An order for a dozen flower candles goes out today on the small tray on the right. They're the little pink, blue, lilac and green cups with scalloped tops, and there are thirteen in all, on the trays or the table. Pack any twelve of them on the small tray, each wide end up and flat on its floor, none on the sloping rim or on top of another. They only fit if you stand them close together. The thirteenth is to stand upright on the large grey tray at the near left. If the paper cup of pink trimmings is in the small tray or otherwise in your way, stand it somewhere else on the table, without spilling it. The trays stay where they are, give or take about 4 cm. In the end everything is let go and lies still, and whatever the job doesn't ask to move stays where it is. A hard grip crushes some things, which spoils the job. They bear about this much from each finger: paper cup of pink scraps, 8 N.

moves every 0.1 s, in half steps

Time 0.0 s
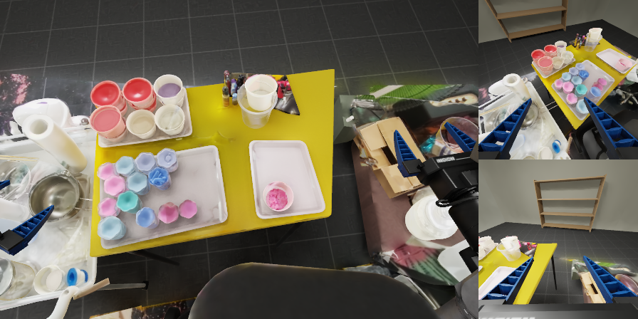C568 R588630319484526595599500516101e572656214 L403633288538559571589499454101e394624188

R484498495
R469496489
R440506479490494495500e517496467
R420518471481488490500e541488465
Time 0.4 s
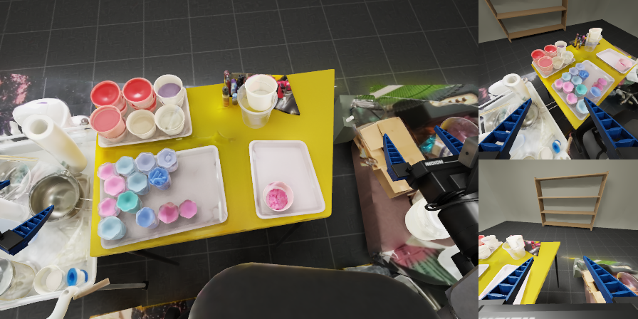C568 R580630316483531594598500518101e575655212 L403633288538559571589499454101e394624188

R410532467465478481500
R408540466454470476500
R404538468452468472485e681384541
R401550462448466470485e680340561
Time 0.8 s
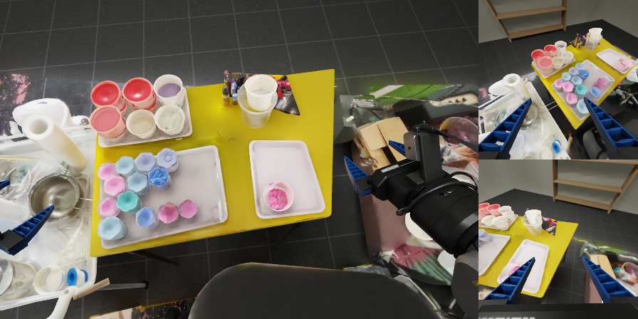C568 R560639309473562574593497537091e598640218 L403633288538559571589499454101e394624188

R399558456448464468491
R405554460450466470500
R410548467450466472500e514346650
R420542471450468470500e474362648
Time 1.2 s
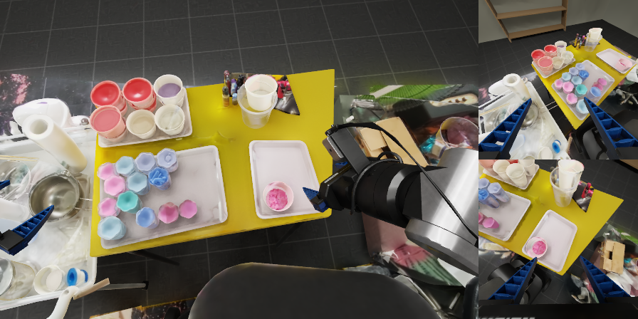C568 R540651299473589538581499559086e610612242 L403633288538559571589499454101e394624188

R420540475470480477500
R412540475485488487500
R428536474494492496500
R455524484
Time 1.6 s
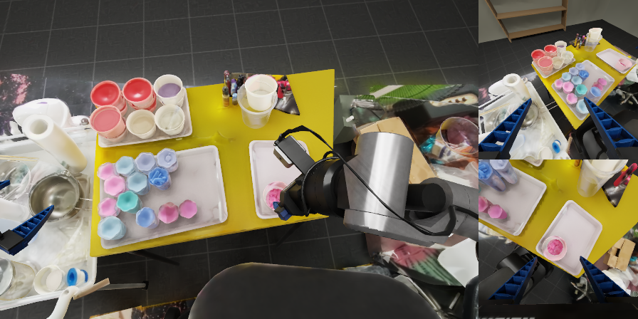C568 R526658295478594527577500564086e601605258 L403633288538559571589499454101e394624188

R479512490e493484511
R492504495e502480504
R504500500
hold
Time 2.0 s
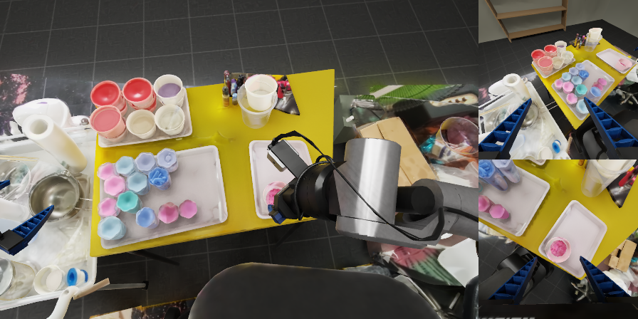C568 R524659294478594527576500565086e600603259 L403633288538559571589499454101e394624188

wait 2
R500512502
R498524504
R494548505
R489564507e496502504
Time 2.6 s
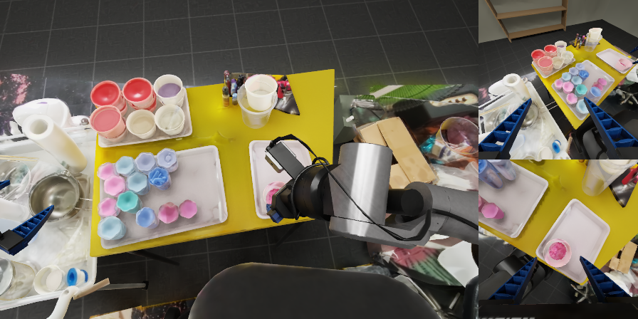C568 R523666296478594527576500565086e599606259 L403633288538559571589499454101e394624188

R490566505e496494506
R497554512
R495538510
R494526503
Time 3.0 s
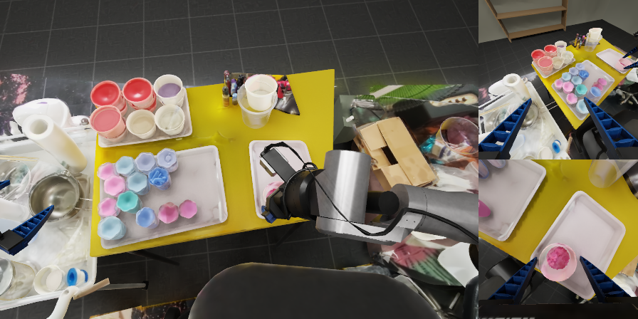C568 R522675298478594527576499564086e598606260 L403633288538559571589499454101e394624188

R496512502498498500483e498490506
R498504500498498500483e500484506
R502500504500500500490
hold
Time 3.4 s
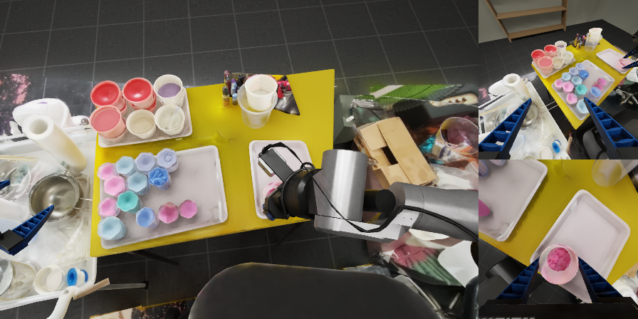C568 R521676298478594526576500565071e598605261 L403633288538559571589499454101e394624188

hold
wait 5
R500486500
R500472500
R498460504
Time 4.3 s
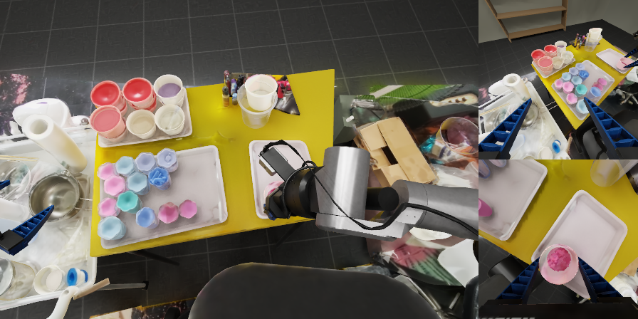C568 R522673297478594525576501565071e598603261 L403633288538559571589499454101e394624188

R498458504e501458508
R498474504e499466508
R500488504
hold
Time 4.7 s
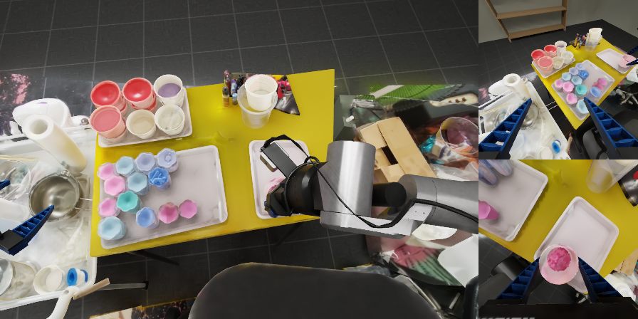C568 R522669298478594526576500565071e599599262 L403633288538559571589499454101e394624188

hold
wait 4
R507492515 L516498501
R514484527 L534498503
R536478569 L556510503498512504500e491470483
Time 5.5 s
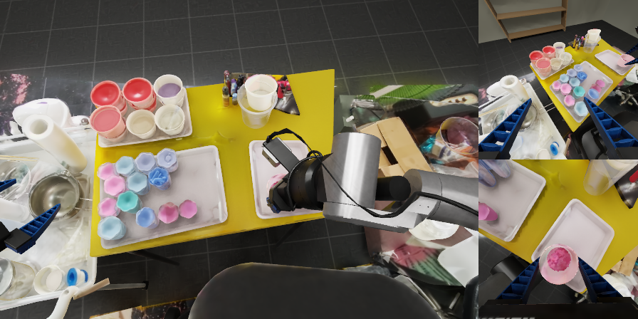C568 R524668301478594525575501566071e599597262 L408633289539558571588499453101e393624188

R554480599 L572522504497524508500e481456490
R572490622 L574534500493544513500
R574500627 L570536500491558517500
R576510629 L568538504491562517500e440438571
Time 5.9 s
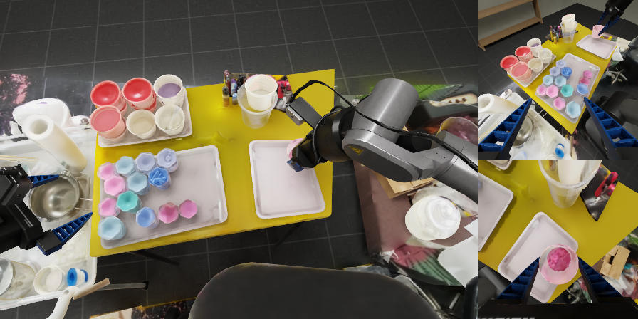C568 R538667325478594525575500566071e598596262 L422639290553566553567505426101e386616194

R570514626 L572544504491564517500e443426578
R563522612 L574554498488562519460
R554526599 L578552500490562519460
R533528563 L576548502491562517462
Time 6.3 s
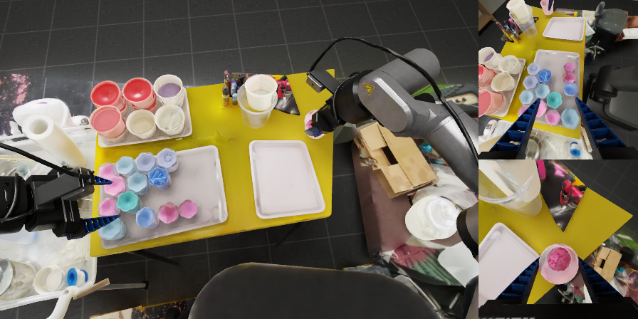C568 R549671344478594525575500566071e591599268 L435648290560575526533507406069e378604210

R515526535 L572546504491562517481e486404639
R501524512 L562538503493556517492e505408633
R500514504 L532526501495536514500
R498514500 L536524505495540514500
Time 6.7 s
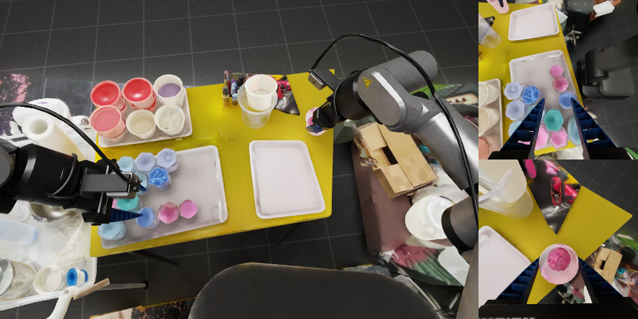C568 R551675349478594526576500565071e587601269 L448657290556583497493502400050e378591236

R500510500500500500515 L562540505495534512500
R500508498500500500515 L591548512499528508500e542576598
R502488496500500498509 L578536508500514502500
R505470492 L550524506
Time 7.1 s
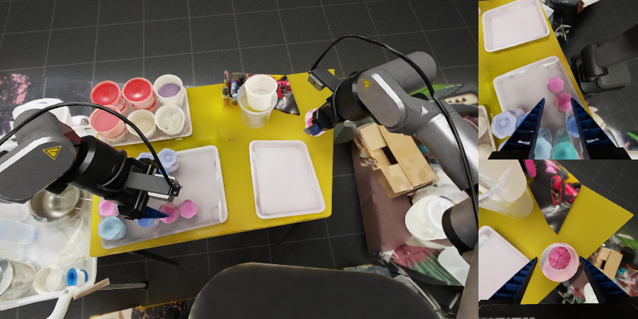C568 R551674348478594526576500565085e588601269 L461665291551585488479499402050e384602251

R515452489 L522512504
R521444484 L508504501e500486506
R543436467504500502500 Le496478502
R560434451506500504500
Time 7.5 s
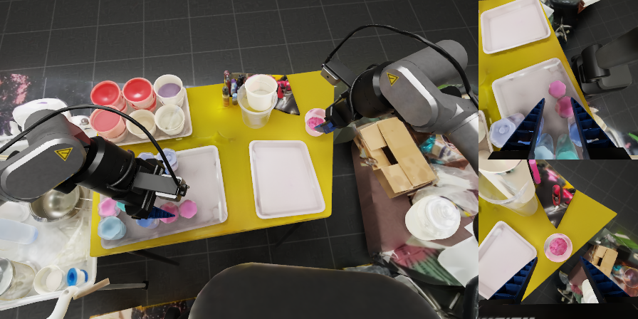C568 R557663343477593527576500565085e597595262 L463666291551585488478499402050e385602253

R584430435515500513500
R592424427524500520500
R605428422526502520500
R603432420524502520500 Le498484500
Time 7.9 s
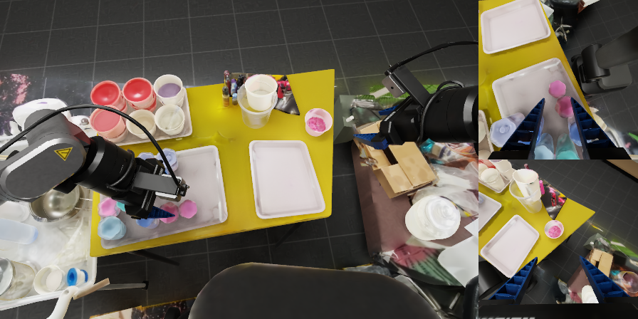C568 R574647329463583542575500566085e616586238 L463666291551585488478499402050e385601253

R603450420519504516500 Le498482500
R605466420513504511500
R579490438504504504500
R557506461498506498500
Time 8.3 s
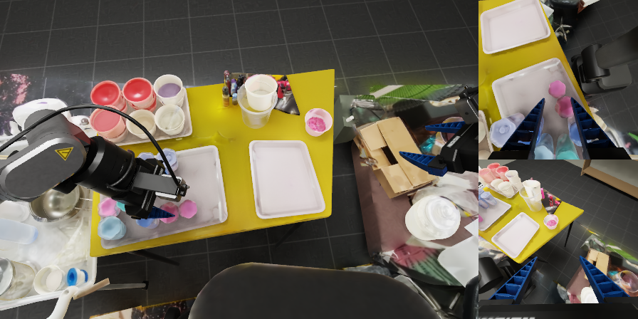C568 R591640316458576549576500565085e620572218 L463666291551585488478499402050e385600253

R524508482
R509506493
hold
hold
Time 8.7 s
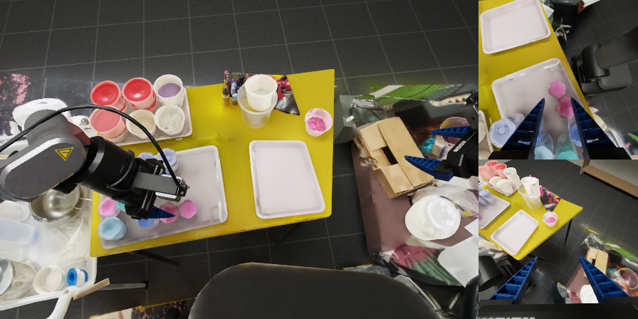C568 R593641314459577549576500565085e620571216 L463666291551585488478499402050e385600253

hold
L508512499
L516526499
L527542494
L533552493
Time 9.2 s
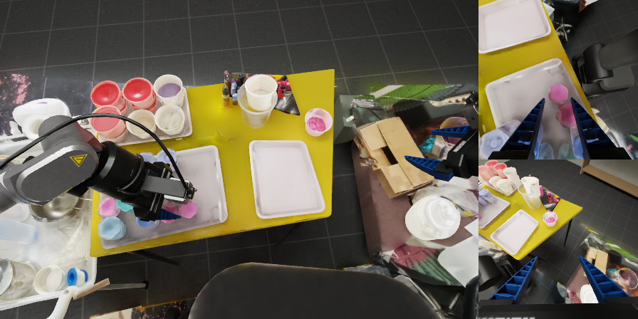C568 R593641314459577549576500565085e620571216 L467672291551585489479500402050e386603255

L527542492
L519528494
L506514499500500498473
L502506498500500498473
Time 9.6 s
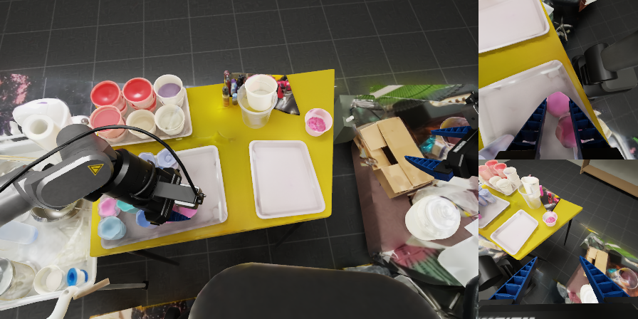C568 R593641314459577549576500565085e620571216 L470677291551585488478500402039e388607256

L500502498500500500484
L500502498500500502485
L500500498500500500486
L500500498500502500485
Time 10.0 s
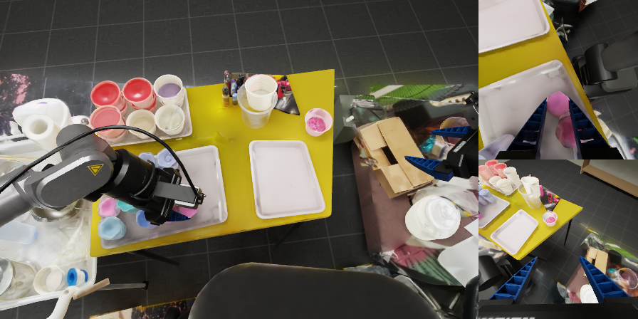C568 R593641314459577549576500565085e620571216 L470677291551585489478500402038e388607256

L514492501
L526484504
L565474517502492500490
L596468524502484500490
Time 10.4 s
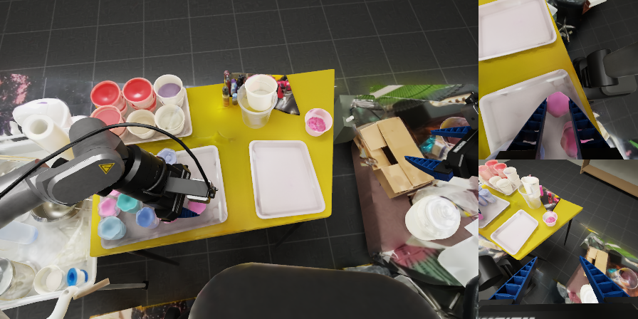C568 R593641314459577549576500565085e620571216 L478674293551585491484499401038e392609261

L624466526502472498490
L632472529502458498490
L638476527504458498490
L640480528504462498490
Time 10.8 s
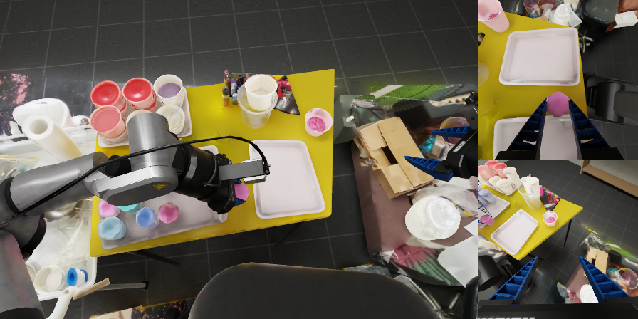C568 R593641314459577549576500565085e620571216 L504669299552585507515499401038e409614274

L640484528502460498490e628526559
L638488529502454500490
L628500525502470500490
L619508522502486498490
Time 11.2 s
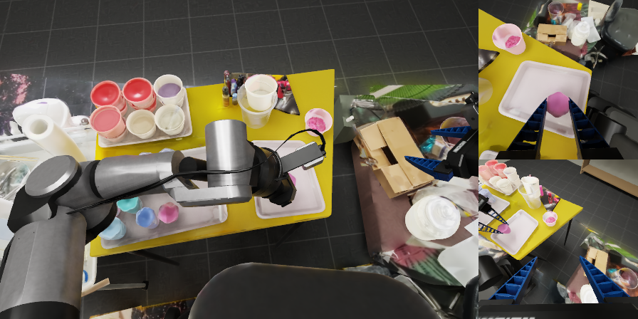C568 R593641314459577549576500565085e620571216 L531669305548585521540500408038e434618283

L579514517500492500490
L551512508e547484510
L524508506e517482507
L508500503
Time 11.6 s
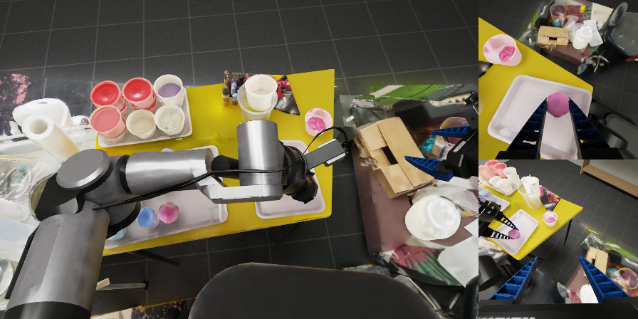C568 R593641314459577549576500565085e620571216 L540671307548585522542500409038e444617285

hold
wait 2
L508514503
L514530503
L510532503
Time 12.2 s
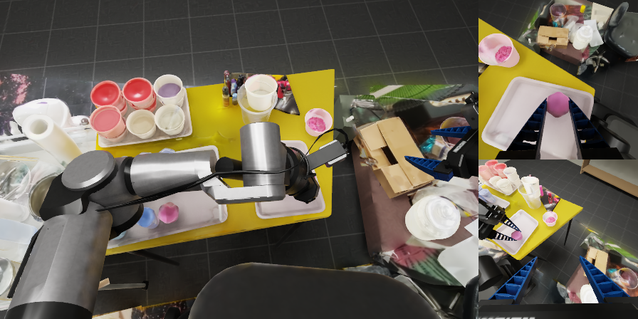C568 R593641314459577549576500565085e620571216 L541674307548585522542500409038e445618284

L506526500
L502514500500500500514
L500506500500502500511
L500502500500502500508
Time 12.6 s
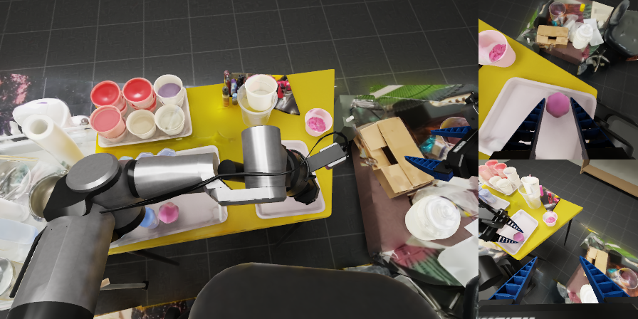C568 R593641314459577549576500565085e620571216 L542676307548585522541500409048e445619284

hold
hold
hold
L494488498
L488474495
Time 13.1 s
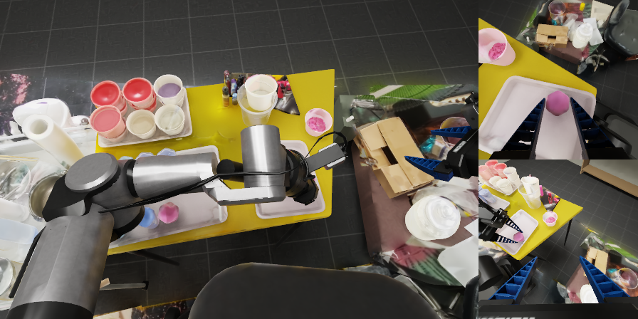C568 R593641314459577549576500565085e620571216 L541675307548585521542499409048e444619284

L478462494
L472462494e467470511
L445468489e441470505
L421474483
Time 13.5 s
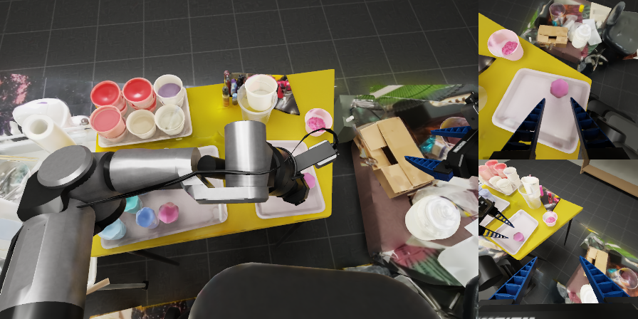C568 R593641314459577549576500565085e620571216 L532669305548585521541500409048e435614285

L392480475502510500500
L378480472500520500500
L370480473500520500500
L370478473500516500500
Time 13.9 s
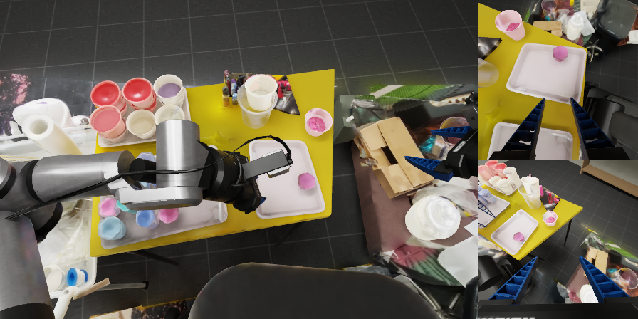C568 R593641314459577549576500565085e620571216 L508665299550585515529500404048e411608277

L370480471500516500500
L370482473500514500500
L370482473500514500510e398448399
L368482473500514500510e413438390
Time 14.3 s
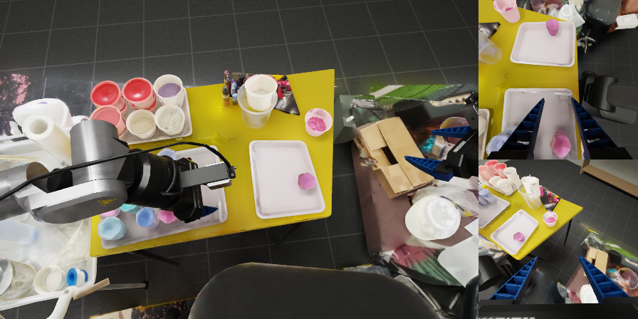C568 R593641314459577549576500565085e620571216 L482661293552585509516500401054e389596260

L370484471500514500506
L368484471500514502500
L366484473498514502500
L364484475498512502500
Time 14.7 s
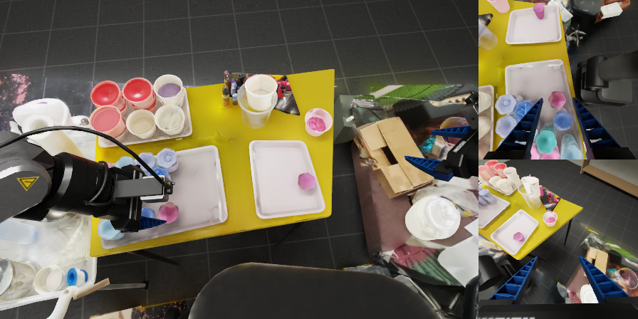C568 R593641314459577549576500565085e620571216 L456657287554584502503501400057e381575240

L372490475498512504500
L409494484500506504500e532408475
L401494482500508504500e528434480
L392498475498510502500
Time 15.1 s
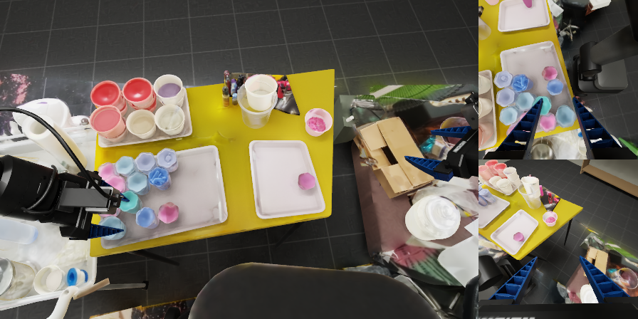C568 R593641314459577549576500565085e620571216 L436655282553585497493501400057e386557233

L383502478
L421506483
L451506490
L480502494
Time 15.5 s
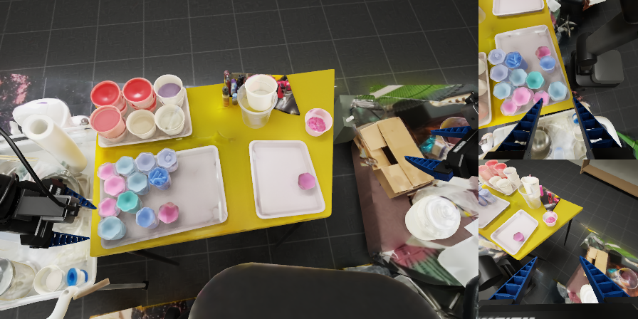C568 R593641314459577549576500565085e620571216 L421656279552585496493500400057e387555231

L492500499
hold
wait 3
L502514502500508500500
L506526502500514500500
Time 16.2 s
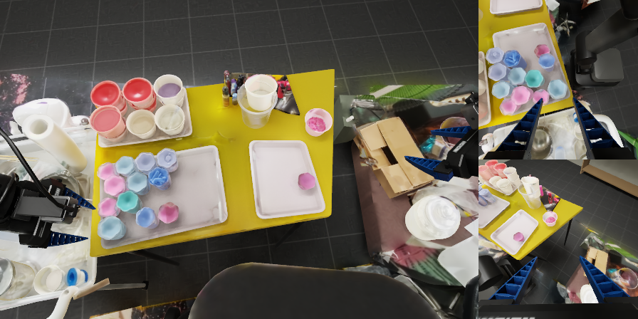C568 R593641314459577549576500565085e620571216 L421658280552585495490500401057e386556232

L512536501500508500500
L514538501
L524546496
L533552495
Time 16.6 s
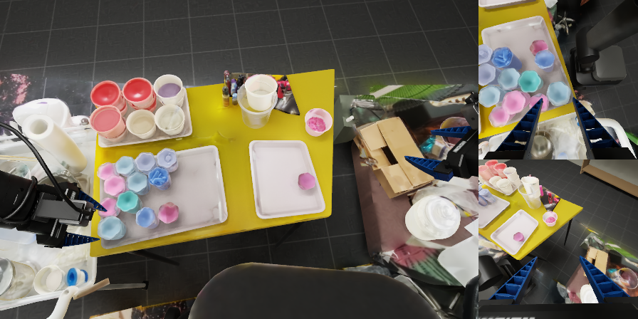C568 R593641314459577549576500565085e620571216 L424666280551586494489500401057e383563234

L529540494
L520526496
L510512497500502498474
L506506497500502498474
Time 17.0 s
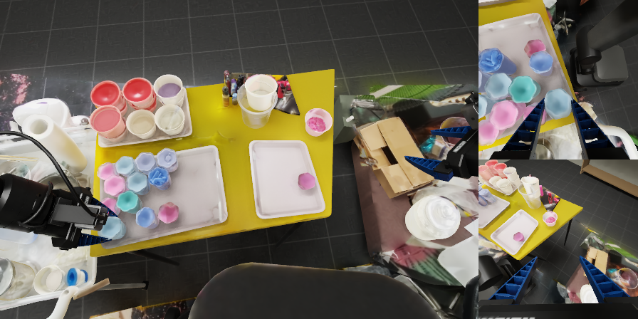C568 R593641314459577549576500565085e620571216 L427671279552585494488500401048e381568235

L502502498500500500485
L500502500500500500485
L500502500500500500485
L500484498
L500466498
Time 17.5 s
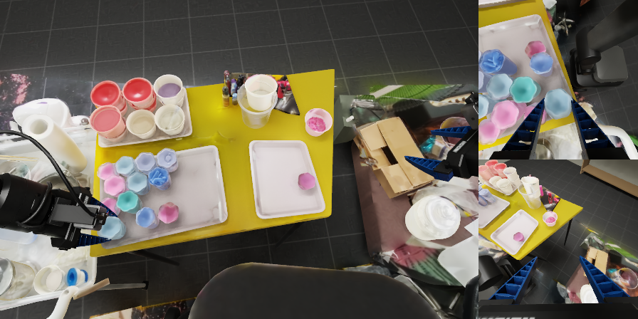C568 R593641314459577549576500565085e620571216 L427669279552585494488500401048e382565235

L506426500
L514396503
L545408510500512494490
L575436512499522488490
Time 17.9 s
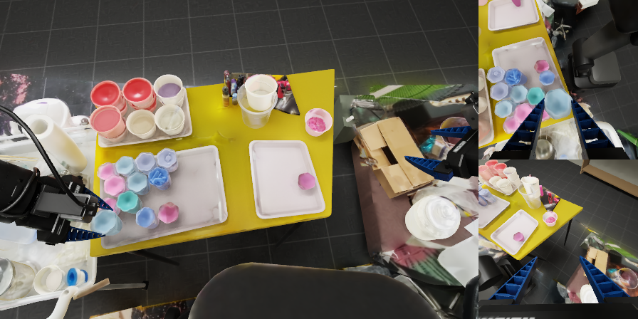C568 R593641314459577549576500565085e620571216 L431653279553584491486499401048e386556232

L613474517498530480490
L635498521498534476490
L650506524501508486490
L652504531504478498490e511604561
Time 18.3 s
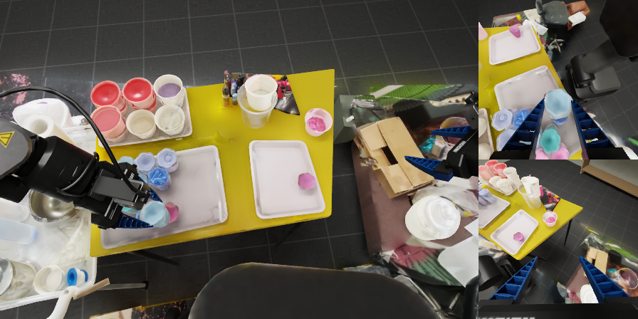C568 R593641314459577549576500565085e620571216 L460653284560578483476497403048e381586245

L649506520504470504490e527578566
L649508518504470504490
L649508516504470504490
L647508514504470504490
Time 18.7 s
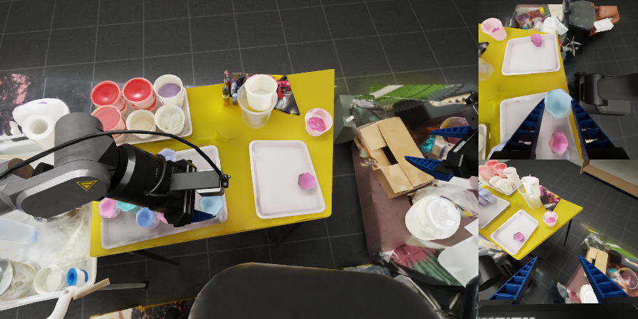C568 R593641314459577549576500565085e620571216 L489655289559581500504497400048e392600262

L647508514503470506490
L647508514503470506490e638556604
L647508516501470506490e657544589
L647510516501468506490
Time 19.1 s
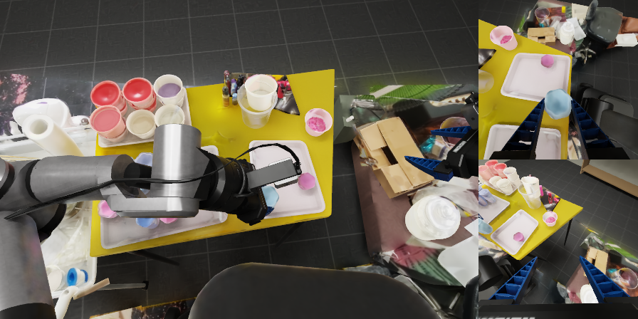C568 R593641314459577549576500565085e620571216 L518658293553584514529498404048e418610281

L635520517501472506490
L625528512501478506490
L583530511502486504490e595486516
L552524504e549480508
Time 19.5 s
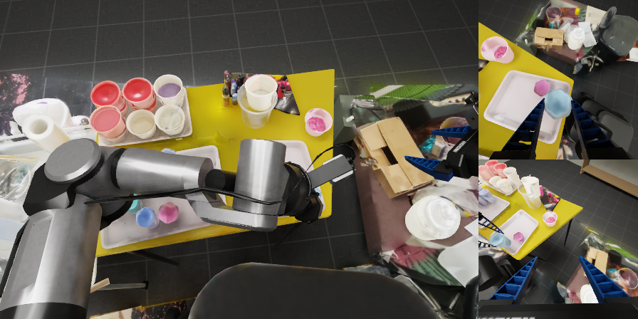C568 R593641314459577549576500565085e620571216 L539663295548585522542499409048e443611287

L517514507
L506504502
hold
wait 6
L504508502
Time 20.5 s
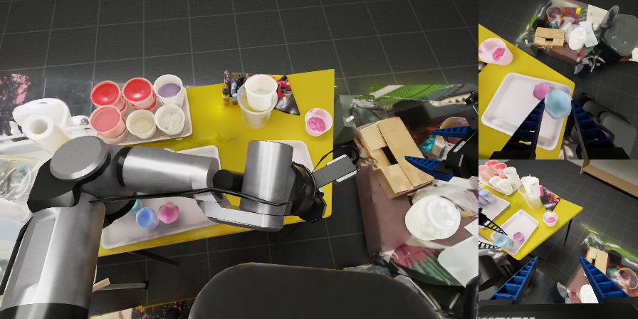C568 R593641314459577549576500565085e620571216 L541665296548585522542500409048e445610287

L508516503
L510524501
L508528501e508498501
L504524500e504494502
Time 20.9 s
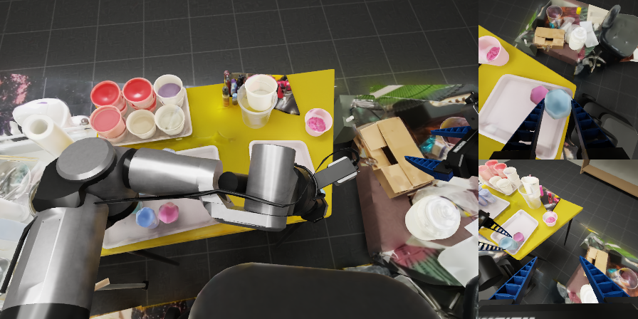C568 R593641314459577549576500565085e620571216 L543669296548585522542500409048e446611287

L500516500
L500508500500500500514
L500504500500500500511
L500502498498500500508
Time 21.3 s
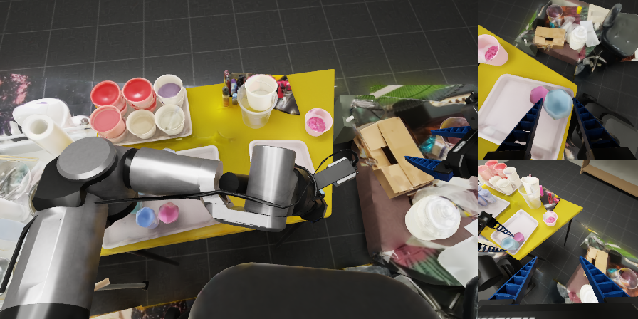C568 R593641314459577549576500565085e620571216 L543670297548585523542500409058e446610287

hold
L500502496
hold
L494486496
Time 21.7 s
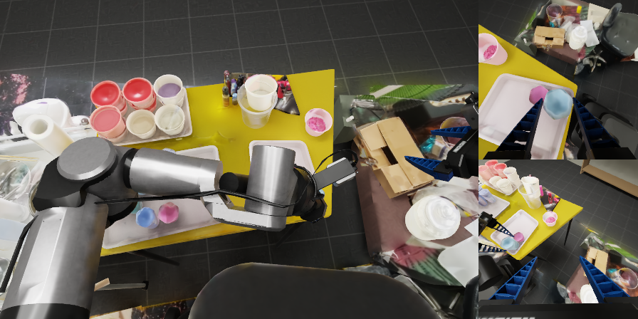C568 R593641314459577549576500565085e620571216 L543670296548585522542500409058e445610287

L487470493
L474462494
L466466495
L432474494502504500500
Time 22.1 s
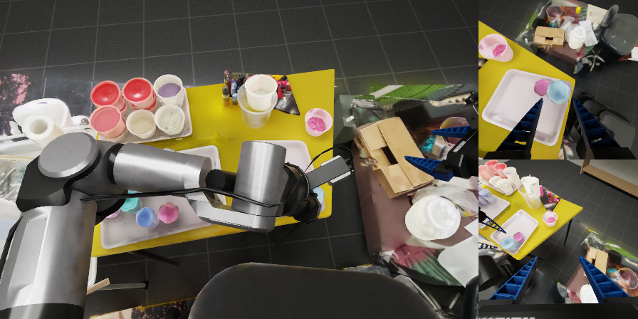C568 R593641314459577549576500565085e620571216 L536664295548585522541500409058e438607287

L402480494502508500500e398472492
L374488492500516502500e366474473
L362492491500522502500
L356494490498520500500
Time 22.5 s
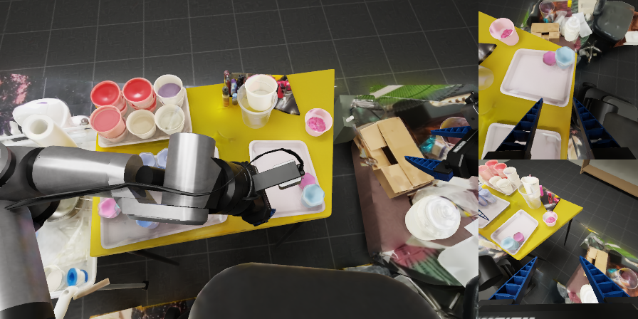C568 R593641314459577549576500565085e620571216 L512661293550585515528500404058e414601280

L356496490498518500500
L356496490500518500500
L356496488500518500500e391454389
L354498488498518500500e411450384
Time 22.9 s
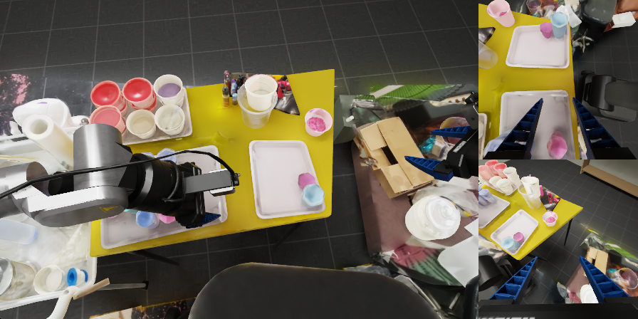C568 R593641314459577549576500565085e620571216 L483660290553585507511501401058e389591261

L354500488498518502500
L362504495500510502500
L372508495498506502500
L406512496
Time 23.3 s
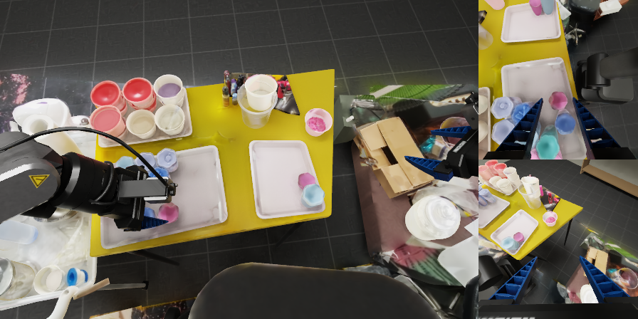C568 R593641314459577549576500565085e620571216 L457661288553585501501500400058e381578243

L440512499
L474506498
L490504497
hold
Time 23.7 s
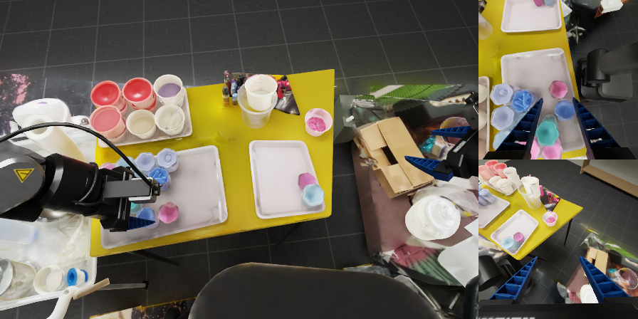C568 R593641314459577549576500565085e620571216 L452662288552585501502500400058e381575240

hold
hold
L506518499
L512534499
L526552496
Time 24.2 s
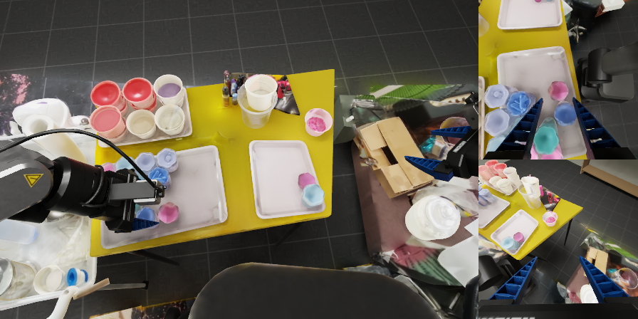C568 R593641314459577549576500565085e620571216 L454667288552585501503500400058e380579242

L534562499
L530548496
L522530500
L510512503502500500470
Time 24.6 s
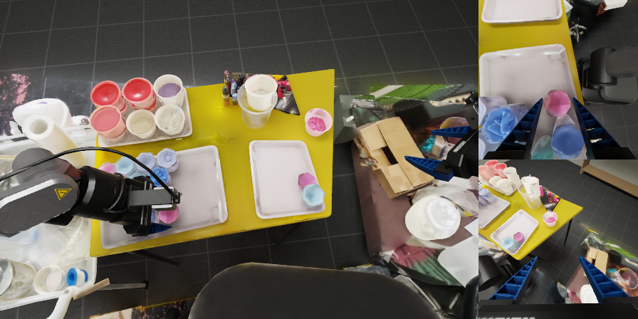C568 R593641314459577549576500565085e620571216 L459675288552585501503499400052e381587246

L504504502502500498470
L502500502500500500482
L500500500498500500487
L500500502500500500487
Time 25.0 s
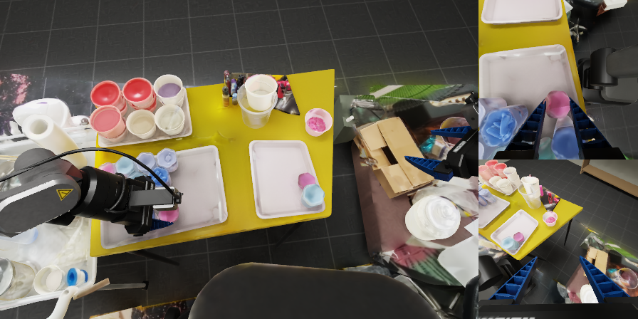C568 R593641314459577549576500565085e620571216 L459675288553585501503500400042e381588246

L500500502500500500487
L511492507
L523484512
L559474533502496500490
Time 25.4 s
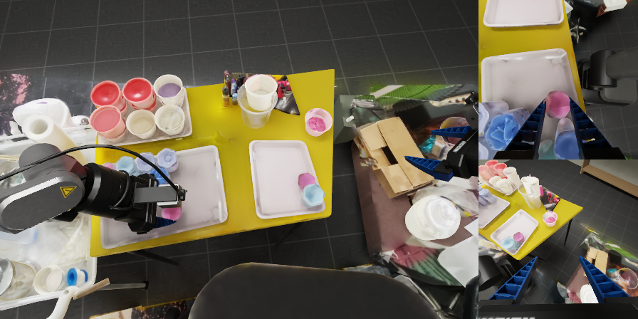C568 R593641314459577549576500565085e620571216 L462674290552585501504499400042e383590250

L588470549502492500490
L615472562504488498490
L623480566504480498490e569574586
L627484565502480498490e585572585
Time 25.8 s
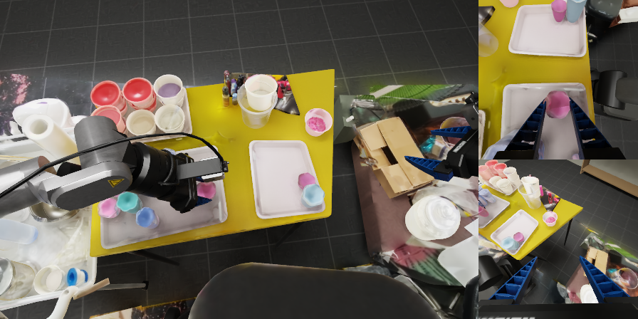C568 R593641314459577549576500565085e620571216 L484670301551586508517499402042e394602265

L627486565502482498490
L627486565502482498490
L627488563502482498490
L625490563502480500490
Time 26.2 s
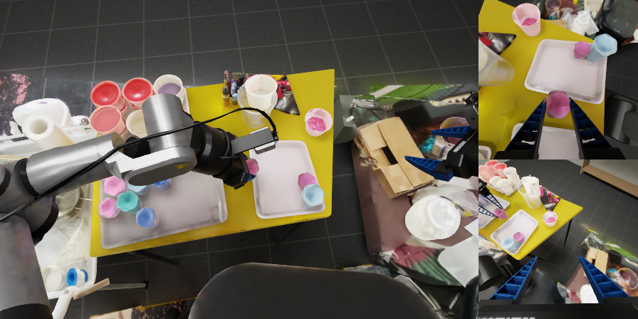C568 R593641314459577549576500565085e620571216 L509668315550585516532499405042e415610280

L625494563500478500490e633522547
L618498558500484500490e628518533
L610502553500490500490
L577502538
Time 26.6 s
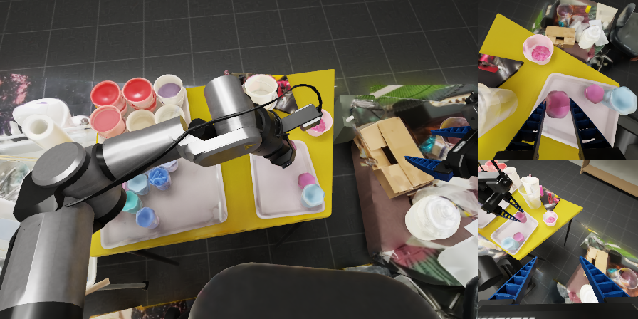C568 R593641314459577549576500565085e620571216 L531669326548585521542499409042e439612286

L548504524
L519504512
L508500503
hold
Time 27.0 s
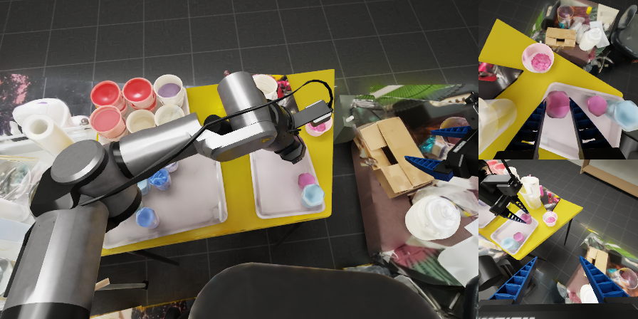C568 R593641314459577549576500565085e620571216 L535669328547585522542500409042e445612286

hold
L506508500
L512516503
L512524503
L508526503
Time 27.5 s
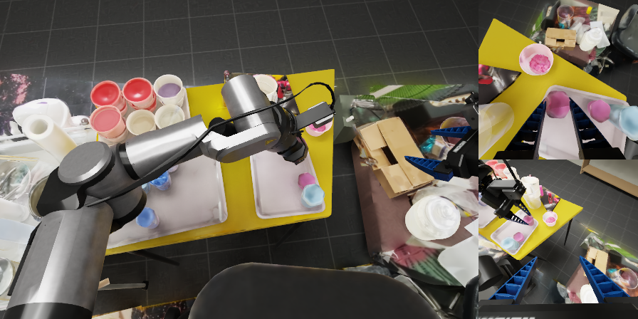C568 R593641314459577549576500565085e620571216 L537672329548585522542500409042e447613286

L504524500
L502518500
L500510500500500500514
L500504500500500500511
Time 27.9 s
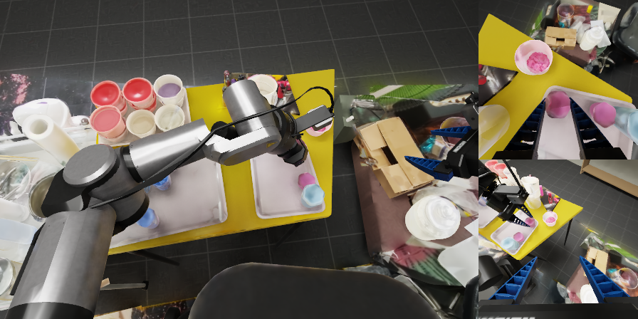C568 R593641314459577549576500565085e620571216 L538675329548585522542500409047e447614286

L500502500500500500508
hold
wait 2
L494486498
L488472495
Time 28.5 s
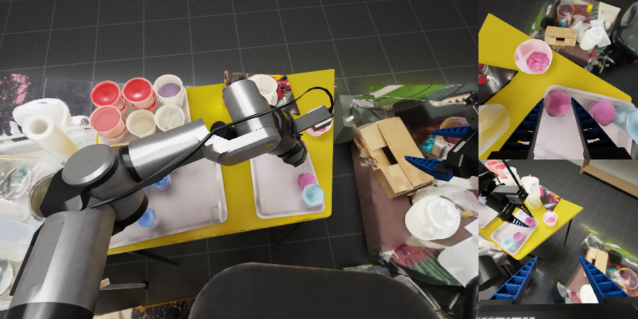C568 R593641314459577549576500565085e620571216 L537674328547585522542500409051e446614286

L476462494
L468462493
L437468491
L411474487500496498500
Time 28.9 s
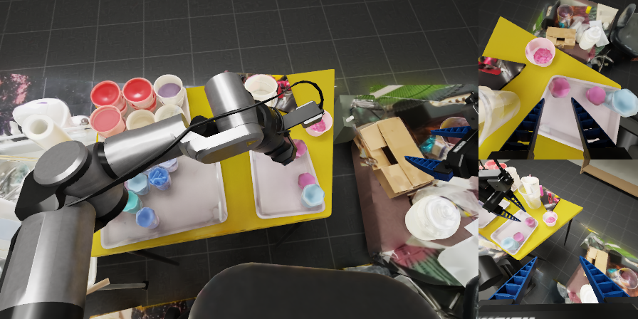C568 R593641314459577549576500565085e620571216 L527667327548585522542500409051e436611286

L381478486500488500500
L369478483500482500500
L363478483500482500506
L363480481500484500506
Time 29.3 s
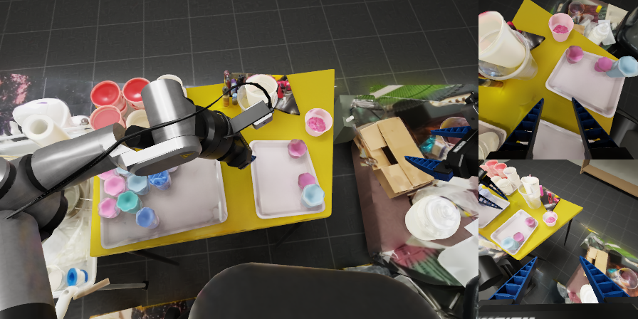C568 R593641314459577549576500565085e620571216 L501663324545585528552500415055e412609278

L363480481500484500500e391482433
L363478481498482500500e396476423
L361482480498482500500
L361484482500480500500
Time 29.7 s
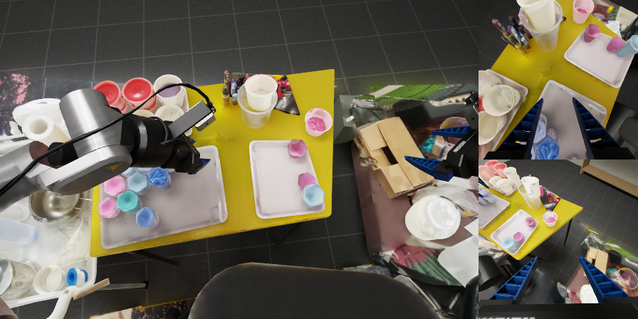C568 R593641314459577549576500565085e620571216 L474659320542585533562499422057e392602263

L369492481500486502500
L379498482500492502500
L413504487e465462435
L443510491e481482458
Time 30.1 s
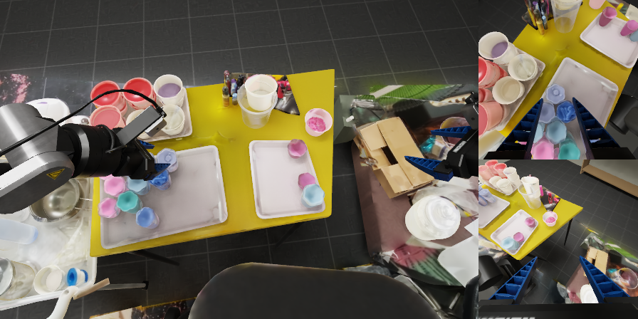C568 R593641314459577549576500565085e620571216 L453659317540585535566500425057e381592248

L476506496
L490502499
hold
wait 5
L506512504
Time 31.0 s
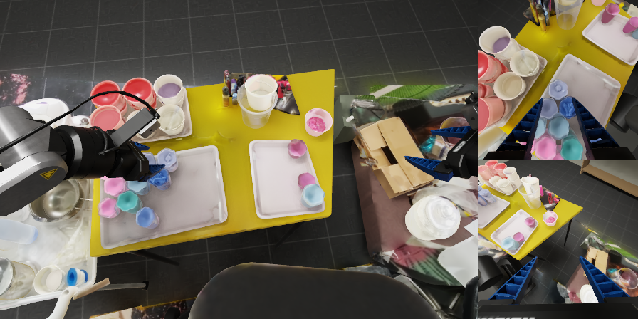C568 R593641314459577549576500565085e620571216 L451660317539585535566500425057e381592247

L513526507
L519544514
L524552520
L521542516
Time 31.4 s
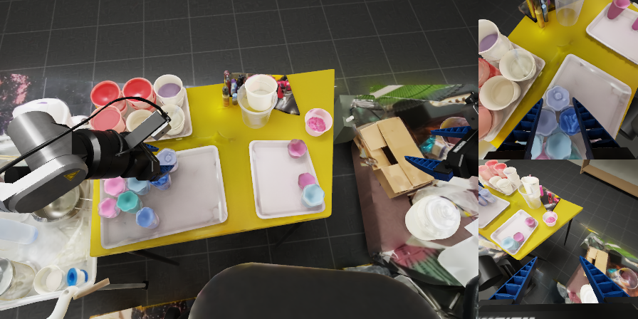C568 R593641314459577549576500565085e620571216 L455668320539585535566500425057e383600250

L515528511
L505512506500500500472
L502504502500500500472
L500500502500500500483
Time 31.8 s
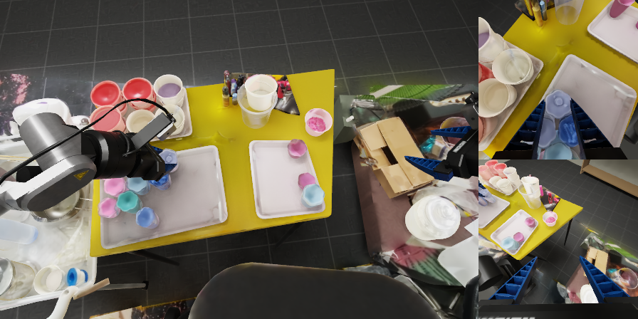C568 R593641314459577549576500565085e620571216 L456670321540585535566500425044e384602251

L500500502500500500486
L500500502500500500486
L500500502500500500486
L502486500
L502470500
L525446494502502500490
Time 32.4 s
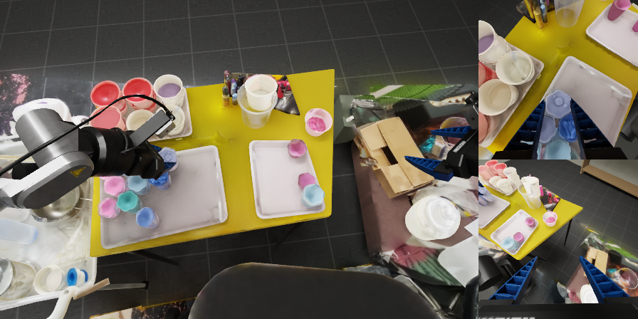C568 R593641314459577549576500565085e620571216 L457666320539585534567499425044e385602253

L545432484502504500490
L587452471502512500490
L614478461502518500490e547546558
L633498451500520500490e563558567
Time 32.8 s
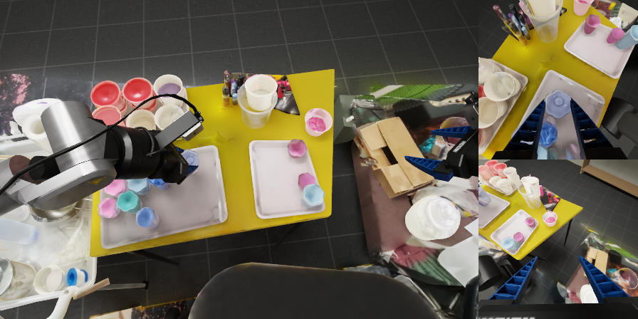C568 R593641314459577549576500565085e620571216 L474659314541586531561500421044e391605261

L635502451502518498490
L635504451502520498490
L633504449500520500490
L633504451500518500490
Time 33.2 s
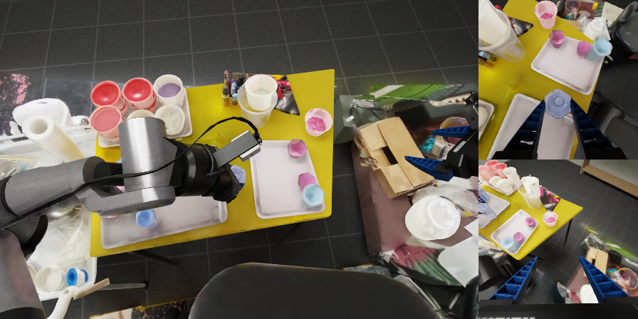C568 R593641314459577549576500565085e620571216 L501661304545585526551499414044e409613274

L632504453502518500490e607500561
L620510456502516500490e600490550
L610514459502514500490
L577516470500508500490
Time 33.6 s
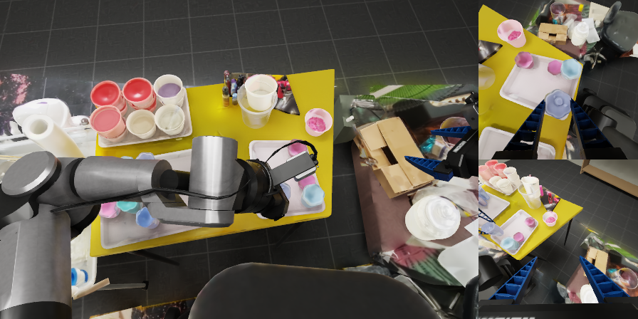C568 R593641314459577549576500565085e620571216 L524663295548585522542499409044e428614283

L548514482
L520508496e517480511
L506502499e505476510
L498498504
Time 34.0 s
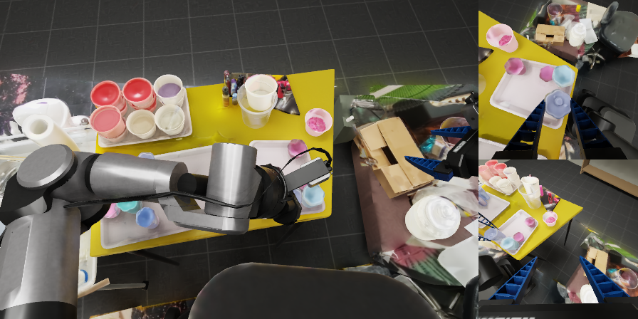C568 R593641314459577549576500565085e620571216 L529664294548585521541499409044e432612285

hold
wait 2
L504510502
L508518505
L510524505
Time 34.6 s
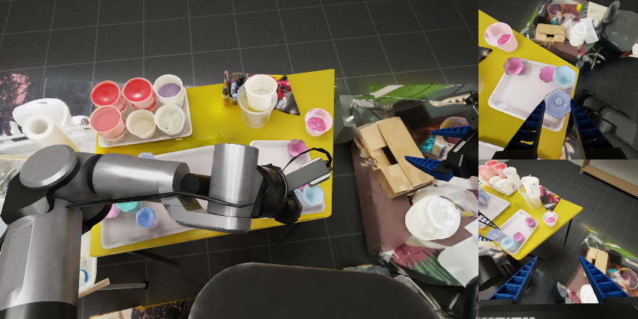C568 R593641314459577549576500565085e620571216 L529666295548585522542500409044e433613285

L508528503e506490504
L506524500e503486506
L500516504
L500508504502500500514
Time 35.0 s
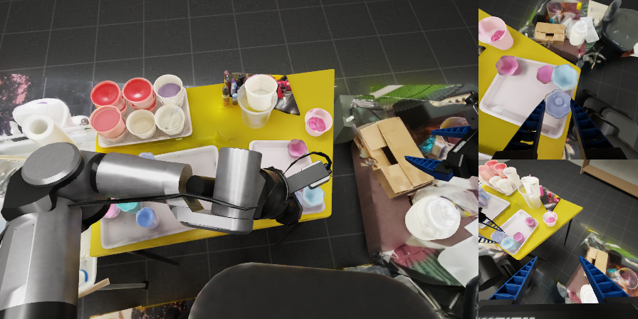C568 R593641314459577549576500565085e620571216 L530670295548585521542500409045e433612286

L500502502502500500511
L500502500500500500508
hold
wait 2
L494486498
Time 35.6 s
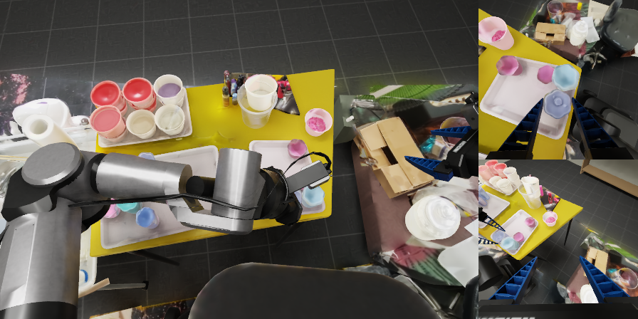C568 R593641314459577549576500565085e620571216 L530670295548585522542500409054e433611285

L488472495
L476454498
L464446501
L431448512502506500500e426446492
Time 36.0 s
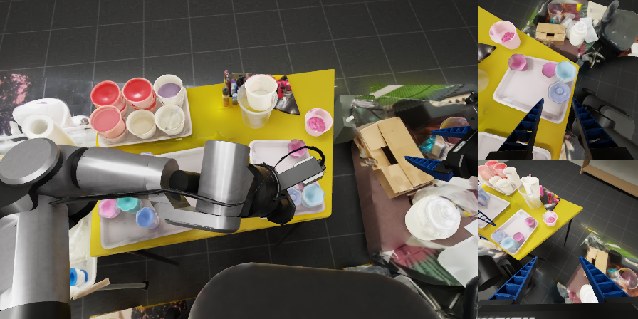C568 R593641314459577549576500565085e620571216 L524662294548585520540499408054e426606285

L402456520502512500500e394446473
L379472530502520500500
L373484526500528500500
L367494527498526500505
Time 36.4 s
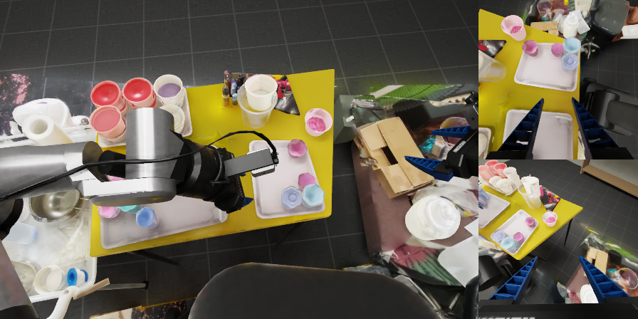C568 R593641314459577549576500565085e620571216 L500657298551585512522500402055e404597275

L367496531498524500505e408484422
L365498531500524500500e426490426
L367500527498524500500
L367502527498526500500
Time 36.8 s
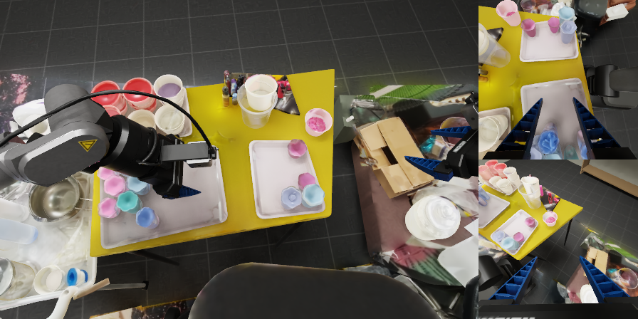C568 R593641314459577549576500565085e620571216 L473657304552585500500501400058e390594262

L367502527498528500500
L377506526498516500500
L390508525500506500500
L422508516
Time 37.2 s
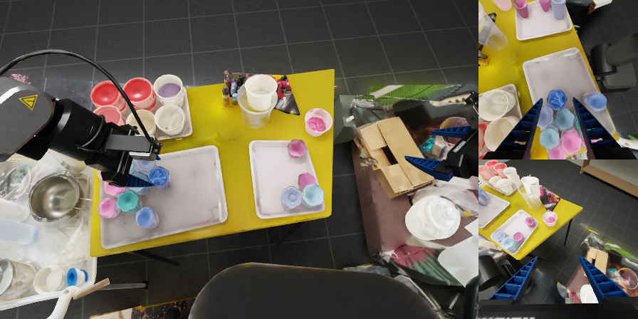C568 R593641314459577549576500565085e620571216 L450658308552585494487501401058e386592256

L451508510
L480504504
L492500501
hold
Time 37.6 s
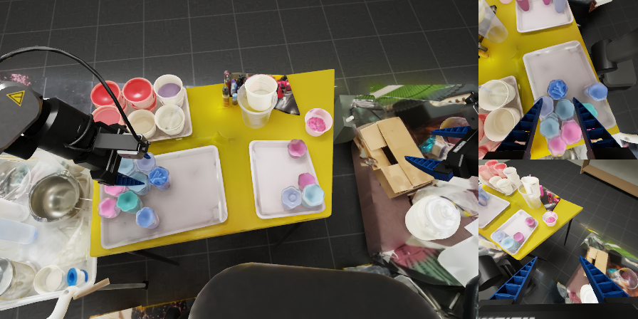C568 R593641314459577549576500565085e620571216 L446659309552585494488500401058e385592255

hold
L508512499
L516524499
L527544494
L533554493
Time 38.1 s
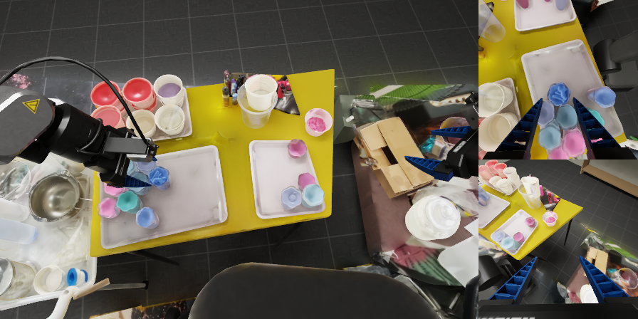C568 R593641314459577549576500565085e620571216 L450665309552585495488501401058e386595256

L527544492
L518528496
L508514499498500500471
L504506496498500500471
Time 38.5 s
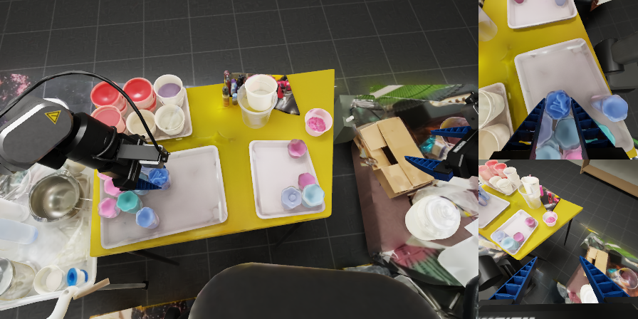C568 R593641314459577549576500565085e620571216 L453670309552585494488500401047e387598257

L500500500500500500482
L500500500500500500485
L500500500500500500485
L500500500500500500485
L514492501
L526484502
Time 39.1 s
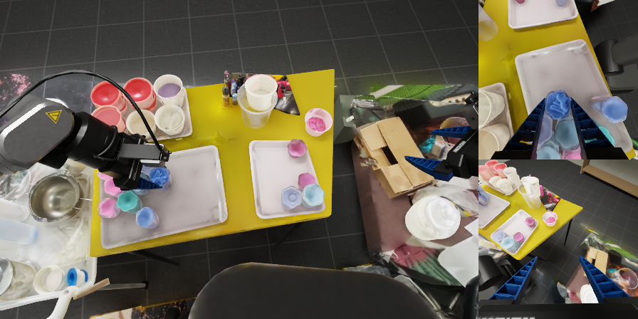C568 R593641314459577549576500565085e620571216 L454669309552585494489499401046e388598258

L566476505502496500490
L598474508502490500490
L626474510502482498490
L633480513502474500490
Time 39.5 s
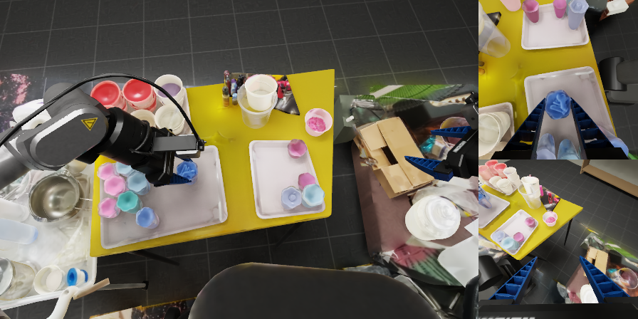C568 R593641314459577549576500565085e620571216 L474665311552585500503499400046e394600266

L640486510502474500490
L642488510502476498490
L640490510502476498490
L640488510502476498490e602534559
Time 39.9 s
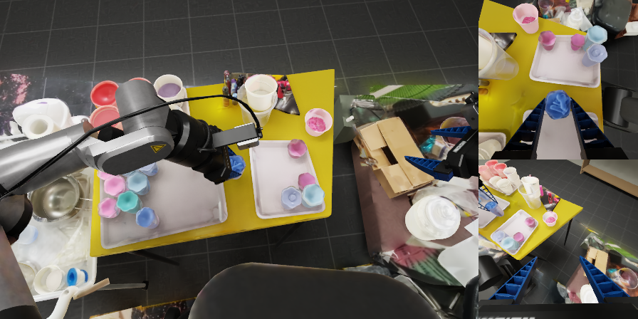C568 R593641314459577549576500565085e620571216 L501664314551585511524499403046e409604278

L640490510502474500490e616536554
L640492512502470500490
L630498511502480500490
L620502510502490500490
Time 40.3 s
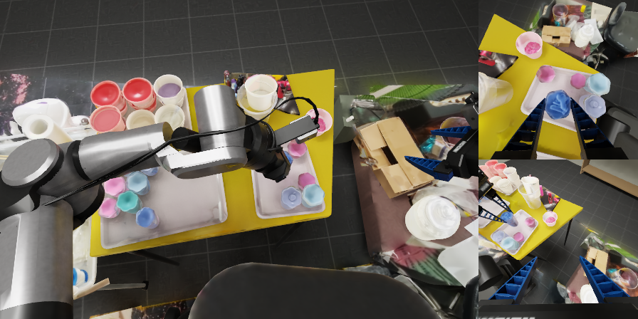C568 R593641314459577549576500565085e620571216 L528663316548585521541499409046e432608286

L582506509
L554506504
L522504504
L510500501
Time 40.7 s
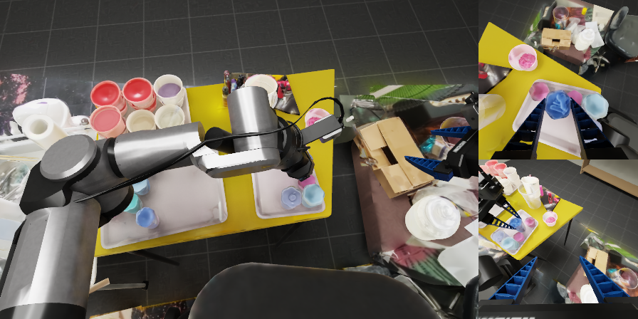C568 R593641314459577549576500565085e620571216 L537664316547585521542500409046e443609287

hold
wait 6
L504508502
L508516505
L508524503
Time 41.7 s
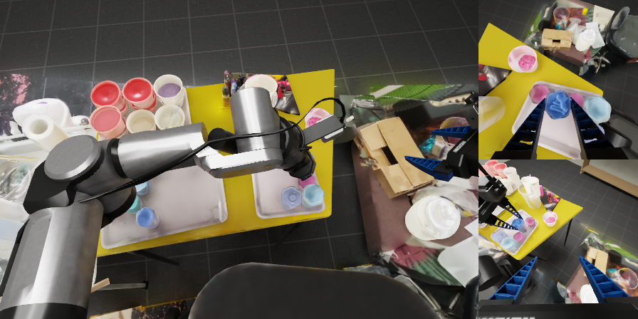C568 R593641314459577549576500565085e620571216 L539666317548585522542500409046e444609287

L508528503
L504524500
L500518500
L498510500500500500514
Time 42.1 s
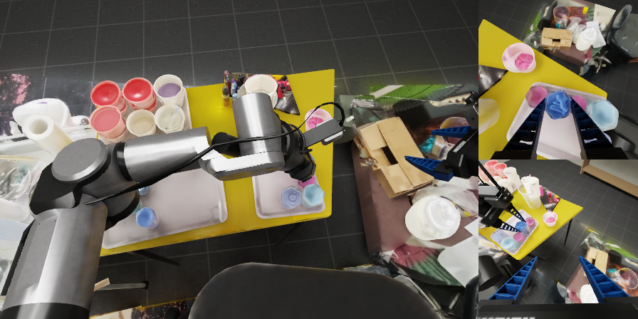C568 R593641314459577549576500565085e620571216 L539670318548585522542500409046e445611287

L498506498500500500508
L500502498500500500505
hold
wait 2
L494488496
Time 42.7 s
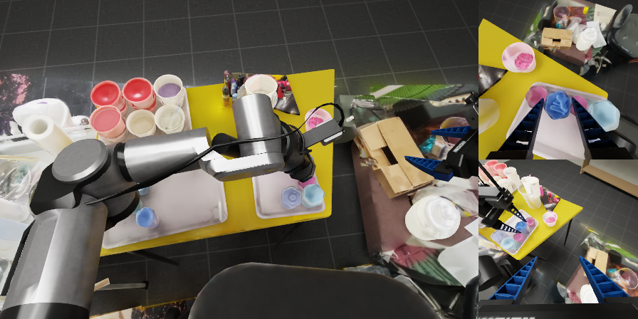C568 R593641314459577549576500565085e620571216 L539670317548585522542500409053e444611287

L489474493
L476464494
L470464494
L443474487
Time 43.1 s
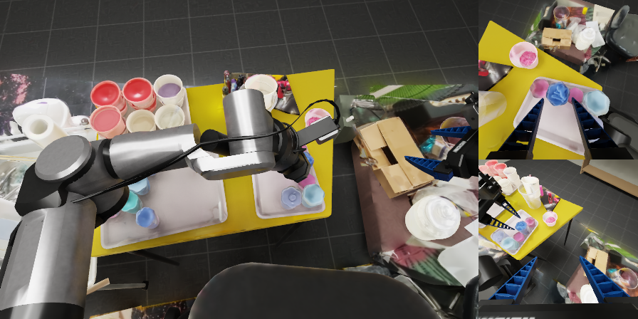C568 R593641314459577549576500565085e620571216 L534664316548585522542500409053e438609287

L417482481
L388490475498494500500
L374492472498490500500
L366498469500490500500
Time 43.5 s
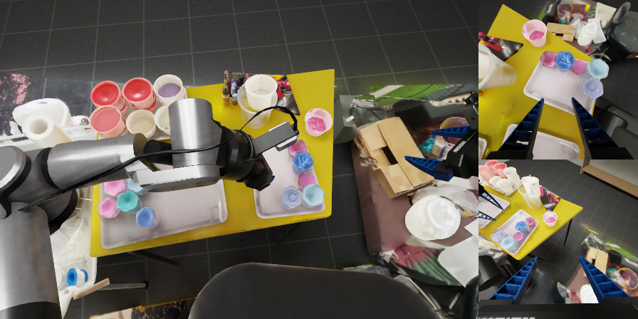C568 R593641314459577549576500565085e620571216 L512662311547585524545500411053e417607281

L368500469500490500500
L368500467500490500500
L368498469500490500500
L366500467498490502504
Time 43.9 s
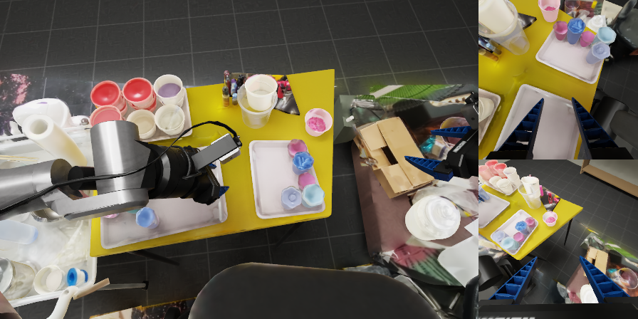C568 R593641314459577549576500565085e620571216 L485661304546585527551500414054e394599265

L364500469498490502500e407436382
L364500469500490502500e424412373
L364502467500488502500
L362504465498488502500
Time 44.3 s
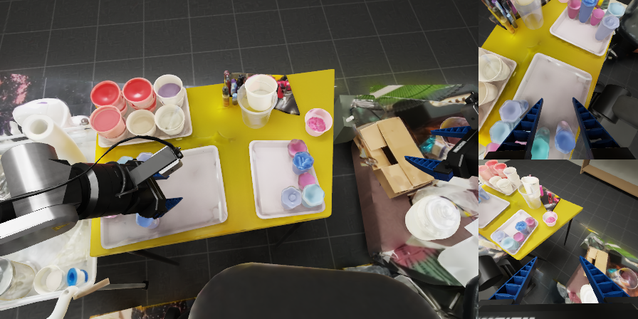C568 R593641314459577549576500565085e620571216 L459660298545584530556500417057e381579242

L360504466498490502500
L356508468498486504500
L348508471498482504500e530420430
L350506476500484502500e512462427
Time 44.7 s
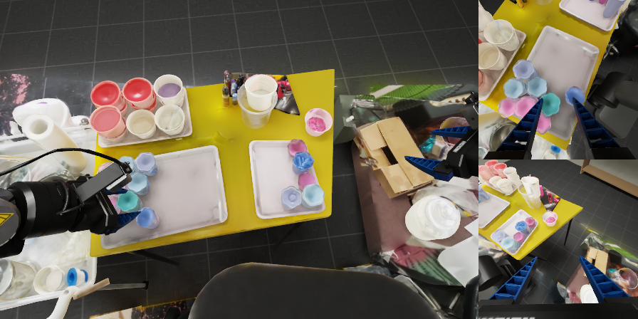C568 R593641314459577549576500565085e620571216 L437662291543585530559499419057e386556229

L349504477502486500500e502486428
L383504482502490500500e498498446
L423506490502492500500e497504468
L468502497
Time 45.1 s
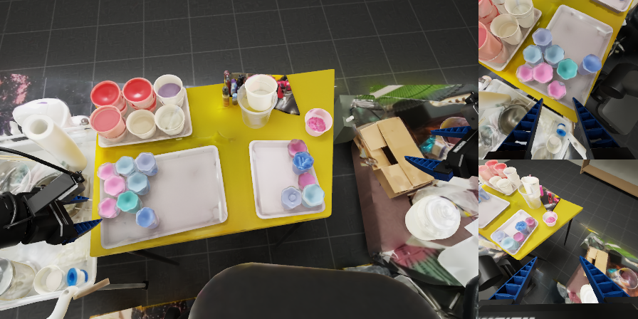C568 R593641314459577549576500565085e620571216 L418664288541585532563500422057e386555221

L492498499
hold
hold
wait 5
L505514506
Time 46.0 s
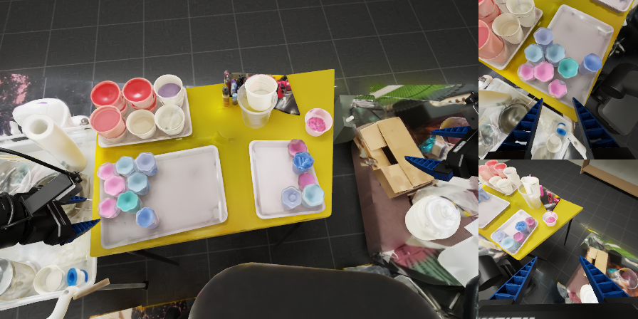C568 R593641314459577549576500565085e620571216 L417664288540585533563500422057e385556221

L513528513
L523544516
L526552520
L523544514
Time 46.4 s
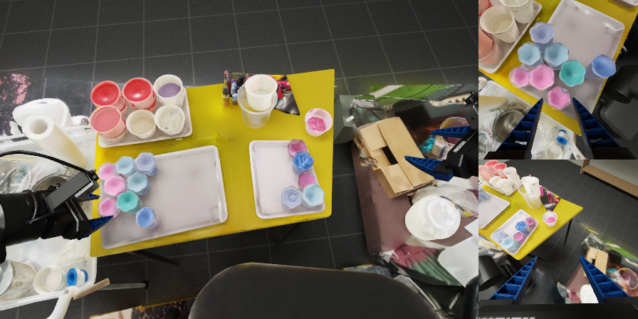C568 R593641314459577549576500565085e620571216 L421672291540585533563500423057e383561227

L515530509
L506514504500502500470
L502504502500502498470
L500500500500500498482
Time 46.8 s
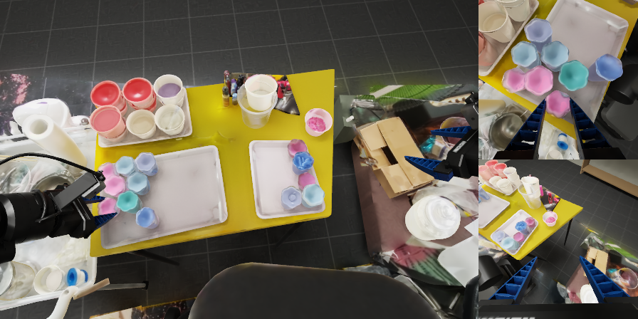C568 R593641314459577549576500565085e620571216 L422674292541585532562500422042e382563230

L502500500500498500486
L502500500500500500486
L502500500500502500486
L500484500
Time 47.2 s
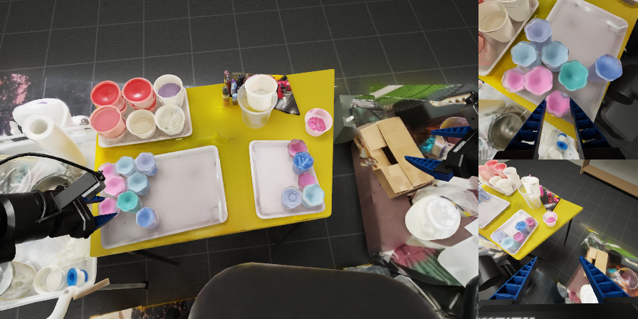C568 R593641314459577549576500565085e620571216 L423674292541585532563499422042e382562229

L500466502
L502426502
L502396502
L517406509504504500490
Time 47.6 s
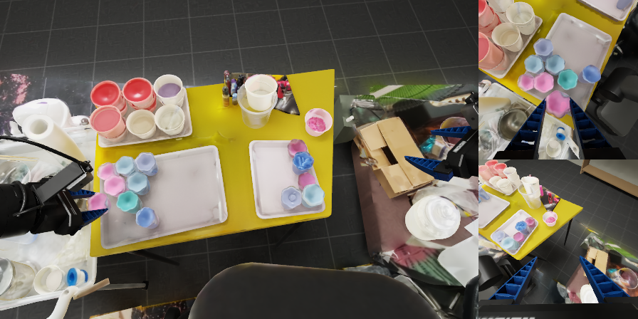C568 R593641314459577549576500565085e620571216 L423659292541585532563499422042e385556224

L535432513504510500490
L577474518500524500490
L606502527502534502490
L632518527500532500490
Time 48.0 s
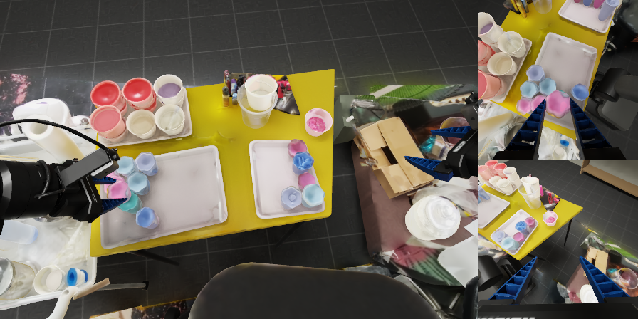C568 R593641314459577549576500565085e620571216 L439655296545586525550500413042e384561230

L640520530500526498490
L646518534502518498490
L646516536504508498490
L647512538506506497490e545660616
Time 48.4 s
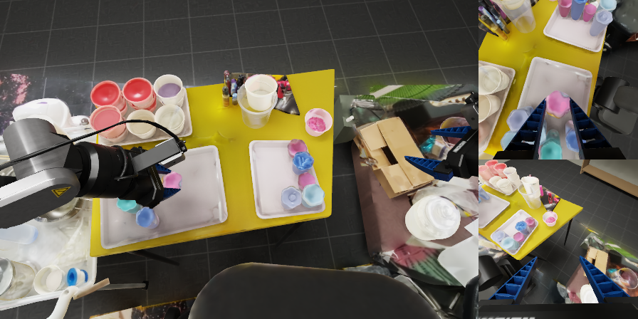C568 R593641314459577549576500565085e620571216 L466660303546586521542500409042e384587251

L646514534502506498490e575644615
L645514538
L646514536
L644518532502504498490
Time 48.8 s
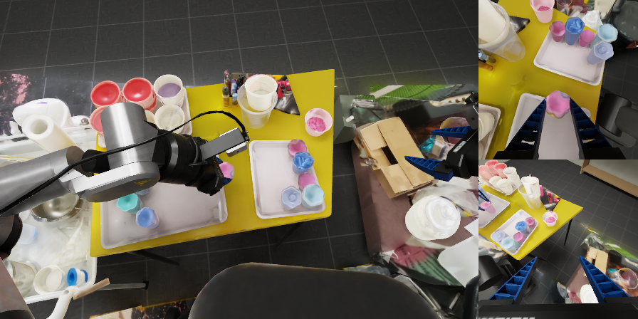C568 R593641314459577549576500565085e620571216 L495664310548585521541500409042e403608272

L642518534
L630518531
L622516530
L589512521
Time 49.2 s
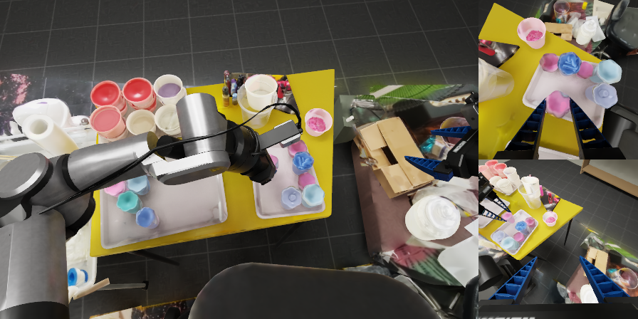C568 R593641314459577549576500565085e620571216 L520668316548585521540500408042e425614283

L557506515
L525502508
L510500505
hold
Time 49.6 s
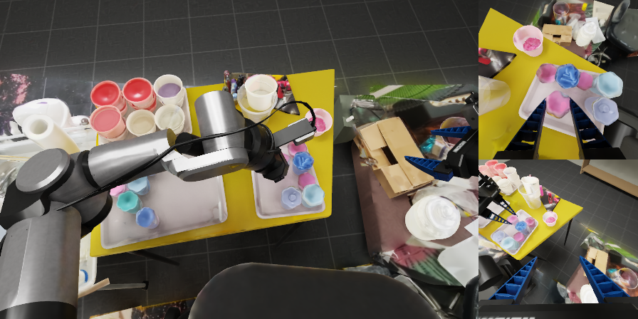C568 R593641314459577549576500565085e620571216 L525669317548585521540500408042e432614284

hold
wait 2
L504508502
L508518505
L508526503
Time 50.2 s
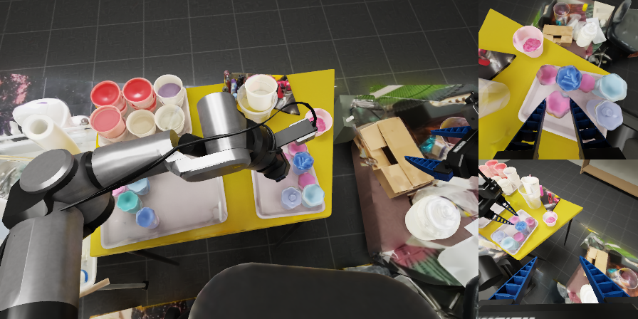C568 R593641314459577549576500565085e620571216 L526670318548585521540500408042e432615284

L508528503
L504524500
L502518500
L500510500500502500514
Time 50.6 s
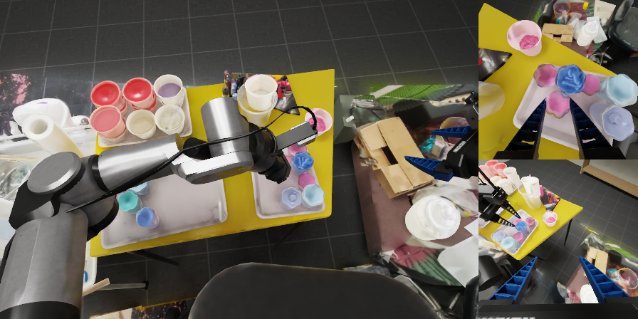C568 R593641314459577549576500565085e620571216 L527674319548585521539500408043e434617284

L500506500500502500511
L498504498498500500508
L498504498
hold
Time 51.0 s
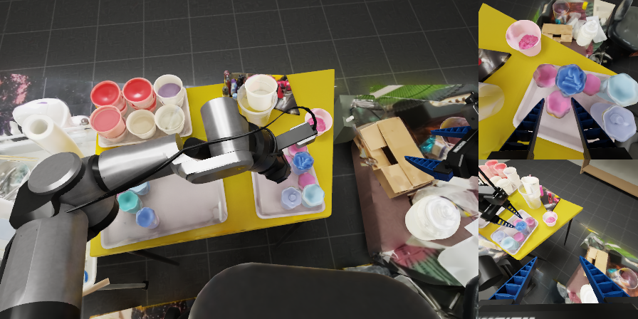C568 R593641314459577549576500565085e620571216 L527675319549585521539500408052e433617284

hold
L492484495
L487468493
L475462492
L465464487
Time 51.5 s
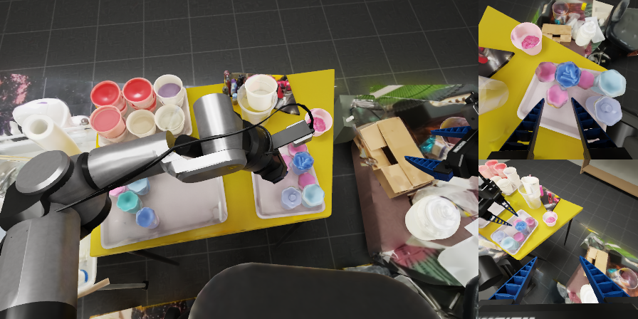C568 R593641314459577549576500565085e620571216 L524669317549585520539500408052e429615283

L432470474500502500500
L405474464500506500500
L379478456502512502500
L370478451500518500500
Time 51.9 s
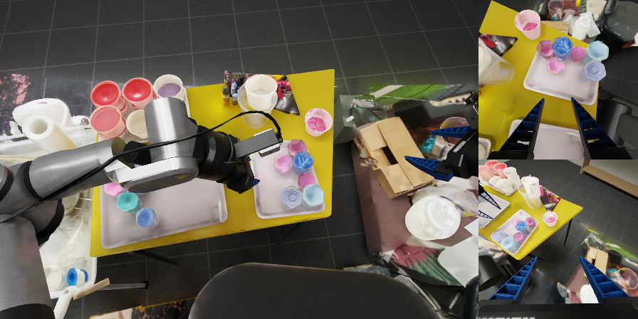C568 R593641314459577549576500565085e620571216 L504664309550585517532500405052e410610276

L364480449500518500505
L364480451500514502505
L364480449500514502500
L364480451500514500500
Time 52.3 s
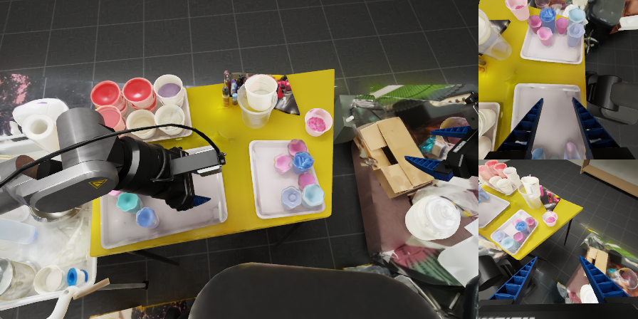C568 R593641314459577549576500565085e620571216 L477659298552585510519500402056e388597258

L362484448500514502500e428410378
L362488446498514502500e455384384
L370496449498510502500
L371504455498504504500
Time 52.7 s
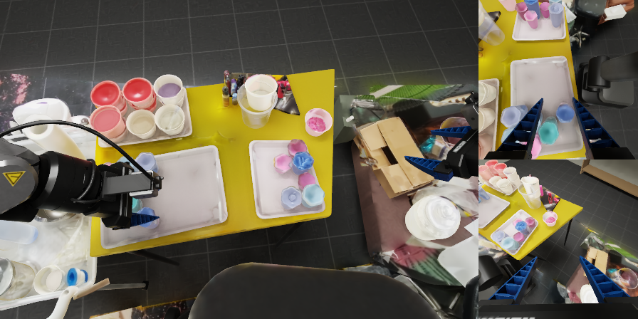C568 R593641314459577549576500565085e620571216 L453656288554584504507501400056e381573237

L401512464496500506500e552356476
L420512477498496506500e536420481
L456506492500494504500
L490502497
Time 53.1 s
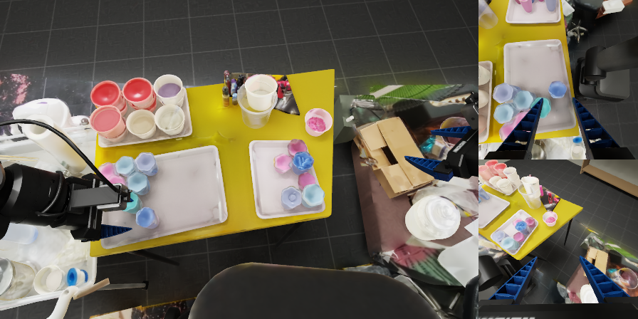C568 R593641314459577549576500565085e620571216 L441658284553585504508500400056e387556234

hold
hold
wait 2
L508512501
L518526501
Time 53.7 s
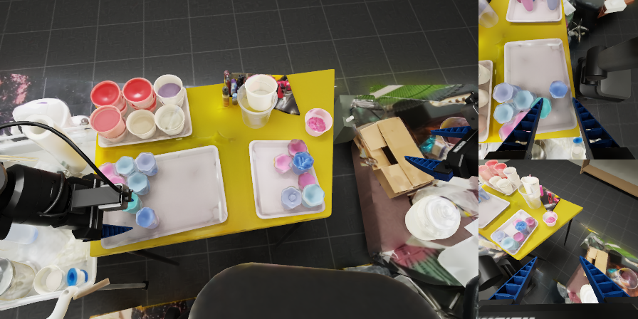C568 R593641314459577549576500565085e620571216 L441660284552585505508500400056e386558235

L528542500
L534552501
L530542500
L522526500
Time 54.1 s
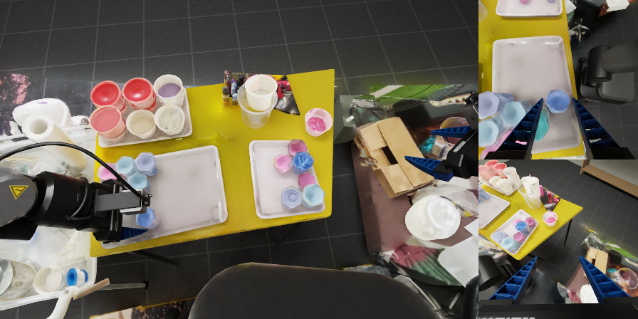C568 R593641314459577549576500565085e620571216 L447668284552585504508500400056e380572236

L510510501500502500468
L504502500500502500468
L502500502500500500480
L500502502500500500486
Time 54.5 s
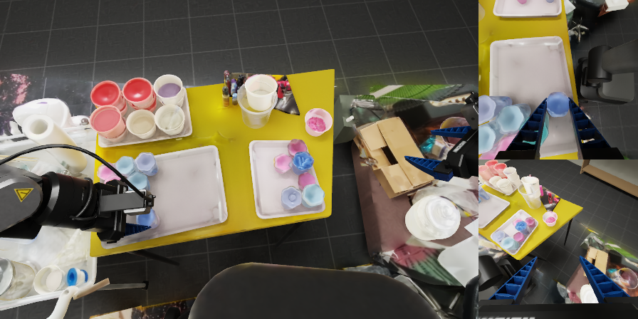C568 R593641314459577549576500565085e620571216 L448669284552585504507500400039e379576236

L500502500500500500486
L498500502500500500486
L504486504
L509470507
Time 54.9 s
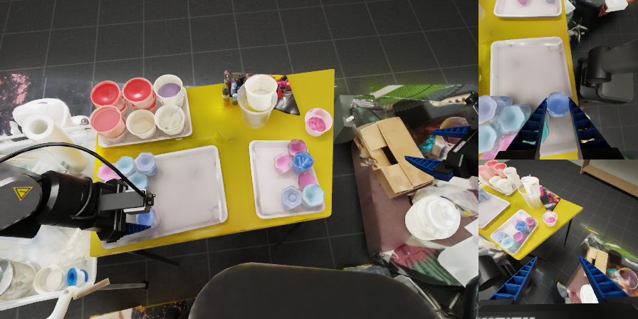C568 R593641314459577549576500565085e620571216 L448668285552585503508499400039e379578237

L548464528502490500490
L580468547502480500490
L615470564504480496490
L629474571504478498490e542628604
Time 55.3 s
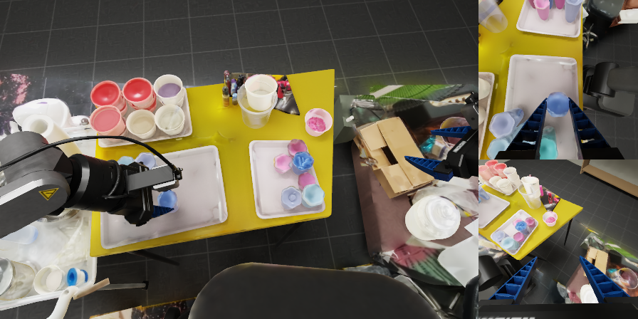C568 R593641314459577549576500565085e620571216 L464663295550586511525498403039e382592246

L634474573504478498490e570610618
L634472573504478496490
L630474573504478498490
L629476571502478500490
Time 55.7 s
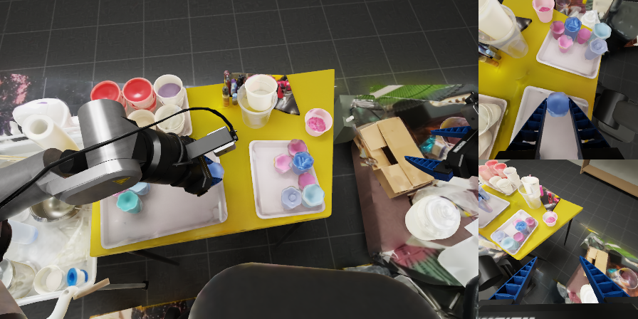C568 R593641314459577549576500565085e620571216 L489659310547586521542499409039e400608269

L629476571502478500490
L629478571502476498490
L623480566502476498490e625476565
L617482562502478500490e622462552
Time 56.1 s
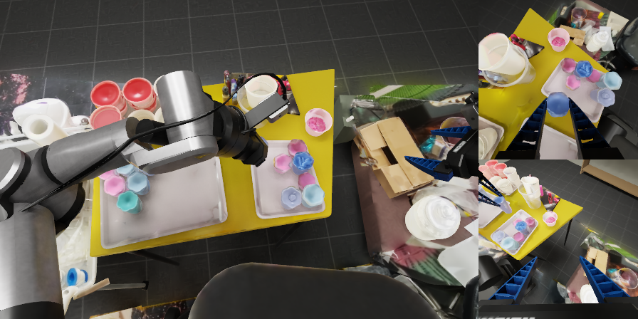C568 R593641314459577549576500565085e620571216 L514655324543585530558499419039e423608284

L586506547502484502490
L560532531502490500490
L525546514
L510544503e506506499
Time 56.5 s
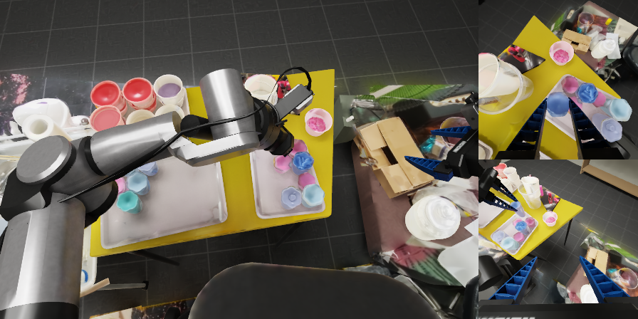C568 R593641314459577549576500565085e620571216 L524661329541585534563500423039e436608287

L500528500e500498500
L496510500
hold
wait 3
L506508500
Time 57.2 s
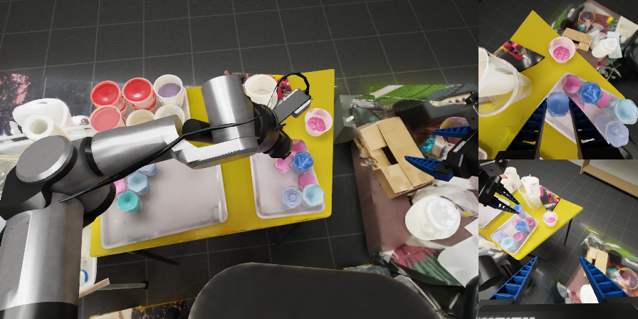C568 R593641314459577549576500565085e620571216 L524663329541585534564500423039e435608287

L510516501
L510524499
L510528499
L506526500
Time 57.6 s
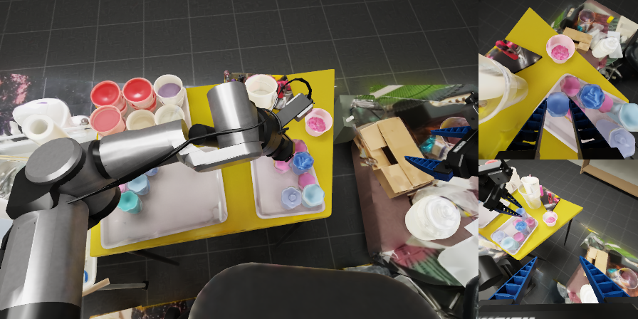C568 R593641314459577549576500565085e620571216 L526668329541585534563500423039e437610287

L502520500
L500510500498500502514
L500504500498500502511
L500502500500500500508
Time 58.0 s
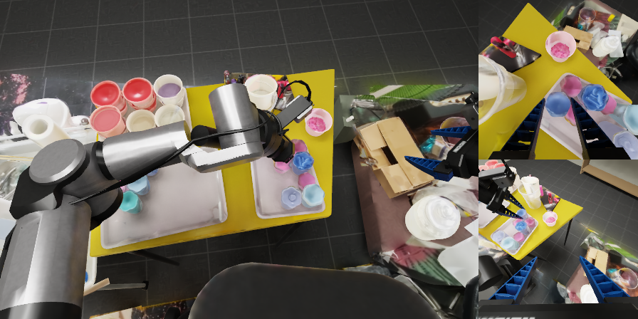C568 R593641314459577549576500565085e620571216 L526669330541585533564500423049e438611286

hold
hold
hold
L494488496
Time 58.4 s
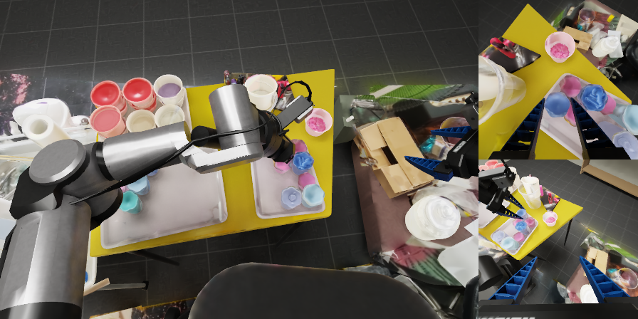C568 R593641314459577549576500565085e620571216 L526669329541585533563500423049e437610286

L489474493
L467466489
L447466488500504500500
L409476484500506500500e407476482
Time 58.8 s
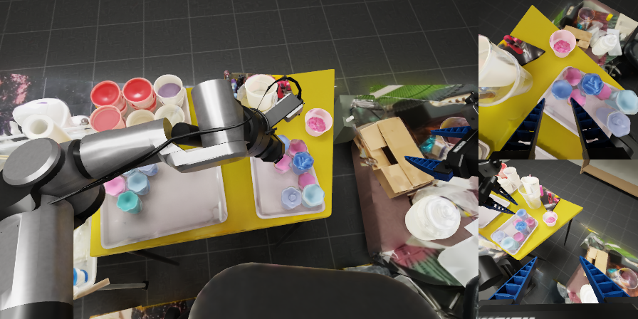C568 R593641314459577549576500565085e620571216 L520664327541585533563500422049e431608286

L385484482500508500500e386478467
L369488483500508500500
L369488481500508500500
L367488483500508500508
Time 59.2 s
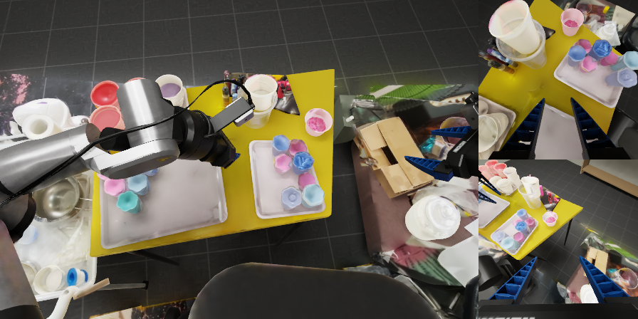C568 R593641314459577549576500565085e620571216 L492660323543585530556500417051e405602275

L369488481498508500508
L367488483498506500505e411474414
L367488483500506500500e423472409
L367490481500506500500
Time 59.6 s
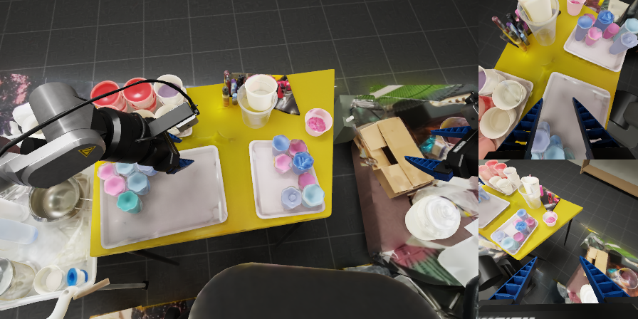C568 R593641314459577549576500565085e620571216 L465658319545585526550500413057e388595259

L367490481500508500500
L375496486
L383502488498502500500
L419510489
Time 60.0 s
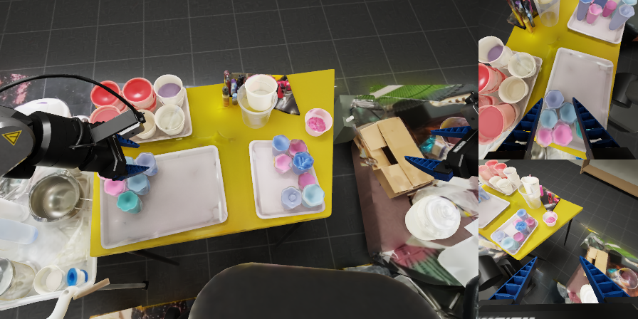C568 R593641314459577549576500565085e620571216 L442657316547585524545500411057e380585245

L448512496
L480508496
L492502501
hold
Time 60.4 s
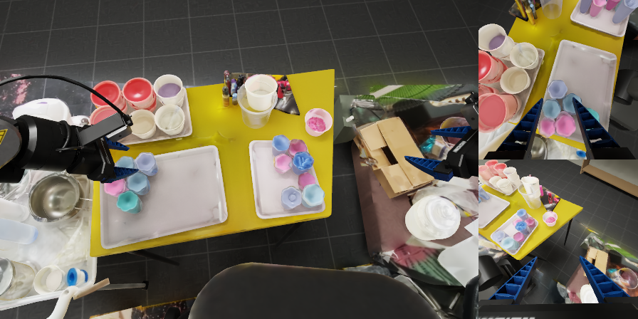C568 R593641314459577549576500565085e620571216 L438659316547585524546500411057e380583243

hold
L508512505
L513524509
L523542512
L529552516
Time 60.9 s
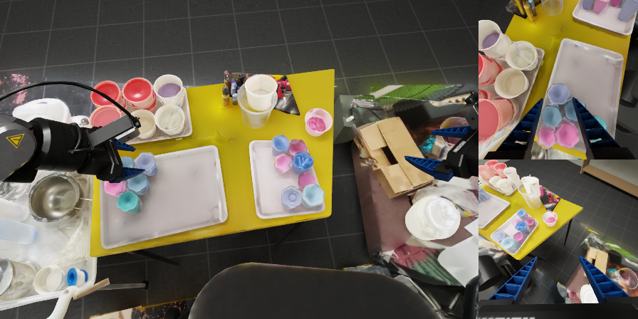C568 R593641314459577549576500565085e620571216 L441665318546585524546500411057e380588245

L527542512
L519526508
L508510505502500500472
L502504502500500500472
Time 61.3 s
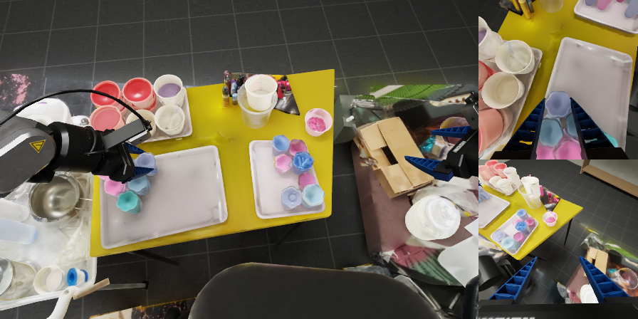C568 R593641314459577549576500565085e620571216 L444669319547585524546500411045e381593248

L502500500500500500483
L502500500500500500485
L500500500500500500485
L500500500500500500485
L506486499
L512470499
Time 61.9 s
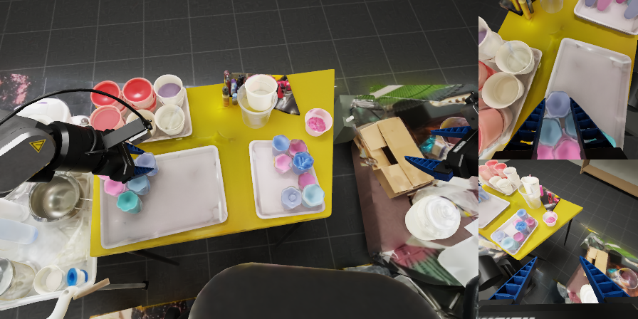C568 R593641314459577549576500565085e620571216 L444668319546585524546499411045e382593248

L553464494502496500490
L591466491502492500490
L626472482502494498490e528540548
L638476483502494500490e543558566
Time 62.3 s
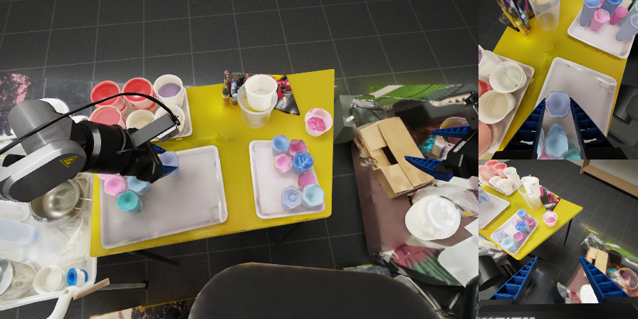C568 R593641314459577549576500565085e620571216 L462663316544586527553499415045e386596255

L648476482502494498490
L648476482502494498490
L646478480502494500490
L646476482502494500490
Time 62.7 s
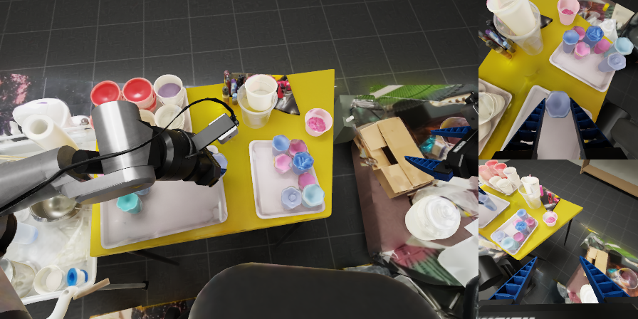C568 R593641314459577549576500565085e620571216 L491659313542586530560499420045e403606272

L646476480502494498490
L644478482502492498490
L638482483502492500490
L632482483502494500490e633472545
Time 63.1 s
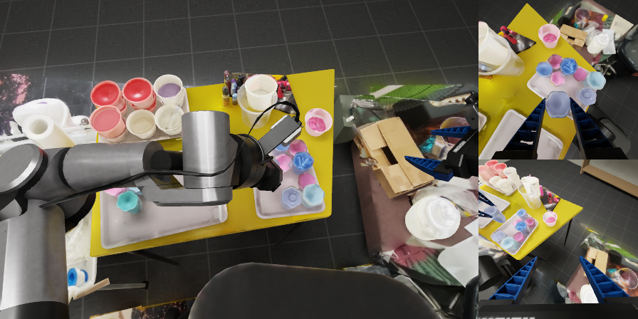C568 R593641314459577549576500565085e620571216 L519655309540585533565499424045e428609285

L595508488502496500490e592472526
L563532495502498502490
L526548498
L510544497
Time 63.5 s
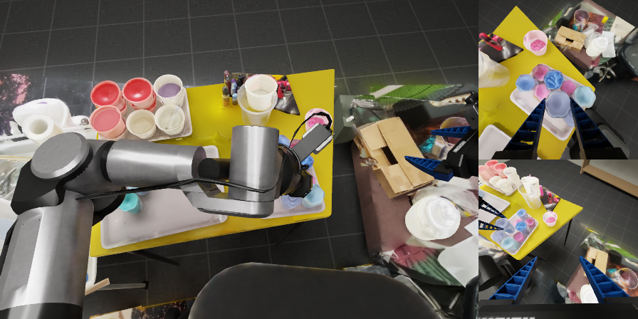C568 R593641314459577549576500565085e620571216 L531661308539585535566500425045e440607288

L498528500
L498510500e498494502
Le498490502
hold
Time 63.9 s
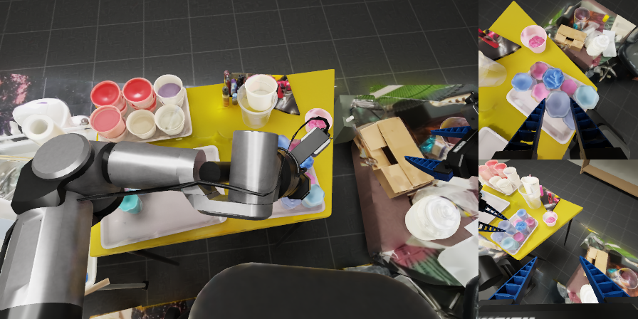C568 R593641314459577549576500565085e620571216 L531663308539585535566500425045e440608287

hold
hold
L500516502
L500532500
L498536498
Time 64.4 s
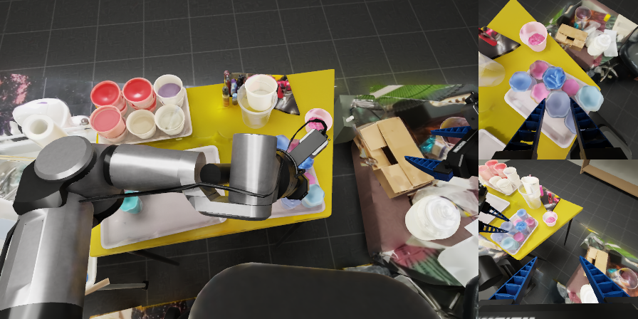C568 R593641314459577549576500565085e620571216 L530667308539585535566500425045e439610287

L500530496
L500516498500498500514
L502506498500500500507
hold
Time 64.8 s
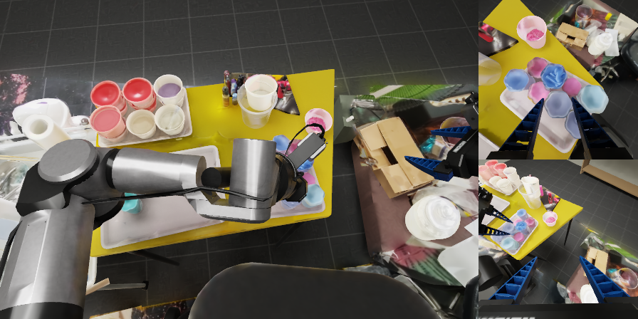C568 R593641314459577549576500565085e620571216 L530670308539585535567500426053e439611287

hold
hold
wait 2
L495486494
L489472491
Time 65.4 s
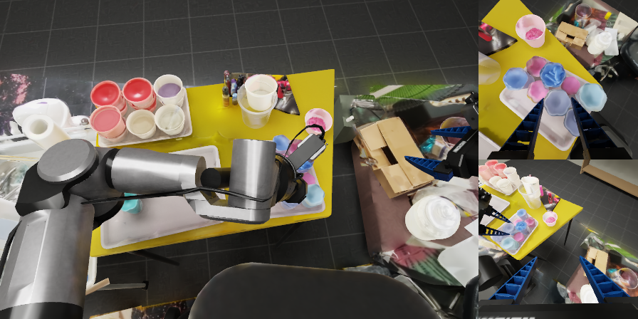C568 R593641314459577549576500565085e620571216 L530669307539586534566500425051e438610287

L474448494
L462434499
L423438506502508498500
L391450511502520498500
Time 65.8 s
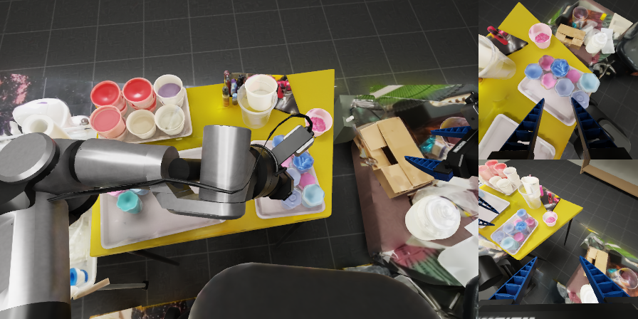C568 R593641314459577549576500565085e620571216 L518658306541585532562500421051e427604285

L366476515500528500500e348456449
L364490515500536500500e353462430
L358502514500536500500
L360506515498532498500
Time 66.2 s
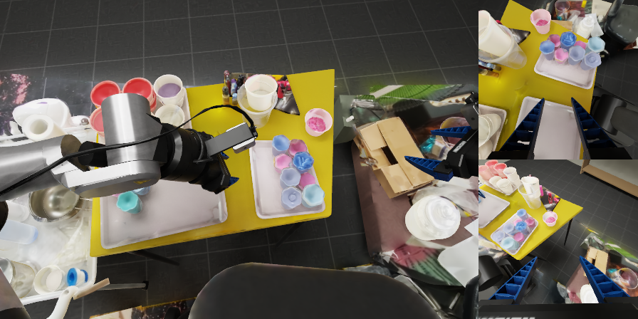C568 R593641314459577549576500565085e620571216 L491656308549585520537500407051e399597272

L358508516498530500500
L358506516500530500500
L358506514500530500500e455494438
L358508514498532500500e470504455
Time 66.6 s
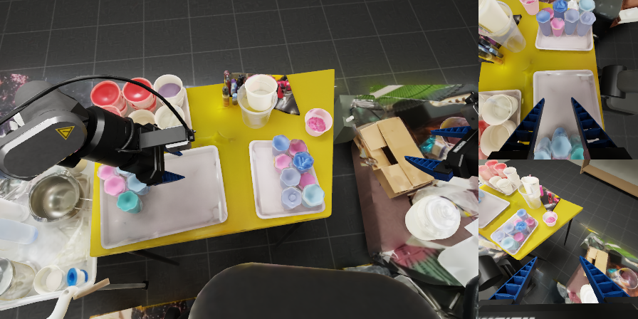C568 R593641314459577549576500565085e620571216 L463657311552585506511501401051e387593258

L360508513496532500500
L362506515498530500500
L362506515500534500500
L362508515500538500500
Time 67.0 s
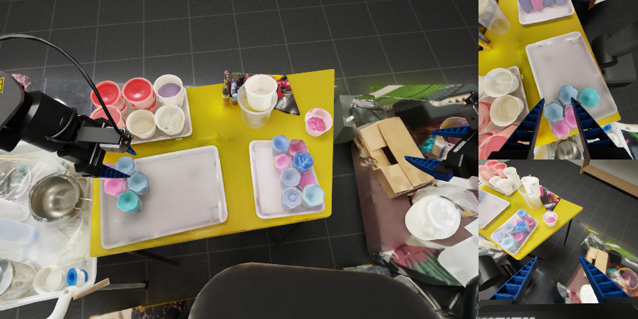C568 R593641314459577549576500565085e620571216 L434659313551585491483500402051e386593256

L378508514498526500500
L388512515498512500500
L415508511
L439506507
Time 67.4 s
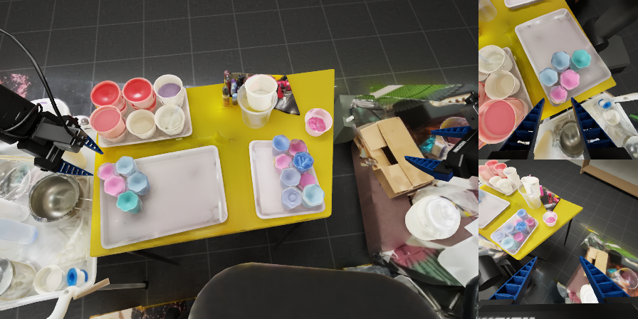C568 R593641314459577549576500565085e620571216 L415662315551585486473500404051e390589262

L474502504
L492500501
hold
hold
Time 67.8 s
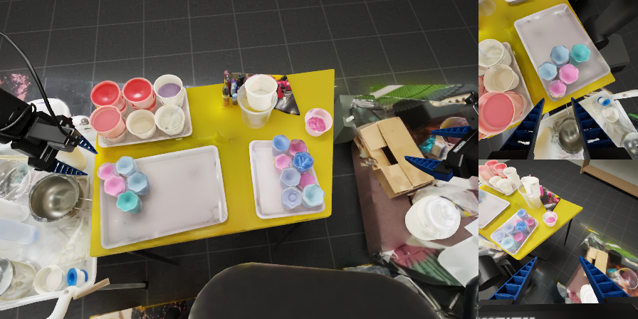C568 R593641314459577549576500565085e620571216 L413662315550585486474500404051e390588263

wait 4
L508514499
L516526495
L525546490
L529556488
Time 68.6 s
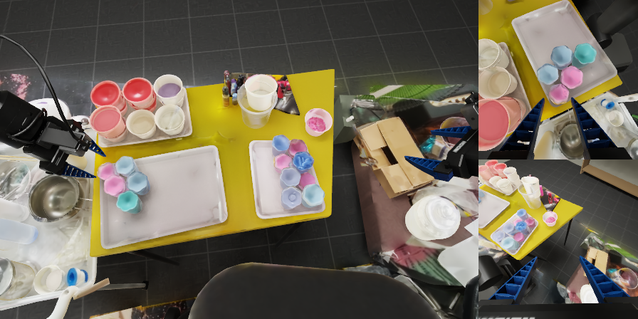C568 R593641314459577549576500565085e620571216 L417668315551585487474500404051e390589263

L525546488
L517530491
L506514497500500500473
L500508496500500502473
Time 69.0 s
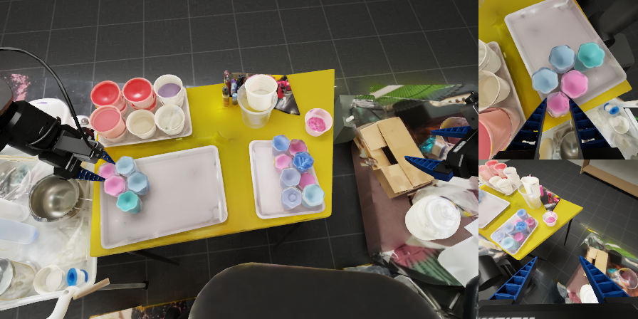C568 R593641314459577549576500565085e620571216 L420673314551585486473500404040e390591263

L498504498500500502485
L496502498500500500486
L496502498500500500486
L496502498500500502486
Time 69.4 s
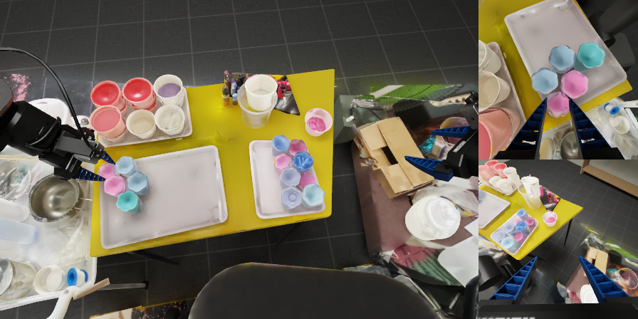C568 R593641314459577549576500565085e620571216 L420673314551585486473500404040e390591262

L498488498
L498472498
L500432502
L501402506e499450492
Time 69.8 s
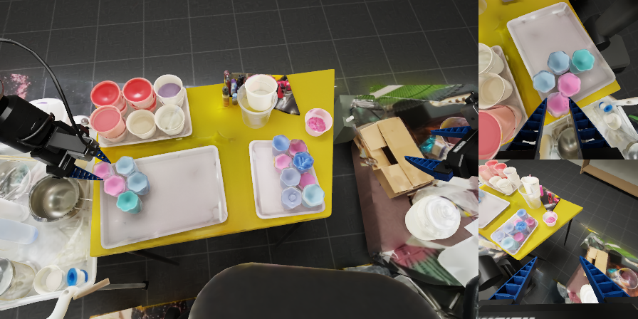C568 R593641314459577549576500565085e620571216 L419665313550585485473499404040e389587261

L513406509502498498490e499450492
L526422506
L560460503502490498490
L590488505502482498490
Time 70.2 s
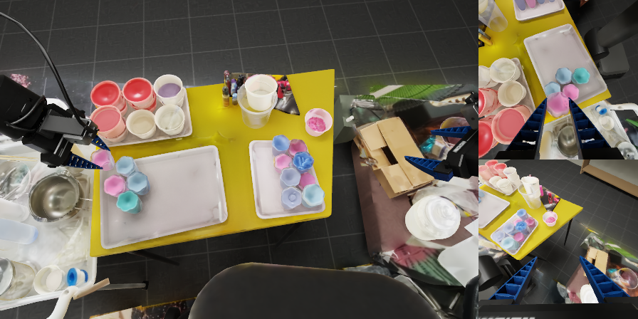C568 R593641314459577549576500565085e620571216 L427653314551585489481499402040e389580259

L616508502502480498490
L628514505502478500490
L632518501500478500490
L634520501502478498490
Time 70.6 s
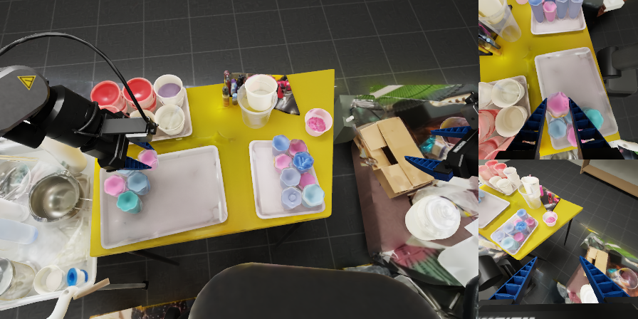C568 R593641314459577549576500565085e620571216 L453657315552586499500499400040e390580261

L635520499502478498490
L635518499502480498490e530528545
L636518501502480498490e542532554
L638518501500478498490
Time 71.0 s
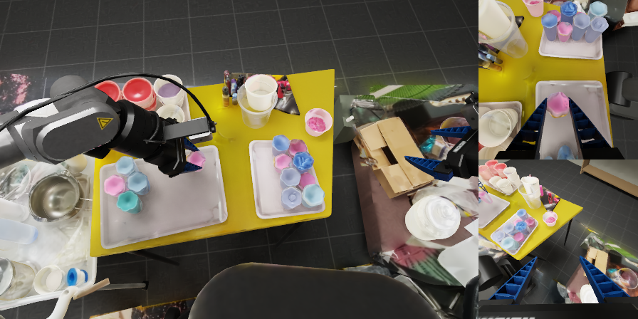C568 R593641314459577549576500565085e620571216 L479662316551585509519499402040e397584270

L637518499500478500490
L636516501502480500490
L626516500504482498490e582530555
L614514499504482498490e582536547
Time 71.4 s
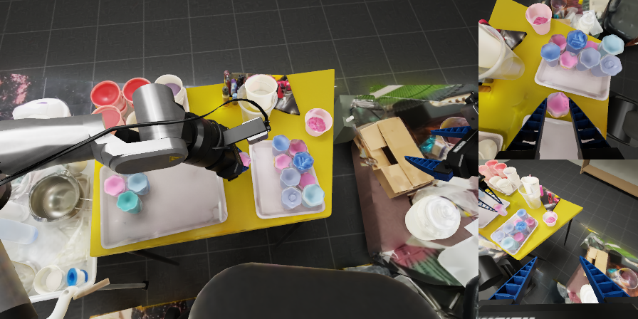C568 R593641314459577549576500565085e620571216 L505666317549585519536500407040e412587281

L580510499500488498490
L554504500500494500490
L522500506
L510496501
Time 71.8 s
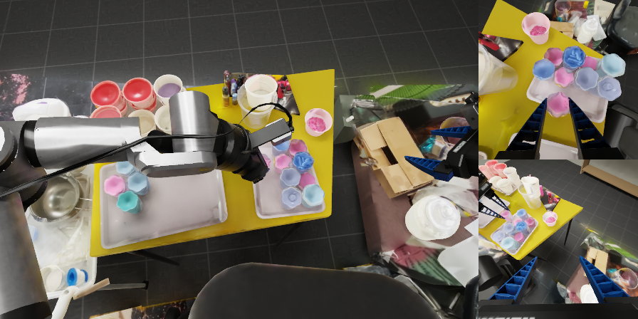C568 R593641314459577549576500565085e620571216 L514668317548585521540500409040e421590285

hold
L502496502
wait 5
L504508502
L510518503
L510526503
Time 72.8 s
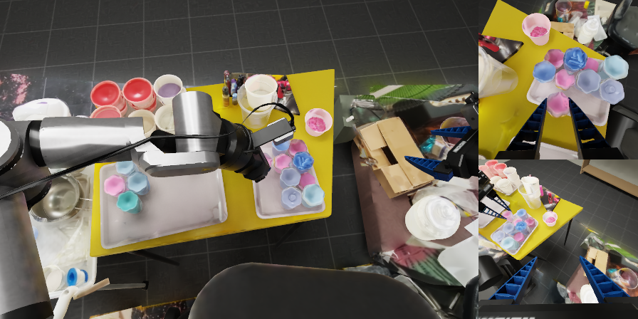C568 R593641314459577549576500565085e620571216 L515669318548585521540500409040e422591286

L508528503
L504524502
L502520500
L500512498500500500514
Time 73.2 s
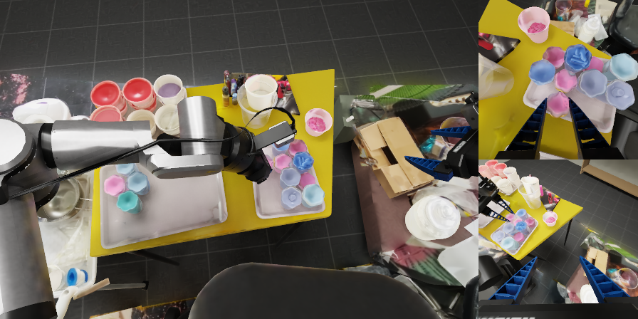C568 R593641314459577549576500565085e620571216 L516673318548585521541500409040e424594286

L500506498500500500511
L498504498500502500508
L500504496
L498504496
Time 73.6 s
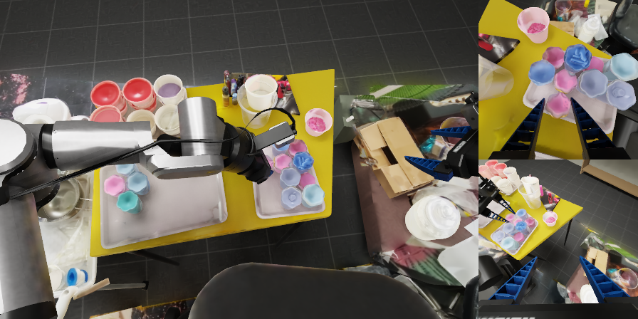C568 R593641314459577549576500565085e620571216 L516673318548585521540500408049e424594286

L498504498
L492488495
L487472493
L476462496
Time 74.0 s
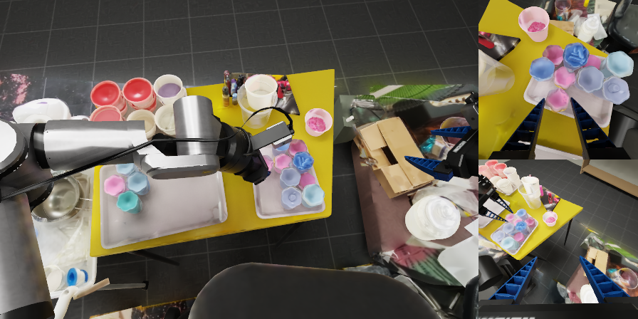C568 R593641314459577549576500565085e620571216 L514670317548585521540500408049e421592285

L470462496
L440470495500494500500
L414474495500490500500e421492459
L384480494500468500500e404492442
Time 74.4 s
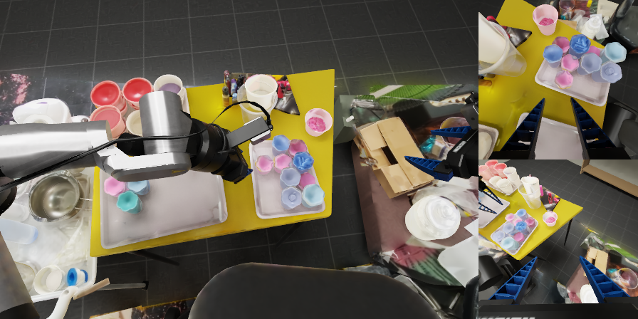C568 R593641314459577549576500565085e620571216 L500664316546585524547499412049e409588279

L370482491500450500500
L362482489502450500500
L362482491502452500500
L360482490502452500500
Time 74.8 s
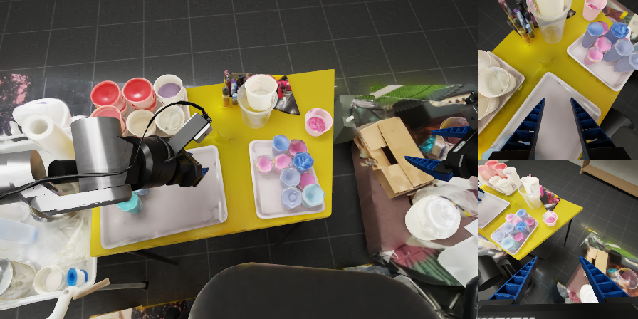C568 R593641314459577549576500565085e620571216 L472661314535585540576499435049e392582263

L362482491500454502500e438468401
L360486488500452502500e450466402
L360488488500446500500
L368494489500462502500
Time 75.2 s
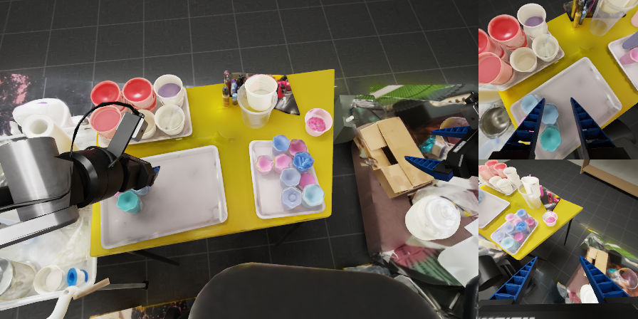C568 R593641314459577549576500565085e620571216 L445658312519585549593499464049e383573244

L380500490500478502500
L410508493500488500500
L440510495
L472506496
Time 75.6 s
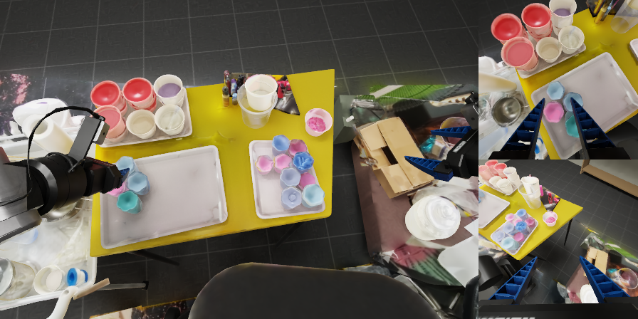C568 R593641314459577549576500565085e620571216 L430659311516585551596500471049e381566234

L488502499
hold
hold
L501514506
L505528512
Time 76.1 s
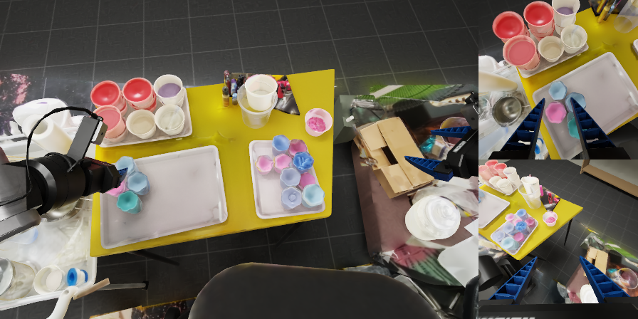C568 R593641314459577549576500565085e620571216 L429661312516585551596500471049e381568235

L508546521
L508554529
L506544523
L505530514
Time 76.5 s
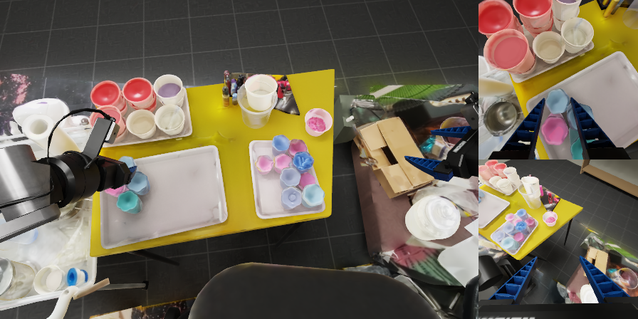C568 R593641314459577549576500565085e620571216 L431669317516585551596499471049e381574241

L501514506500500502476
L500506502500500502476
L500502500500500500486
L500500500500500500486
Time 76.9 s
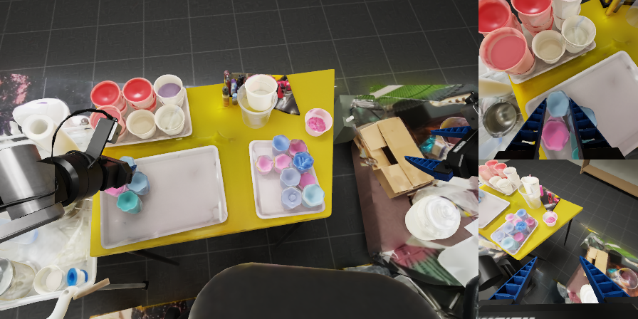C568 R593641314459577549576500565085e620571216 L431670317515585551596500471041e381575242

L500500500500500500486
L500484500
L500468500
L510430505
L518404505
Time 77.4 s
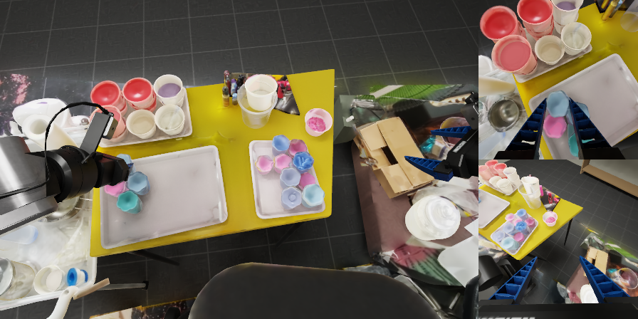C568 R593641314459577549576500565085e620571216 L431662316515586549596500472041e382573241

L551416514502510498490
L579442519502520500490
L615480522502526498490
L632502525504528498490
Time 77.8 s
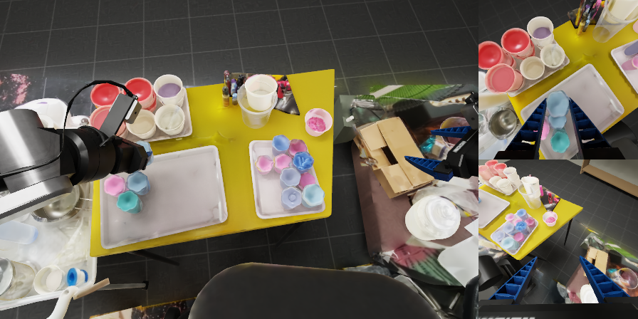C568 R593641314459577549576500565085e620571216 L448654319521586547591500459041e385576249

L643514522502530498490e540594604
L641512524502530498490e556598601
L641516522500528496490
L641516522500528498490
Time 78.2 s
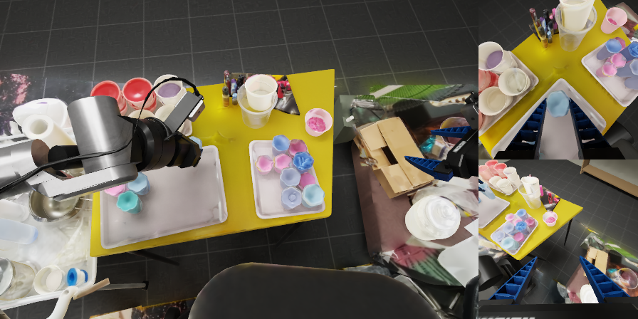C568 R593641314459577549576500565085e620571216 L477658324531585542581500441041e396593269

L641514522500530500490
L639516522502530500490
L629518521502526500490e602552553
L619520518500522500490e599548540
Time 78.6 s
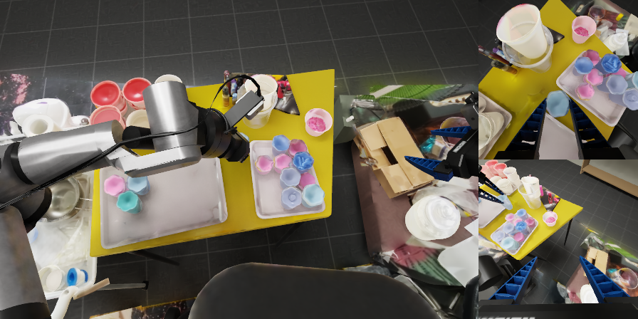C568 R593641314459577549576500565085e620571216 L503662328538585535567500426041e415602282

L585516513500510498490
L551512510
L522506506
L508500503
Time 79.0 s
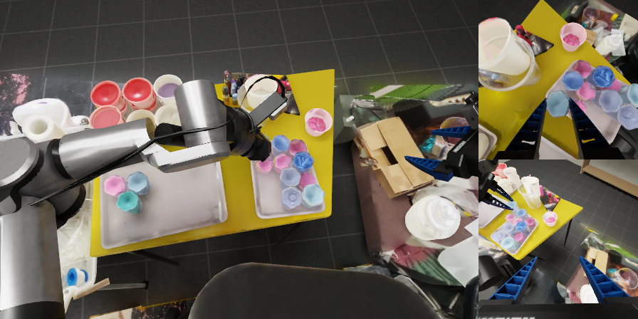C568 R593641314459577549576500565085e620571216 L512665329539585534565500424041e424605285

L502496504
L502498502
hold
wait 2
L506508500
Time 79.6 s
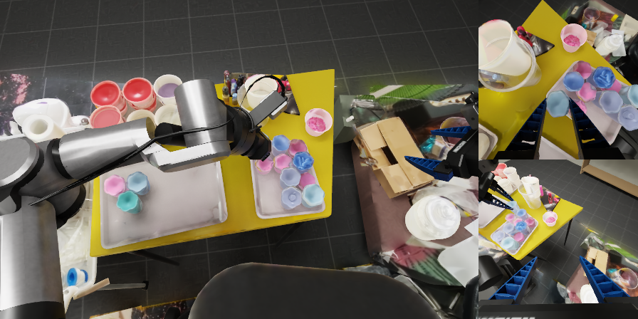C568 R593641314459577549576500565085e620571216 L513665329540585535566500424041e425606285

L510516499
L510524499
L508528499
L504526500
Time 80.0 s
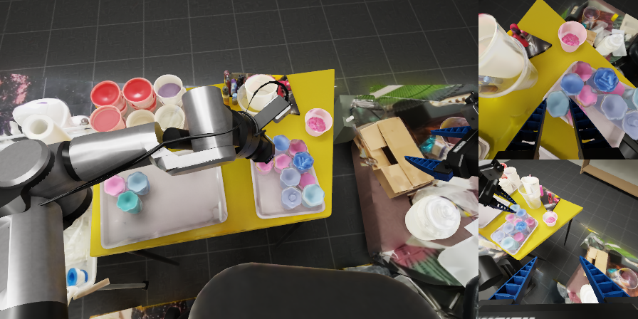C568 R593641314459577549576500565085e620571216 L515669329540585535565500424041e427608285

L500520500
L498512500498500500514
L498506500498500500509
L498502500498500500506
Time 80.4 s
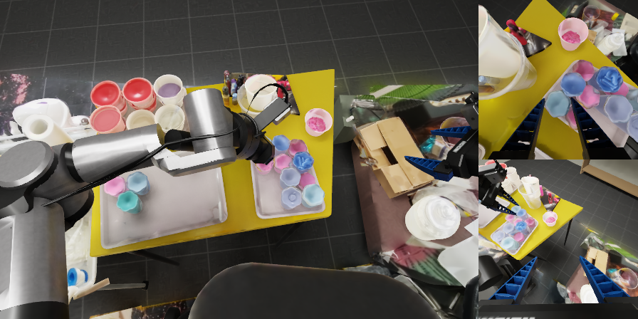C568 R593641314459577549576500565085e620571216 L515670329540585535565500424050e427609285

hold
hold
hold
L494488496
L491476491
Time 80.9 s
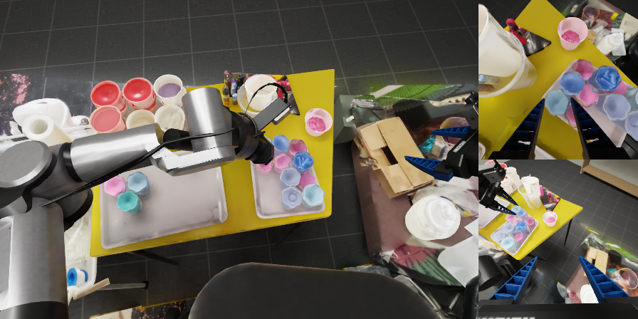C568 R593641314459577549576500565085e620571216 L514669329540585534565499424050e425608285

L475456488
L465444485
L430448478
L404458468
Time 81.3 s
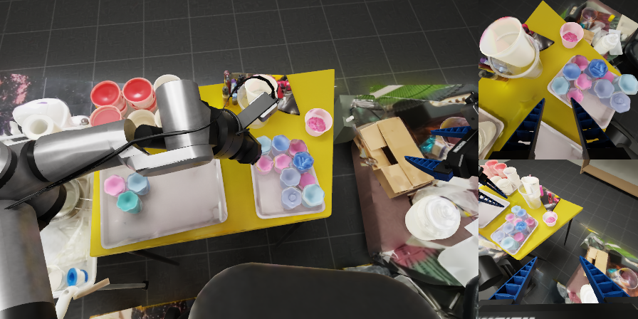C568 R593641314459577549576500565085e620571216 L504659324540585534565499424050e415602281

L381478464
L377488462
L371498459500498502508e393478411
L371502459500496502508e402470400
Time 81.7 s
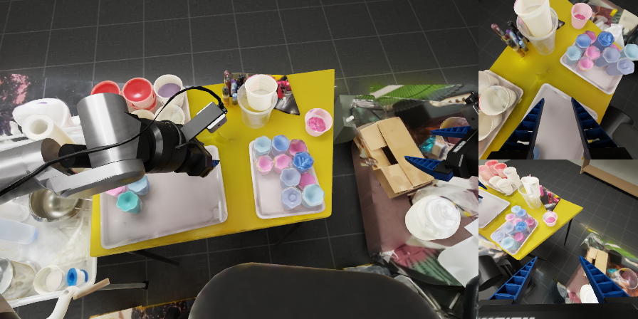C568 R593641314459577549576500565085e620571216 L479657317540585534565500424054e394595266

L373504457500496500506
L371502457
L369506457
L369508457
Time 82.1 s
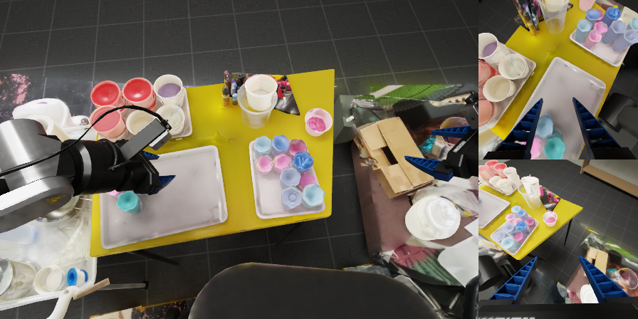C568 R593641314459577549576500565085e620571216 L455657309541584535565500424058e382578244

L379512460
L387516463496494504500
L416518473496494502500
L445514483
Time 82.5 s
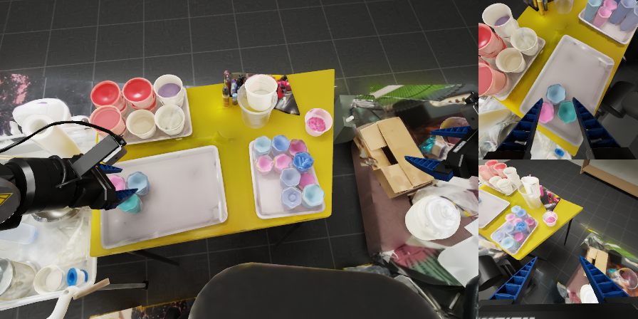C568 R593641314459577549576500565085e620571216 L436659303540585535566500425058e384561232

L477508492e508482497
L490502499e506488500
hold
hold
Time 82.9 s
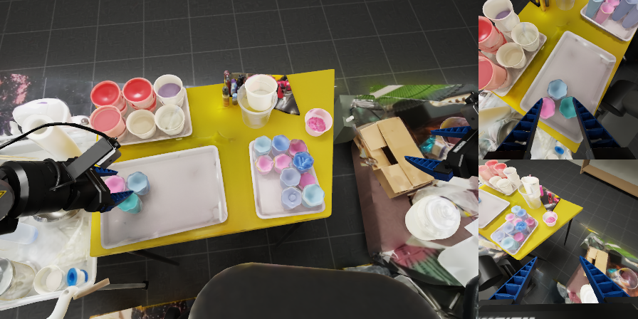C568 R593641314459577549576500565085e620571216 L434660302540585535567499425058e384560232

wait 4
L506512504
L511526511
L523544516
L527554518
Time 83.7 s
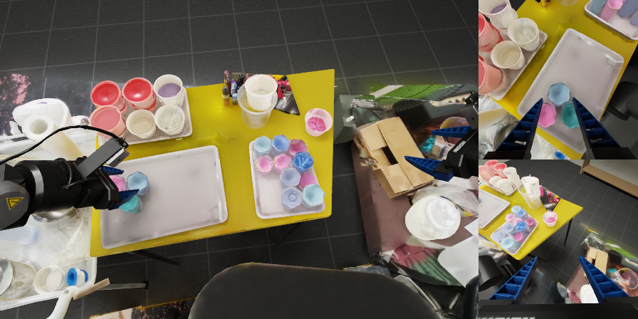C568 R593641314459577549576500565085e620571216 L436666305539585535567500426058e382567235

L523542514
L515528511
L507512507500500500472
L506502502500500500472
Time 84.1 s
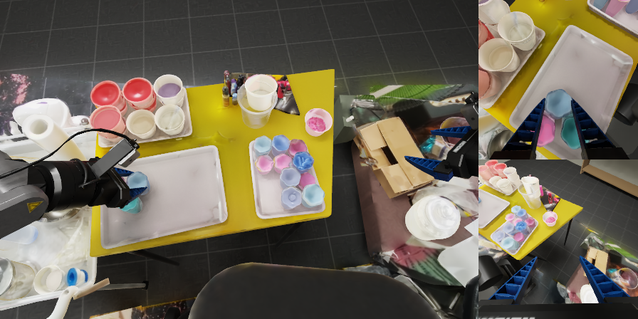C568 R593641314459577549576500565085e620571216 L439671307539585535567499426046e380576238

L502500500500502500483
L504500498500502500486
L502500500500500500486
L502500500502500500486
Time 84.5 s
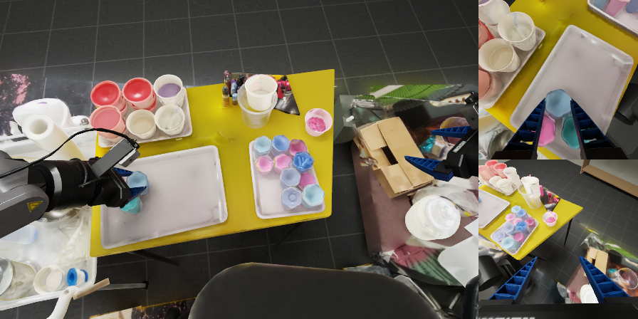C568 R593641314459577549576500565085e620571216 L439671307539585535567500426045e380576238

L510488497
L516476495
L545456494
L573442490
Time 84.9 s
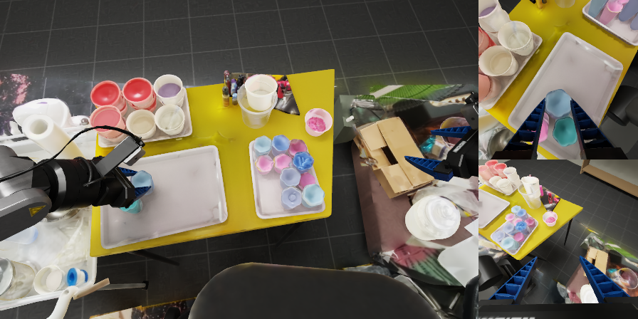C568 R593641314459577549576500565085e620571216 L445665305538586535568499427045e380576239

L606452485502514500490
L624468482502522500490
L636484481502522498490e523632582
L638492483504522496490e548632594
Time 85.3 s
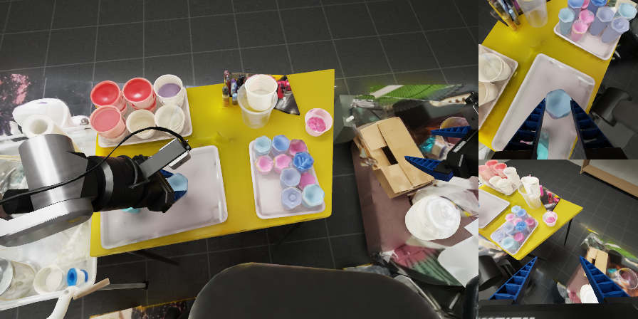C568 R593641314459577549576500565085e620571216 L468661301541586529558500419045e384593251

L640498481502520496490
L638502477502520498490
L636504477502522498490
L632508479500522498490
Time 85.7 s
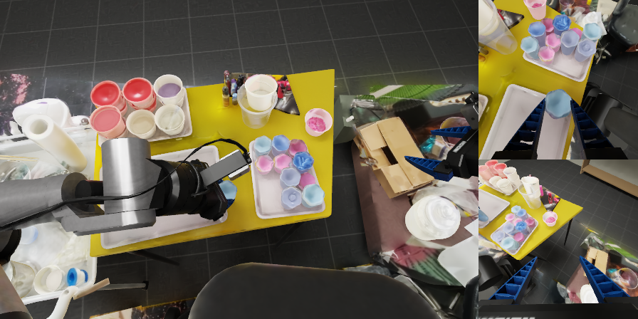C568 R593641314459577549576500565085e620571216 L496662296546585524546500411045e401610270

L622510482500514498490
L610514483502506500490
L577512486e571494540
L549508490e540476527
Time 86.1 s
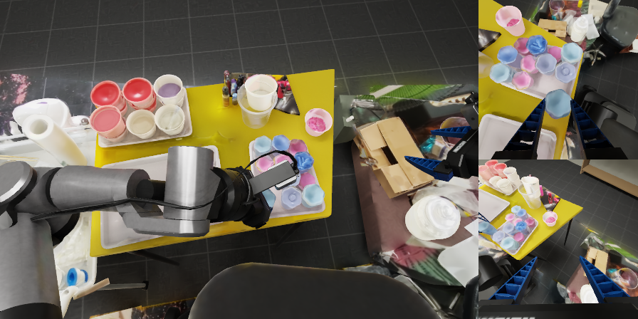C568 R593641314459577549576500565085e620571216 L514665293548585521542500409045e418615280

L518504501
L506502502
L502500504
hold
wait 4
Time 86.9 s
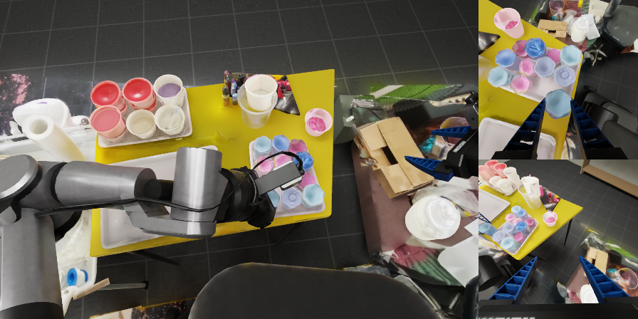C568 R593641314459577549576500565085e620571216 L516665293547585522542500409045e420613281

hold
L504508502
L508516503
L508524503
L508528503e502494502
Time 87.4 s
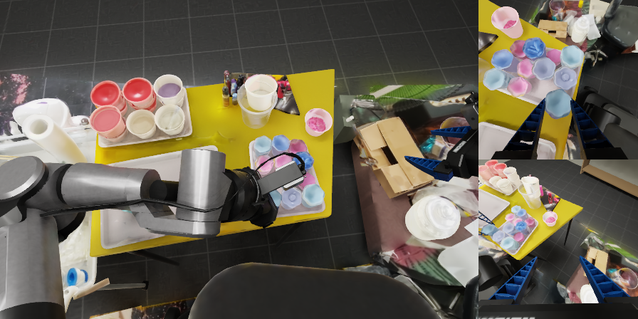C568 R593641314459577549576500565085e620571216 L518668294548585522542500409045e421614281

L504524500e500488504
L498516504
L498508502500500500514
L498504502500500500511
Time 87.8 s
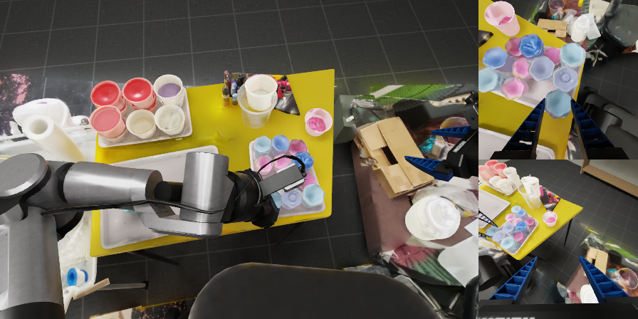C568 R593641314459577549576500565085e620571216 L519671294548585522542500409051e421613282

L498504500500500500508
L496502502
L496502500
hold
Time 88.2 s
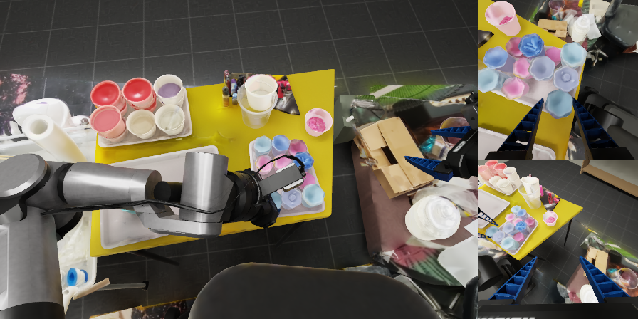C568 R593641314459577549576500565085e620571216 L518671294548585522542500409055e421613282

L492486495
L487472493
L478464496
L468464497e468460497
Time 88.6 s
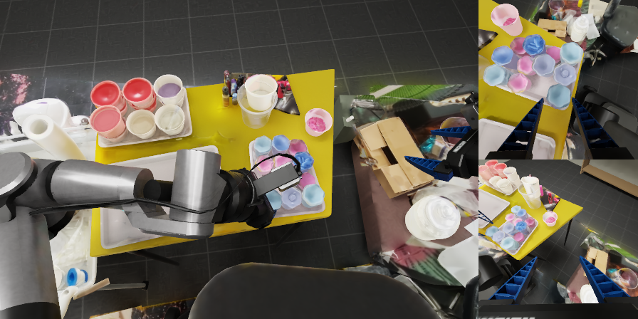C568 R593641314459577549576500565085e620571216 L515666293548585522542500409055e417610280

L436470499e434456478
L408476500500502500500
L380482500500506500500
L367482501500508500500
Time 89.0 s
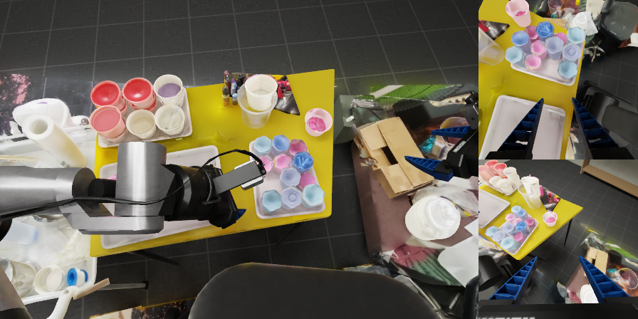C568 R593641314459577549576500565085e620571216 L495661293549585520537500407055e399599270

L359484500500506502500
L359486500500504500500e410420374
L357486500500504500500e434408372
L356488500498502502500
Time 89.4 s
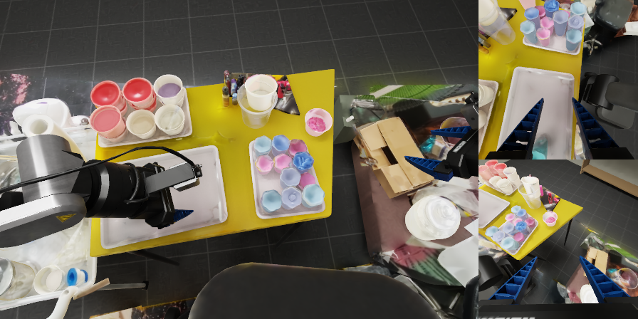C568 R593641314459577549576500565085e620571216 L467658292551585516530500405055e382581247

L355490504498502502500
L353494504498502502500
L357498502500502502500e522412448
L355502502e521436462
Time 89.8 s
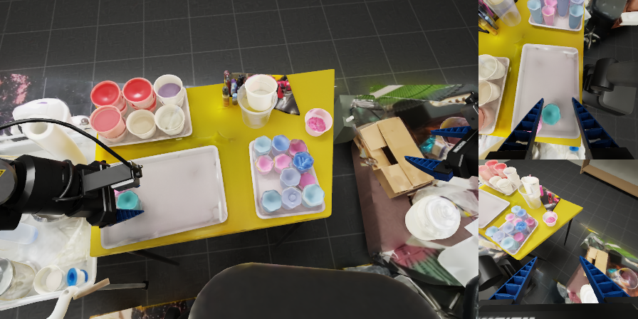C568 R593641314459577549576500565085e620571216 L442656292551585514526500403055e383563233

L389506503e512466477
L430510500498494502500
L474506498
L492500501
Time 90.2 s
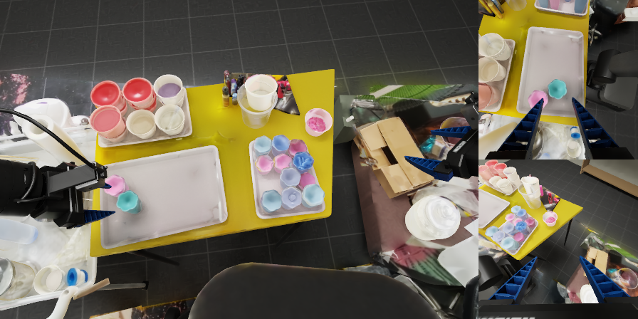C568 R593641314459577549576500565085e620571216 L430658292550585514528500404055e384559231

hold
hold
L508512505
L515526507
L527544508
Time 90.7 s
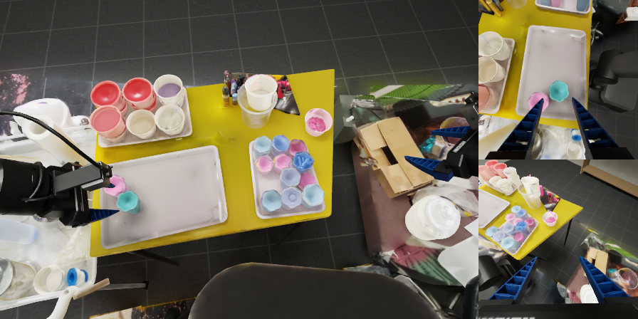C568 R593641314459577549576500565085e620571216 L431661294550585515529500404055e383562232

L534554507
L530542502
L522526502
L512512501500502500473
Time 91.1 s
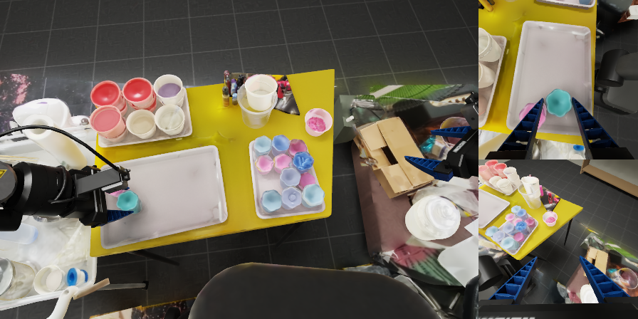C568 R593641314459577549576500565085e620571216 L436669294550585515528500404049e381569236

L506504500500502500473
L502500500500502500484
L502500498500500500486
L502500500500500500486
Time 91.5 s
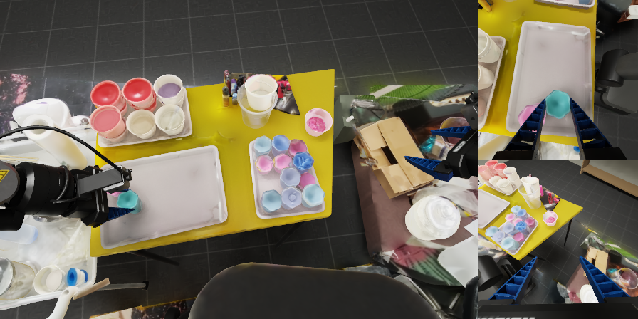C568 R593641314459577549576500565085e620571216 L436669294550585514528500404043e381570236

L500500500500500500486
L504486500
L510472501
L548466508502492500490
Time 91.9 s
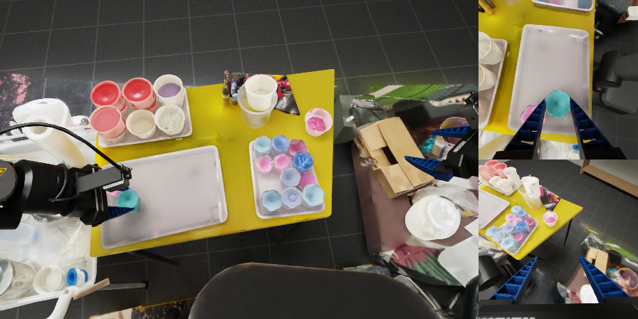C568 R593641314459577549576500565085e620571216 L438666295549586515530499405043e381570236

L579468513502486498490
L615470518502486498490
L631474521502482498490
L648474524504480498490e509614583
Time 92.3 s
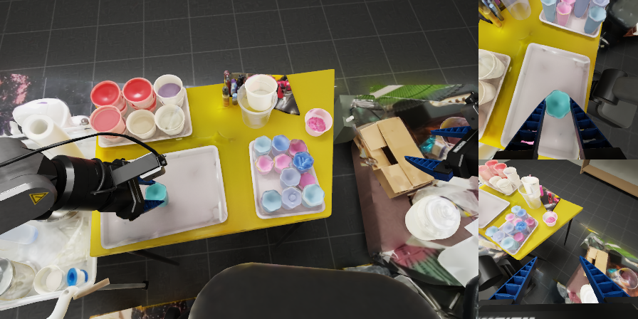C568 R593641314459577549576500565085e620571216 L456662297547586520542498409043e382579243

L658470525506478499490e533632611
L666466530506476497490e567636634
L670464530506476497490e602616645
L663466523506480497490e629578639
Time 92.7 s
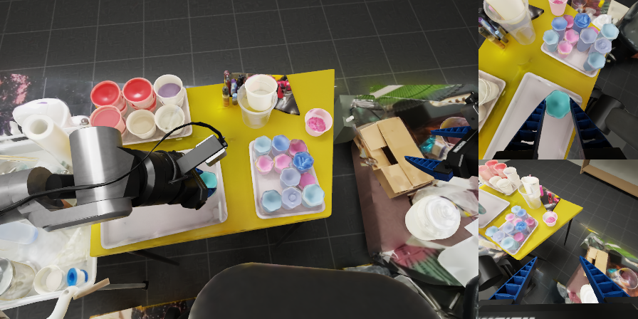C568 R593641314459577549576500565085e620571216 L486658302542586530559499419043e395600266

L647472518504482498490
L629480519502482500490
L619482516502484500490
L583512511502490500490e589490539
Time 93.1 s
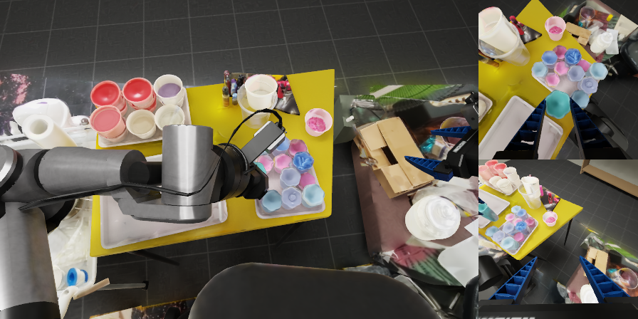C568 R593641314459577549576500565085e620571216 L511655306538585536569500427043e420606283

L556538507502494500490e553496518
L520548504
L510540499
L500524500
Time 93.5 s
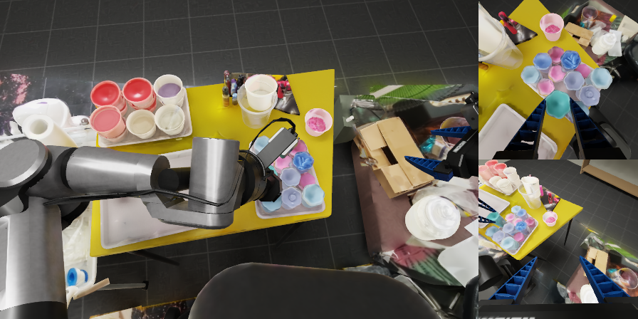C568 R593641314459577549576500565085e620571216 L515662307537585537570501429043e426607285

L500510498
hold
hold
L506508500
L510518501
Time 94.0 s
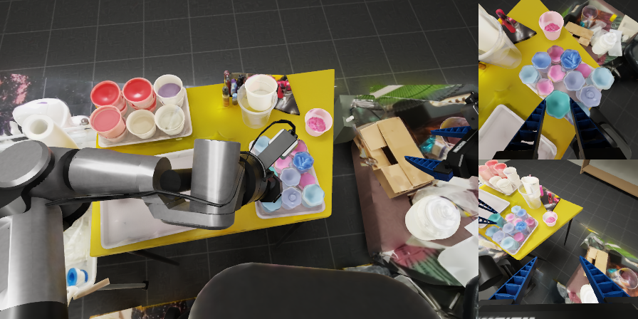C568 R593641314459577549576500565085e620571216 L516664307537585537570501429043e426608285

L510524499
L510528499
L506524500
L502518500
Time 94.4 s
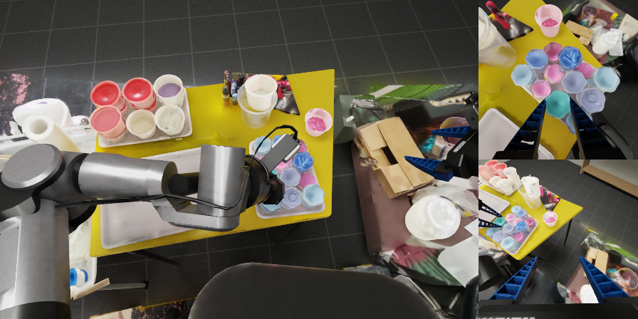C568 R593641314459577549576500565085e620571216 L517668307537585537570500429043e428611285

L500508500498500500514
L500504498498500498508
L500502498498500500505
hold
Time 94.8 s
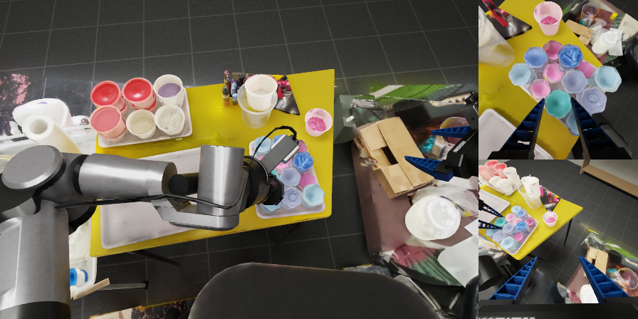C568 R593641314459577549576500565085e620571216 L518669307537585536570500429051e427611284

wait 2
L496486496
L493474493
L489456493
L485444493
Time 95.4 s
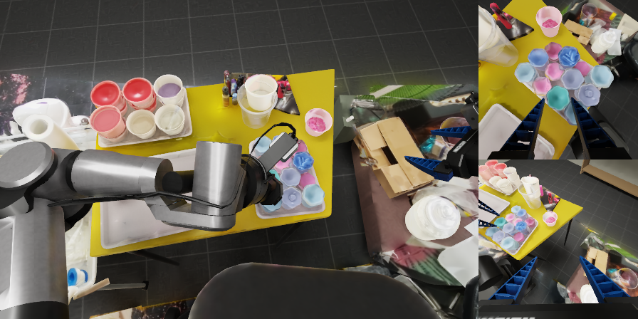C568 R593641314459577549576500565085e620571216 L516663305537586536570499429051e426608285

L482432497502512498500
L480428500502526498500
L482432504502540498500e447434492
L484438505502550498500e449438488
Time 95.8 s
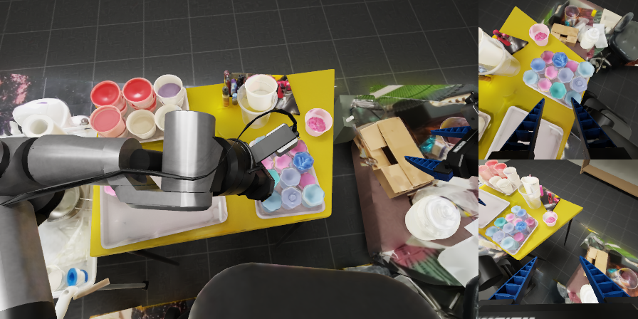C568 R593641314459577549576500565085e620571216 L512650304545585526550500414051e418598284

L481458510502542500500
L485474507500534500500
L486490505498518500500
L481498506
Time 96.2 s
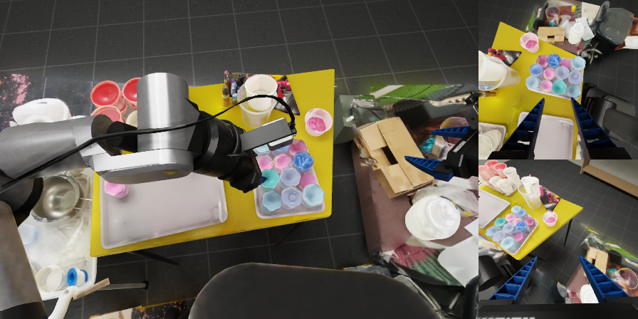C568 R593641314459577549576500565085e620571216 L509646305549585517532500405051e413594282

L486502503
L494502500
hold
hold
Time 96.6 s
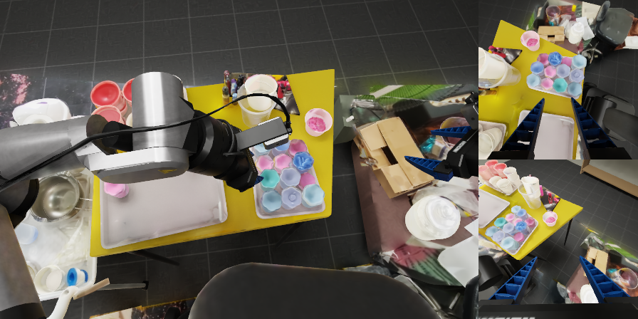C568 R593641314459577549576500565085e620571216 L508646305549585517532500405051e412594281

hold
hold
hold
hold
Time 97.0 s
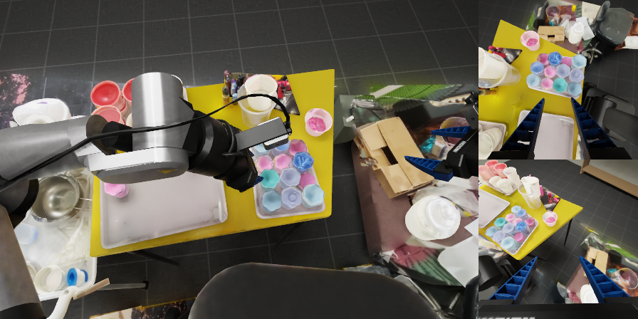C568 R593641314459577549576500565085e620571216 L508646305549585517532500405051e412594281

hold
hold
hold
hold
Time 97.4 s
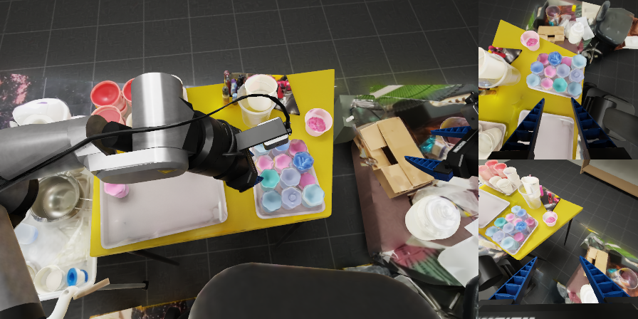C568 R593641314459577549576500565085e620571216 L508646305549585517532500405051e412594281

hold
hold
hold
hold
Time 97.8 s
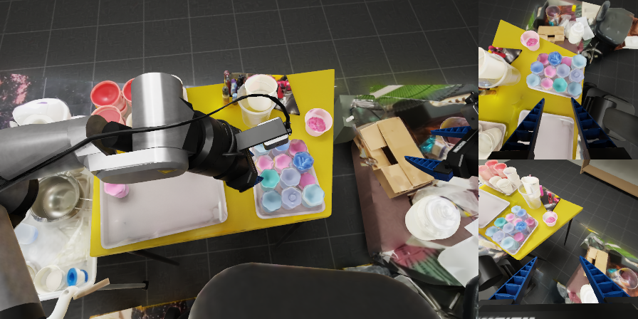C568 R593641314459577549576500565085e620571216 L508646305549585517532500405051e412594281

done
